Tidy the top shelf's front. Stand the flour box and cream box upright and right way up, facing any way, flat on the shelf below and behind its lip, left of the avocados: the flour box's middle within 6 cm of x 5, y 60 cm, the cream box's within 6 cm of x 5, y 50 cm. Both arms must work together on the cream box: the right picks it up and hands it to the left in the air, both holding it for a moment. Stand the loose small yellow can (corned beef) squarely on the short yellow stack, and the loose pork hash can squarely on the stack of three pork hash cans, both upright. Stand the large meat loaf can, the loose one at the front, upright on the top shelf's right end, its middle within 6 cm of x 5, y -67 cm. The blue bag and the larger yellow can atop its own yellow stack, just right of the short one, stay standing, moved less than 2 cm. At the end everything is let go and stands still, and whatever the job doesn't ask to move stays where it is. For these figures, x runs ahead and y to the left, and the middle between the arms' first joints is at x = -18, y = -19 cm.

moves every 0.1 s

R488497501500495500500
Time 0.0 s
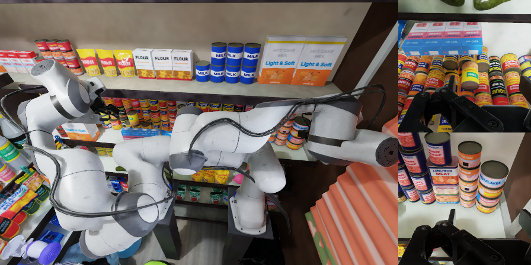C541 R616623391511555583599499487087e490593350 L392621417506587550401501510088e446618295

R477494503501490501500
R463489503501485501500
R454485502502481500500
R457484499502482499500
R455483499502481499500e496512485
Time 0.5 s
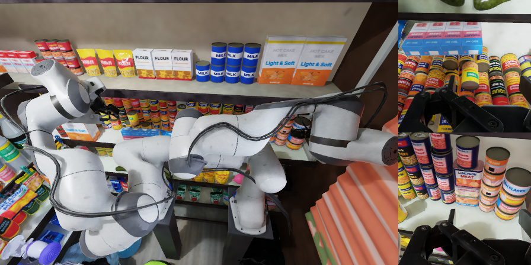C541 R605621393496553585600501505087e489595347 L392621417506587550401501510088e446618295

R452483498502480499500e497511484
R457485497501482499500
R459486496501483499500
R462487495501484499500
R464488495501485499500
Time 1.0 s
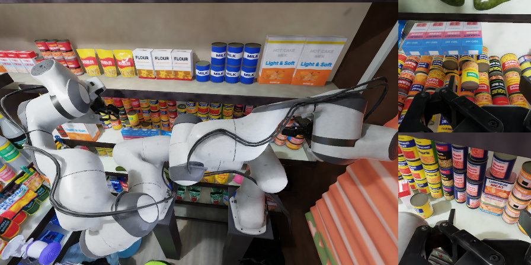C541 R590616394478551583597501525087e489597343 L392621417506587550401501510088e446618295

R471490495500488499500
R475492494500490499500
R478493494500492499500e499506495
R480494494500493499500e499504497
R483494494500493499500
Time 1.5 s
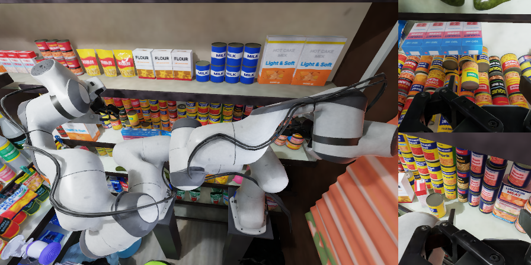C541 R583614393469550581594501535087e489599341 L392621417506587550401501510088e446618295

R484494494500494499500
R485494495500494499500
R485494495500494499500
R487494495500495499500
R489495495500496499500e499502499
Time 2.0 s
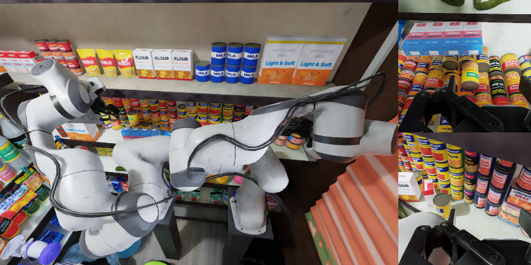C541 R580614393465550579592501540087e489599340 L392621417506587550401501510088e446618295

R492495495500497499500e499502500
R494496496
R495496496
R495496496
R496496496
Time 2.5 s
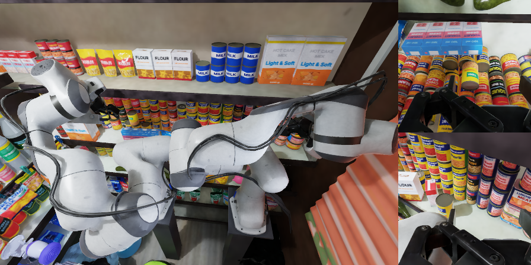C541 R578613393463550579591500542087e489599340 L392621417506587550401501510088e446618295

R498498497
R499499498
hold
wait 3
R497500497494496497492
R493498495489493494492
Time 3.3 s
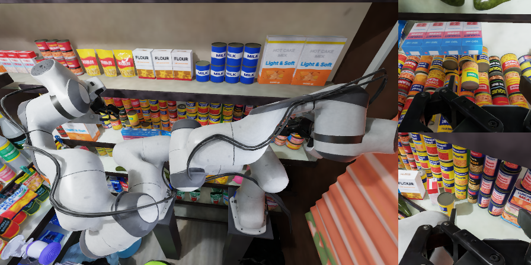C541 R577613391463552577590500543082e489599339 L392621417506587550401501510088e446618295

R491495493483489491495
R489493492479487489500
R489493491477486488500
R489493491476485487500
R489493491477485486500
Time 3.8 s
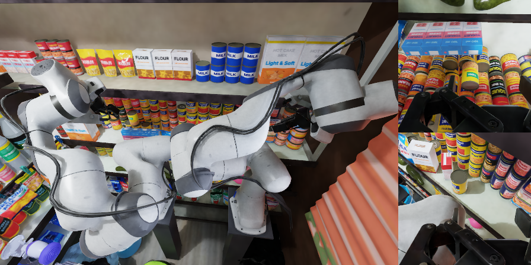C541 R573611388462573556583500556079e491598334 L392621417506587550401501510088e446618295

R490493491477485485500
R489493491478486485500
R489493491479486484500
R488493491479486483500
R488493491480486482500
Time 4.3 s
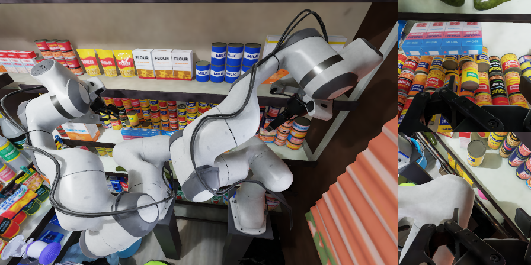C541 R569609383471591528572502569079e493598330 L392621417506587550401501510088e446618295

R487493492481486481500
R487493492481486481500
R487493493482486480500
R487494493482485479500
R487494494483485479500
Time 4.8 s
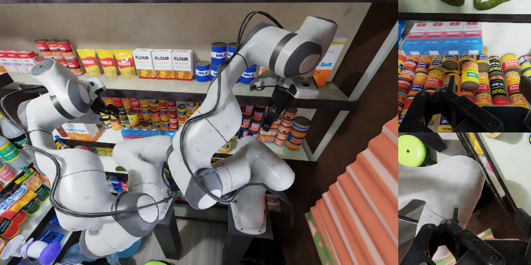C541 R564607380492600504561502579079e493604326 L392621417506587550401501510088e446618295

R487493494484485479500
R487493495485484479500
R487492495486484478500
R488493495487484478500e510522471
R488493496489484478500e514521467
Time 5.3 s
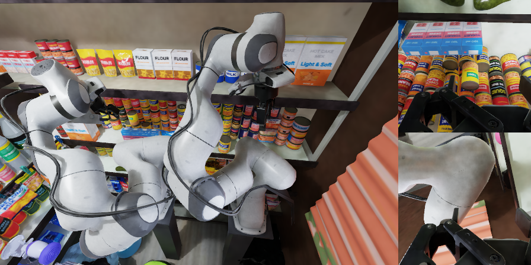C541 R559604377520597487548502588079e494612319 L392621417506587550401501510088e446618295

R488493496491483478500
R489492496492483478500
R493494498494487484500e522512467
R494493500495486484500e526510466
R495492501495485483500
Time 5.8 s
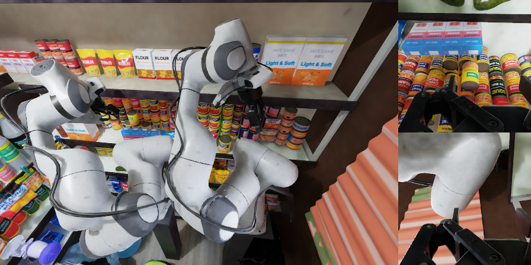C541 R555601374544589486533499595079e501619307 L392621417506587550401501510088e446618295

R495489502497483481500
R494487504499482479500e542509460
R496490505499485484500e534505469
R499494507500490489500
R502497510500494495500
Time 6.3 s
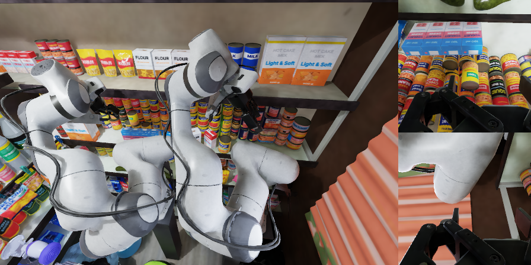C541 R552598371560579493517496598079e511623296 L392621417506587550401501510088e446618295

R503498512500497497500
R504499513
R504499513
R503500510
R502501507
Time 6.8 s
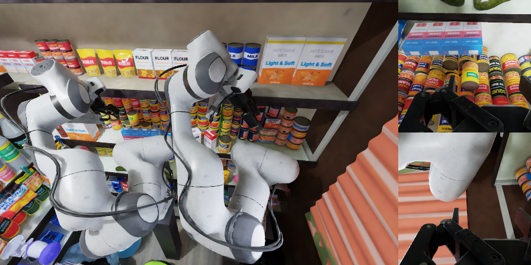C541 R553597373562578494515495599079e512623295 L392621417506587550401501510088e446618295

R501500504
R500500502
hold
hold
hold
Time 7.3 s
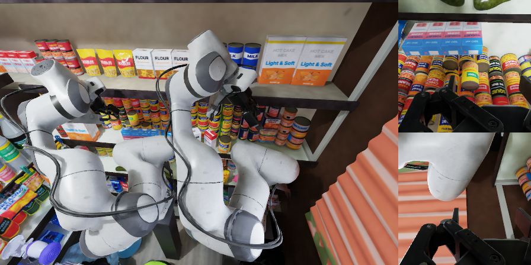C541 R553598374563578493515496599079e512622295 L392621417506587550401501510088e446618295

hold
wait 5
R497494498501494495500 L508498497497505503460
R495488497502487490500 L517495495493509507460
R495482497504481486500e547508469 L527493491490514511460e508485504
R495479495506477483500e561510463 L535489490488518514460e508483504
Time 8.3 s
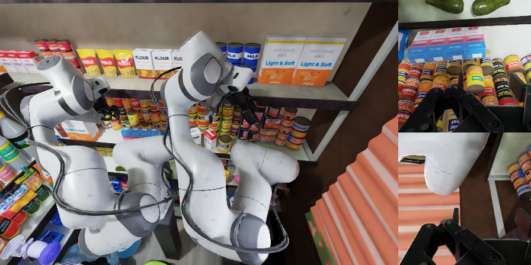C541 R552594375569573501505494600079e517623292 L396621416503590544402495518061e447617296

R497478496508475485500 L538488488487520515460
R499477498510474487500 L537489486486521515460
R501476501512474490500e574510472 L538489486486522515460
R502475503513475491500e575508478 L539488486486523514463e497487503
R503475506513475494500 L540488486486523514473e494488502
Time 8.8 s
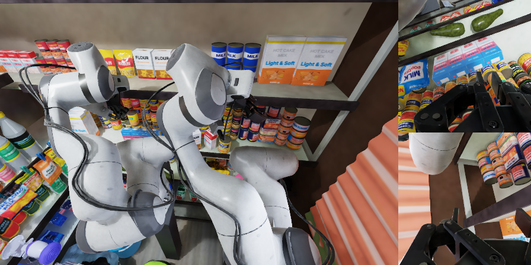C541 R550584374572560534470483594079e542625282 L409618411494595529411481542013e449615296

R503474510513475496500 L540488484486523514483
R504473513513476500500e572500493 L540489483486523515492
R505472515512477502500e572496498 L541489483486523514500
R504472519511477504500 L542491483487523514500
R501471523509476506500 L542492482487523515500
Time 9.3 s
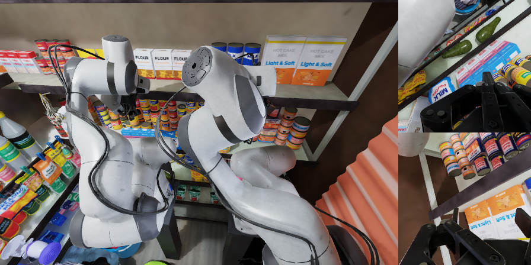C541 R550572378557553564443469576079e566625280 L423616405481597517430474566000e447615296

R499469527507477507500e565477512 L543494482488524515500
R497468529505479508500e561471516 L544495482488524516500
R493466532503480509500 L544498482488523516500
R489463534501481510500 L544500482489523516500
R486461535499483510500 L544502484489523517500e462482507
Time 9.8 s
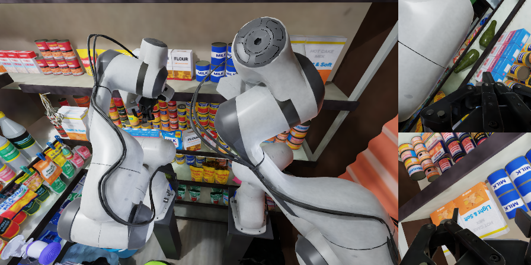C541 R548561387531552580428458555079e584617284 L438616400465593512455472585000e440614296

R485461535497486510500e525449523 L545504485489523517500e459476510
R484461535495487510500e518445525 L544506485489523517500
R482461535494488510500 L544508486489523517500
R484471527495491508500 L533506489491517513500
R487482518496494506500 L532508488492518514500e474471514
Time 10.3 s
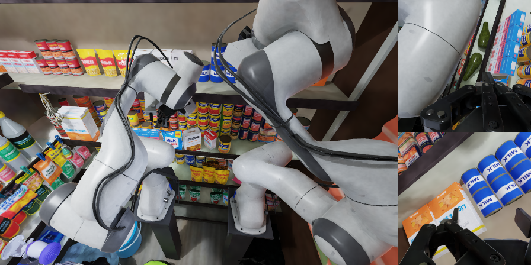C541 R545548398514557581425452546079e589603291 L452620396451586515483473595000e429610298

R490492508497497503500 L534511487492519515500e475471515
R493497502498498503500 L538516484493522517500
R495499499 L540520483494524518500
R496500499 L538523483496525518500
R496501499 L537526484498526517500
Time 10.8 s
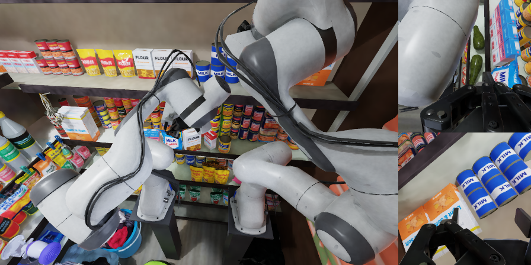C541 R543546399511558580425451546079e589599293 L465627392440576525511477597000e422606301

R498501500 L533529486500526516500
L530532486502527515500
L524535487503527515500
L519538488504527515500
L512541492506526515500
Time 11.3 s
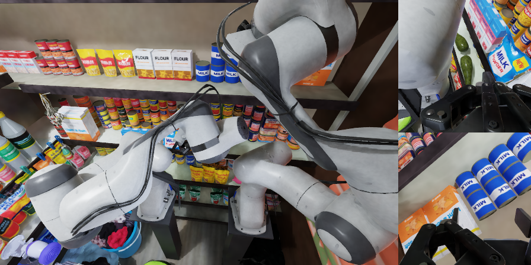C541 R542546399510559580426451545079e590599293 L475638386437562547544478587000e413607303

L508543495507526514500
L505543500508525514500
L504543503509525514500
Re505500502 L504541509509523514500
Re505500502 L504540513509521514500e478496515
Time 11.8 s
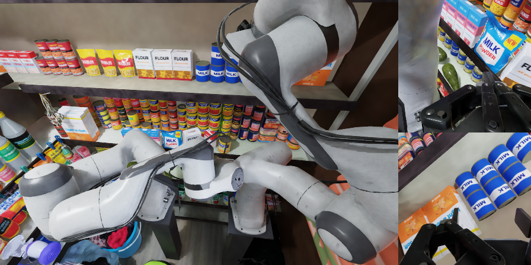C541 R542546399509559580426451545079e590599293 L477652386445544571570477568000e401611307

L505537520509518515500e491492509
L506536524508515516500
L508535530507513517500
R502499501 L509535533506510518500
R502499501 L506526526503506514500
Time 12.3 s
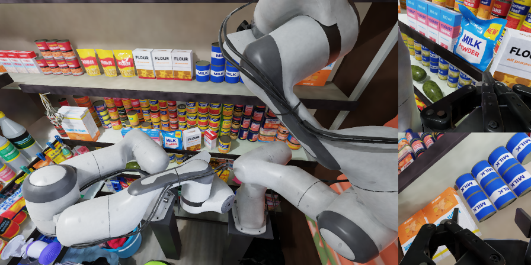C541 R542547399509560580426451545079e591599294 L480663395453525585584483551000e402611307

R502499501 L505522526501504514500
L505518525500503513500
L505516525500503512500
L504514523501503511500
L503510520501502510500
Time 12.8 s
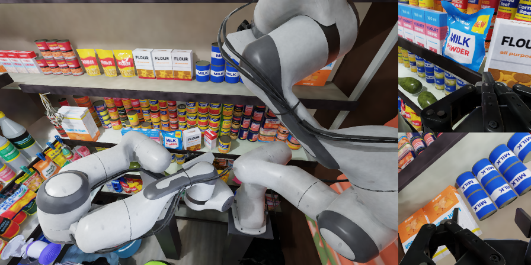C541 R542546399510559580426451546079e591599294 L482669404453517587587492549000e411611303

L502508517500502509500
L501505515500502507500
L500504513500502507500
L500503513500502506500
L500503513500502506500
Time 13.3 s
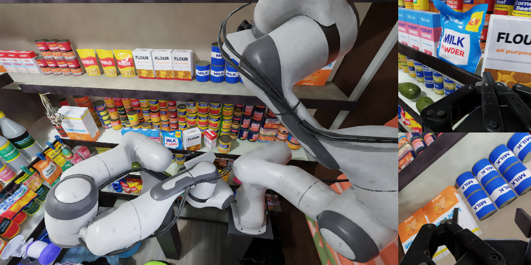C541 R542546399510559580426451546079e591599294 L483671408453514587587495549000e416613300

L500503513500502506500
Re505499502 L500502510500502506500
Re505499502 L500501507500502505500
L500500505500502504500
L500499504500502504500
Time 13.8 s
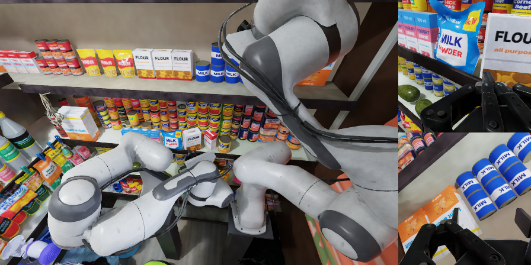C541 R542546399510559580426451546079e592598294 L483671410452513587587497548000e418613300

L500499504500502504500
L500499504500502504500
L500500503499501503500
hold
hold
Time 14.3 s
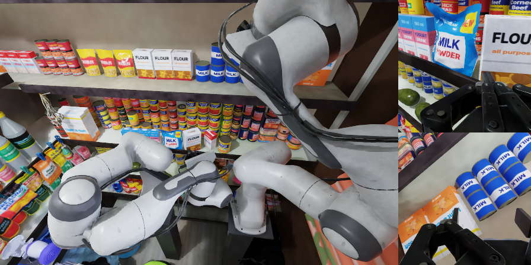C541 R542546399510559580426451546079e592598294 L483671411453512588588500547000e418612300

hold
hold
hold
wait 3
L497501506
L494503512
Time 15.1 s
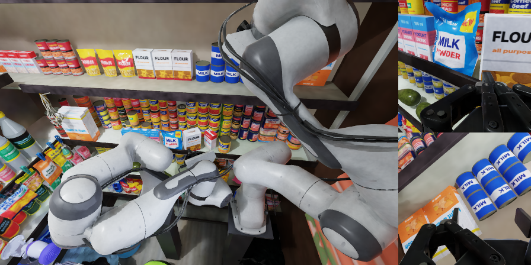C541 R542546399510559580426451546079e592598294 L482671412453512588588500547000e419612300

L492503515
L490504517
L491504515
L493504514
L495504509
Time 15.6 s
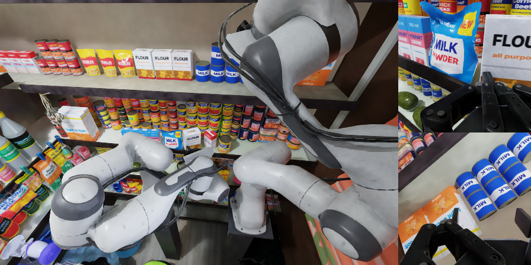C541 R542546399510559580426451546079e592598294 L480671417453512588588500547000e420611300

L495504509
L495504509
L495504509
L494503510
L494503511
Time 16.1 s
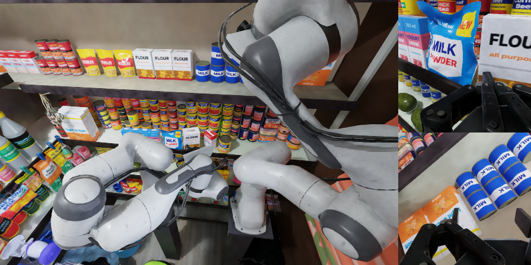C541 R542546399510559580426451546079e592598294 L479671420453512588588500547000e421611299

L495503510
L496504508e499510498
L497504505e498510498
L497504503
L498503503
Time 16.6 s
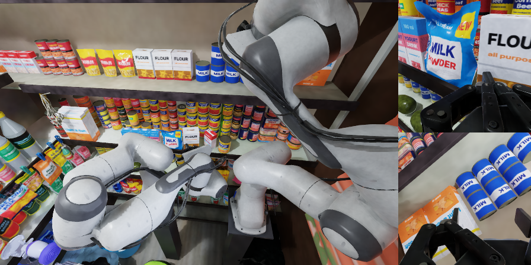C541 R542546399510559580426451546079e592598294 L479672421453512588588501547000e422612299

L498503503
L498502503
L499500503
L500498502
L501497501
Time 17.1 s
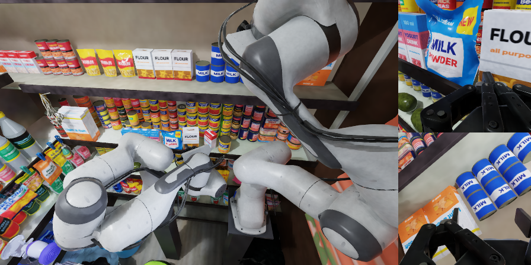C541 R542546399510559580426451546079e592598294 L478673422453513587588500548000e421613299

L502497500
L502498500
L501499499
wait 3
L506495489
L511490480
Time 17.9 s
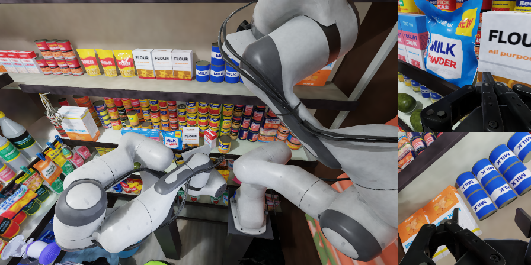C541 R542546399510559580426451546079e592598294 L478672422453513587588500547000e421614299

L513487474501501501540
L513484471501500501540
L509481474503499502540
L505479477505498503540
L500474482507497505540
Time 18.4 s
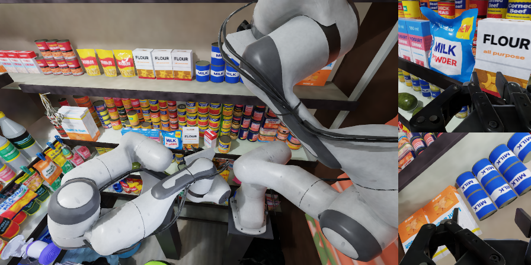C541 R542546399510559580426451546079e592598294 L482669414454510588589500546034e417615300

L496470484509496506540
L490461489512494508540
L486455492515492509539
L481450498516490510530
L478448502516488510521
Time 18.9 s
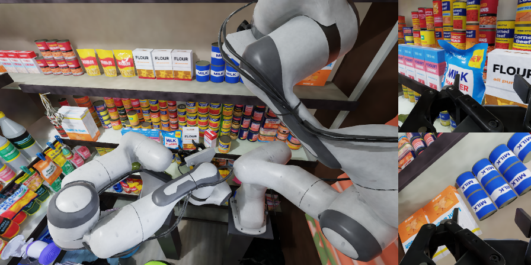C541 R542546399510559580426451546079e592598294 L478656412448493585585502552080e416618299

L477450508514487510512
L476454513513485509500
L475459520510483507500
L475463524507482505500e544504488
L477470526503482502500e553500489
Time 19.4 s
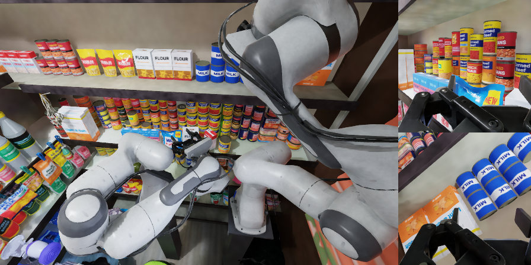C541 R542546399510559580426451546079e592598294 L469642419436477573575501566088e423623297

L480476527500482500500
L487484525496484497500
L493488524494485495500
L500492521492486492500e564484501
L506493518491486489500e565479505
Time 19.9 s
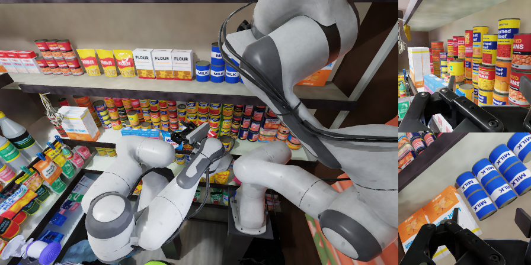C541 R542546399510559580426451546079e592598294 L463638427422485561561501579088e442623295

L515496515489487486500
L521497513488487483500
L528500510487488482500
L532504506487489480500
L534509501488490480500
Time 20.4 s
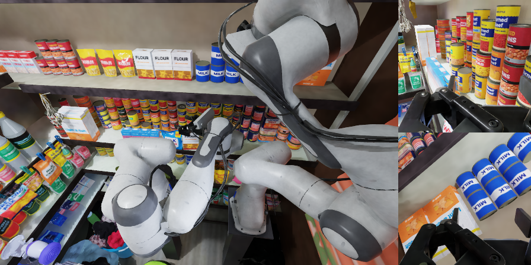C541 R542546399510559580426451546079e592598294 L471638432415509552552500585088e461618298

L532512497490491482500
L523510494492492487500
L520511493493493490500
L516510493494493491500
L515510494495493492500
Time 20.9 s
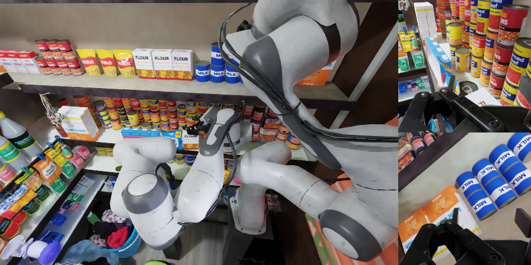C541 R542546399510559580426451546079e592598294 L480641432415523548549500587088e469613301

L510507495496493494500
L508507496497493495500
L506508497497493495500
L506509497497493495500
L506510497497493496500
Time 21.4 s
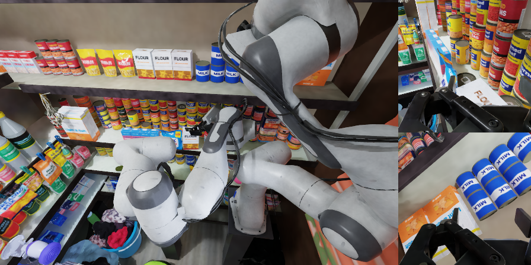C541 R542546399510559580426451546079e592598294 L483643432415528546548501588088e472612303

L506510497498493496500
L506510497498493497500
L504507497499493497500
L502505497499493497500
L501504497500494497500
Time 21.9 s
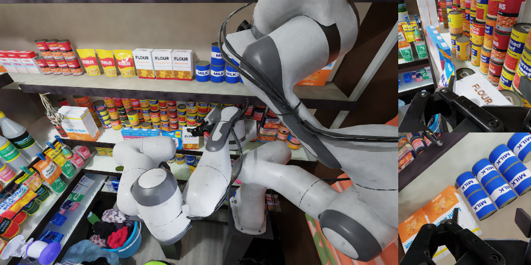C541 R542546399510559580426451546079e592598294 L484645432415529544546502589088e474611304

L501503496500494497500
L500503496500494497500
L500503496500494497500
L501503498500495497500
L501502499499496498500
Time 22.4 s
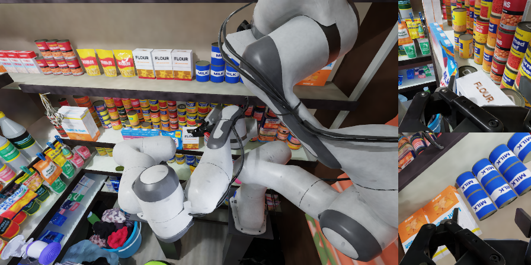C541 R542546399510559580426451546079e592598294 L484646431414531540543501590088e475609305

hold
hold
L499497500
L499496500
L499495501
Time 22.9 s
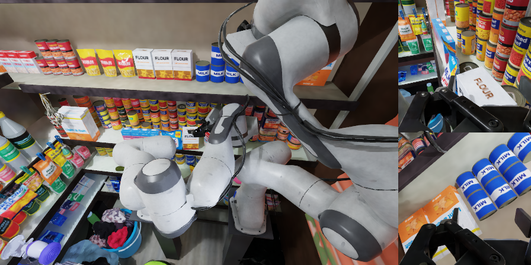C541 R542546399510559580426451546079e592598294 L485647431413533538541501591088e477606307

L499495501
L499496500
L499497500
L499498500
hold
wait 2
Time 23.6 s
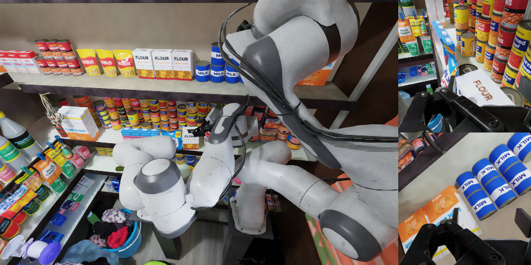C541 R542546399510559580426451546079e592598294 L485646431413532539541501591088e476606307

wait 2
L498499500
L498499500
L497499501501503500500
L496499501500505500500
L497504501500505500500
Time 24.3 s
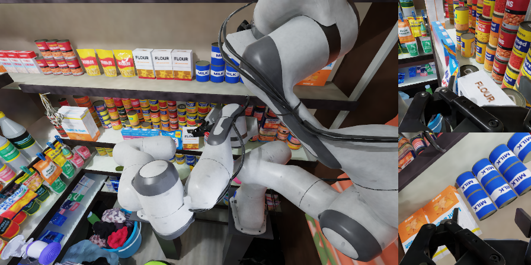C541 R542546399510559580426451546079e592598294 L484646430414532540542501591088e475607306

L498508502500505500500
L500515504500504500500
L500521505500503500500
L499526507
L498528507
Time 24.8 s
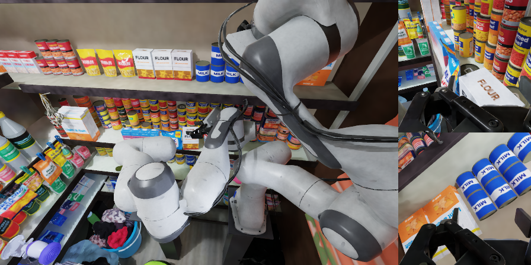C541 R542546399510559580426451546079e592598294 L483649430415530543545502589088e473607305

L497528507
L497526507
L499521506
L501518505
L502517503499500497500
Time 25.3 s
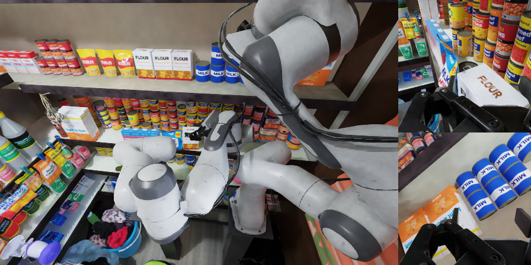C541 R542546399510559580426451546079e592598294 L481652431415529544546501589088e473608305

L502517503499500497500
L502516503499500497460
L502516503499500497460
L501515502499499497460
L499514500499498498460
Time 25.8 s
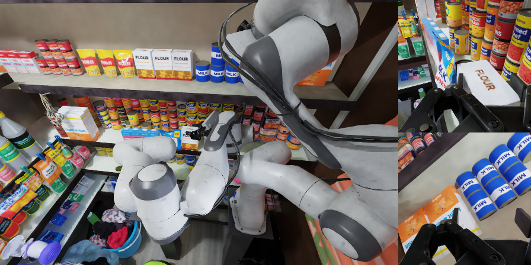C541 R542546399510559580426451546079e592598294 L482652432416530545548501588062e473608304

L497514500499498498460
L497514500499498498460
L498514501499498498460
L498514501499498498460
L498514501499498498460
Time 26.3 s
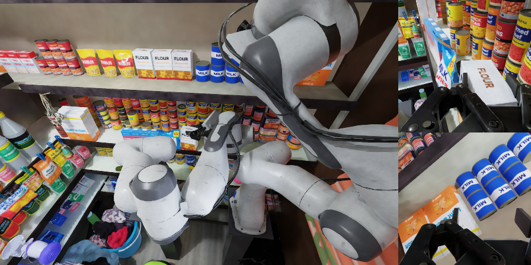C541 R542546399510559580426451546079e592598294 L482652432415529545547501588055e473609304

L498514501499498497490
L498514501498498497490
L499514501498498497490
L499514501498498497490
L499514501498498497490
L499514501498498497490
L499514501498498497490
L499514501498498497490
L499510501498498497490
L499506501498498497490
L499500501498498497490
L499494501498498497490
L499494502498498497490
L500495502
L501496502498500499460
L501497502498500499460
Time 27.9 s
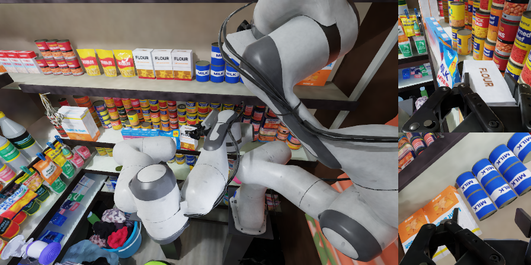C541 R542546399510559580426451546079e592598294 L481652432415530544546500589052e473608304

L501497502498500499460
L502497502
L502498502
L502499501499500500460
L502500501500500500460
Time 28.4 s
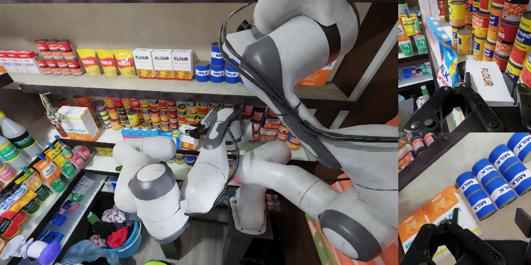C541 R542546399510559580426451546079e592598294 L481651432415532543545501589048e473608305

L502500501500500500460
L502500500
L502500500
L502500500
L502500500
L508493496
L514486491
L517481488
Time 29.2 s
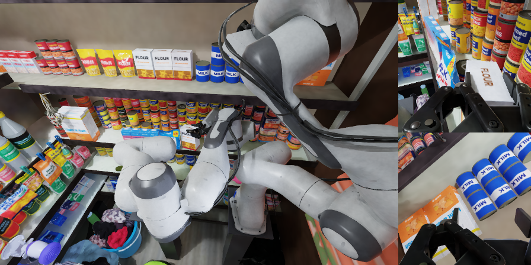C541 R542546399510559580426451546079e592598294 L484650432416533543546501589048e473607305

L516476485501500502490
L510476486501499502490
L505478487500499502490
L499481487499498501490
L495483486497498500490
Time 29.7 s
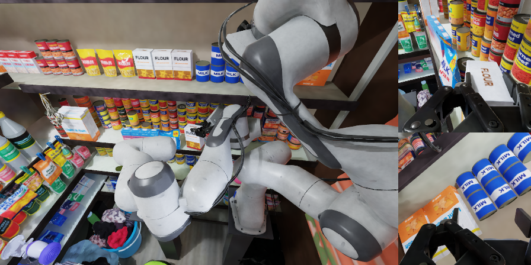C541 R542546399510559580426451546079e592598294 L489646429417536543546500589048e473606305

L493486484497498499490
L492488481496498498490
L491490477496499498490
L490492473496499498490
L487493467497500498490
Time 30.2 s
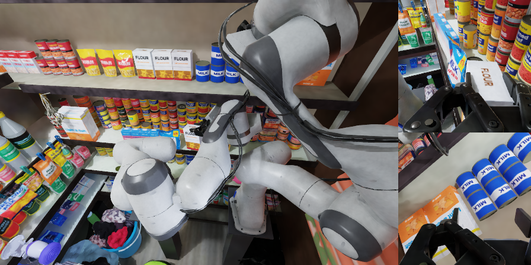C541 R542546399510559580426451546079e592598294 L488643424417541539543502590047e469603305

L483495463
L480495463499501498490
L479494465
L479490468503501498490
L479486470505501498490
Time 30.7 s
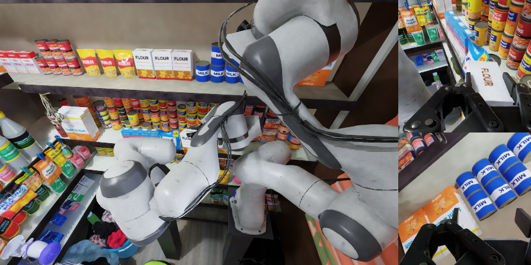C541 R542546399510559580426451546079e592598294 L484642413419544538545504589047e458602302

L478481472506501498490
L476477473508501498490
L474473475509500499490
L473470478509500501490
L472467481509499502490e464521492
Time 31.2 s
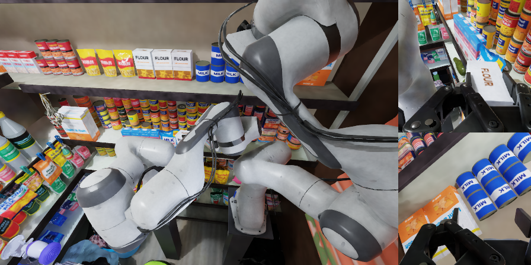C541 R542546399510559580426451546079e592598294 L480636405420544540545500589047e446605299

L471465484509499503490
L470463486509498504490
L469461488508497504490
L466456489508496504490
L463452489508496504490e475510498
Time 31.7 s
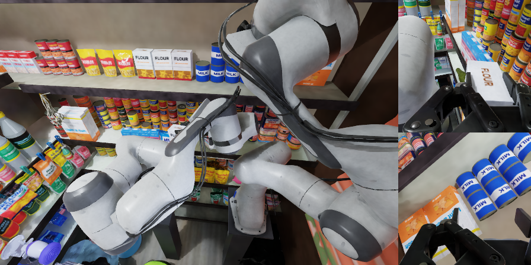C541 R542546399510559580426451546079e592598294 L472624401417539540541495591047e440607298

L455443490508494505490e475508499
L449436491508492505490
L443434492508490504490
L439436493507488503490
L436442492506486502490e486503500
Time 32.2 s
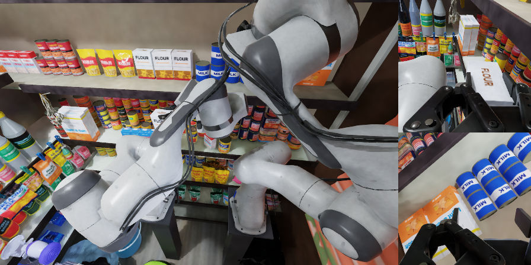C541 R542546399510559580426451546079e592598294 L456602401411533532530488595047e436605299

L435448491505484502490e490502500
L439458489504485501490
L444466489503486500490
L454475488502488501490
L454479486502488501490
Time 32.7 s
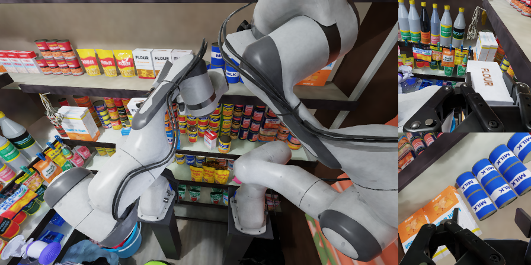C541 R542546399510559580426451546079e592598294 L436589400408534517512485598047e434602300

L453481483503487500490e494508497
L456483482503488500490e491508498
L454486481503489499490
L452489480504489499490
L452491479505488499490
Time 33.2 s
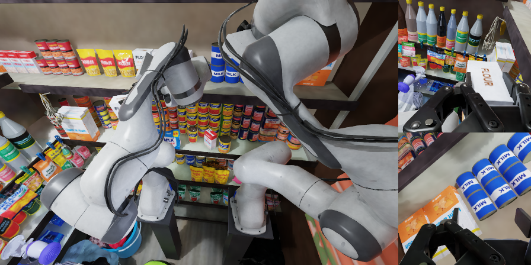C541 R542546399510559580426451546079e592598294 L421584396407537503497483599047e433602301

L450495476505487498490
L450497475506487498490e486518495
L450498474507486498490e484518496
L451501473507486498490
L452504473508486498490
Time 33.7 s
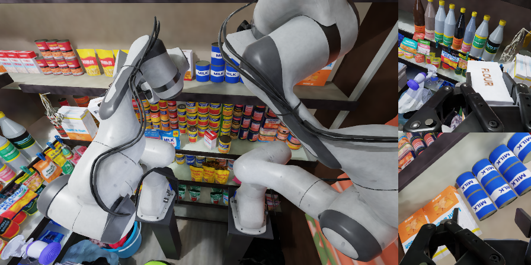C541 R542546399510559580426451546079e592598294 L404584389410542488479480596047e431604300

L452506472508486498490
L464505477507489499490e484518496
L465508475506488499490e485518496
L465509474506487500490
L463510475506487500490
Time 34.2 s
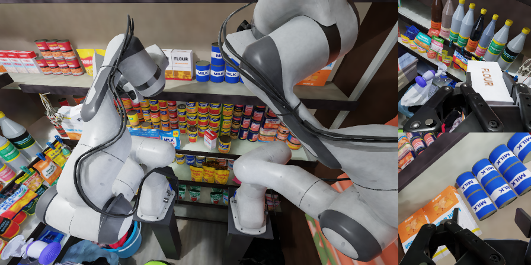C541 R542546399510559580426451546079e592598294 L390586382415546476462477590047e429607299

L461513472507485499490
L461515469507483499490
L464515469506484500490e496518495
L466517468505483500490e498516496
L467518467504482500490
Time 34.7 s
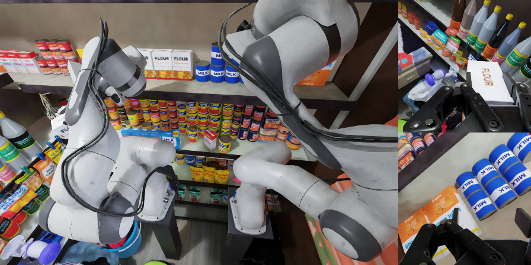C541 R542546399510559580426451546079e592598294 L376592372423551461444474578047e429610298

L470518470503483500490
L472519468502482499490
L473519466501481499490
L477517469500482499490
L478518468499480499490e518490501
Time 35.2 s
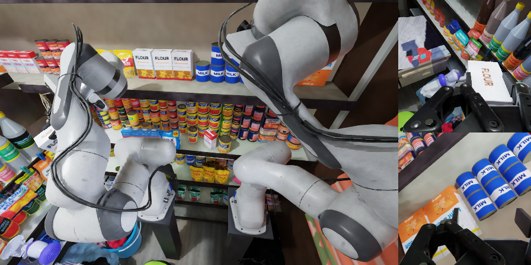C541 R542546399510559580426451546079e592598294 L366600360436555446426476563047e432611298

L479519467497479499490e520481504
L483513473496481499490
L484513473494480499490
L483514473492478498490
L483515472491476497490
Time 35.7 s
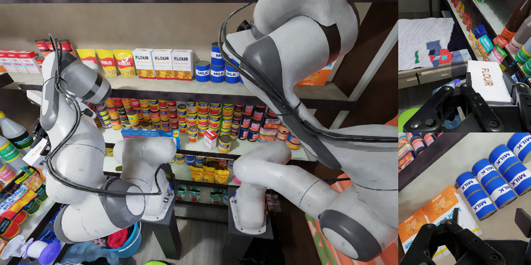C541 R542546399510559580426451546079e592598294 L359609349455556431412482543047e437605299

L484516470489473495490
L488513473488472495490e492442530
L491511476487472495490e487439535
L495508481486472495490
L498506485485472494490
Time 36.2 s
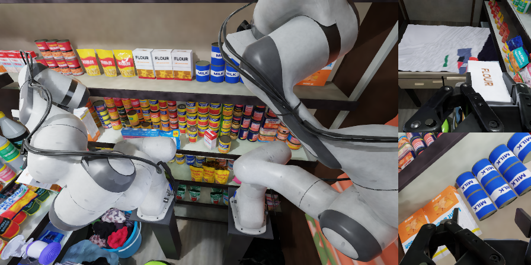C541 R542546399510559580426451546079e592598294 L355621338485552416401494514047e435591306

L502506491486471494490
L506506496487471494490
L508504503487471494490
L510503508487472494490
L512502513488471494490
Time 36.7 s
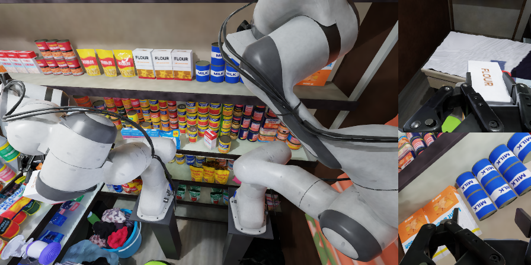C541 R542546399510559580426451546079e592598294 L358630333519543412402502480047e426576320

L514501516489471494490
L515499520490472495490
L514497521492475496490
L512496521493479497490
L510496521495484498490
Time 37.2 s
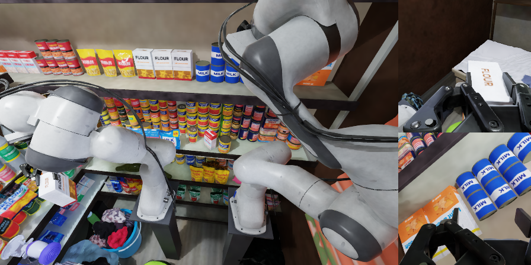C541 R542546399510559580426451546079e592598294 L363634336549534420414504449047e416568334

L509496520496487498490
L508496519498489498490
L508497519498491498490
L507498518499491498490
L508499518499491498490
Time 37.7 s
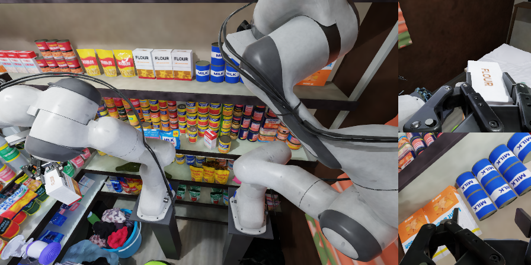C541 R542546399510559580426451546079e592598294 L366635339560532427422503437047e413566339

L506498516499494498490
L504496515499496498490
L502495514
L502495513
L502495513
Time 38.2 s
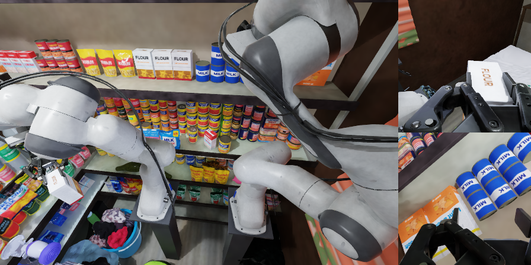C541 R542546399510559580426451546079e592598294 L367636340564532430425502434047e412565341

L502495513
L502495511
L501495507
L502495502
L502497499
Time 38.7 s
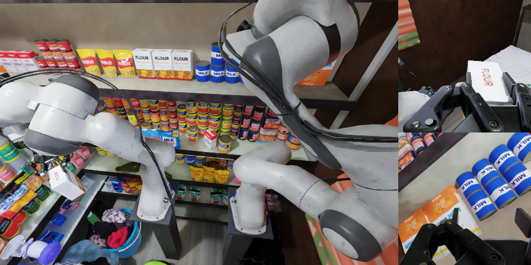C541 R542546399510559580426451546079e592598294 L367634344563531429425503434047e411565343

L502499498
L501500498
hold
hold
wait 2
R495512499500500499507 L507506507501492499490
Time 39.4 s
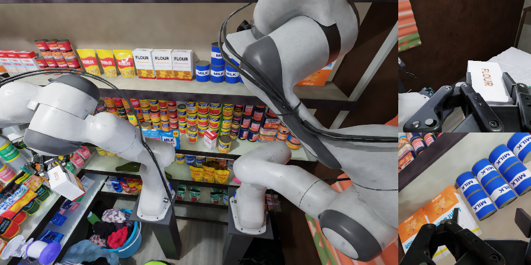C541 R542547399510559580426451546080e592599294 L368634343565530430426503433047e411565343

R491524497499501498507 L513511514501484499490
R485536496499501498505 L515514518500478499490
R480544493499501498500 L514514519499477500490
R481542493499501498500 L510511518498480501490
R480544493 L507510518498482501490
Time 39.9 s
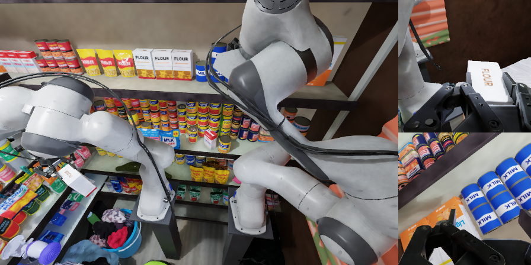C541 R538558398513561578424455548087e592603292 L374638349581528448445506417047e407566343

R480545494499501499500 L505510519498483502490
R478547494499501499500 L505511520498482502490
R483536494 L503509515498487502490
R482536495499501499500 L502510515498486501490
R481538494499501499500e516506505 L501511516498485501490
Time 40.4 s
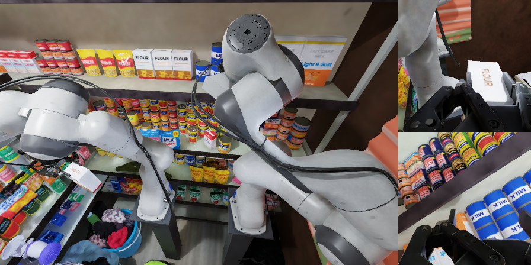C541 R532573398517563576424459550087e592608290 L376641355590527464462506408047e404568343

R478544494498501499500e517503507 L501513519498482501490
R482535495 L500512515499486502490
R482536495498501499500 L500513516499486501490
R481537496498502499500 L500514517499485501490
R477542496497502499500e510493508 L500516521499482501490
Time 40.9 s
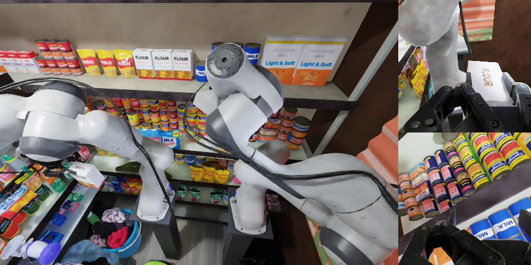C541 R527586397520565574424463553087e595609291 L377644360595526481479505402047e403569343

R481533497498502499500e512491509 L499514516499486501490
R480535498497502498500 L498515517499485500490
R477537499496501497500 L496516519499484500490
R474542500494502497500 L495517522499482500490
R473545504494503496500 L494519523499480500490
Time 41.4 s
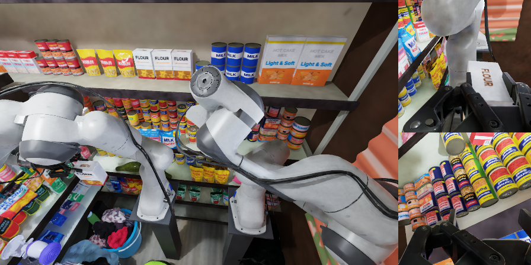C541 R522600398524567570424468557087e595607292 L377647366597525499498504400046e402570341

R473546506493504495500 L492520524499479500490
R474545508493504495500 L492520524499479500490
R475544511492505494500 L491520524499480500490
R475543514492505494500 L490519524499480500490
R476544516492506494500 L490519524499479499490
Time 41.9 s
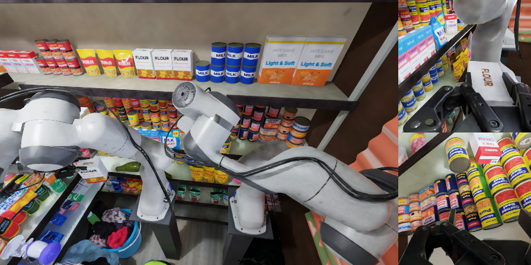C541 R515616403531571563425477562087e589598293 L374653374594525522521503402046e402572338

R480532511494505496500 L493516518499484499490
R481532512494505496500 L493517518499484499490
R480533514494505496500 L493518520499483499490
R479538517493506495500 L492520524499480500490
R482531512494505496500 L495516519499484499490
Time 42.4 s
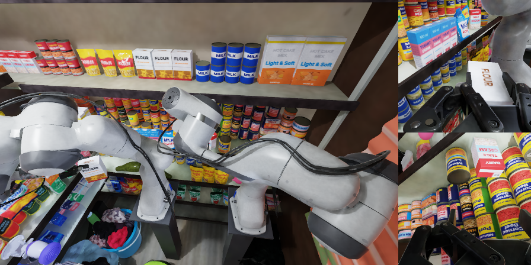C541 R511628411538573556428485568087e577588296 L370657380589525538539502408046e402574335

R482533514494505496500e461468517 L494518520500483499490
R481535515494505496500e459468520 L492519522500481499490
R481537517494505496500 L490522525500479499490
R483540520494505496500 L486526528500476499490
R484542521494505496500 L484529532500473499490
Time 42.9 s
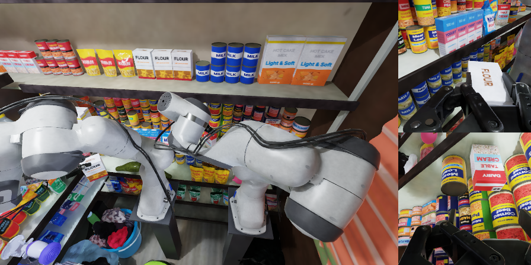C541 R509641419545574550432493573087e563579301 L365663387578526556558503418046e403575333

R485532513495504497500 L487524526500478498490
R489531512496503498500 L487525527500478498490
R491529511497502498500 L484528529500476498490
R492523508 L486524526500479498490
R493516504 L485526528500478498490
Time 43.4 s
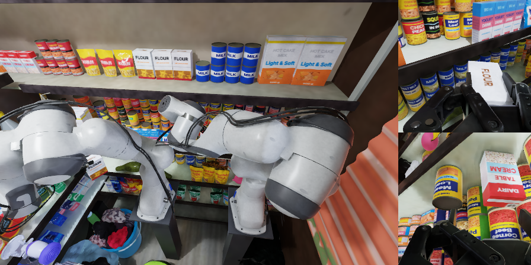C541 R509652425548576543435497576087e554572308 L358672396562525574576503435046e404576330

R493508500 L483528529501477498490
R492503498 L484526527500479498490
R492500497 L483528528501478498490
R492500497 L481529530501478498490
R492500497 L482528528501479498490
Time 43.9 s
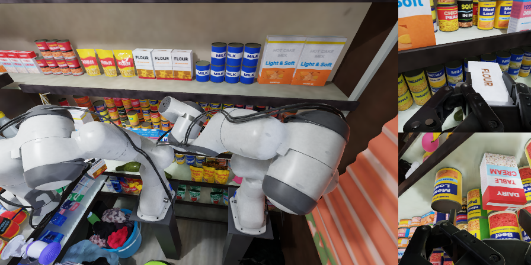C541 R509653426548576543435498576087e552571309 L350680406542524587590503456046e403579328

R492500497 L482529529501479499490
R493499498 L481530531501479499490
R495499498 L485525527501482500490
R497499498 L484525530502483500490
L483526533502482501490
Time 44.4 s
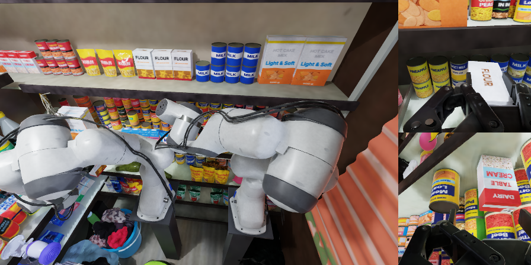C541 R506653426549575545434498575087e552570310 L343689415522523595597501478046e401584324

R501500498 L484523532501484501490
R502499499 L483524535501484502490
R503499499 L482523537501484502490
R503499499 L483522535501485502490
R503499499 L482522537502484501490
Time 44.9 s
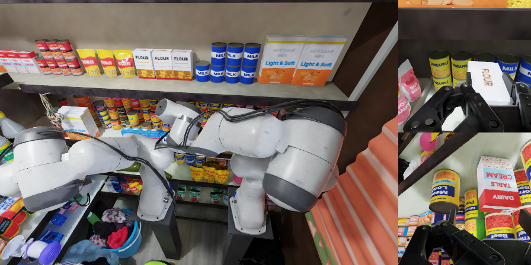C541 R506653425549575545434498575087e552570310 L334697427503522598600501497046e396593321

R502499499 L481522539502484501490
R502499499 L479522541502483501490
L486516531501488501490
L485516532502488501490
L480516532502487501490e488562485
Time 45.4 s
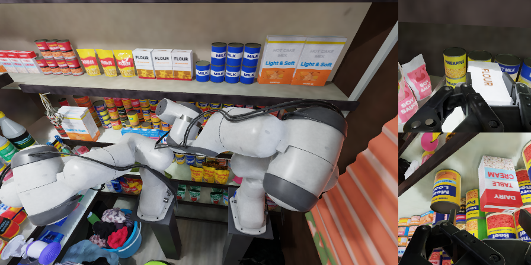C541 R507653425549575544435498576087e552570310 L328704438486520597599499514046e390607317

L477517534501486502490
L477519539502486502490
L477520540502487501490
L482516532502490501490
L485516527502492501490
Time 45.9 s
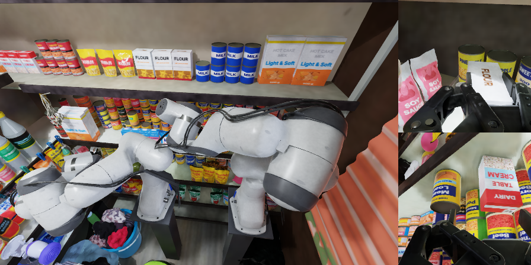C541 R507653425549575544435498576087e552570310 L320712450472518594596498529046e385628316

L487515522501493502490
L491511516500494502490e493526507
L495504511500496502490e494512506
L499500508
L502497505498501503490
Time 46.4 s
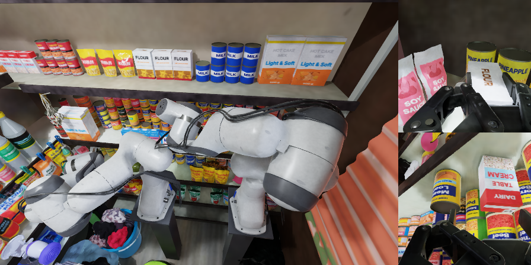C541 R507653425549575544435498576087e552570310 L316716454465517592593497536046e383638318

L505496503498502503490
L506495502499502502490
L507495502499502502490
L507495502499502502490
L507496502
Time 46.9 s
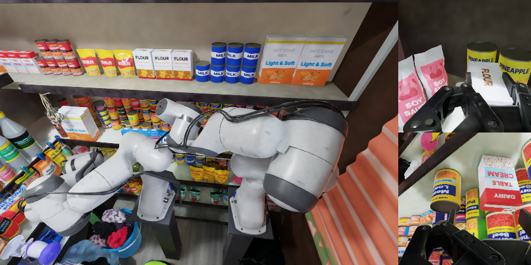C541 R507653425549575544435498576087e553570310 L316716454465517592594499535046e383638318

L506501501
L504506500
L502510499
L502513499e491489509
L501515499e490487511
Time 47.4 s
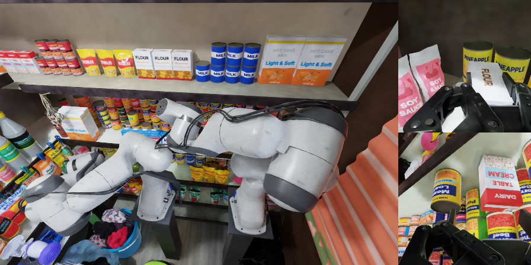C541 R507653425549575544435498576087e553570310 L318718455466516593594499534046e382638319

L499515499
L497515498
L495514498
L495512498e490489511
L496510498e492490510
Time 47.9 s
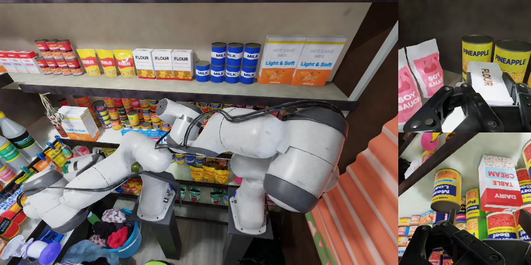C541 R507653425549575544435498576087e553570310 L318721455466516593594499534046e380636321

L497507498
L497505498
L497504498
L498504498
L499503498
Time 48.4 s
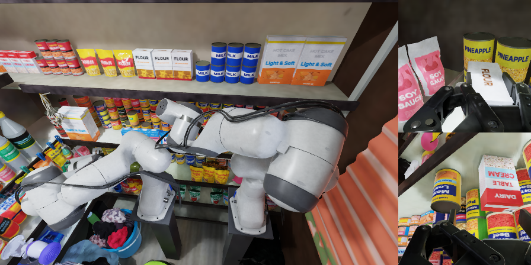C541 R507653425549575544435498576087e553570310 L317722455466517593594500534046e379634323

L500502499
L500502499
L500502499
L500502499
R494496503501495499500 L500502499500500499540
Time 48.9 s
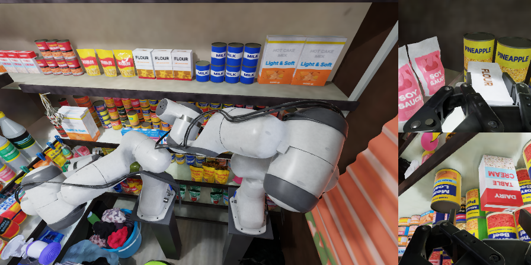C541 R507653425549575544434498575087e553570310 L317722455466517593594500534046e378633323

R488492506502490499500 L500502499500500499540
R485492509503487498500 L500502500499500499540
R486493512504486498500 L502503500499500499533e497493504
R492499515504488498500 L502503500499500499524e496492505
R497505517503490498500 L503503500499501499515
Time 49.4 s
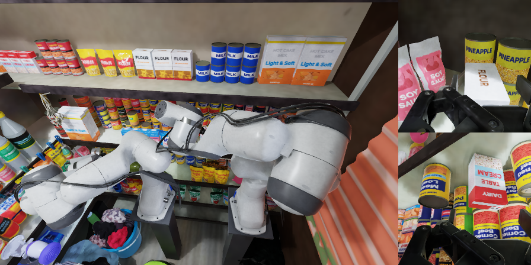C541 R503651427544573552425498566087e554571309 L317722455466516593594499535084e378632323

R503511518502494499500 L504499488499501500506
R507515518502496499500 L505495477
R508517518 L508492466
R509519519 L514489459
R508520519 L519486455501501502500
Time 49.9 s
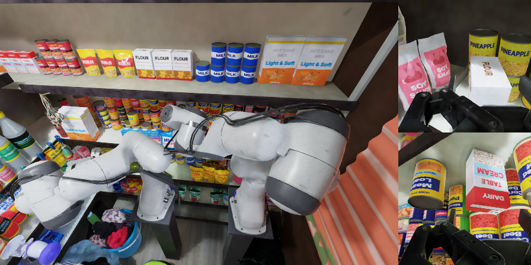C541 R506656432543571556422498563087e553571309 L317722447466518592594500535087e380626321

R507521519 L523485455502501503500
R506522519 L526480461505503510500
R506523518 L528476467508505517500
R504522516 L527473476510506522500
R503520515 L526473482511506525500
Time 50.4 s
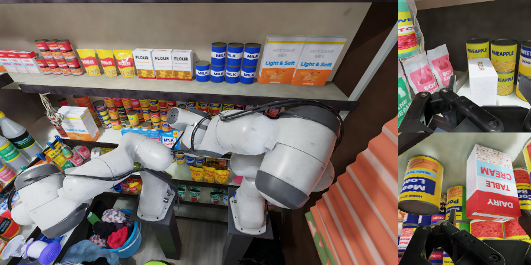C541 R510661437543571556422499562087e549569311 L323716433468508594594511532087e389620313

R502519513 L524472487511506528500
R501518512 L522472491511506529500
R499514509 L520472493511505530500e524525479
R497511506 L519473494512504530500e523529480
R495508504 L517473494513503530500
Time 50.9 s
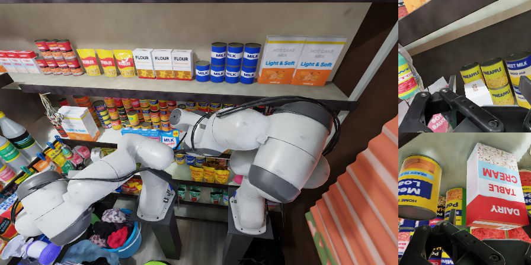C541 R512664440543571555422499562087e546568314 L331706429478488597590537525087e395622309

R495507504 L515474494514502531500
R495507504 L514475494514502531500
R496506503 L513476494514502531500
R497505502500501501460 L512476494515502531500
R497502502499501501460 L512476494515502531500
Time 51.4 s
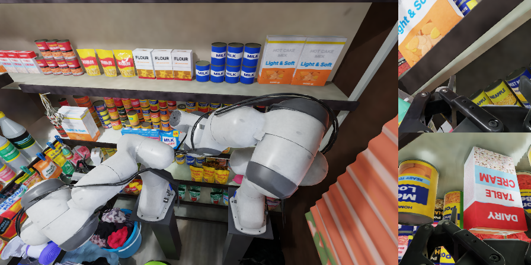C541 R511666441542571556422498562078e544567315 L338697427493471595575561524087e398627306

R497500501500500501460 L512477493515501531500
R499499500499500500460 L512477493516501530500
R500500499499500500460 L511477493516501530500
R500500499499500500460 L511476493516501530500
R499496499499500500460 L510476493516501531500
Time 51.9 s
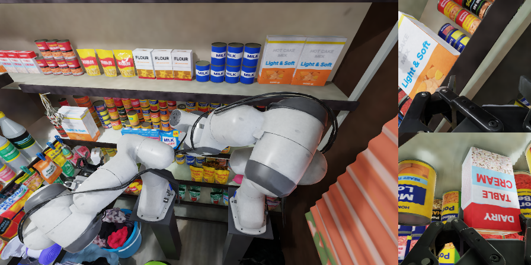C541 R511666441542571556422497562066e544567316 L344689425512458590554579529087e398631306

R499492499 L510476492517501531500e500525500
R499486499 L509476492517501531500e498522502
R500480499 L510478492517501530500
R500480498 L510482495516502529500
R501483497 L508486496514502526500
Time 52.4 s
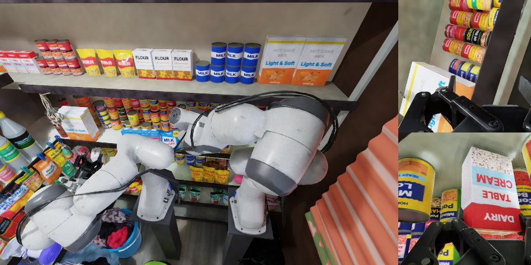C541 R510664442542572556422497563066e545567316 L350680421533452582530587539087e396633307

R501486497 L506489497513501522500e490513507
R502488496 L502494499511499517500e491509507
R502488497 L502496499510499515500
R502488497 L503497499508499514500
R502489497 L504496497508500515500
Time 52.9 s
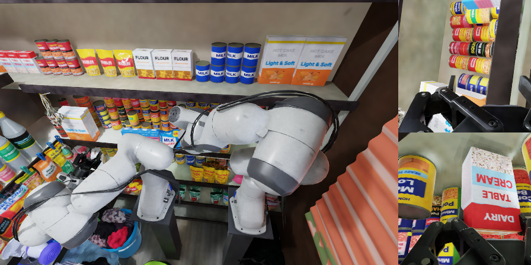C541 R510663441542572555422498563066e546567316 L352676420543450576518587546087e393634309

R502491498 L504496496508500515500e494503505
R502495498 L504495496509500516500e493502505
R502498499e503500498 L503499498507499513500
Re502499501 L502501499505499510500
R501502500 L501503499503498508500
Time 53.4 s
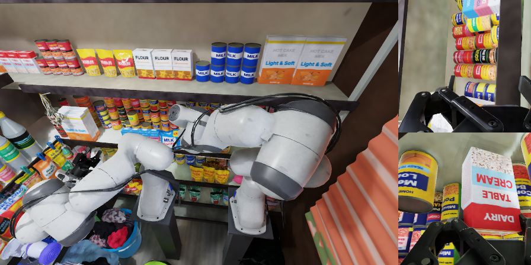C541 R510661441542572556422498562066e547567314 L353674420549450572511585551087e391633311

R502503501 L500503499503498507500
R502503501 L500503498502497506500
R501503501 L500503499502498506500
R500502501 L500502499502498505500
L500501499502498503500
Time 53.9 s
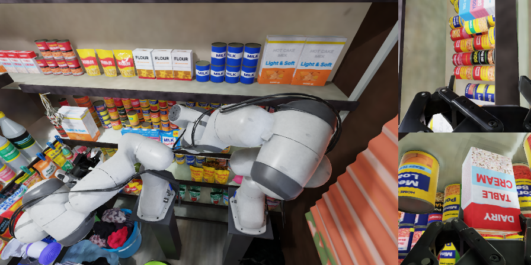C541 R511661441543572555422498563066e547567314 L354675419550452572507585552087e391633311

R499501501
R498501501
R498501501
R498502501
R498501500
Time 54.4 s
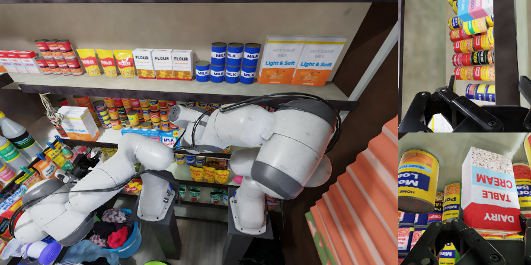C541 R511661441543571555422498562066e548567315 L354675419550452572505585553087e391633311

R498501501
R498500501
hold
hold
hold
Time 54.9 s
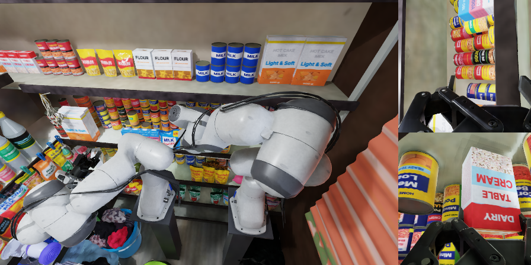C541 R511661441542572555422498562066e548567315 L354675419550451572505584554087e391634310

hold
hold
hold
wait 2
R494491492501497499490 L508501498504505501476
R488482484502494498490 L517502495510509502476
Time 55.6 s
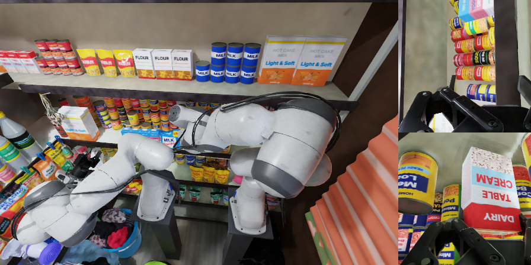C541 R510661440541572556421497561066e549567315 L355675419551451570506584554080e391635311

R482472476502491497490 L525501491516513502477
R481464471503489495490 L526502491519515502488e476525523
R487466474502491495490 L520504493517512502500e472517526
R488464475502490496490 L520504494517512503500
R488463476500490496490 L523502492517513505500
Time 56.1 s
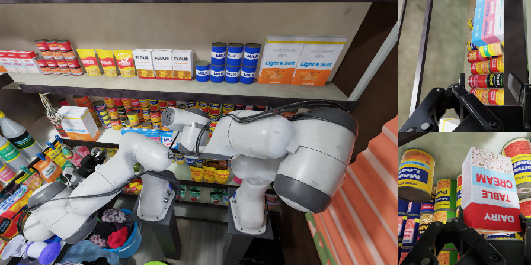C541 R501651433535569564414497551066e559570309 L365673416562441551514573567063e387642315

R493471481499493497490 L517501491513510505500e474497526
R490469480498492497490 L515500491512508505500e476492524
R487468480497490497490 L514499490511507505500
R483464478496488497490 L516497489510507505500
R478462477496486497490 L518494489510507506500
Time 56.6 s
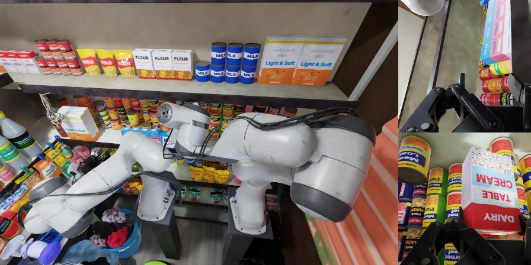C541 R495640428528568568408499539066e567573307 L371672414569438536519564574063e382643320

R475461477496486498490 L518492489510507507500e483477518
R474462478496485498490 L519489490510507508500e483473517
R483473482496489498490 L515491493508505507500
R478474484496488497490 L520484493509505510500
R472474484495486497490 L526477490511506513500
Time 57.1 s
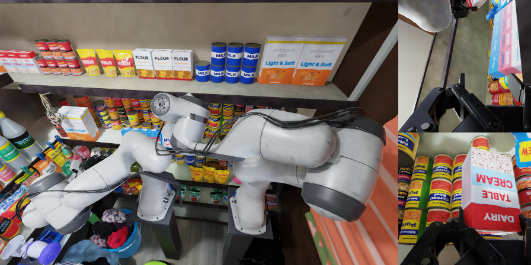C541 R485627423517568572403500523066e572573308 L377669412576440525520557579063e380640322

R463475486496485498490 L531468488514506517500e497454502
R456479488495484498490 L534461487515504519500e503449497
R463488491495487499490 L528467488512503516500
R459494494495487499490e486488512 L525470488510501516500
R455498496495486499490e483486515 L523473490509500515500
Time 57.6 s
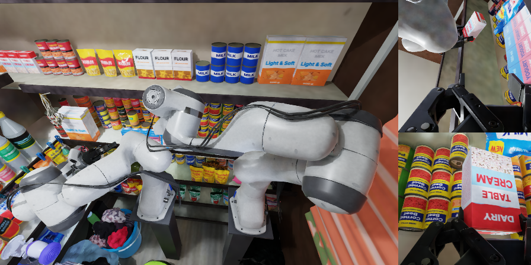C541 R472619420505568573400501507066e572570311 L386657409588453512514548587063e381631320

R449498497496485499490 L523473492510499516500
R459500498496488499490 L518480495508498512500
R457500499497489499490 L516482497507498512500
R454500500497488499490 L515482498507498513500
R448500500498486499490 L515480499508498514500
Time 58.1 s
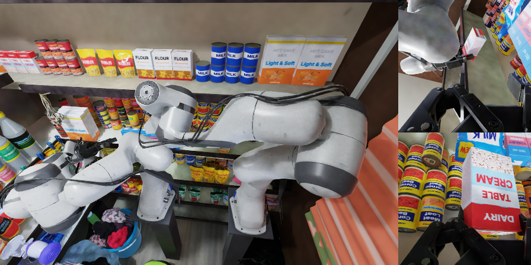C541 R457618420494570571400499492066e567565316 L390649407594467509506541591063e386623316

R455500500498488499490 L513483499507498512500e513473494
R454500501498488499490 L511483499507498513500e513473495
R451498501499487499490 L510483499508498514500
R446497501499486500490 L509481500509498515500
R454498500499488499490 L508485500507499513500
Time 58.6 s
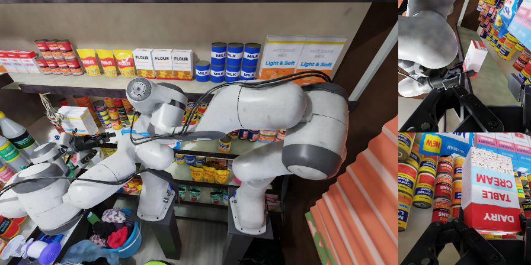C541 R442618420483571568402497478066e560561324 L392641407598482509497534594063e391617313

R453498499498488499490 L507485501507499514500
R451497497498487500490 L507484501508499515500
R448496496499486500490e476492524 L506482502508499516500
R445497494499484500490e475492526 L506477502509499520500
R444499493499484500490 L506474502510498522500
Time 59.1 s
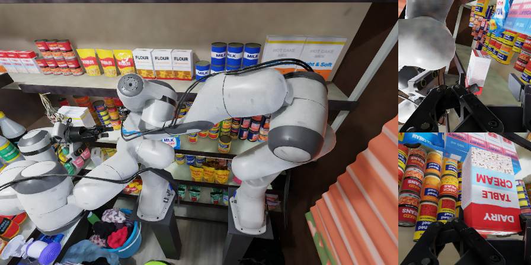C541 R426617419472572564407495464066e554557332 L393633406599502511489524596063e396612311

R457499493499487500490 L505481502508499518500e517476497
R459501492500487500490 L506483502508499517500e517478497
R461501492500488500490 L506486503508500516500
R462501491501488500490 L506486504508500515500
R471501492500491500490 L505491504506501511500
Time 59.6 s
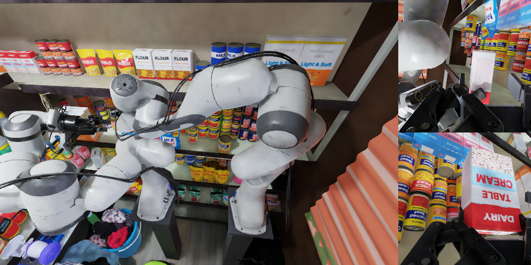C541 R414617417463571560412494453066e548556340 L394625406596523514482514597063e403607308

R480500494500494500490 L507491504506501511500
R488498495500496500490 L508492505506501510500
R491498495500497500490 L509492505506502510500
R493498495501497499490 L510495505505502508500
R494498495501497499490 L511498505504502506500
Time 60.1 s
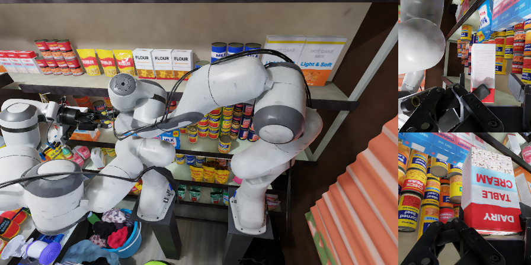C541 R411617416461571558414494450065e547555342 L396621407592534516480508598063e407605307

R495498496 L511500506504502504500
R497499498 L512500505504502504500
L512500505504502504500
L511500504504502503500
L508501504503502502500
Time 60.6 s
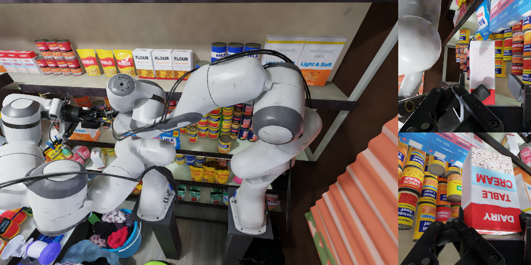C541 R409617416461571558414495448065e546555342 L399620408590539517479506598063e409604306

L506502503503503501500
L504502503503503500500
L503502503503503500500
L503502503503503500500
L503502503503503500500
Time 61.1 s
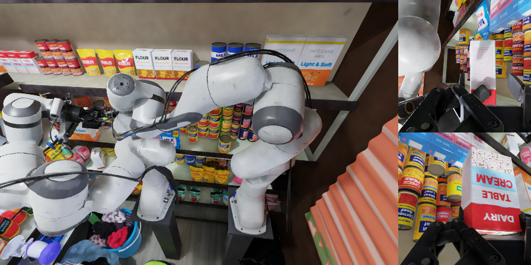C541 R409617416461571558414495449065e546555342 L400620408590539517479505598063e410604306

L502502503502502499500
L501501502
hold
hold
hold
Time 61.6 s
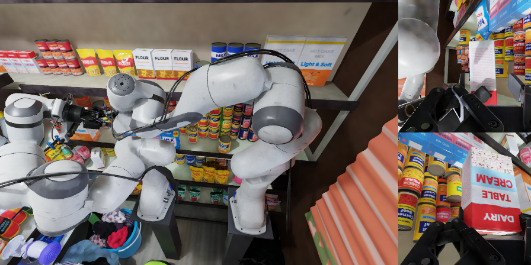C541 R409617416461571558414494449065e546555342 L401620409590539517481503598063e410604306

hold
hold
hold
L499498501
L499498501
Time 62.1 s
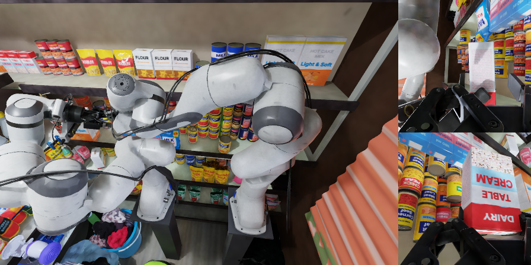C541 R409617416461571558414494449065e546555342 L401621409591539516481504598063e410603306

L499497500
L499497500
L499497500
L499498500
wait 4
L504501496
L508502493500499500500
L515505495
L522508496
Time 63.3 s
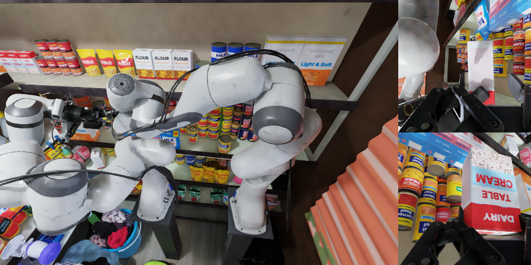C541 R409617416460571558414494449065e546555342 L401621409591538516481504598063e410603306

L527510498
L528511500
L525509501
L523507501
L520506501502498502500
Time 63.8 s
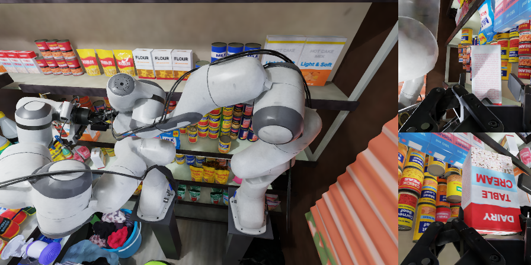C541 R409617416460571558414494449065e546555342 L407624409592537515482505598063e413603305

L519505501502498502500
L516504501502498502500
L516504501502498502500
L516504501502498502500
L517504501502498502500
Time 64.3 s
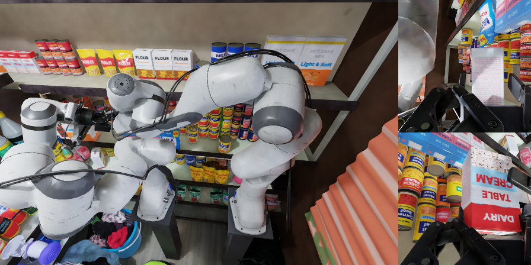C541 R409617416460571558414494449065e546555342 L410625410591537515482506598063e415603304

L515503500503498502500
L513501500503498502500
L510500499503498502500
L509500499502498502500
L508500500502498502500
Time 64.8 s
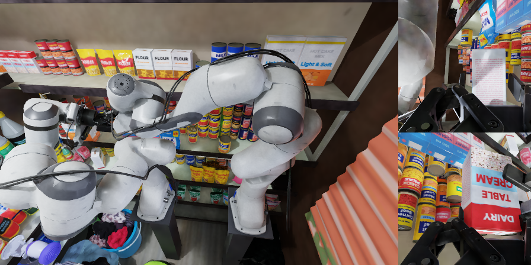C541 R409617416460571558414494449065e546555342 L412626410591538515481505598063e417603304

L508500500502498502460
L508500499502499501460
L506500499501499501460
L503501499500499500460
L501501499499500500460
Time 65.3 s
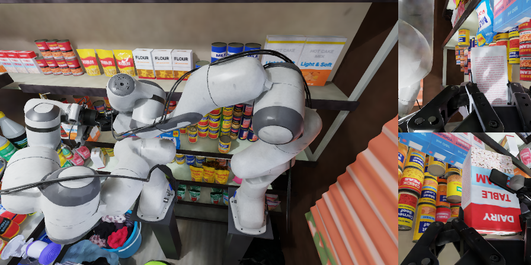C541 R410617416461571558415495448065e546555342 L413625410591538518479502598035e419605302

L501501499499501500466
L501501499498501500466
L501501499499501500466
hold
hold
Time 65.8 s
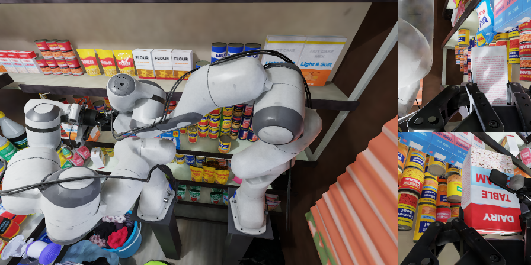C541 R410617416461571558414495448065e546555342 L414626410591538518479502598034e419605302

hold
hold
hold
hold
hold
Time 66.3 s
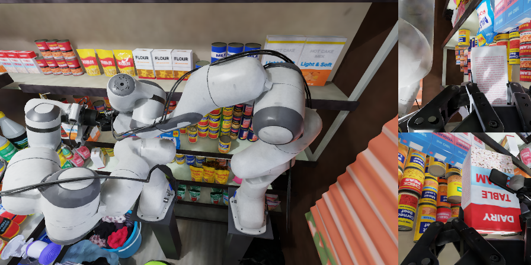C541 R410617416461571558414494449065e546555342 L414626410591538518479503598034e419606302

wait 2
R499499499
R499499499
hold
R499499499
R499499499
R499499499
R499499500
R499499499500500500519
R499498499500500500519
R499499500500500500519
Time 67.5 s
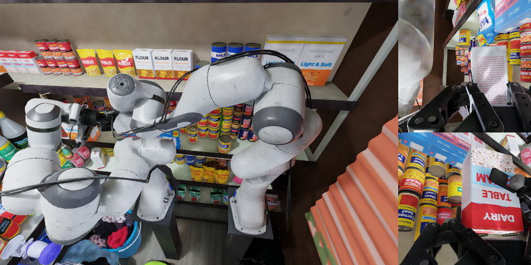C541 R410617416461571558414495449076e547555342 L414626410591539518480503598034e418606302

R498499499500499501512
R496499496
R496501494
R496502494 L499498500
R496502494 L499498500
R496502494 L499498500
R496502494 L499498500
R496502494 L499498500
R496502494 L499498501
R496502494 L499498501
R496502494 L499498501
R502493487 L499498501
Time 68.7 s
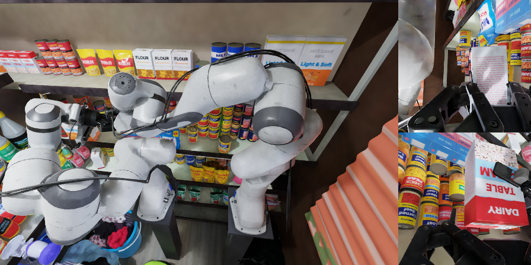C541 R410616417461571559414494450084e547555341 L414626410590539517480503598034e418606302

R507483479 L499498501
R513474471 L491508502501497499490
R520469469 L482518503501493498490
R521477479501501497500 L481518504501492499490
R524482483502502496485 L474525504502490499490
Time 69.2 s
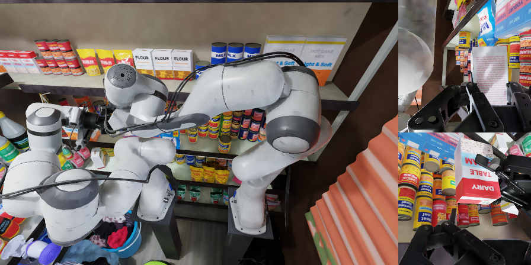C541 R412606407456570557416490447082e553556336 L412630410591537518478504598034e418607301

R525485487501502495485 L469530504503488499490
R524487488500502495489 L465533503503486500490
R525491489500503494500 L462536502504485499490
R526494490501504493500 L461537500503484500490
R526496491502505493500 L460539500503484500490
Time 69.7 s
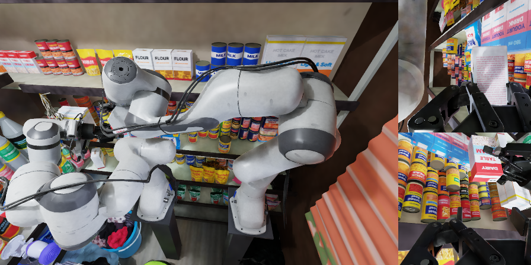C541 R417599401458569559415492449070e559558330 L403643411589535530467504594034e418611300

R522499494501504493500 L466530499503486501490e508508495
R525502495502506493500 L466531499503486501490e508509495
R529504496503508492500 L464532499503486501490
R532505495505510491500 L461537498503485501490
R529506495504509492500 L466530497503487501490
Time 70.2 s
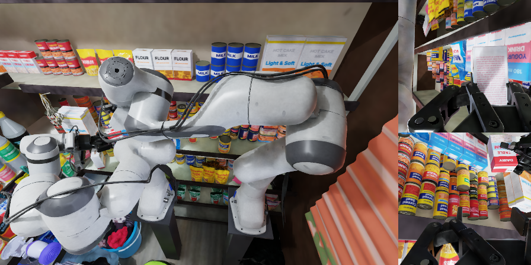C541 R424597398465569563412499453070e562560325 L393655411584533542454503589034e419614299

R532508495506510492500 L466531497503486501490
R537510496508512491500 L465533497503486501490
R542513497510513490500e506520467 L462538497503484502490
R537512499510512492500e505519470 L467532496503487502490
R541512502512512492500 L466532496503486502490
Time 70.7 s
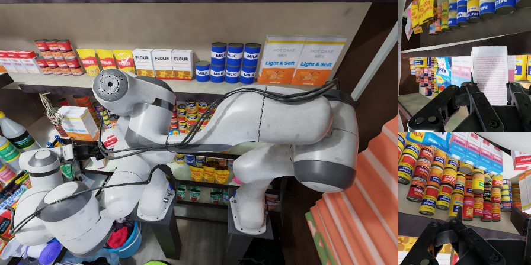C541 R433599393475567570408508460070e565565317 L385667412578531554443502582034e419618298

R546512505513513492500 L464534497502486502490
R550513506514514491500 L461538497502484502490
R544511506512512492500 L466532496502487502490
R546511505513512493500 L465534497503487502490
R549511505513511493500 L463536499502486502490
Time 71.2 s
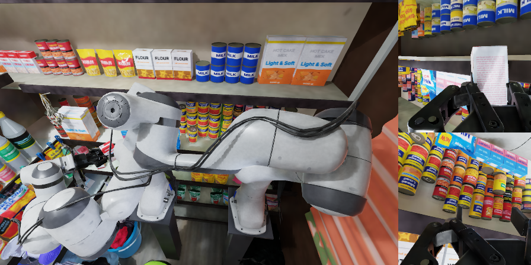C541 R445602392487559579406517471070e570571309 L377679412570529565432501573034e419623297

R554512505514511493500 L460541500502485502490
R547511505513510494500e517530473 L465534498502487502490
R550511506513509495500e521533473 L465535499502487503490
R553511508514509495500 L463536500502486503490e494510501
R559513509515509494500 L460540502501485503490e492509502
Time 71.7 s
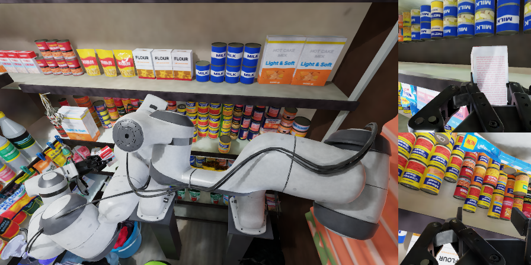C541 R458605392495550586405524480070e577580302 L368691415561527575422501563034e417629297

R550511508513508495500 L466534499501487503490
R551511509513507496500 L467532500500488503490
R553512511513507496500 L467530502500488503490
R558514513514507496500 L465533503500487504490e490504504
R548511512512506497500 L471526500500489504490e491498503
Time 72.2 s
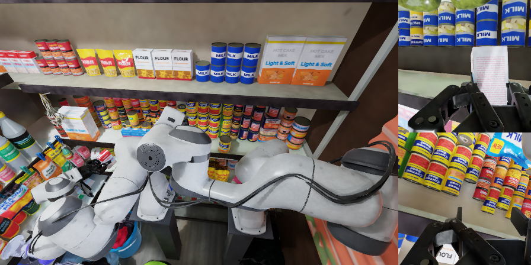C541 R473610394500541591405528487070e588590298 L361702420551526582415501553034e413633299

R546512513512506498500 L470528504499488504490
R545512515513506498500 L467528509499487503490
R542513517513506498500 L466527511499486503490
R539514518513506498500 L466529516499486503490
R535514518513506499500 L465530519499485503490e481505509
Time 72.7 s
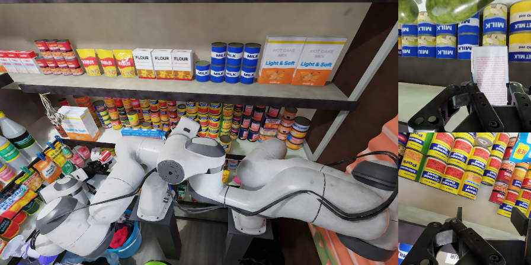C541 R485615397503532595404529494070e597599297 L355712428541528587410501543034e407637301

R531514518513506500500 L464531521499484503490e478505511
R524510516511505500500 L468525513499487503490
R521512516511504500500 L468525513498487503490
R519514517512504500500 L467526514497486504490
R519518518513505501500 L464529517496485504490e480505513
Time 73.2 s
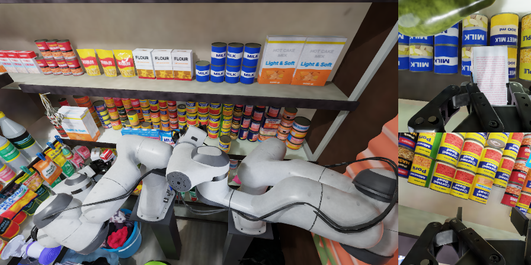C541 R491621401507523597404527501070e600605295 L349722440530529591405502531034e399642306

R517514516511504500500 L469523511497487503490e482500511
R515519517512504501500 L470525512497487504490
R513525519514505503500 L468528512496487505490
R511523517513504502500 L469524505496488505490
R509530520514504503500 L471522501497490505490e487501510
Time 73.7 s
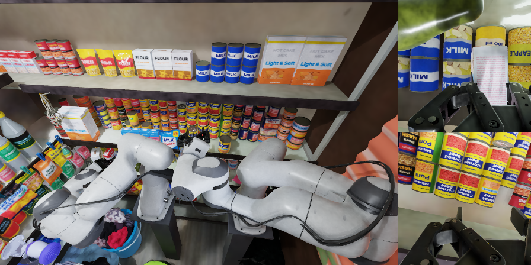C541 R494629405509510599403522507070e598609293 L345730450520531593402504520034e392646311

R506536522513504504500 L472521497498491504490e489500509
R505533520511503504500 L473518491497492505490
R501537524510502504500 L475514487497494505490
R498539526509500505500e454504481 L476508484497495506490
R497540527508499505500e452505482 L476505482498495506490
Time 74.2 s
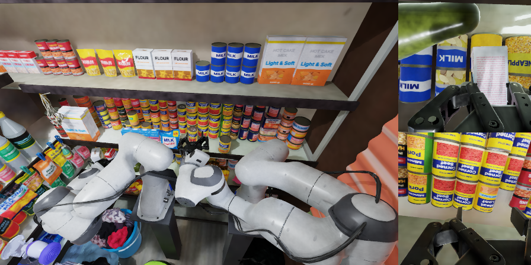C541 R493640411507497600401513508070e589614287 L344734453517531593402505517034e389648314

R497542530506498506500 L476504481498495506490e497484499
R496542533505496506500 L477503482498495505490e496482500
R495543535505495507500 L478504482497496506490
R499531528504497505500 L483503483496498505490
R500526529505497505500 L489505486496500503490
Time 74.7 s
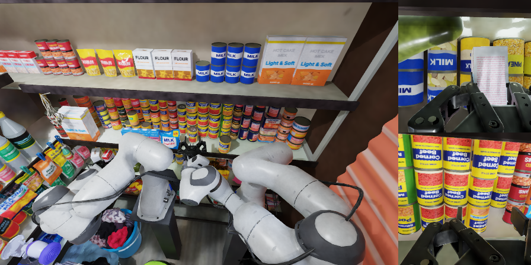C541 R489654421501493600400504501070e572620281 L339736450512532594401501512034e388646314

R499521528505496505500 L495507491497500502490
R499517525504496504500 L499507497
R501513525504497503500e468527496 L502510501e491495507
R503509525503498502500e469524497 L503514502e490498509
R504506519503499501500 L503513502
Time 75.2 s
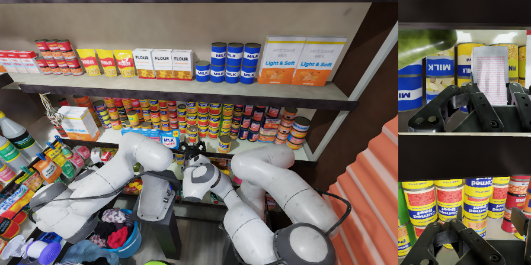C541 R487661428496492600400497496070e563628279 L338738449511534593401500512034e386644315

R505504519502499500500 L503512501
R506503518502498499500 L502510500
R507502518502498499500 L502510499
R508502519503499499500e480514501 L502509499e494498506
R508501516503499498500e482509501 L502507500e493497506
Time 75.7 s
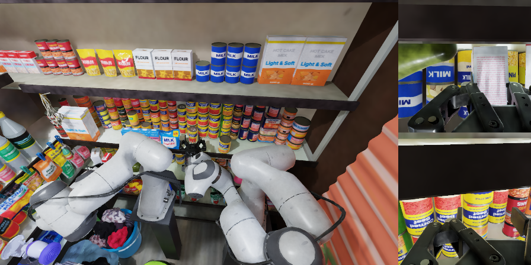C541 R487662432493492599400495493070e558631279 L338741448511534593401499512034e385644317

R508501512503500498500 L503508501
R507501509 L504509501
R506501507 L504511500
R506501507 L503509500
R506501507e490496501 L503507500e495499505
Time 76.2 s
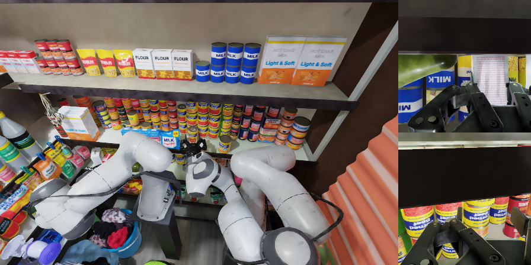C541 R488662433492491599400496492070e556632279 L338744448511535593401499512034e383644319

R505501506e490496501 L503504501e495498505
R504501505 L504502502
R501501502 L504502501
L504501500
R498500498 L504501499
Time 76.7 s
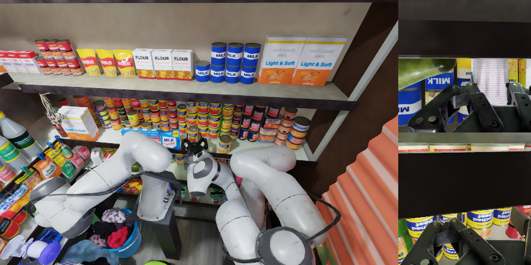C541 R490662435493490599400497493070e554632279 L338745449511535593401499512034e382644320

R498500498 L504500499
L503500499
L502500499
hold
hold
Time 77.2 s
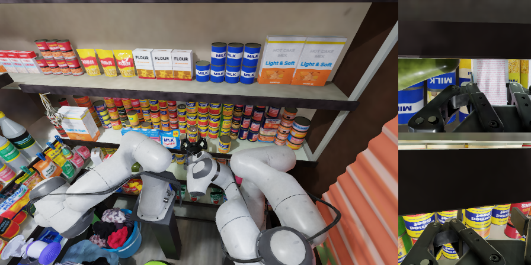C541 R489662435493490599400497492070e554632279 L339745449512534593401500512034e382643320

R501501499
R501501499
hold
hold
hold
hold
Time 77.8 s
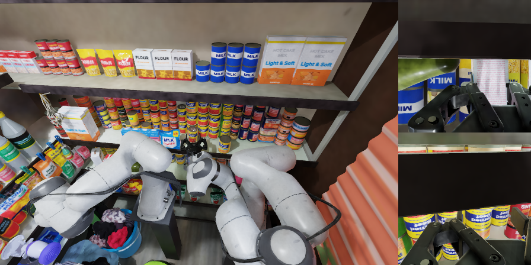C541 R489662434493491599400497492070e554631279 L339745449512534593401500512034e382643320

hold
hold
R501499506499501500500 L500500501500500500519
R500499511497502500500 L500500501500500500519
R501500516495503500500 L500500501500500500519
R500502518494503499500 L499500500500500500513
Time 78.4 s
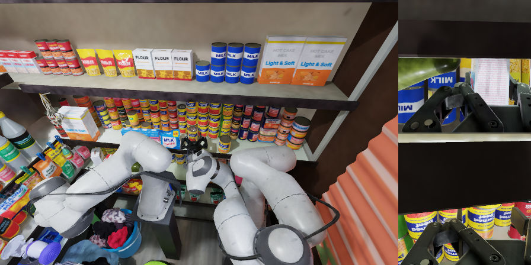C541 R490661436495492600400496495070e551630280 L339745449512534593401500513051e382643319

R498503518494503498500 L497496490e499488499
R496503517494502498500e466495507 L496492479e503481494
R494502515495501498500e469495507 L495489469
R494502514495500499500 L495487461
R495504510495500500500 L497486456
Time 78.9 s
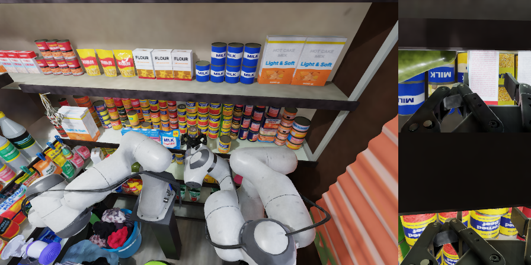C541 R490660442499497600400497499070e541628281 L336742442512534593401500513053e383638318

R496505506496499500500 L500487455
R496505503 L507491457496499498500
R496505501e493495502 L514496461493499497500
R496505500498498499460e494493502 L528505467486499495500
R496505500498499500460 L537511472481498492500
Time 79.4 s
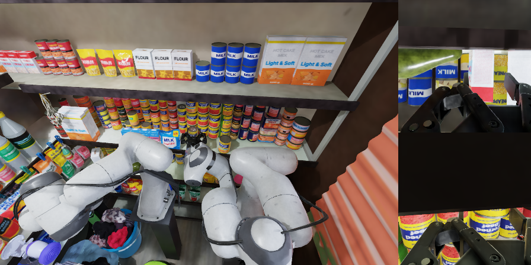C541 R490661443498498600400497498061e539627282 L337740429512539591401502512053e387628315

R497506501498500500460 L545518476476498491500
R498504501499500500460 L549522479473498490500
R499503501499500500460 L540518484478499492500
R499503500500500500460 L540519485478499492500e487464524
R499503500500500500460 L540520483476498492500
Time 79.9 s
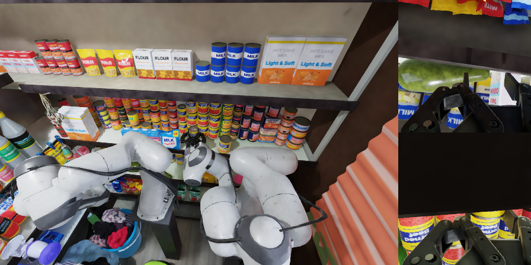C541 R489661443499499600400497499050e538626282 L351747424516558580401514509053e384616320

R499503500e496491502 L534517485480498493500
R499503500e496490502 L538517485479499493500
R500503500 L541517484478499492500
R500503499 L534514485481498494500
R500499497501500500490 L538514485479499493500
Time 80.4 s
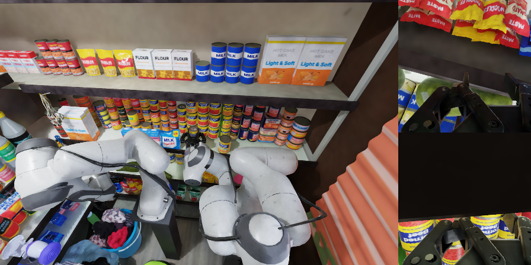C541 R489661443498499600400497498050e537624283 L363753421521572566403524505053e378608331

R500495495502500500490 L542515484478498493500
R500495495 L536512485481498494500
R500490492505499500490 L540512485480499493500
R500486488507499500490 L542512484478499492500
R500485488508499500490e522495495 L537510484481499493500
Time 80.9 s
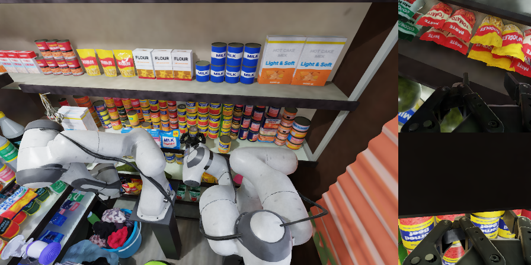C541 R489661442499498600400497499050e538622283 L376758417529582549406533499053e372602346

R501485490507499499490e520496495 L537509483481499494500e490486548
R502487493506499499490 L535508483483499495500
R503487496506499499490 L534508481484499495500
R503486498506500500490 L531507483487499495500
R503486498506500500490 L527506485489498496500
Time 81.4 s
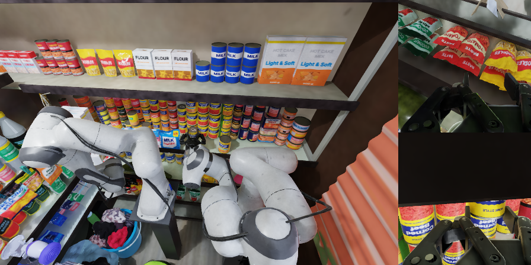C541 R489660441499495600400497499050e540620283 L386762413535587534408539495053e368599361

R502488498505499500490 L523505487491498498500
R501492498504499500490 L521504488492498498500
R502494499 L519503489493498498500
R502495501 L518503490494498499500
R501496502 L517503490494498499500
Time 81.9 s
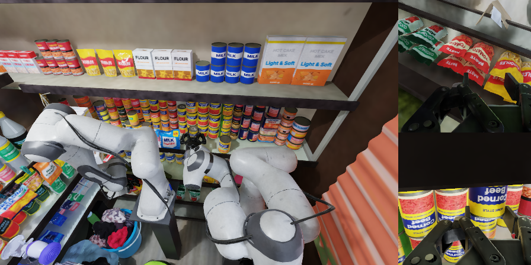C541 R489658440499492600400497498050e543621282 L390763411537588528409541492053e367599366

R500497502 L518503490494498499500
L517503491494499499500
L514502493495499499500
R499502500 L512502494496499499500
R499503500 L510501495497498500500
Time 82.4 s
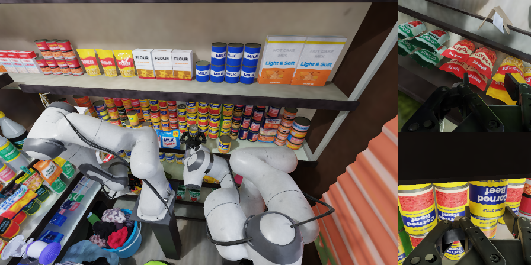C541 R489656440499490600400497498050e543622282 L393764410538589525409541491053e367599369

R499503500 L509501494497498500500
R499503500 L509500495498498500500
R499503500 L509500495
R499502500 L508500496
L506501497
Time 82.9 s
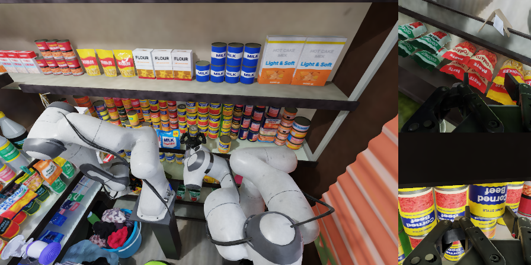C541 R489657440498491600400497498050e543622282 L394763409538589524410541489053e367599369

L503501499
Le499501502
hold
L499501502
L498501504
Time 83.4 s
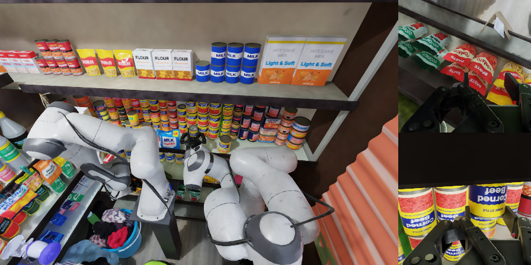C541 R489657440498491600400497498050e543622282 L395763408538589524410541487053e367599369

L498501505
L498501504
L499501503
L500501502
L500501501
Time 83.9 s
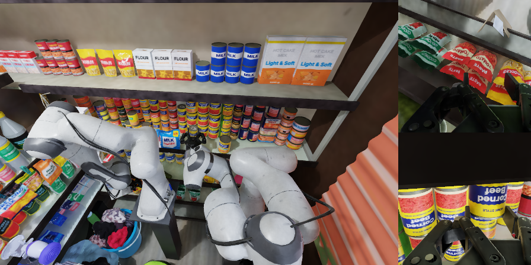C541 R489657440498491600400496498050e543622282 L395763409537590524409541489053e367599370

hold
hold
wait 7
R500499494500502500490
R499498487501504500490
R500496482501506500490
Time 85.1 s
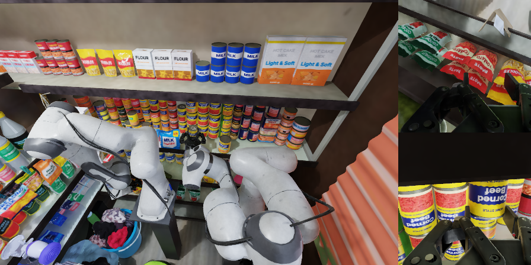C541 R489656439500490600400496500050e543621282 L395764409538589525410541489053e367599370

R501495478501506500490
R503495475500505500490
R505493473499505499490
R506488472499505499490e534454509
R506484471498505498490e537453511
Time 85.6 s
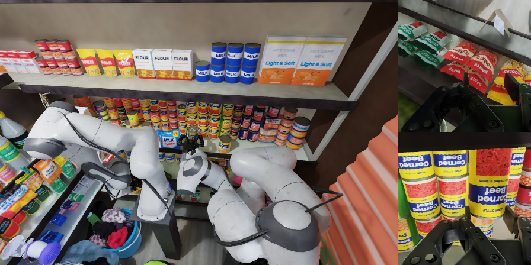C541 R488653432505489599400495505050e551612283 L395764409538589524410541488053e367599370

R505480470497505498490
R504477469496505498490
R502469469495505497490
R500463470495504496490
R498457476494503495490
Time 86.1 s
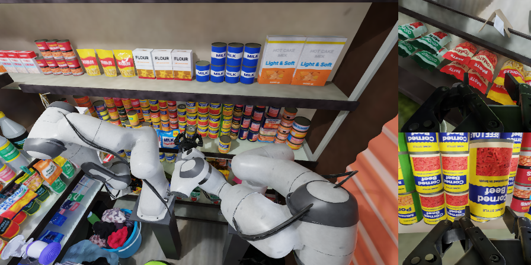C541 R487642422509492599400497509050e564600286 L395764409538589524410541488053e367599370

R497454481494502494490e541470519
R495453491495500493490
R492452498496499493490
R489454508499498492490
R487456515500497493490
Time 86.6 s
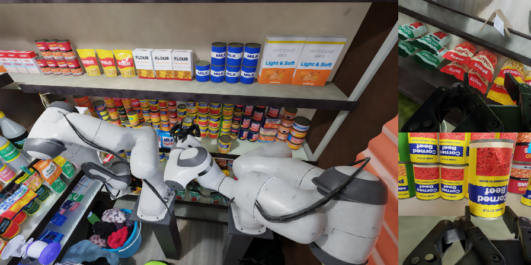C541 R484626420508497600400503508050e573595290 L395764409538589524410541488053e367599370

R484461522502495493490
R481465528503493494490
R481469533505492495490
R481471536506492496490e460503495
R481475536508491498490e453508494
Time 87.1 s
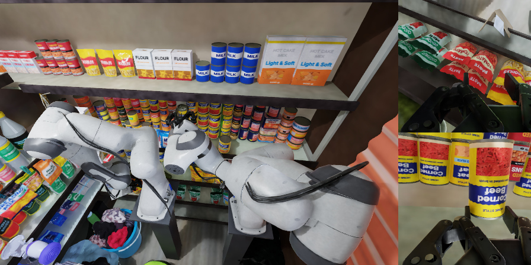C541 R477615430500495600400509500050e565593290 L395764409538589524410541488053e367599370

R482481532508491500490
R486486524506493501490
R487489519506494502490
R487491514506495502490
R486493511506496502490
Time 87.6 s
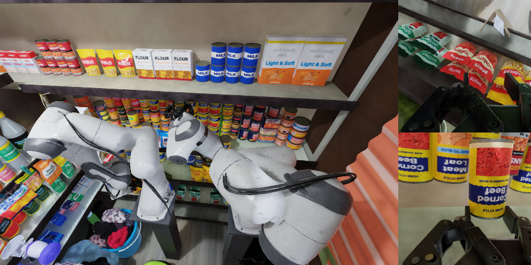C541 R473612440494490599400507495050e551595289 L395764409538589524410541488053e367599370

R489495507505497501490
R489496506505498501490
R490496505505498501490
R490496505504498502490
R490497506504498502490
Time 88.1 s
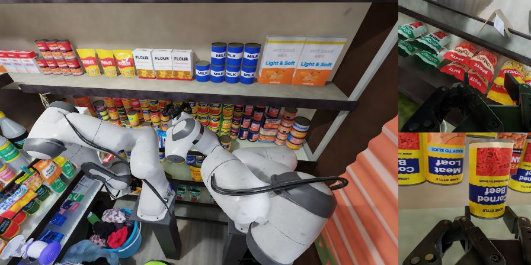C541 R471612443494488599400505495050e544596290 L395764409538589524410541488053e367599370

R490497507504498502490
R490497506504498501490
R492497504504498501490
R493496501504498500490
R494496499503498500490
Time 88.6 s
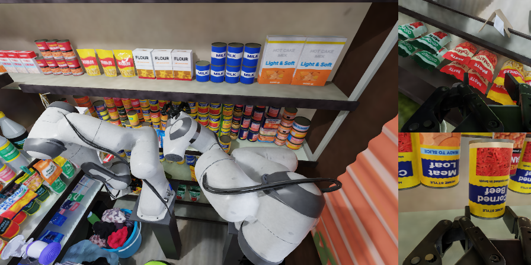C541 R469612445495486599400504495050e540597290 L395764409538589524410541488053e367599370

R495496498503498500490e498503499
R495496498503498500490
R496497499503498500490
R497497499
R498497499
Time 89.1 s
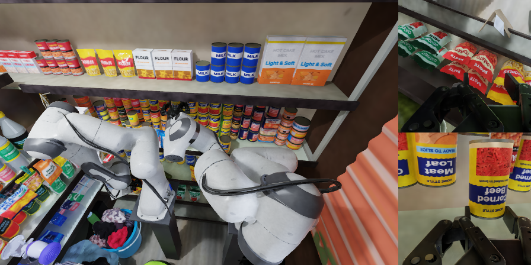C541 R468612444493485599400504493050e540597290 L395764409538589524410541488053e367599370

R499498500
hold
hold
hold
hold
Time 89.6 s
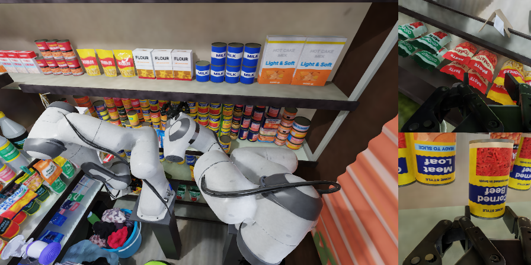C541 R468611444493483598400504493050e539598290 L395764409538589524410541488053e367599370

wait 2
R502500504
R504499509
R505499514
R505500517
R504500518
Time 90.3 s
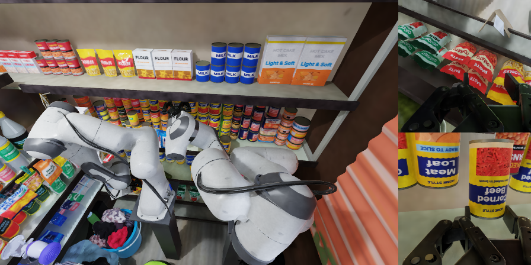C541 R470611448493483598400504494050e536598291 L395764409538589524410541488053e367599370

R503500518
R502500517
R502500517
R502500516
R501500516
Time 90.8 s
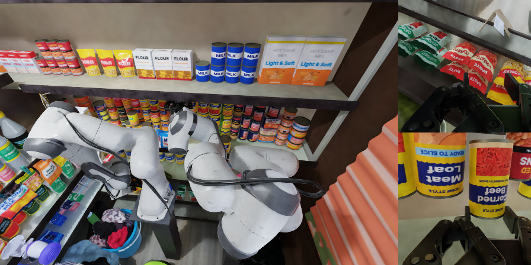C541 R471611455493483598400504494050e528598294 L395764409538589524410541488053e367599370

R500500511
R499501509
R499501508
R499502508
R499502507
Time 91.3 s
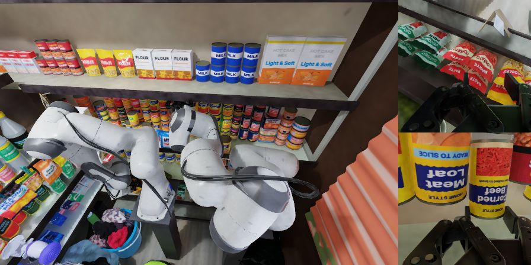C541 R472611459493483598400504494050e524599296 L395764409538589524410541489053e367599370

R499503505
R498504504
R498506502
R498507501e501492504
R498506501e502492503
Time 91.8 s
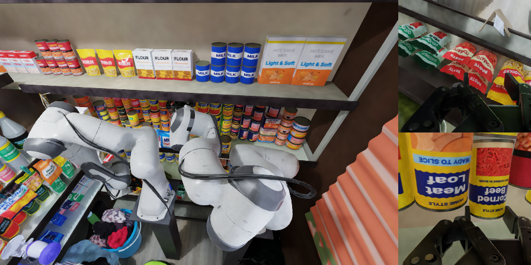C541 R472612460493483598400505494050e523599297 L395764409538589524410541489053e367599370

R498504500
R499503501
R499503501
R499503501498500501516
R499503501498500501516
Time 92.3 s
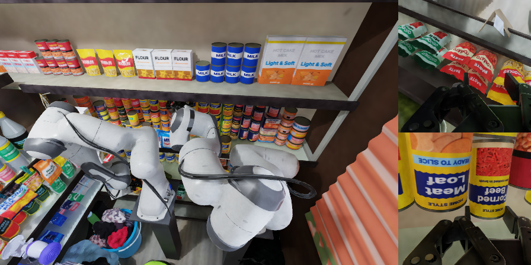C541 R472612460493483598400505494053e523599297 L395764409538589524410541489053e367599370

R499503501498500501516
R499503501498500501510
R500503501
R501503500
R501502500
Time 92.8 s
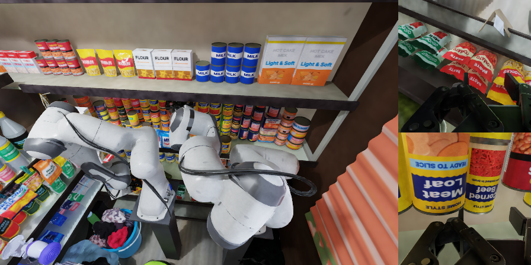C541 R471613460493484598400504493066e523597298 L395764409538589524410541489053e367599370

hold
R501499498
R500498498
R500498498
R501498498
R501498498
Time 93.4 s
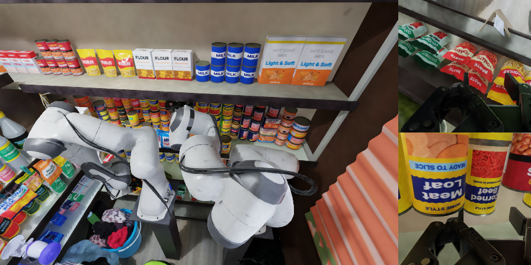C541 R471613460493484599400503493066e523596298 L395764409538589524410541489053e367599370

R501499499
hold
hold
R502500500
R502500500
R502500500
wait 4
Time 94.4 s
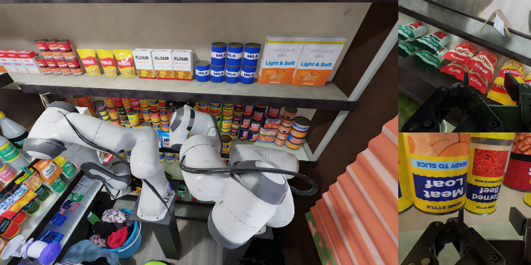C541 R472613460493484599400504494066e524596298 L395764409538589524410541489053e367599370

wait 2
R501498489
R501495479
R502495468
R502496462
R505498462501500499517
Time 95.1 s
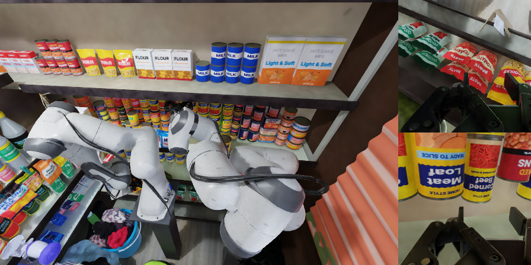C541 R471612452493485599400504493068e532597294 L395764409538589524410541489053e367599370

R508500465500501497517
R512505473497503492513
R515510480494505488500
R517516488490506483500
R518522494487507480500
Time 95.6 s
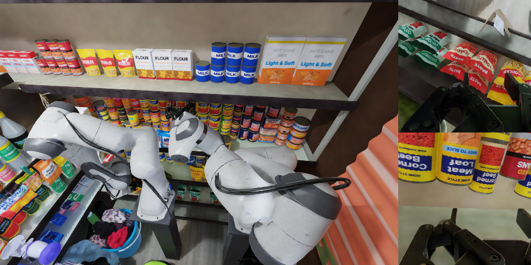C541 R475613443495489599401516497083e547596290 L395764409538589524410541489053e367599370

R518527499485507478500
R517531502483507477500
R516533503482507476500
R516534503481506476500
R516535502481505476500
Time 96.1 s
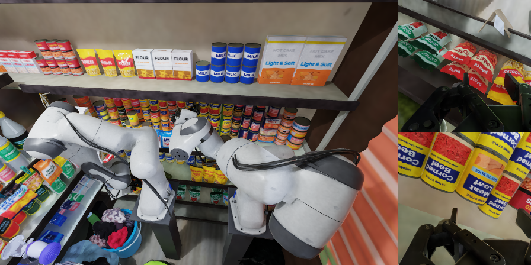C541 R483621443503506600410544500083e557585295 L395764409538589524410541489053e367599370

R517536501481505476500
R518536500482504476500
R518535499482504476500
R517535499482503476500
R517535498482503476500
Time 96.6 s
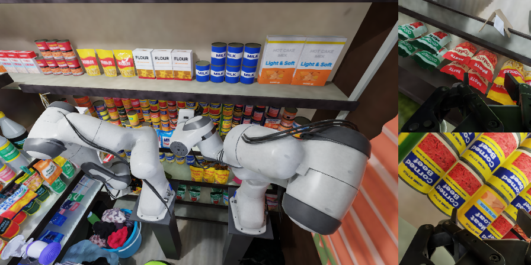C541 R491631443513522597427569494083e562576303 L395764409538589524410541489053e367599370

R516535497481502477500
R515535496481502477500
R515534495480502477500
R514534494480502478500
R513533493480502478500
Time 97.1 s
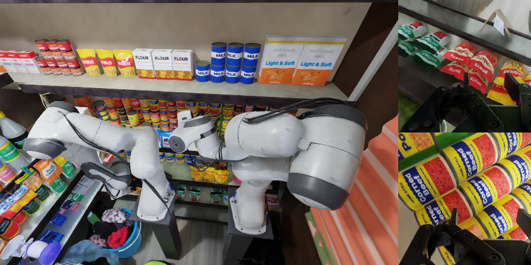C541 R498643441524536590450584479083e564568312 L395764409538589524410541489053e367599370

R512531493480502479500
R511529493480501479500
R510527493479501479500
R510525493479501480500
R510523492479501480500
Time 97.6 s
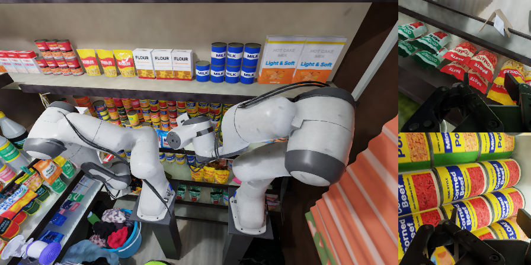C541 R506653439536547580474588460083e563562321 L395764409538589524410541489053e367599370

R510520492478501481500
R511518491478501481500
R511513491477500481500
R512510490477500482500
R512506489477500482500
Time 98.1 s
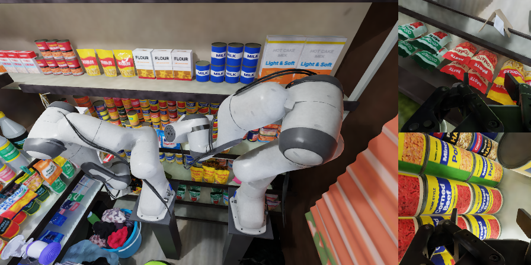C541 R513659436550556567496578438083e561558330 L395764409538589524410541489053e367599370

R512502488478500482500
R512498487478500482500
R512496486478499483500
R513494486478499483500
R514492486478499483500
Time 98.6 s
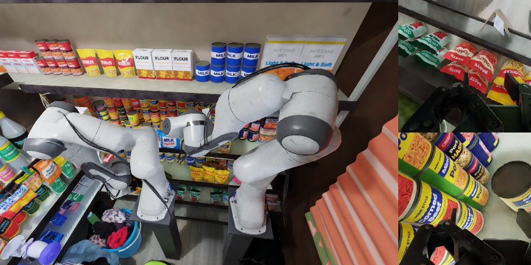C541 R521658431562558553515558420083e561556335 L395764409538589524410541489053e367599370

R515491486477500484500
R516491486477500484500
R517491488477500484500
R517492489477500485500
R510495492483500490500
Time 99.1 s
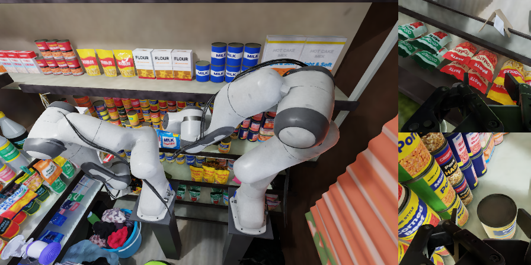C541 R529656426574555539526529408083e560555338 L395764409538589524410541489053e367599370

R509496494485501491500
R508497495486501492500
R506497496488501493500
R505499498489502495500
R504500499490503496500
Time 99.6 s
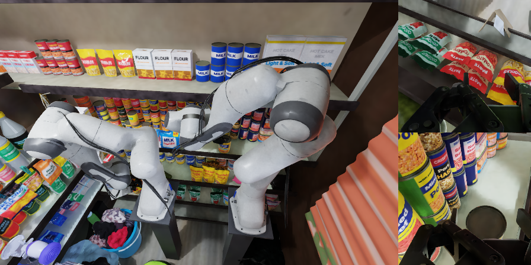C541 R534655424580552531529511405083e559554341 L395764409538589524410541489053e367599370

R501499500492503498500
R500501501494503499500
R499503502495504499500
R500504502495504499500
R500505503495504499500
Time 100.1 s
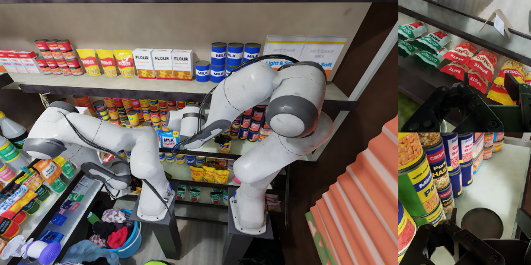C541 R536657424581552526529503404083e558554344 L395764409538589524410541489053e367599370

R499503503496504500500
R497501503498504500500
R496499503499503501500
R495497503
R496497503
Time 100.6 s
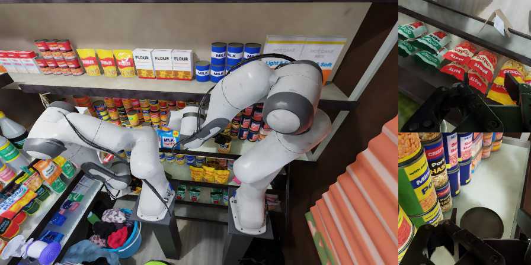C541 R537658424582552524528500404083e556553346 L395764409538589524410541489053e367599370

R496497503
R496497503
R497498502
hold
hold
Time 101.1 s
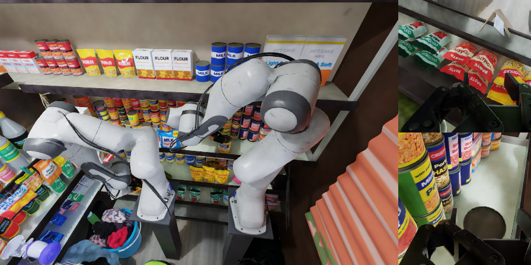C541 R536657425582553522526500403083e556553347 L395764409538589524410541489053e367599370

hold
hold
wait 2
R500506500
R500512501
R500519502
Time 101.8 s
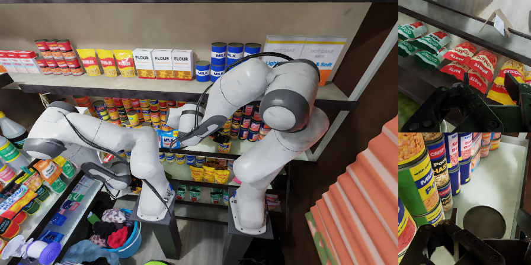C541 R536658425582553521525499403083e555553349 L395764409538589524410541489053e367599370

R500524502
R500527503
R501529504
R501527505503498501500
R502524506503498500500
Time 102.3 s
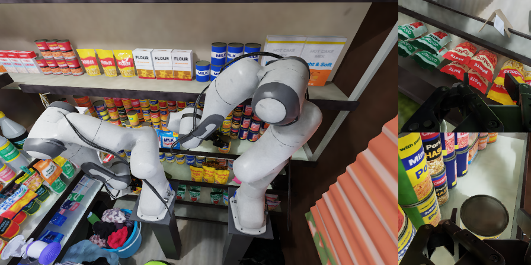C541 R536666424583553518523497403083e552553354 L395764409538589524410541489053e367599370

R502521507504497500500
R501519507504497500500
R501515507504497501500
R501511506503497501500
R501508506503497501500
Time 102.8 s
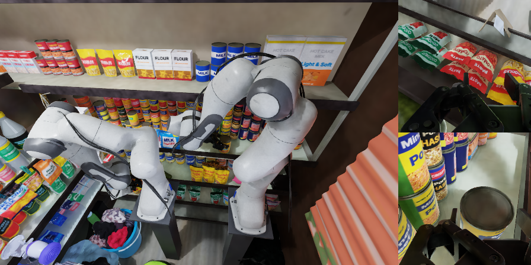C541 R536670424583553518523497403083e549553358 L395764409538589524410541489053e367599370

R501506507504497501500
R501505507504497501460
R501505507504497501460
R501505505503497501460
R501503502502498500460
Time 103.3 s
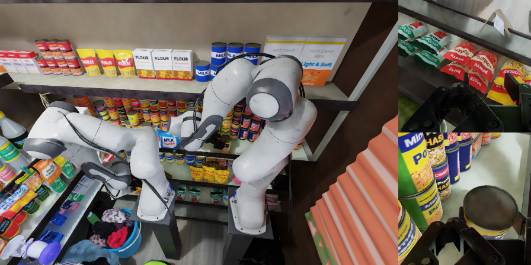C541 R536671425583552521525499403065e549553358 L395764409538589524410541489053e367599370

R501503501501499500460
R501503501501499501460
R501503501501500501460
R501503501
R501503501
R501503501
R501503501
R501503501
R501503501
R501499501
R501495501
R501489501
R501483501
R501483501
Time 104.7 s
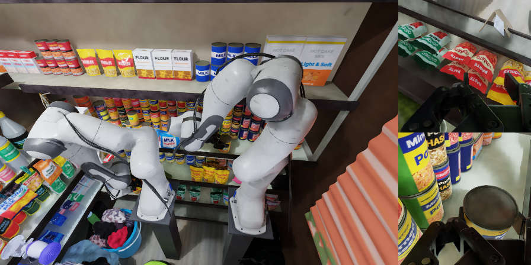C541 R536670425582552522525500403065e550553357 L395764409538589524410541488053e367599370

R501484500
R502486499
R502488499
R502489498
R503492497
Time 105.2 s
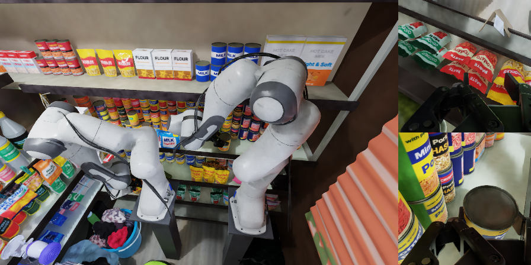C541 R536667426582553523526502404065e551553355 L395764409538589524410541488053e367599370

R503495496
R503498497
R501500498
hold
hold
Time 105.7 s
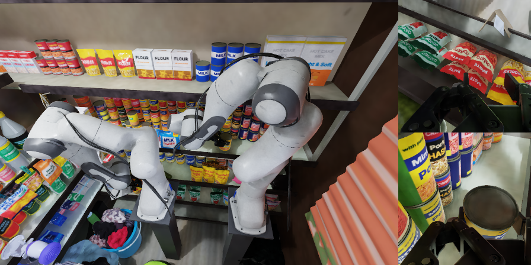C541 R537666425582553522526501403065e552553353 L395764409538589524410541488053e367599370

hold
hold
hold
hold
hold
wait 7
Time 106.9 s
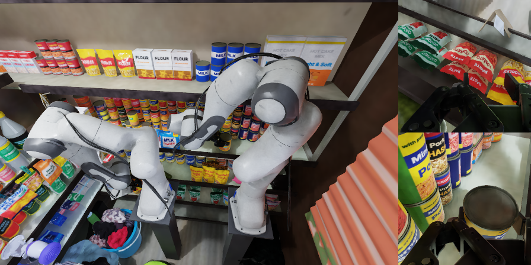C541 R536666425582553522526500403065e552553353 L395764409538589524410541488053e367599370

hold
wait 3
R503493492501500501490
R505486484501500503490
R506481476501500504490
R507476473502499504490
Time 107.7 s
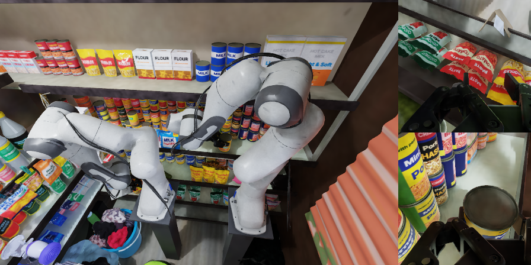C541 R536664422582554520524500403065e554553350 L395764409538589524410541488053e367599370

R508476469502497504490
R508479466502496503490
R506484460502494502490
R505489456502494501490
R505493464502494501490
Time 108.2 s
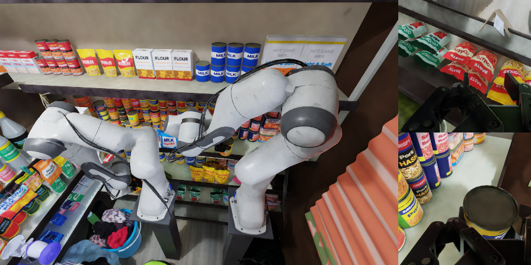C541 R535658408580556522526501403065e564555338 L395764409538589524410541488053e367599370

R504497464502494500490
R503501463502494500490
R502503458502493500490
R502503467503494500490
R501504467504494500490 Le500499506
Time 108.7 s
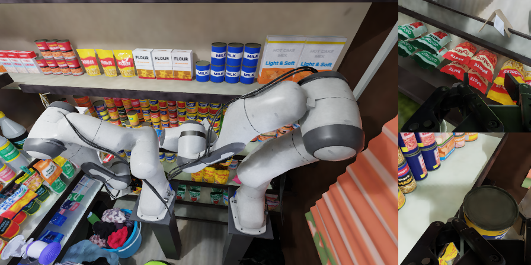C541 R533659393579555528533501406065e571558332 L395764409538589524410541488053e367599370

R501506465504495501490 Le500499506
R499509460504495501490
R500508469504496501490
R499508469504496500490 L499502500
R498508467503497499490 L499502500
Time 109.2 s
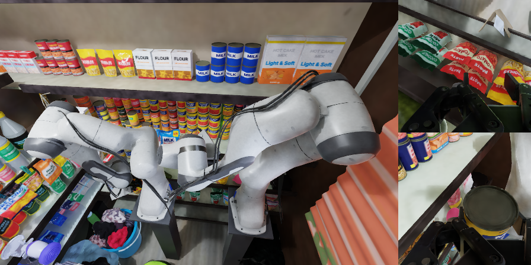C541 R532662378577555533538502408065e575559331 L395763409537589525410541488053e367599370

R496508464503497498490 L499502501
R493508459502498496490 L499502501
R491509456502499494490
R489510454501500492490
R491508465501500493490
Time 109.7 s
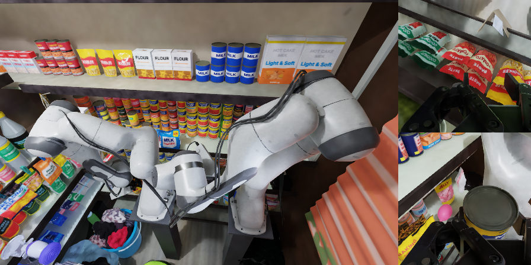C541 R530664363578551537542501409065e571558333 L395764409537590524409541489053e367599371

R493508463501500491490 L502501499
R495507461502500490490 L502501499
R496507459502501489490 L501501499
R499507455502498488490 L495494503500503501460
R502507452502497487490 L488488508501507503460
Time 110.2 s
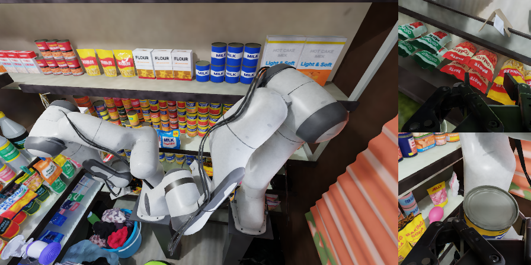C541 R530666349581541542546500411065e554555342 L395763409538589524409541490046e367598372

R503506463502498489490 L488487508501507503460
R507505464502494488490 L485481510499512506460
R511504466502490488490 L484476511497515508469
R518502465501485487490 L485474509497517510478
R525502463501481487490e420535530 L488473506497517511488
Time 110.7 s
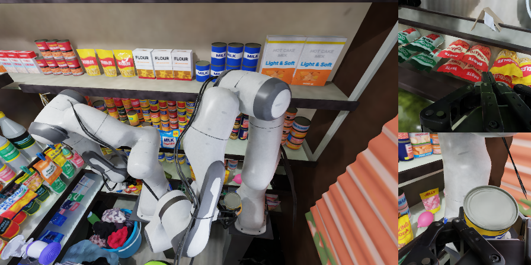C541 R535668336582529550554495416065e530558357 L388759415534592519406534503001e371592381

R530499467499479488490e435533514 L490473501499518512500
R533497472498478488490 L489473496500518514500
R535493480496478490490 L488474494503518515500
R535491486495478491490 L490474496504516515500
R538487493494478493490 L492474499507513513500
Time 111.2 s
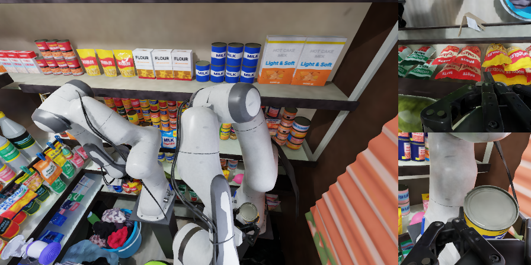C541 R548666326569520570572482433065e514566357 L384751416523596515404519522000e377584384

R540485497493479495490 L494475500508511511500
R544484505493480497490 L494472501511508510500
R547483511493482498490 L493470501513507509500
R540486514495486499490 L494472501512505507500
R538488519496489500490 L494470501512504506500
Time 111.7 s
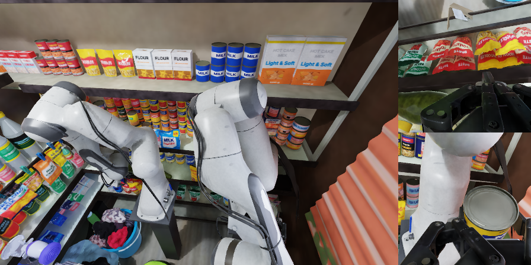C541 R563660326550524583586474456065e517564355 L381744417516595525406507533000e380580370

R537490523496491502490 L495469503513504506500
R537491523497492503490 L496469506512504505500
R539492527498492505490e513492520 L497468505512504504500
R541493529498492506490 L498467505512504503500
R542494530498493507490 L498466504512504502500
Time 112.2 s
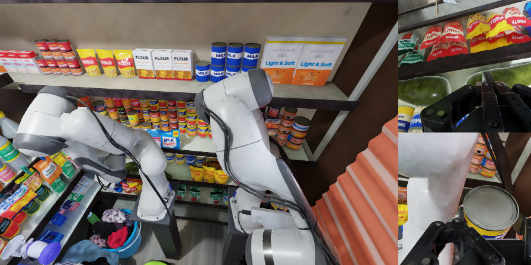C541 R575654335535527590593476471065e521562359 L379734420514591539407498537000e386577353

R542495533498493508490 L498465503511504502500
R541496535498494508490 L497466501510504501500
R541497537498494507490 L497466501509505501500
R532500529498497506490 L499474499507504502500
R530502530499496505490 L499473498506504502500
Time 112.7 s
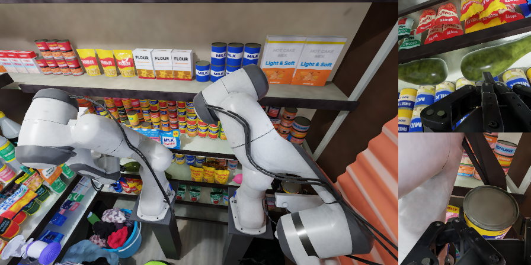C541 R587651346521530593597484483065e520562362 L377724421516585550408494540000e398573341

R531502532499496505490 L501472498505505501500e536484488
R535502537500494506490 L500468499506505500500e541482489
R530503531499495506490 L499474496504504501500
R529505534499495506490 L499474493502504501500
R529506536499495505490 L500472493502504500500
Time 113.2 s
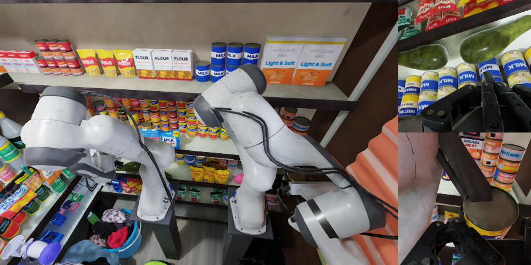C541 R595650358511529595599488493065e520563361 L377714423520580556411491545000e409569336

R532506540500495505490 L501468493502505500500
R526506534499496504490 L500475492501504500500
R525508536499496505490 L501474490499504500500
R525509538499496504490e512494495 L502472489498505500500
R527509542499496504490e514493494 L502468488497506500500
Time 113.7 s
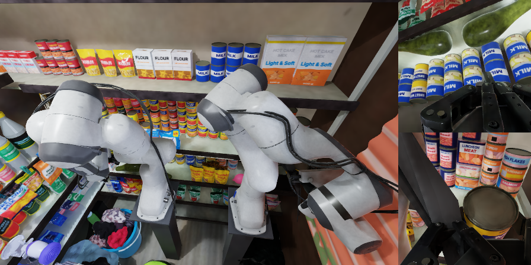C541 R604650371501528596600491502065e521562358 L379702422526577558414491550000e422565335

R522510535498497504490 L500475487496504501500
R520513536497497505490 L502474486494503501500
R520514538497497505490 L504471488493503501500
R522516542496496505490 L506465489493503501500
R518515534496497504490 L503471491495502501500
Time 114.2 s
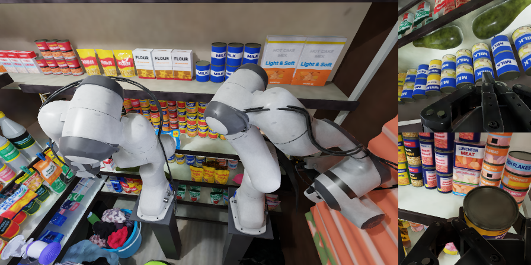C541 R610650385493530595599493510065e524560354 L382693419532580551419495558000e436563336

R515517533495497504490e511496484 L506466491494501502500
R515518532495498504490e510497482 L509461490492501503500
R515518532494499504490 L511457490491502504500
R512517531494499504490 L513455490490501506500
R510517528493500503490 L516454489490500507500
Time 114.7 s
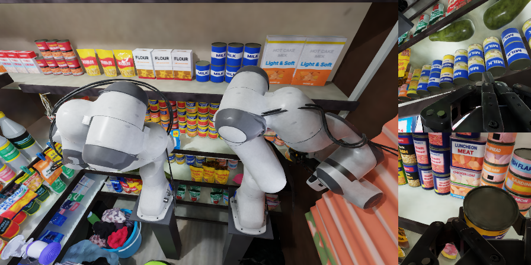C541 R614653397486534593598495517065e527560348 L388680418536583543423500564000e451566331

R509518525493500503490e507500484 L518454489489500508500
R508516518494501502490e505501483 L513465489491498508500
R507516519494501502490 L514467489490497509500
R507515520494502502490 L517467487489497510500e548543474
R507516522493502502490 L521465486488497511500e548547474
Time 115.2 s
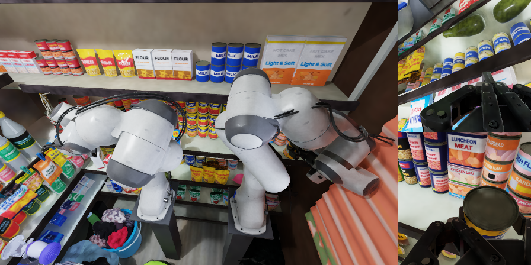C541 R615656405482539590598497521065e530560343 L396665417534588533426504567000e466574325

R506515518493502501490e504502484 L514472487490496511500
R504517516493501501490e505503482 L514471486490495512500
R504517515493502501490 L516470484490495513500
R503516515493502501490 L519467483489495514500
R503514511494503501490 L513472486491494513500
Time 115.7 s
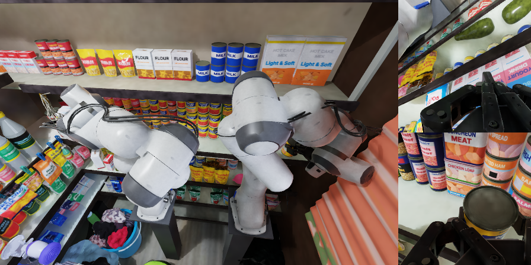C541 R616660411479545587597499524065e533560338 L405654414527594522428505569000e476586319

R503514510495503500490e503503486 L515470487492493513500
R503514509495503500490e503504486 L518468487492493512500
R503514509495503500490 L522465487492493513500
R502512506496503500490 L515472490494493511500e513533488
R502513504496504500490 L516472490495493512500e510534487
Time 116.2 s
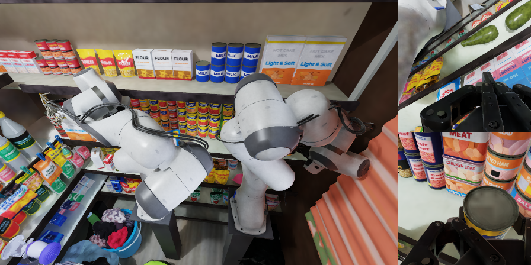C541 R615663415478549584597499526065e535560335 L414644410518597514427503569000e483597316

R503513502496504500490e503503490 L517473490495493512500
R503514502496504500490e504502490 L517474490495493511500
R503514501497504500490 L515476491496493511500
R502515499498504500490 L512479491496493511500
R502515497498504501490 L510482492497494510500
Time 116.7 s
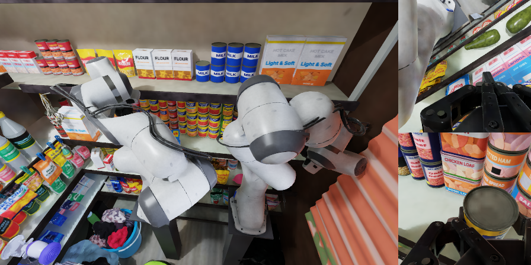C541 R615665416478550584597499525065e537560333 L422636408510599510427500568000e485605313

R503515497498504501490 L507485493497494509500
R503515497498503500490 L505488494498493508500
R504514497498503500490 L502491495498493507500
R504517497498503500490 L500494497499493506500
R504519497498503500490 L497496498499493505500
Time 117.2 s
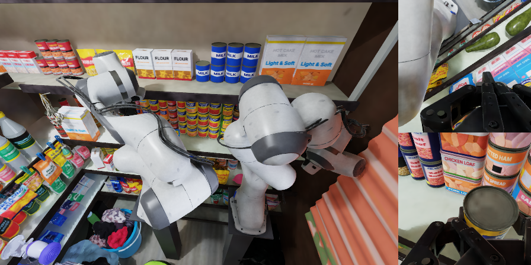C541 R615666416478550584597500525065e538560332 L425632407506600508427498568000e486607312

R504521497498503499490 L496497498499493504500
R504523496498503499490 L496498498499493504500
R504520496498503499490 L496498498499494504500
R504517496498503499490 L496498498499495504500
R504515496498502499490 L496498498500496503500
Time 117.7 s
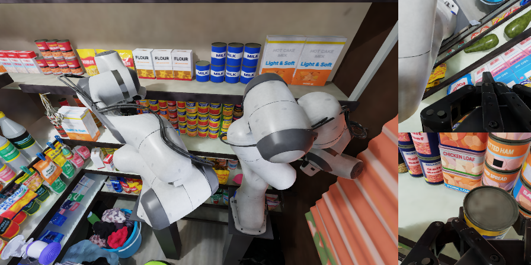C541 R615668416479550584597500524065e541559333 L425632407504600508424498565000e486608312

R504513496498502499490 L495499498500497503500
R504512496498502499490 L495500498
R504512496498503499490 L496501498
R503510497498502500490 L497501499
R501508498 L498501500
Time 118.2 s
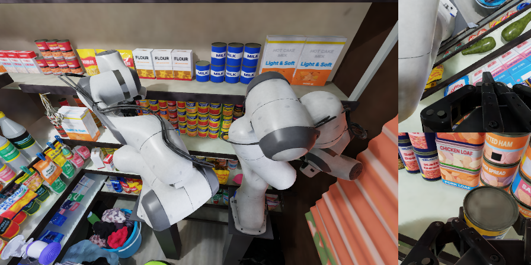C541 R616671416481551584597500523065e542559333 L424631406501600508423496564000e486609312

R500504499
R500502499
R500502499
R500502499
R500502499
R500502499
R500502499
R500502499
R500502499
R500502499
R500502499
R500502499
R500502499
R500502499
R500502499
R500502499499500500522
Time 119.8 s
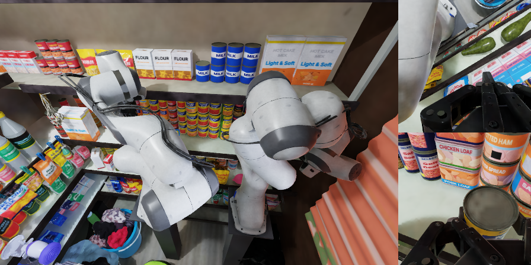C541 R616671416481551584597500522065e543558334 L424632406501600508423496564000e486609312

R500502499499500500522
R500502499499500500522
R499500500500500500515
R499496502501499499506
R499495502
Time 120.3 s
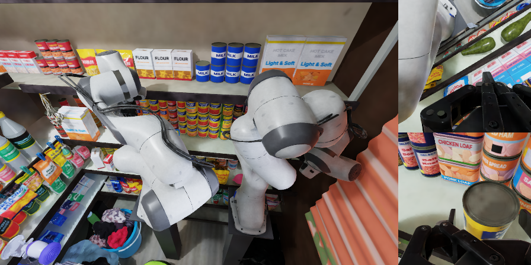C541 R616673415481552583598501522087e544558335 L424632406501600508423496564000e486609312

R500495502
R500495502
R500495502
R500495501
R500495501
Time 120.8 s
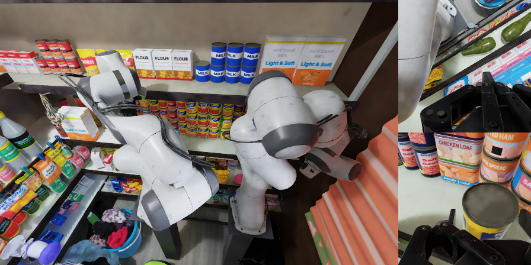C541 R617672415481552583597500522087e544558334 L424632406501600508423496564000e486609312

R499496501
R499498500
R498499500
R498487499
R498474499
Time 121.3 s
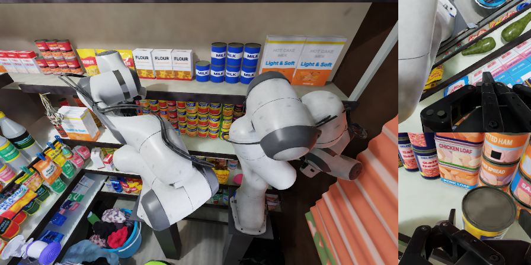C541 R616670416481551584597499523087e542559333 L424632406501600508423496564000e486609312

R499465498
R500459497
R500465496
R499472496e466519488
R500481493499502501500e475515489
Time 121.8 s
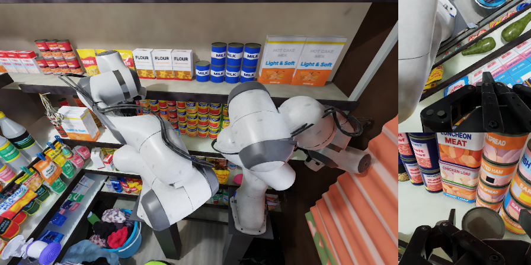C541 R617658416481551584597499523087e530564330 L424632406501600508423496564000e486609312

R500487491499503502500
R501490487501504503500
R502492483502504504500
R502494479503505504500
R503495476503506504500
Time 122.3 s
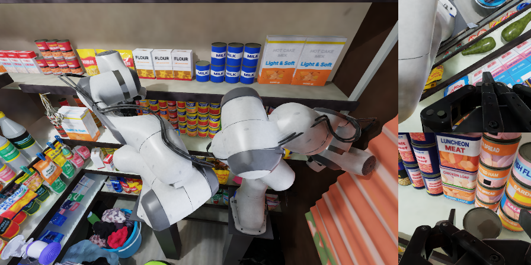C541 R617655412483548586598500520087e525567329 L424632406501600508423496564000e486609312

R503497471504507505500
R503499468504508506500
R502502467503508506500
R501505468502507507500
R499509467501507508500e501492517
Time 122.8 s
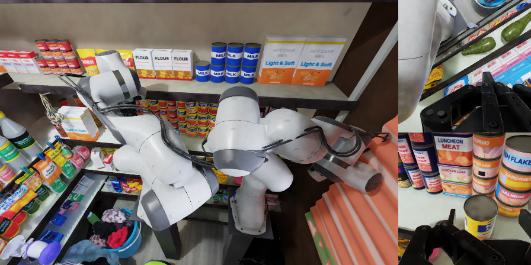C541 R618655402488544589599504511087e521568332 L424632406501600508423496564000e486609312

R497513466500507509500e505489519
R494520462499507510500
R492524459498507511500
R488528457496508512500 L507496499499501503500
R485529456495508513500 L514492498499501507500
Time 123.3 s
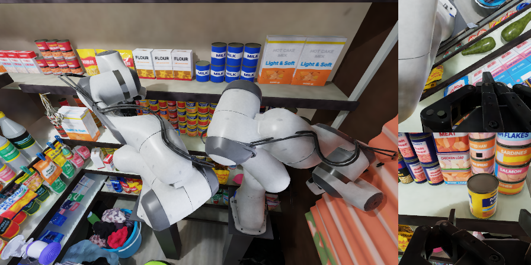C541 R616661390493544589599514501087e520566338 L424631406500600508423495564000e486609312

R483528458495507513500 L520489497498501510500
R480527458496507515500e524482521 L526487495498501512500
R478527458496506516500e531479518 L531486493499501512500
R477528457496506518500 L533486491500501512500
R481522465497504515500 L528490492501500508500e488525485
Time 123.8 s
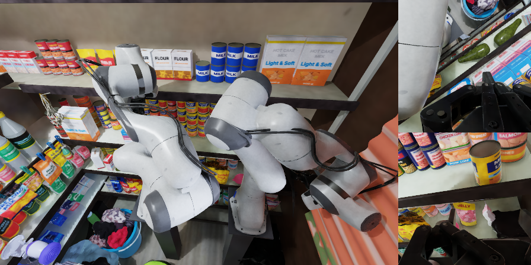C541 R610670376494548587596527492087e525562344 L430626405486599505428486568000e486614310

R481521464500503516500 L530488490501501509500e481523482
R479521461502503516500 L534485487500502511500
R477523457504504517500 L538482485499503513500
R476524454507505516500 L539480483499504516500e471514481
R476525454510506514500 L539481483499504517500e468510482
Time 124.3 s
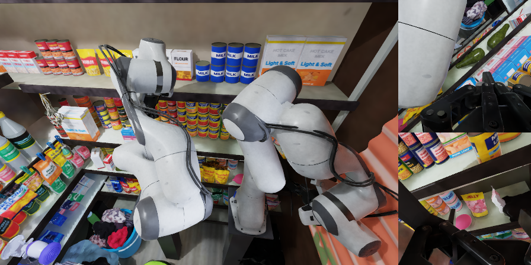C541 R604675364493543590589543487087e540557343 L440618402471595506436476573000e480619305

R478524458511506510500 L537486484499504519500
R483523463511507507500 L534490484498505520500
R487524468511509504500 L529497485499504522500e464505484
R489524471511510502500 L525502487500503523500e463504485
R489527473513512499500 L521509490502502525500
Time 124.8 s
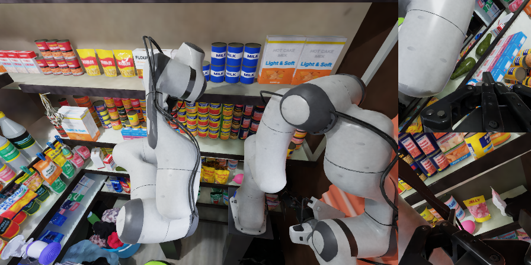C541 R600679354503528596586548483087e576557341 L452615400448585509451462579000e470622300

R488529475514515496500 L518515492504502525500
R490528479516517493500 L515520497507502525500e459511487
R492526482517518491500 L511524502511502526500e457513488
R495520487513513493500 L508527510514503525500
R498515491509508495500 L505529517515504524500
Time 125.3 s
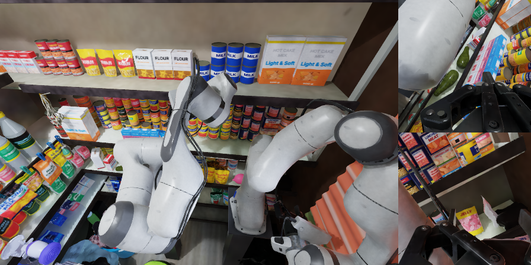C541 R596686348523510597586545475087e605573330 L460621400426564520472443577000e459626296

R501510494505504497500 L503528526516504522500e469502495
R504506496502501498500 L502526532517503521500e479494497
R505504497 L503524539516502520500
R505503497 L504522543515501520500
R503503498 L501518536511499516500e508466505
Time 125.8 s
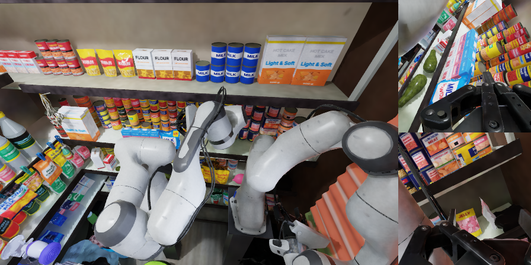C541 R597687347524508597586544475087e608577327 L464628412415538536495425566000e454628295

R501503499 L501517537510498514500e520460509
R499503500 L502517540508497513500
R499502500 L502519539506497511500
L502523539505495511500e548469518
L502525537504494511500e553477521
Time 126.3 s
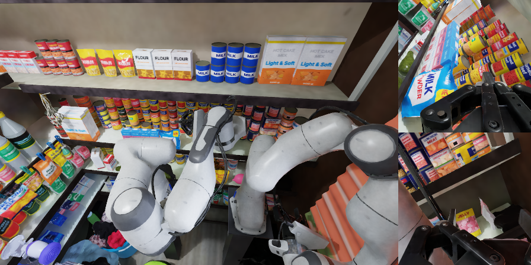C541 R597688347525507597586544475087e610579326 L467633426411522540507420560000e463620298

L504528531503494511500
L505532526501495511500
L505536518499494509500
L504537512498494507500
L501533507498494504500
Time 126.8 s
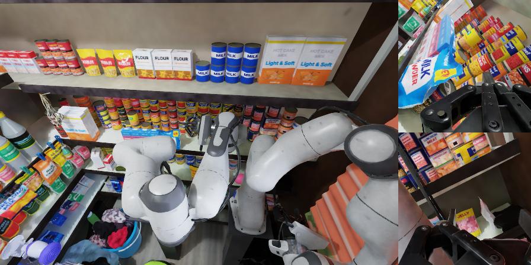C541 R597688347525507597586544475087e610579326 L471644434408510537516423561000e478617304

L499532504497493500500
L497530502496492498500
L496528501496492497500
L494525501495491496500
L493523500495490495500
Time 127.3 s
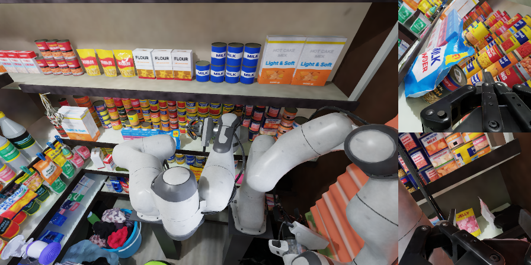C541 R597688347525507597586544475087e610579326 L473651436407513533513426566000e484615309

L492521499494489495500
L491517498496490496500
L489514498495489496500
L486512497495488495500
L484511497495488495500
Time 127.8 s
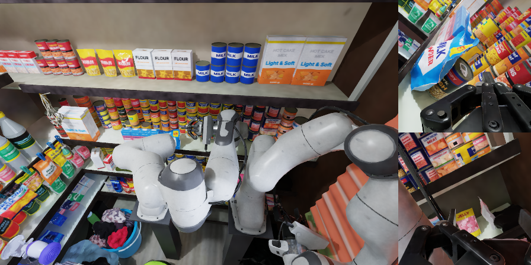C541 R597688347525507597586544475087e610579326 L472654437405519527506429570000e489612313

L486509496496489496500
L488507496497491497500
L491506494497493498500
L492506494498494498500
L492506493498494499500
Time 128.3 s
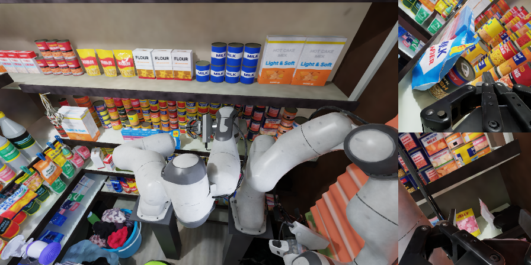C541 R597688347525507597586543474087e609579326 L471655438405521523501430571000e491611315

L491505493498494499500
L492504495498495499500
L494503498499497500500
L496502500
hold
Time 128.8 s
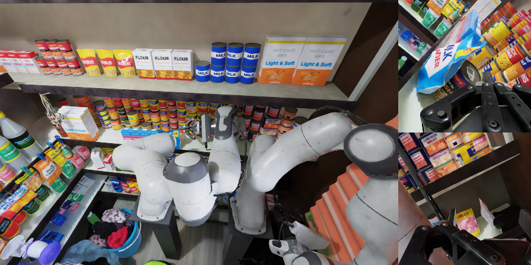C541 R597688347525507597586544474087e609579326 L469656436404523518497431572000e492611316

hold
hold
hold
L507501496495500502500
L514502492490500504500
L517502491488499505540
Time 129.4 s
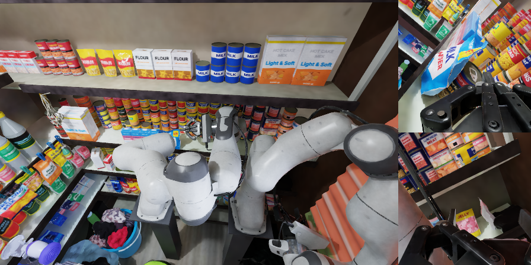C541 R597688347525507597586544474087e609578326 L470657435404522516498435576001e493610317

L518502493488499505540
L513501494486498505540
L508499494484498505540
L505498492481498505540
L503497490478498506540
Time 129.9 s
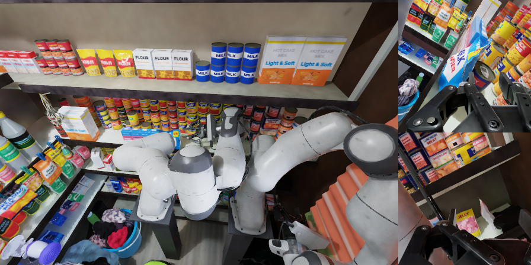C541 R597688347525507597586544474087e609578326 L474658431403520510498451587044e495607321

L503497490476498506537
L503497490476498507528
L501497491475498506519
L498497492475497505510
L496496493477497504500
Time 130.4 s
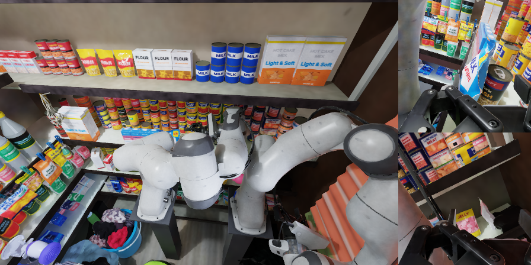C541 R597688347525507597586544475087e609578326 L474659425401517500496479598077e497601326

L496496494479498504500
L495495497484499503500
L494495499488500502500
L492495501491501502500
L490495502493501502500
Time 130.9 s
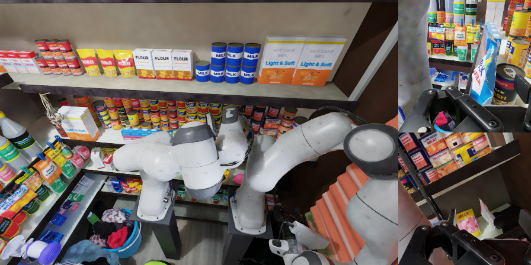C541 R597688347525507597586544475087e609578326 L472660423401516495494496600077e497595330

L491495502495501502500
L492495503497501502500
L495494504498501502500
L496494505499502502500
L496494505500502503500
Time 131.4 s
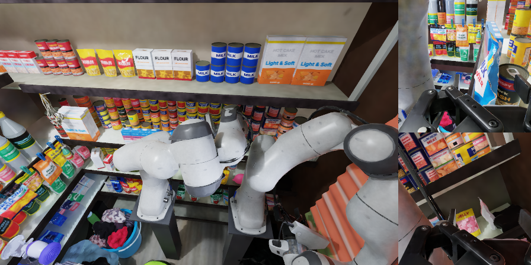C541 R597688347525507597586544475087e609578326 L471660423401516494494500600077e497594331

L496494505500502503500
L496496504
L498498503
L499500502
hold
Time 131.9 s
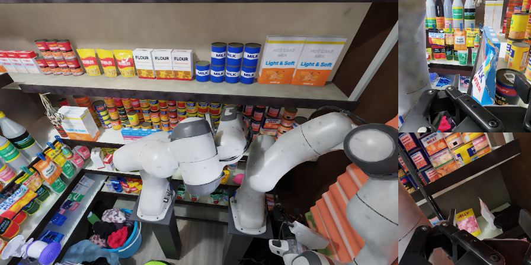C541 R597688347525507597586544475087e609578326 L470658423401513495495500600077e496593332

L500502501
L500502501
L500501501
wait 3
L493501501
L485501500501499499500
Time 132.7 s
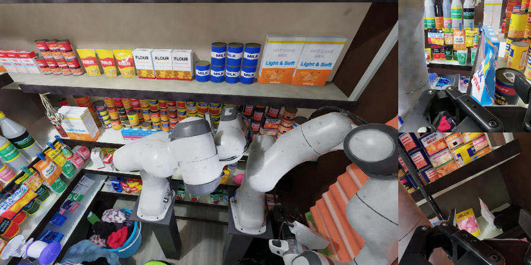C541 R597688347525507597586544475087e609578326 L469659424401513495495500600077e496592332

L478500500
L474499499
L473498499
L474498497501501498500
L481498496
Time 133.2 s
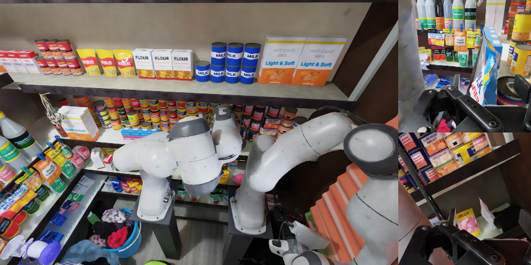C541 R597688347525507597586544475087e609578326 L460659425401513493493500600077e495592331

L484498496500502497500
L486498497
L487498498
L490498498
L494498498
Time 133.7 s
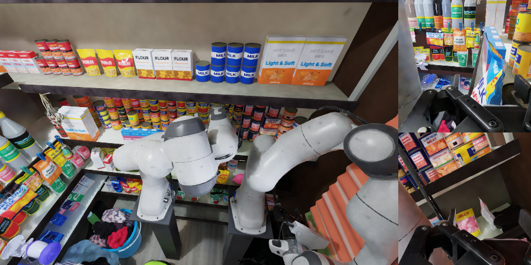C541 R597688347525507597586544475087e609578326 L456659424401514494494500600077e493590330

L497497498
L499497498
L500497498
L500500498
L500504499
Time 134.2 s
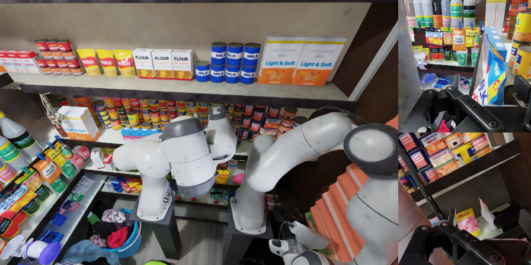C541 R597688347525507597586544475087e609578326 L455659424401515495495500600077e491589329

L500508499
L500510500
L500509499
L501508498
L501507498
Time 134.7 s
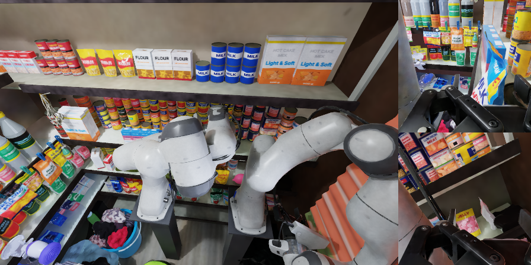C541 R597688347525507597586544475087e609578326 L455660424401515497497501600077e491589328

L501507498
L501507498
L501507498
L501507498
L501506499
L501506499
L501506499
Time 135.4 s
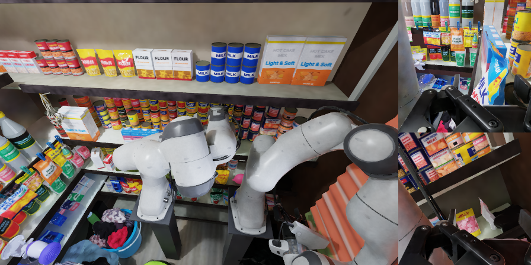C541 R597688347525507597586544475087e609578326 L455660424401515497496499600077e491590329

L502506499
L502506499
L504504500500500499500
L505503501
L508504502500501499500
L510505503
L513506503499502499500
L515506504
L517506505499503499500
L519506506499504498500
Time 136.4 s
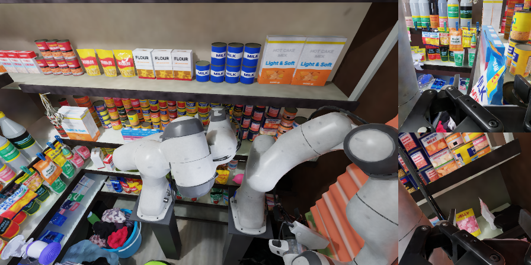C541 R597688347525507597586544475087e609578326 L456660424401514498498499600077e491590329

L519506506499504498500
L518506507499504498500
L515506505499503499500
L513506504499502499500
L511506504
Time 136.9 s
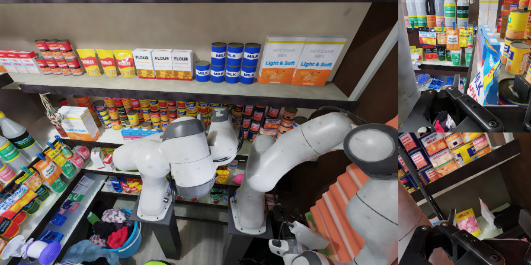C541 R597688347525507597586544475087e609578326 L459660425401514501500499600076e491590328

L511506504
L510506504
L510506504
L510506504
L510506504
L506500502498502498500
L502494501498502498500
L501493500
L499492499498500498500
L495493497498498499500
L492494496498496500500
L490495494498495500500
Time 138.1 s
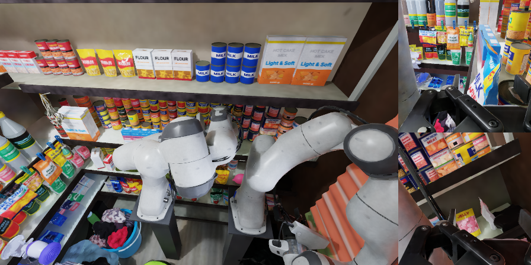C541 R597688347525507597586544475087e609578326 L458660425401515500500498600076e491590328

L489495493498494500500
L492496494498495499500
L495496495498496499500
L498496495498497499500
L499496496498497499500
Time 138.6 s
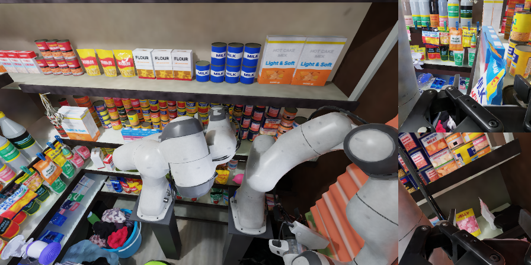C541 R597688347525507597586544475087e609578326 L456660424401515498497498600076e491589328

L500499496498497499500
L500501496498497499500
L500503497498498499500
L500505497
L500507498
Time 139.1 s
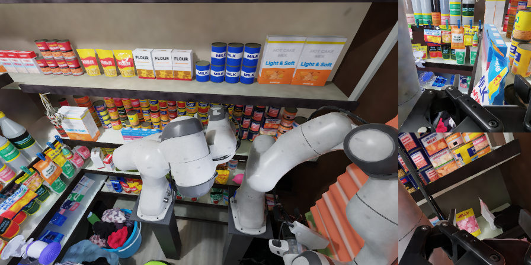C541 R597688347525507597586544475087e609578326 L455660424401516496496498600076e491589329

L500509498
L500509498
L500509498
L501509499
L501509499
L501509499
L501509499
L501509499
L501509499
L501509499
L501509499
L503507500
L505505502499501500500
L508506502
L511508503
L514509504498502500500
L517510505498503499500
L519510507498504499500
L521510508499504498500
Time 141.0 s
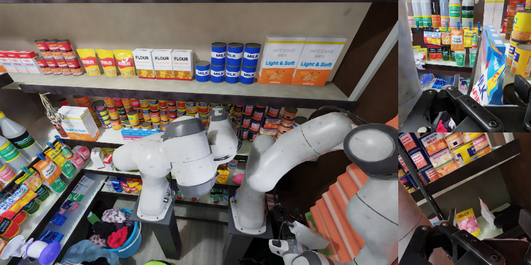C541 R597688347525507597586544475087e609578326 L457660424401514497497499600076e492590329

L522510508499504498500
L522510509499504498500
L521510509499504498500
L520510509498504498500
L518510508498504498500
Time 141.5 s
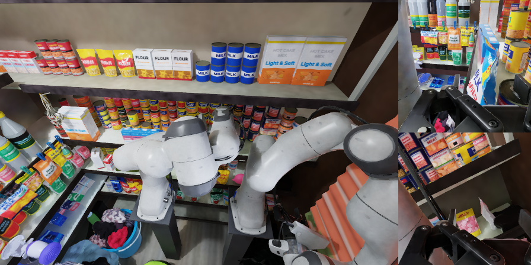C541 R597688347525507597586544475087e609578326 L461660425401514499499498600076e493590330

L518510508498504498500
L518510508498505498500
L517510508498504498500
L515510508498504498500
L513510507498503498500
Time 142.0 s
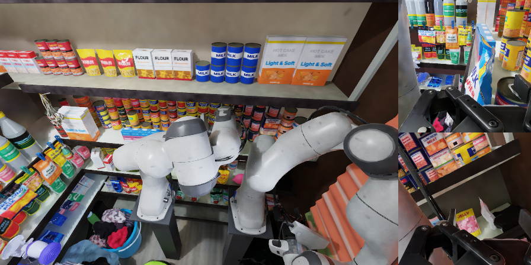C541 R597688347525507597586544475087e609578326 L463660426401515501501498600076e493591330

L512510507498503498500
L511510506498503498500
L511510506498503498500
L511510506498503498500
L511510506498503498500
L511510506498503498500
L507503504498503498500
L503496501498503498500
L501494500498503498500
L498492499498502499500
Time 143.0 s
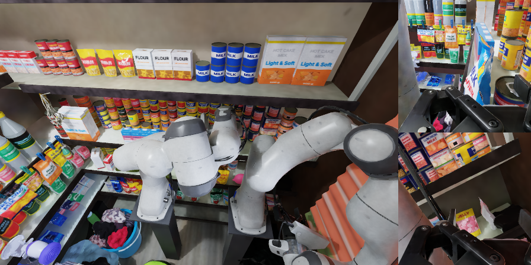C541 R597688347525507597586544475087e609578326 L464660426401516502502498600076e493590329

L494493497498500499500
L490495495498498500500
L487496493498496500500
L486497492498495500500
L490497492498496499500
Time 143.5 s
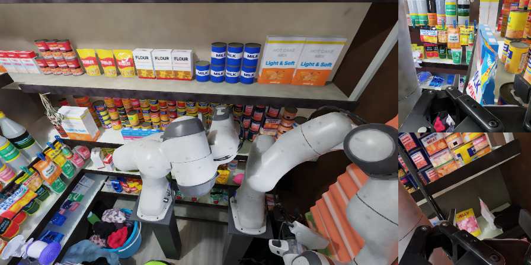C541 R597688347525507597586544475087e609578326 L460660425401516499499498600076e492590329

L494497494498497499500
L497497495
L499497496
L500497496
L500499496
L500502496
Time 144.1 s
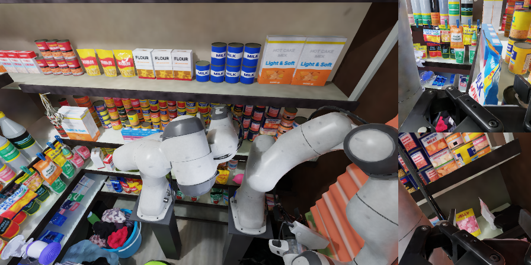C541 R597688347525507597586544475087e609578326 L459660425401517497497499600076e492589329

L501505497
L501507498
L500508499
L500510500
L500509500
L500509500
L500509500
L500509501
L500509501
L500509501
L500509501
L500509501
L500509501
L500509501
L503508502
L506506503
L509508504500502501500
L512509506
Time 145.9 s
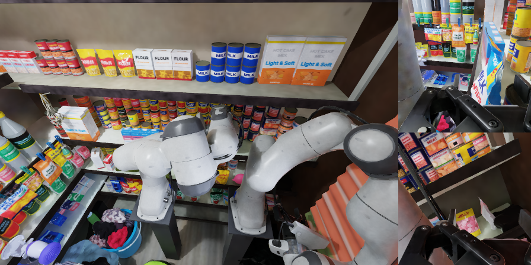C541 R597688347525507597586544475087e609578326 L459660424402517496496500600076e492589329

L516510508500503501500
L519510509500504501500
L521510510500504500500
L522510511500504500500
L523510512500504499500
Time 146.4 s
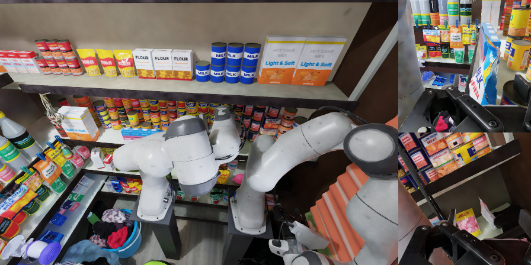C541 R597688347525507597586544475087e609578326 L463660425401516498498500600076e493590330

L522510513500504499500
L519510511500504499500
L517510511500504500500
L517510511500504500500
L517510512500504500500
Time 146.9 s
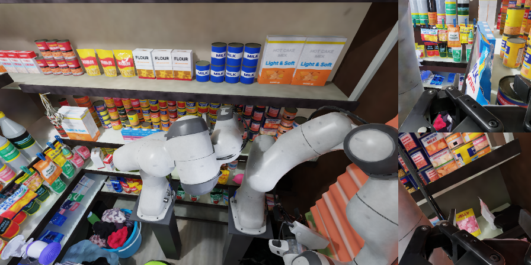C541 R597688347525507597586544475087e609578326 L467660426401516500500499600076e494591331

L517511512500504500500
L517511512499504500500
L517511512499504500500
L514511512499504500500
L512511511499503500500
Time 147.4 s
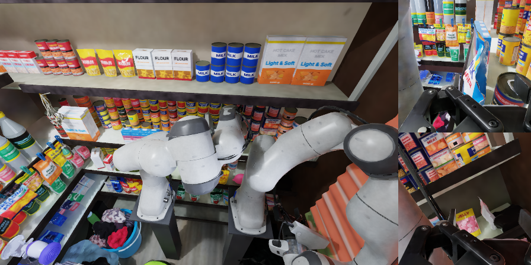C541 R597688347525507597586544475087e609578326 L470660427401516501501499600076e495591331

L509511510
L507511509
L506511508
L506511508
L506511508
L506511508
L500508504
L495505501
L491503500
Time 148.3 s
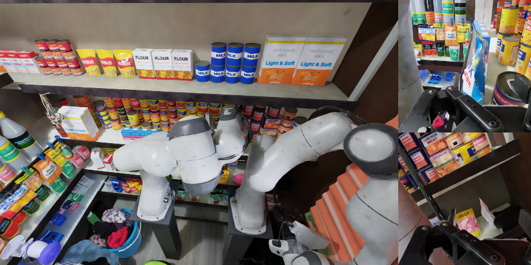C541 R597688347525507597586544475087e609578326 L470660427401516501501499600076e495591331

L488502499499503500500
L487499499
L487496500499502499500
L487495500
L487495501499500499500
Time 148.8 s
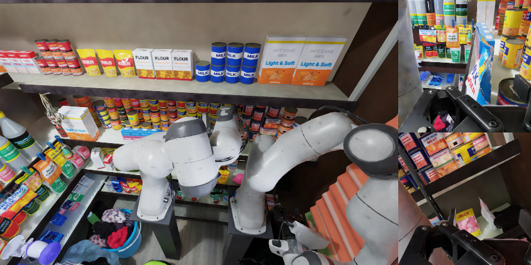C541 R597688347525507597586544475087e609578326 L466659426401516501501499600076e493591329

L485497501
L484498501500499500500
L482499500
L482500500500499500500
L482500500
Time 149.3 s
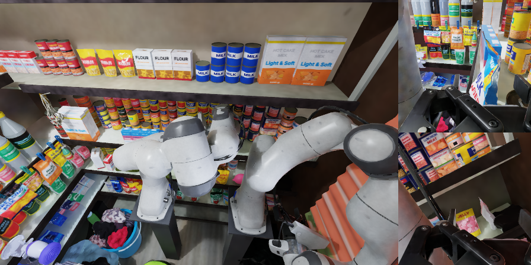C541 R597688347525507597586544475087e609578326 L460659424401516496496500600076e492590329

L483500500500500500500
L488501501
L493501502
L497501503
L499501503
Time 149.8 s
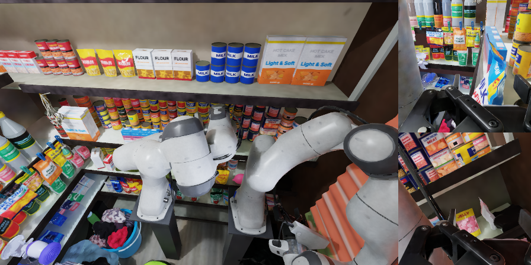C541 R597688347525507597586544475087e609578326 L456659424401516495495500600076e491589329

L499500504
L499503503
L499505502
L499507502
L500509501
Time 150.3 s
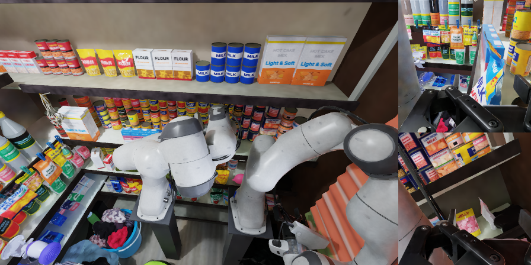C541 R597688347525507597586544475087e609578326 L456660424401517497497500600076e491589328

L500511500
L500513499
L500511500
L500509500
L500509500
L500509500
L500509500
L500509500
L501509500
L501509500
L500509500
L500509500
L503507501
L505505502500500500500
L508507503
L511509504
L515509505
L518510506500501500500
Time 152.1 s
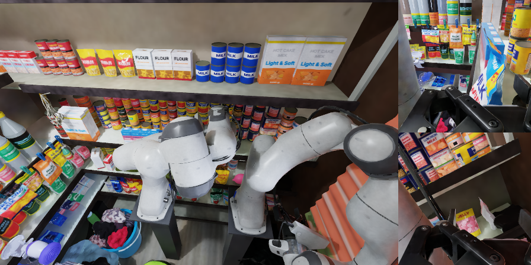C541 R597688347525507597586544475087e609578326 L456661424401516498498500600076e491590328

L521510507
L522510508500502500500
L522510507
L521510507500502500500
L519510506
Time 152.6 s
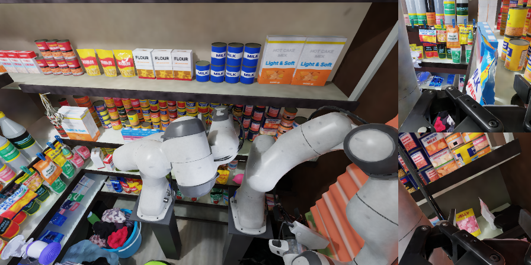C541 R597688347525507597586544475087e609578326 L461661426401516500500500600076e492590329

L518511506
L518511506500501500500
L517511506
L514511506
L512511505
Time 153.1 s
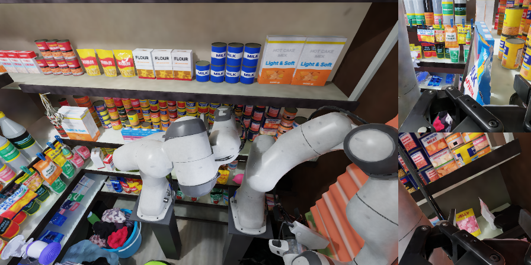C541 R597688347525507597586544475087e609578326 L463661427401516502502500600076e493590330

L510511504
L510511504
L509511504
L510511504
L509511504
L509511504
R496498493500506500500 L509501502
R493496486500511499500 L508491501
R489494478500517499500 L513491501
R485494472501522499500 L517491501500501500500
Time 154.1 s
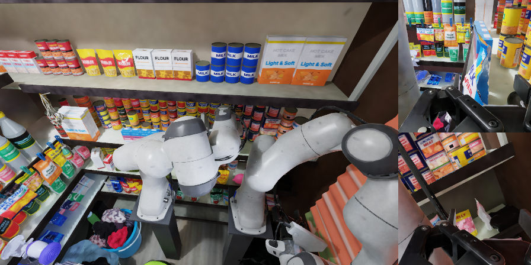C541 R595686344533508594584543467087e607578323 L465660427402517502502499600076e493590329

R483497470501525500500 L523492500499503500500
R481500470501525500500 L528493500499504501500
R481506475501523501500 L527493500499504501490
R482511480501521501500 L524493500499504501490
R488512487501514501500 L522495501499506501491
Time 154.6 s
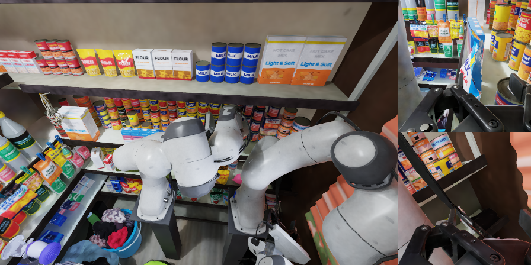C541 R589685334558508581571543445087e598579314 L473660428402520508508499600066e492590329

R493511493502508501500 L521496503499509501500
R497509497502503500500 L521497504499510500500
R500507498 L521498506499511500500
R500507498 L517499508499511500500
R501507497 L513499510499510500500
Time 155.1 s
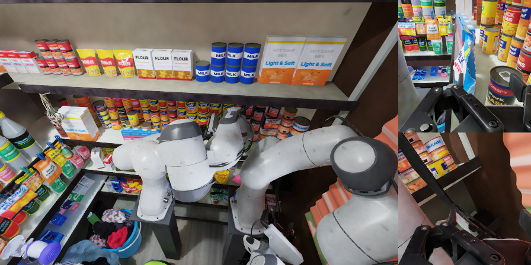C541 R588686334562508578569543441087e598581311 L479661429405523519519499598066e489590326

R500507498 L510502512499512500500
R499505498 L508504514498513500500
R499503499 L504503511498510501500
R499501499 L501504510499509502500
L500504510499508502500
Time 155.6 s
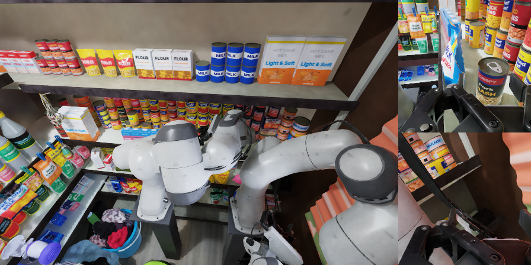C541 R588688334561507579569544443087e600584309 L482663432408525531531499595066e486589324

L499503510499507502500
R501498499 L498504509499506502500
R501498499 L498505508500505503500
R501498499 L497505508500505503500
R501498500 L497505508500504503500
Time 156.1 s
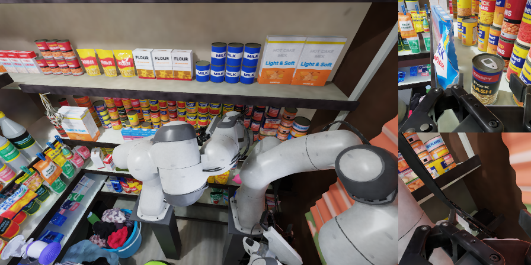C541 R588688333562507579569544442087e600585309 L482665434410525536537500593066e485589323

R501498500 L498503506500503503500
R501498500 L499501505500502503500
R501498500 L500500504500502503500
R501498500 L500499503500502503500
L500499503500502503500
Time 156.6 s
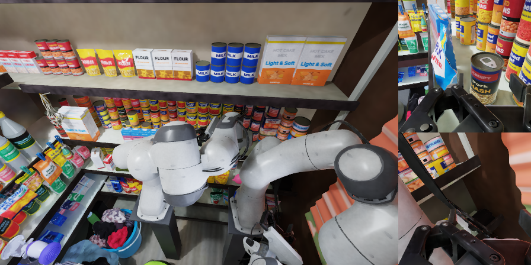C541 R588688333562507578569544442087e600584309 L481666435410525537538500593066e485589323

L500499503500502503500
L500500503
hold
R499500502
R499500502
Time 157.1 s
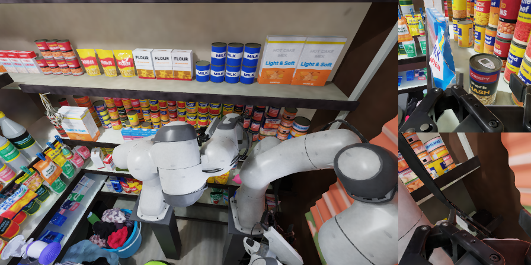C541 R588688333562507578569543442087e599584309 L481666436411523539540501592066e485590323

R499501502
hold
hold
hold
hold
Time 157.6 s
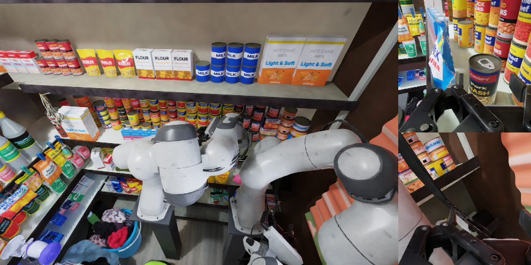C541 R588687333562506578569544442087e599584309 L481666436410523538539501592066e485589323

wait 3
L496501502
L491502504
L487503506
L484503506
L483503506
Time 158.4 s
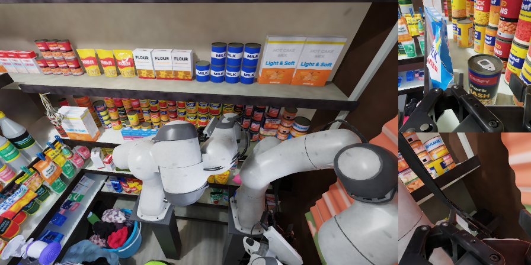C541 R588688333562507578569544442087e599584309 L479667437410523538539502592066e486589323

L484502506
L488501504
L490501503
L491501502501499500460
L492500501501499500460
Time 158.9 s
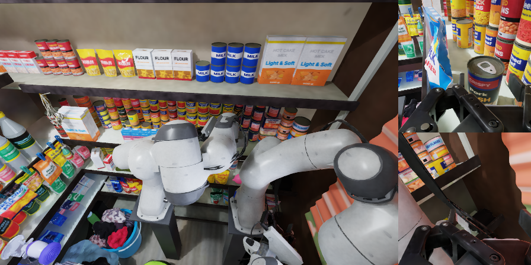C541 R588688333562507578569544442087e599584309 L477667438410523538539502592059e486589324

L492500501501499500460
L493500501501499500460
L493500501501499500460
L493500501501499500460
L493500501501499500460
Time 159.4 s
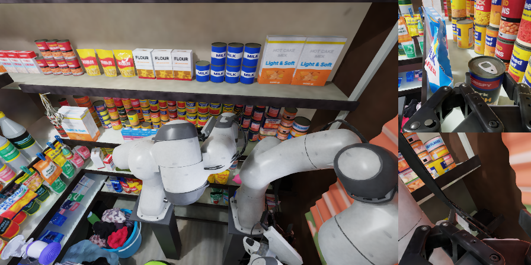C541 R588688333562507578569544442087e599584309 L476667438410523538539502592049e486589324

L494500501
L495500501
L496500500
L498501500
hold
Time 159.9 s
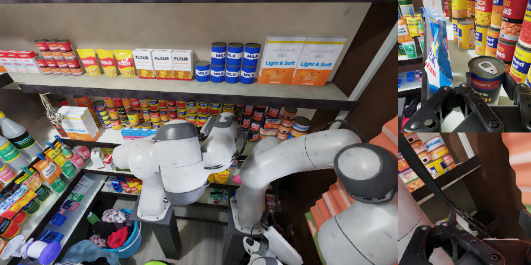C541 R588688333562507578569544442087e599584309 L475667439410523537539502592049e486589324

hold
L505496497
L511492494
L518486491
L525481488
L523481488
L518483490
L512486492
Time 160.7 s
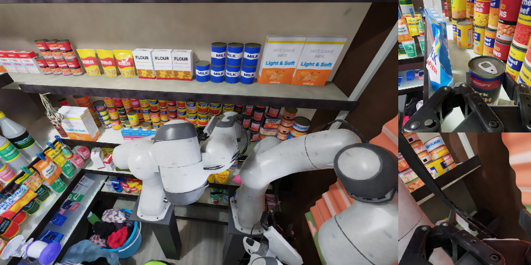C541 R588688333562507578569544442087e599584309 L479665438410524538539501592049e486589324

L508488493
L507488493
L507488493
L507490494
L506493496
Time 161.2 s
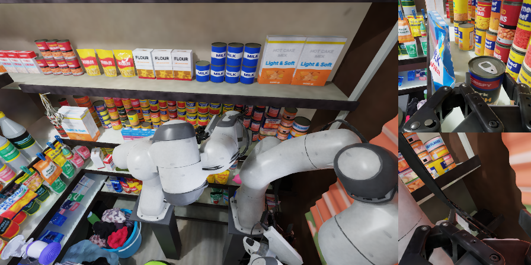C541 R588688333562507578569544442087e599584309 L481663436410523537538500592049e485589323

L503497498
hold
hold
hold
hold
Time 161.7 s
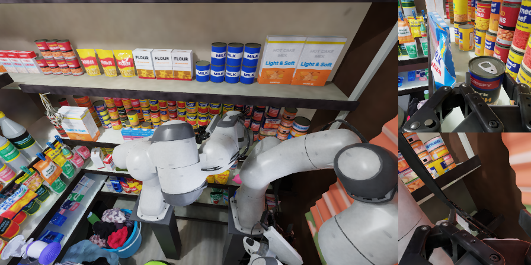C541 R588688333562507578569544442087e599584309 L482662436410523538539501592049e484589322

L493500506501506500490
L487500510502512501490
L485500512503519501490
L485501510502524501490
L490501505502527501490
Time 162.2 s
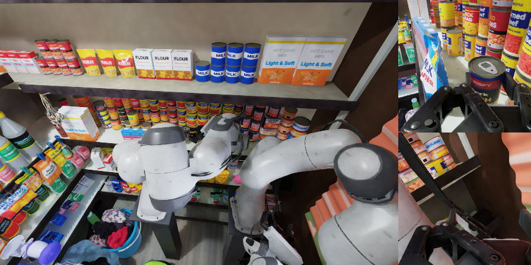C541 R588688333562507578569544442087e599584309 L479661439417520551553500585049e476588318

L495500502502528501490
L501500498503528501490
L506499495503528502490
L512498492504529502490
L516497490504529501490
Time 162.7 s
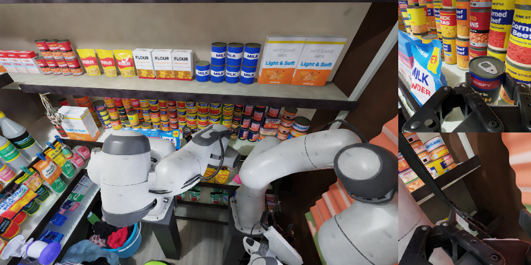C541 R588688333562507578569544442087e599584309 L481661435437517576578503563049e453586310

L521496488504529500490
L524494486504529499490
L530494482503528498490e429505503
L534493479501527498490e433503508
L537495478498524497490
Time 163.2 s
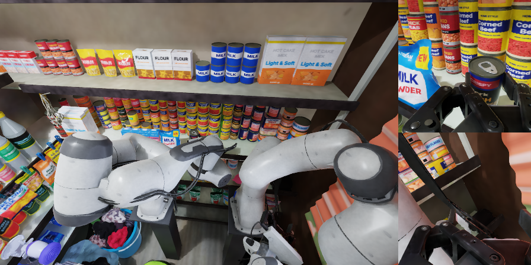C541 R588688333562507578569544442087e599584309 L492660427466516593594505534049e429586310

L537497477496521496490
L526498485497515497490
L521499490497510497490
L517500494497508497490e489498505
L517502496496506497490e496496504
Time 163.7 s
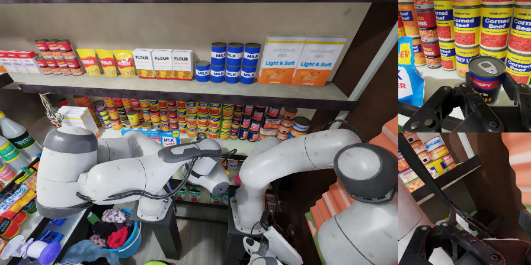C541 R588688333562507578569544442087e599584309 L501660421481520596598504518049e420585313

L516503495496505497490
L514507494495503498490
L513509493496503498490
L510512495497502498490
L508514497498501498490
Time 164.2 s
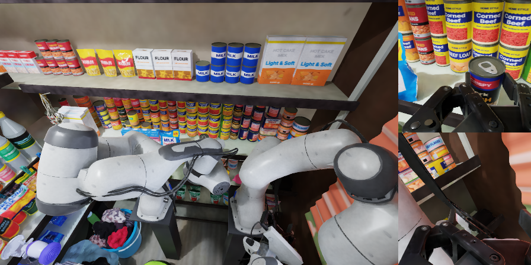C541 R588688333562507578569544442087e599584309 L504662420485524596599504515049e420583314

L506515499
L505515500e517495499
L505515500499500497490e517494499
L505515499499500496490
L505516499499500496490
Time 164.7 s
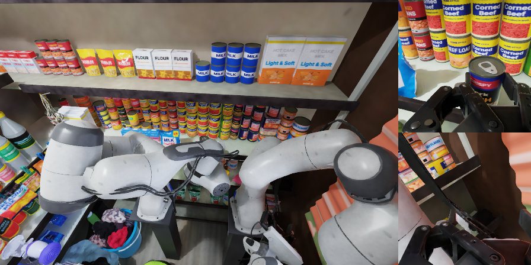C541 R588688333562507578569544442087e599584309 L504665420484525596599506515049e423582315

L505512499500500496490
L506509499501500496490
L506506500501500496490
L506505500501500495490
L505504500500500495490
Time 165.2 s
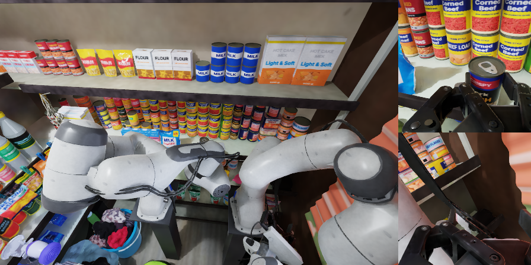C541 R588688333562507578569544442087e599584309 L504667419484525596599506515049e425581315

L505504500500500496490
L504503500500500497490
L503502500
L502501500
hold
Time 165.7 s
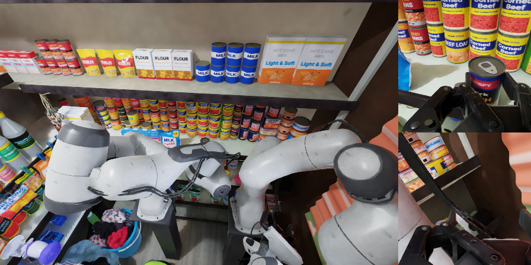C541 R588688333562507578569544442087e599584309 L505668419485525596599503515049e427581314

hold
hold
hold
L499500500500500500522
L499500500500500500522
L499500500500500500522
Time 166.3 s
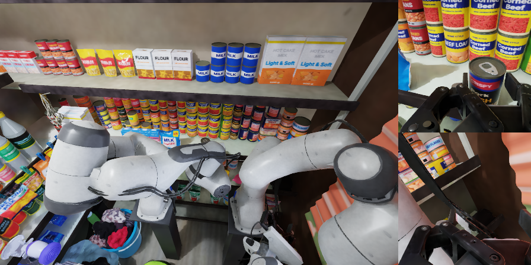C541 R588688333562507578569544442087e599584309 L505668419485525596599502515060e427581314

L499500500500500500516
L499500500500500500507
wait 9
L501497489
L502493477
L503490466
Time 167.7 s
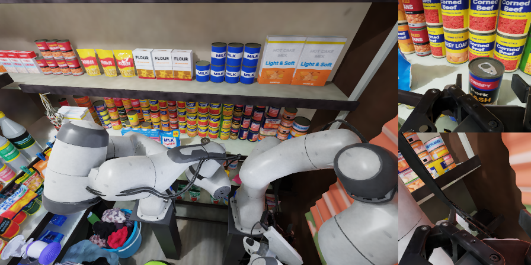C541 R588688333562507578569544442087e599584309 L506667417486524596599502514071e425581315

L504490457500500499500
L504491458499500493500
L503492461500499488500
L502493471501499481500
L501492479502498476500e473512501
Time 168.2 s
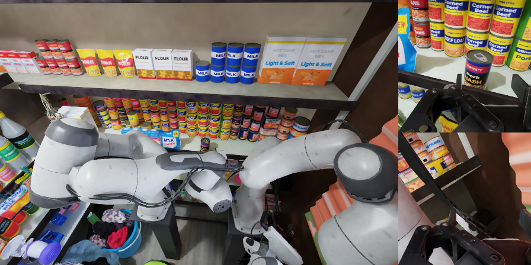C541 R588688333562507578569544442087e599584309 L508664404491524597599490512071e417582317

L501491487503498473500e472518498
L500490491503498472500
L500491495503498471500
L499491498504499470500
L500491500504500470500
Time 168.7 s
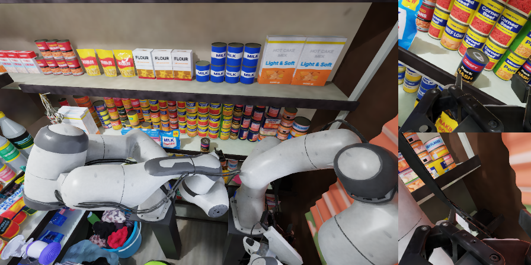C541 R588688333562507578569544442087e599584309 L509662401496522597589457514071e409586317

L502492501504501469500
L502492502504501469500
L503491503504501469500
L503491503504501469500
L503491503504501469500
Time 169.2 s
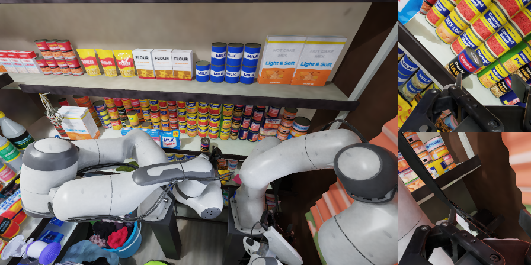C541 R588688333562507578569544442087e599584309 L509660401502518598568427511071e401596315

L503491503504502469500
L503492504504502469500e475536499
L503492504503502469500e476536500
L502492504503502469500
L502493503502502470500
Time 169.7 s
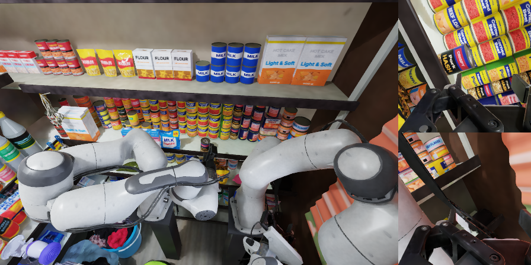C541 R588688333562507578569544442087e599584309 L509658402508511599537407507071e395605314

L503493503503503470500
L503493503503503469500
L503493503503503469500
L503492503503503469500
L504493502503503469500
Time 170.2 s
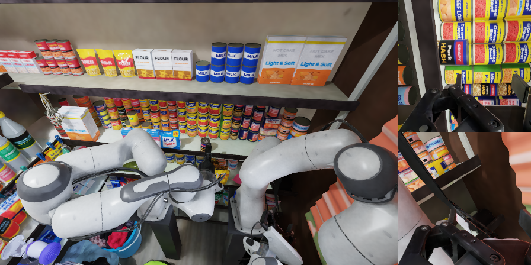C541 R588688333562507578569544442087e599584309 L509657402511503599502400503071e390615314

L504494501503503469500
L505495501503503469500
L505496500504503469500
L505497499504502469500e497537498
L505498497504502469500e500534497
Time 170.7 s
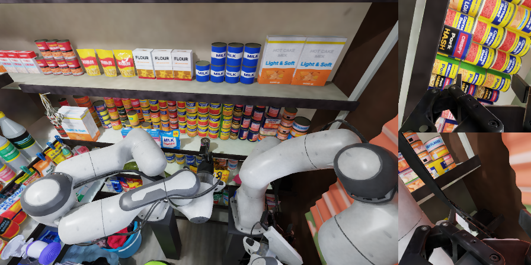C541 R588688333562507578569544442087e599584309 L509656403513494599466406499071e388626314

L504500496503502469500
L502504497502501470500
L501505498503500470500
L500506499503499469500e511529490
L500507499504499469500e514526488
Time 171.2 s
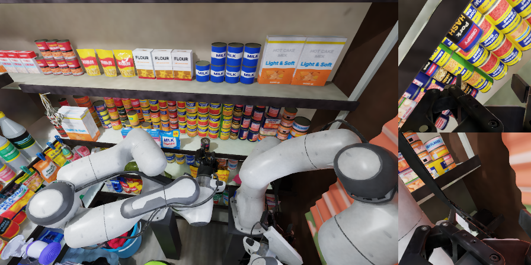C541 R588688333562507578569544442087e599584309 L509657402513485598434425498071e387634314

L499509500503499469500
L498511500503499470500
L497511501503500470500e515520489
L497512501503500470500e515519490
L495513503503501470500
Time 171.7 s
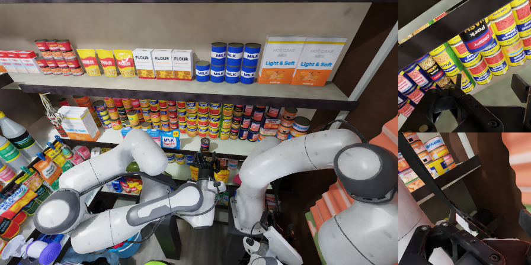C541 R588688333562507578569544442087e599584309 L508660403508478597412453497071e391639311

L494514504503501470500
L494515508503501470500e516517490
L494516511503501469500e518516489
L496513509502500478500
L497511511502499484500
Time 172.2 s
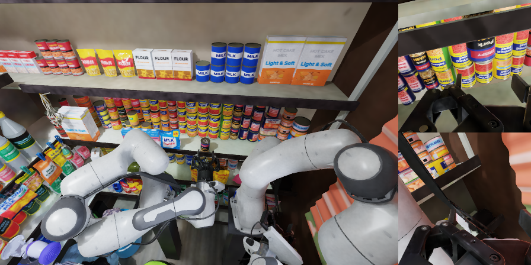C541 R588688333562507578569544442087e599584309 L506664405503473596401484499071e395642309

L499509511502499489500e522499485
L499507512502499491500e522496485
L500507512502499493500
L501509512501499495500
L501510511500500496500e522490486
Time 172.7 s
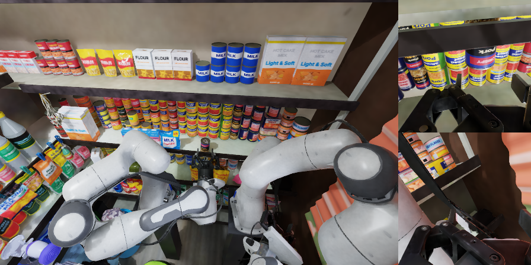C541 R588688333562507578569544442087e599584309 L505665409499470595400494498071e400643305

L502509510500501496500e522488486
L501509508500500497500
L500510506
L500509503
L500508502
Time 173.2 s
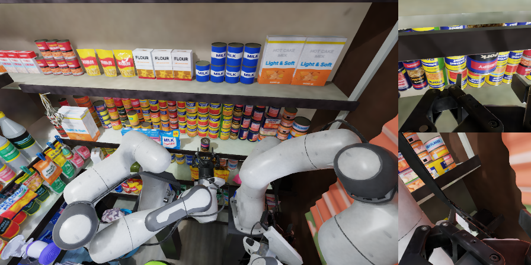C541 R588688333562507578569544442087e599584309 L505665411498469595400498497071e404641303

L500507501
L500506501
L500506501
L500504501
L500503501
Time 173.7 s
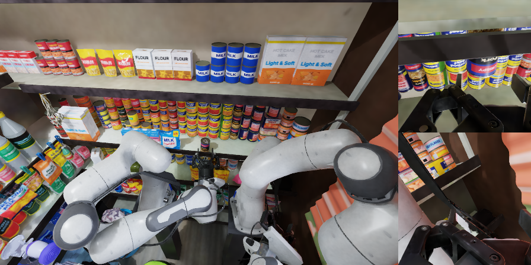C541 R588688333562507578569544442087e599584309 L505667411499470595400498498071e405640302

hold
hold
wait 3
L502498502
L504498504
L504498511
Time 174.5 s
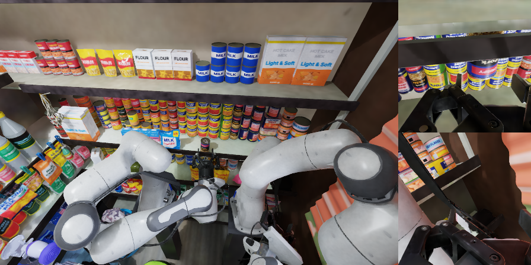C541 R588688333562507578569544442087e599584309 L505668412499470596400497498071e407640302

L503497518e517495492
L502496524e521494490
L500496528
L497499527
L496499524
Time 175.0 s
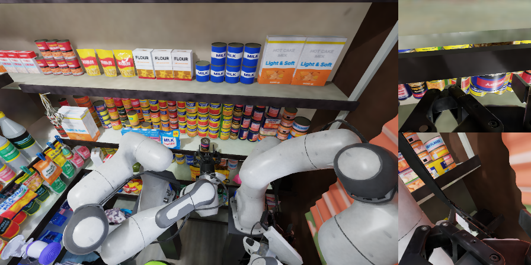C541 R588688333562507578569544442087e599584309 L507668419498470595400497497071e413640299

L497498519e514493495
L498496517e513492495
L498496512
L496498509
L496499505
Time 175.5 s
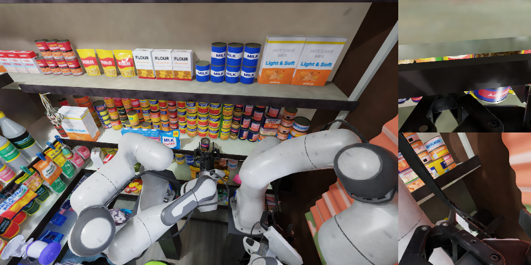C541 R588688333562507578569544442087e599584309 L507667423499468595400498498071e418640297

L496500504
L496500504498500500460
L496500504498500500460
L496500504498500500460
L497500503498500500460
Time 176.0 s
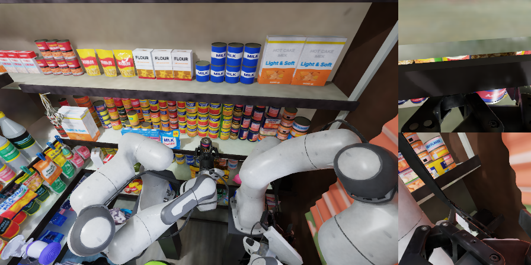C541 R588688333562507578569544442087e599584309 L506667424499469595400498498052e418639297

L498501501499500500460
L499501500499500500460
L499501499500500500460
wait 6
L500493499
L500486499
L500476499
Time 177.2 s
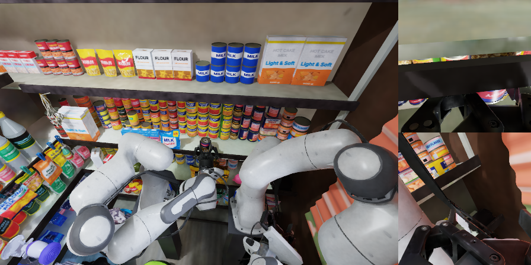C541 R588688333562507578569544442087e599584309 L505666425499470596400498498052e418637297

L501467499e489483503
L502469498e490486503
L502476498
L502484498
L504486497
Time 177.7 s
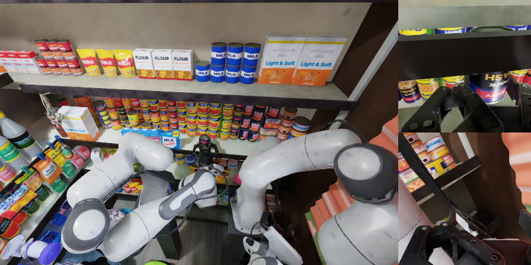C541 R588688333562507578569544442087e599584309 L505662425498472596400499498052e417633297

L505486497503501501490
L505487497
L503490498
L503493499
L502495499
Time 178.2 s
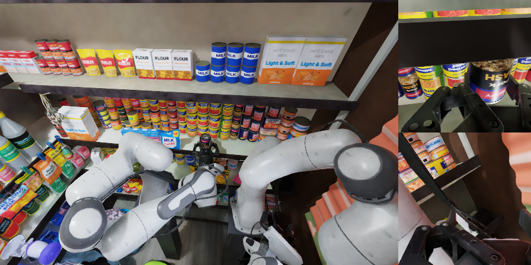C541 R588688333562507578569544442087e599584309 L505659424499471596400498499052e415632298

L502496500
L501497500
hold
hold
hold
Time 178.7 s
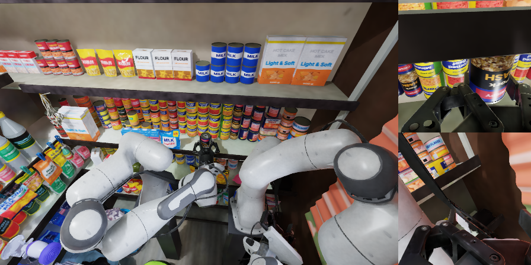C541 R588688333562507578569544442087e599584309 L506658425499470595400498499052e415634298

L501502499
L500502498
L500502499
L500502499
hold
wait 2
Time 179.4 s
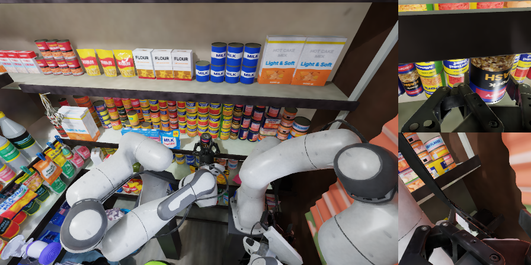C541 R588688333562507578569544442087e599584309 L506658424499470595400498499052e415634298

hold
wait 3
L492497492502501501490
L486493482504502501490
L479490471505503501490
L473489463505505502490
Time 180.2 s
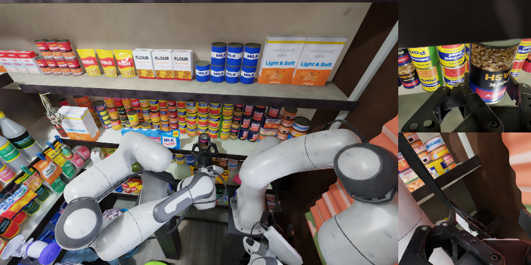C541 R588688333562507578569544442087e599584309 L503655420499464593400498498052e409632300

L477493469503505502490
L474493470502505503490
L472492472501504504490
L470488471501504505490
L471485468500505506490
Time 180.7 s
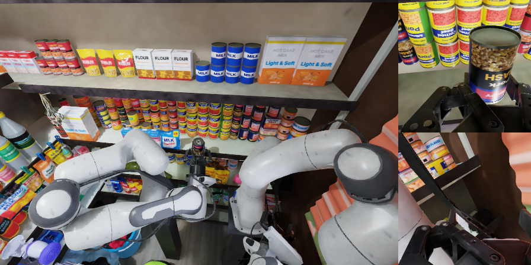C541 R588688333562507578569544442087e599584309 L495651405504458591400497503052e392623311

L476486475499504506490
L479481475499504506490
L482476474499504507490
L486469472499504508490e476448555
L489464471498505509490e478449559
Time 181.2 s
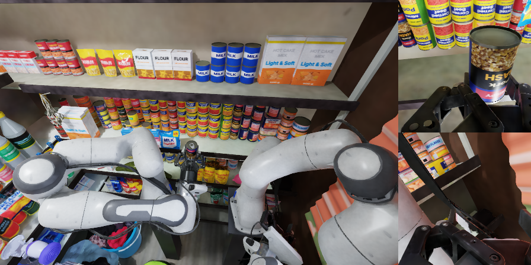C541 R588688333562507578569544442087e599584309 L488642392509458590400493506052e379612327

L494462476497505509490
L498462481496504510490
L505461489496504509490
L511460494496503509490
L519460501495503509490
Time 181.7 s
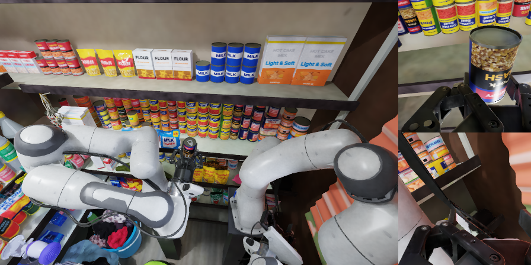C541 R588688333562507578569544442087e599584309 L488628384516465592402485511052e372603344

L526459506495502508490
L536459515495503507490
L545461522494503507490e505497491
L548468529495504505490e510497480
L547476532496503504490
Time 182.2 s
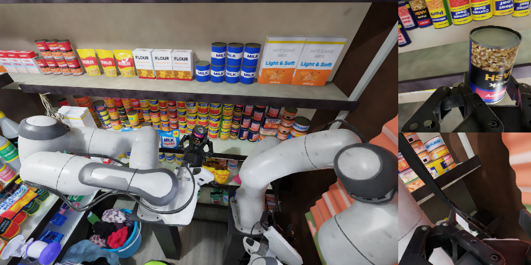C541 R588688333562507578569544442087e599584309 L500614388521473594403479516052e373600345

L546483534497503503490
L534489527498502503490
L533492528499503502490
L535495529499505501490
L539496532499506500490e530489467
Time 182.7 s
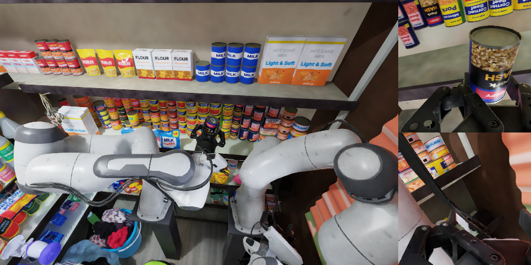C541 R588688333562507578569544442087e599584309 L513610397524476594405476519052e380598334

L540499538499507498490e536487463
L540502542499507498490
L540506544498508498490
L529509534498506498490
L528509534498506498490
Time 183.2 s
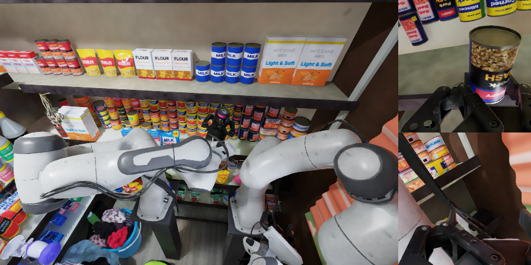C541 R588688333562507578569544442087e599584309 L525608410530473592406478525052e394597320

L531507533498508497490
L533506532498509497490
L535504537497509496490e562479475
L536503539497509495490e570476479
L532504534496508495490
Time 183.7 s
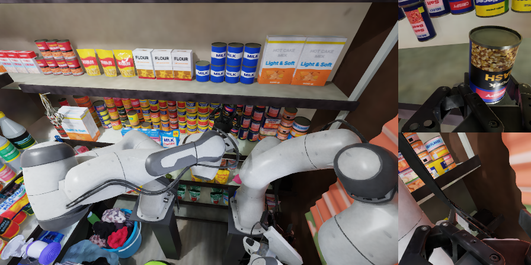C541 R588688333562507578569544442087e599584309 L534605420538467587408480533052e410595311

L534504535496508494490
L535504534496508494490
L533505530496508494490
L531507528495507494490
L527507525495506494490e541461521
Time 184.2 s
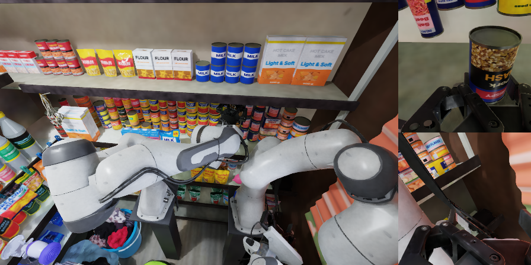C541 R588688333562507578569544442087e599584309 L544602429542463583409485540052e428589308

L523506521495506494490e532458527
L520508519494505495490
L517510519493504495490
L514509519493503496490e518461533
L512508519494502496490e516462534
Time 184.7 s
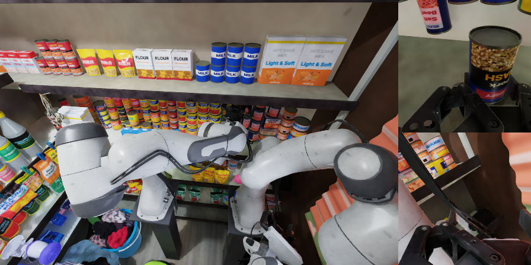C541 R588688333562507578569544442087e599584309 L549600432544460581410490543052e435581314

L511509519494502496490
L511510519493502496490
L510510518493502497490e511465537
L507510517494502497490e509471532
L505511515494502498490
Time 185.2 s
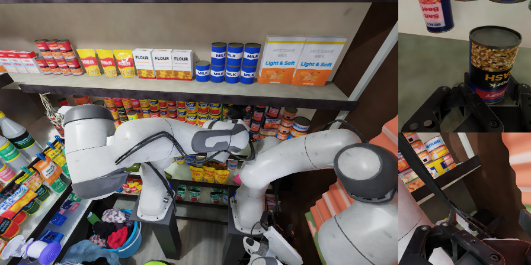C541 R588688333562507578569544442087e599584309 L552599435543460581410493544052e437574320

L504513512494502499490
L503512509494502499490
L502510508495502499490
L501509507496502499490
L501509507496501499490
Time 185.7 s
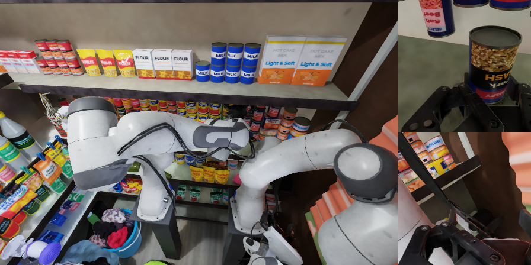C541 R588688333562507578569544442087e599584309 L553600436543462582411495545052e438571323

L500507506497501499490
L500505503
hold
hold
L499498498
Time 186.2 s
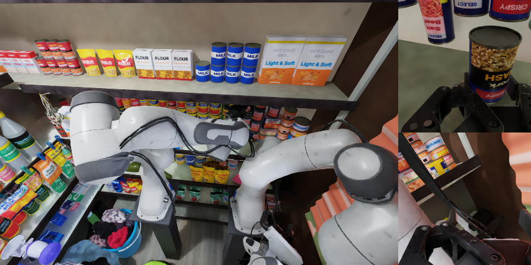C541 R588688333562507578569544442087e599584309 L553603438544464582411497546052e439569326

L499497498
L499498499
L498498500
L498498500
L498498500
L498498500
L498499500
hold
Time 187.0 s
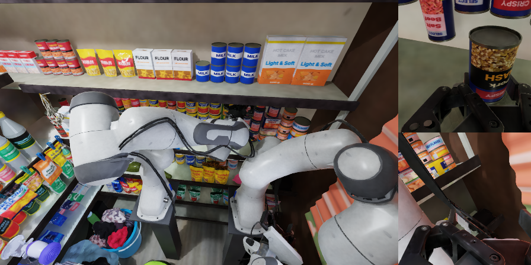C541 R588688333562507578569544442087e599584309 L553602437544463582411497546052e438569326

hold
hold
hold
hold
hold
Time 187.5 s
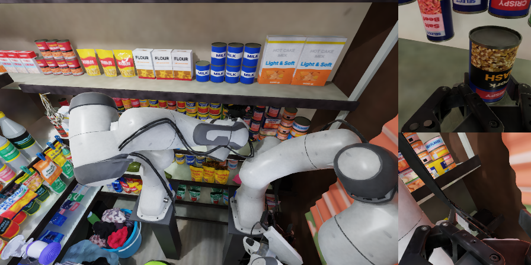C541 R588688333562507578569544442087e599584309 L552602438544463582411496546052e438569326

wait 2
L501500506
L501499512
L502499517e506484522
L502500522e507479530
L503502524
L505505525
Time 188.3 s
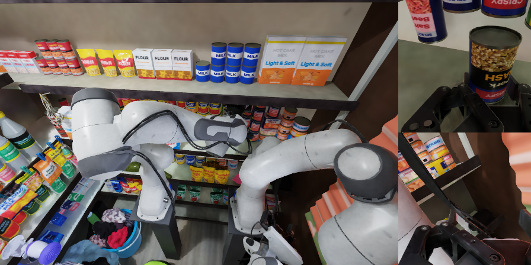C541 R588688333562507578569544442087e599584309 L551601443544462581411495546052e440567329

L507505523e509474544
L508504523e509474545
L508503518
L510504516
L510503514e505481539
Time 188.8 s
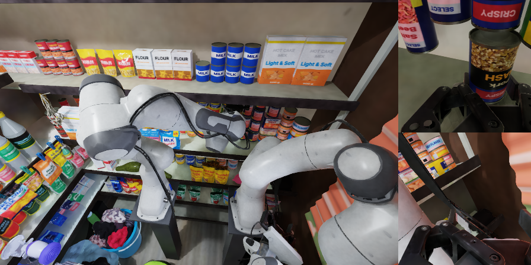C541 R588688333562507578569544442087e599584309 L551601449544462582411496546052e441561337

L510501513e503483538
L508502511
L508504511
L508504511
L508503510e502488532
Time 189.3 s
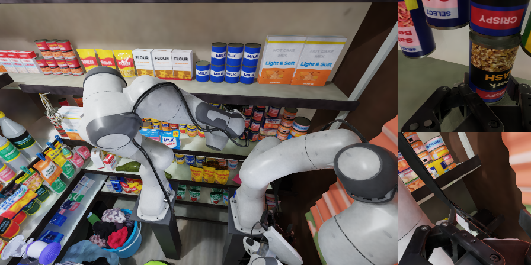C541 R588688333562507578569544442087e599584309 L552602452544463581412497547052e441558344

L506503508e501488532
L505505506
L505507505500498503490
L505506503501498503490
L504504503501498503490
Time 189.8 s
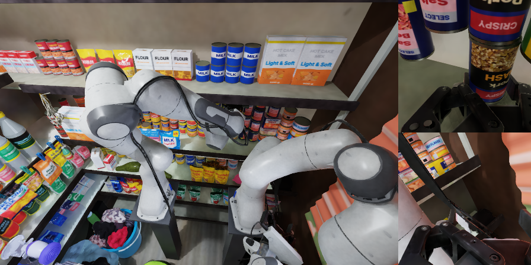C541 R588688333562507578569544442087e599584309 L552602453544463582412499547052e441557348

L504502502501498503490
L504502502501498503490
L504502502501498503490
L504502502
L504502503
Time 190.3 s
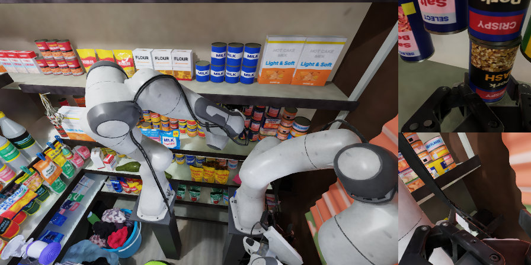C541 R588688333562507578569544442087e599584309 L552602453544463582411496546052e441556350

L503503503
L502503502
L501503501
L500503500
L500503500
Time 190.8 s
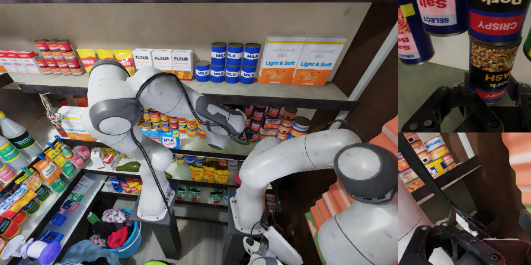C541 R588688333562507578569544442087e599584309 L553602454543463582411496545052e442556351

L500503500
L500503500
L500503500
L500503500
L500503500
L500503500
L500503500
L500503500
L500503500
L500503500
L500503500
L500503500
L500503500499500500514
L500503500499500500511
L500503500500500500511
L499500500500500500506
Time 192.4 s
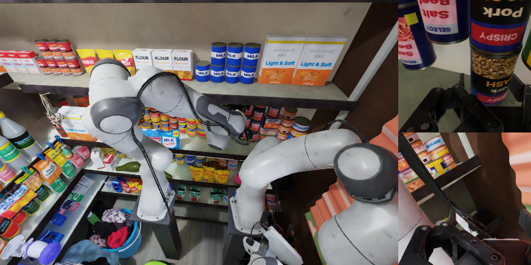C541 R588688333562507578569544442087e599584309 L554605454544465583411495546063e442555352

L498494499
L498490498
L498490498
L498490498
L498491498
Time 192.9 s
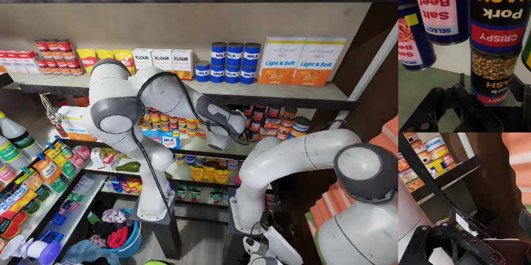C541 R588688333562507578569544442087e599584309 L554604454544465583411496546063e442555352

L498493499
L499497499
hold
L499502500
L494501491
L489500482
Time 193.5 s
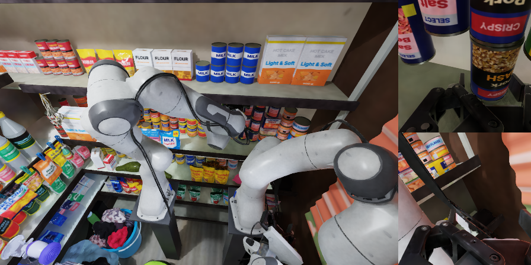C541 R588688333562507578569544442087e599584309 L553602453544463582411496546063e441556350

L484500472
L480500466e464509481
L482500472e467507488
L482501476
L482503482
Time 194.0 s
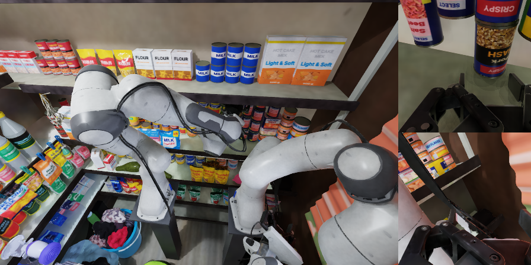C541 R588688333562507578569544442087e599584309 L550602443545463581412496547063e433558345

L485504489
L487506490
L488507491e485500507
L489508490e486498510
L490508490
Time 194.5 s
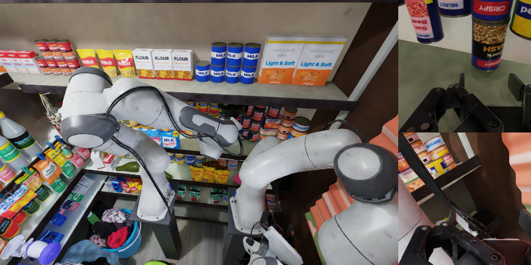C541 R588688333562507578569544442087e599584309 L547603439545463581412497547063e429559344

L490508491
L490508493
L490507493
L491505494
L492503495e493498509
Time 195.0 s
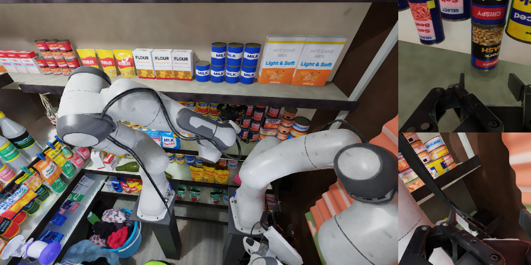C541 R588688333562507578569544442087e599584309 L545605437545463581412497547063e427559345

L494502496e494498509
L494502498
L495503500
L495503500
L497502500
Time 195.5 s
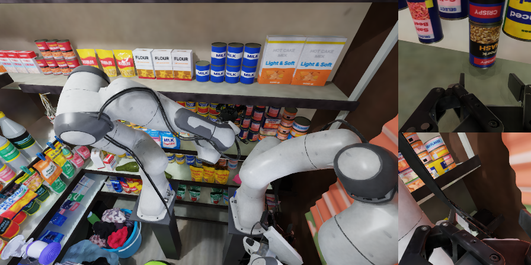C541 R588688333562507578569544442087e599584309 L544606436544463582411496546063e425559347

L499502500
hold
hold
hold
hold
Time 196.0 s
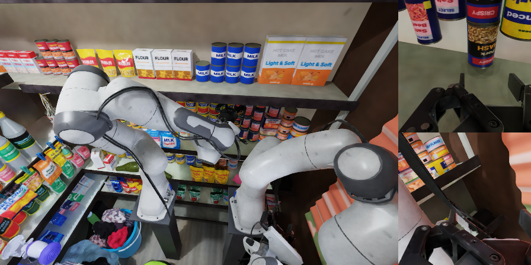C541 R588688333562507578569544442087e599584309 L543606436544464582411496545063e425559347

hold
hold
hold
hold
hold
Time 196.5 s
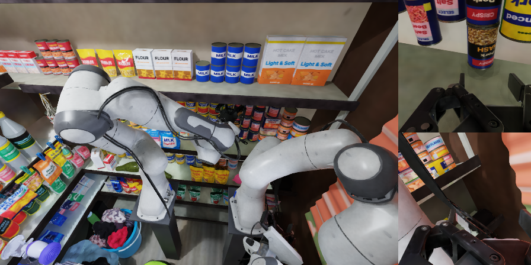C541 R588688333562507578569544442087e599584309 L543606436544464582411495545063e425558348

hold
hold
hold
hold
hold
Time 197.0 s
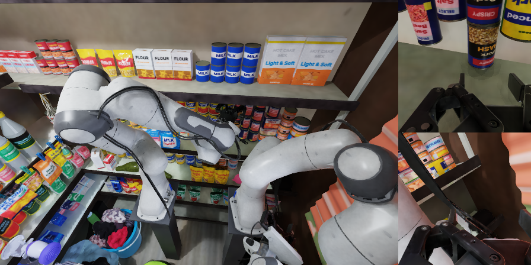C541 R588688333562507578569544442087e599584309 L544606436544464582411496545063e425558348

hold
hold
hold
hold
hold
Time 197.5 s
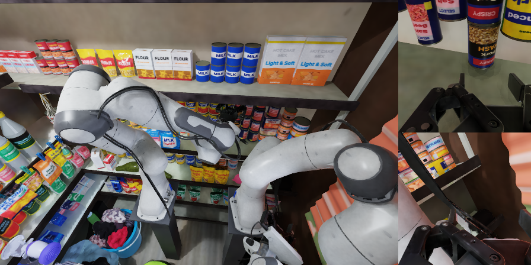C541 R588688333562507578569544442087e599584309 L544606436544464582411496545063e425558348

done
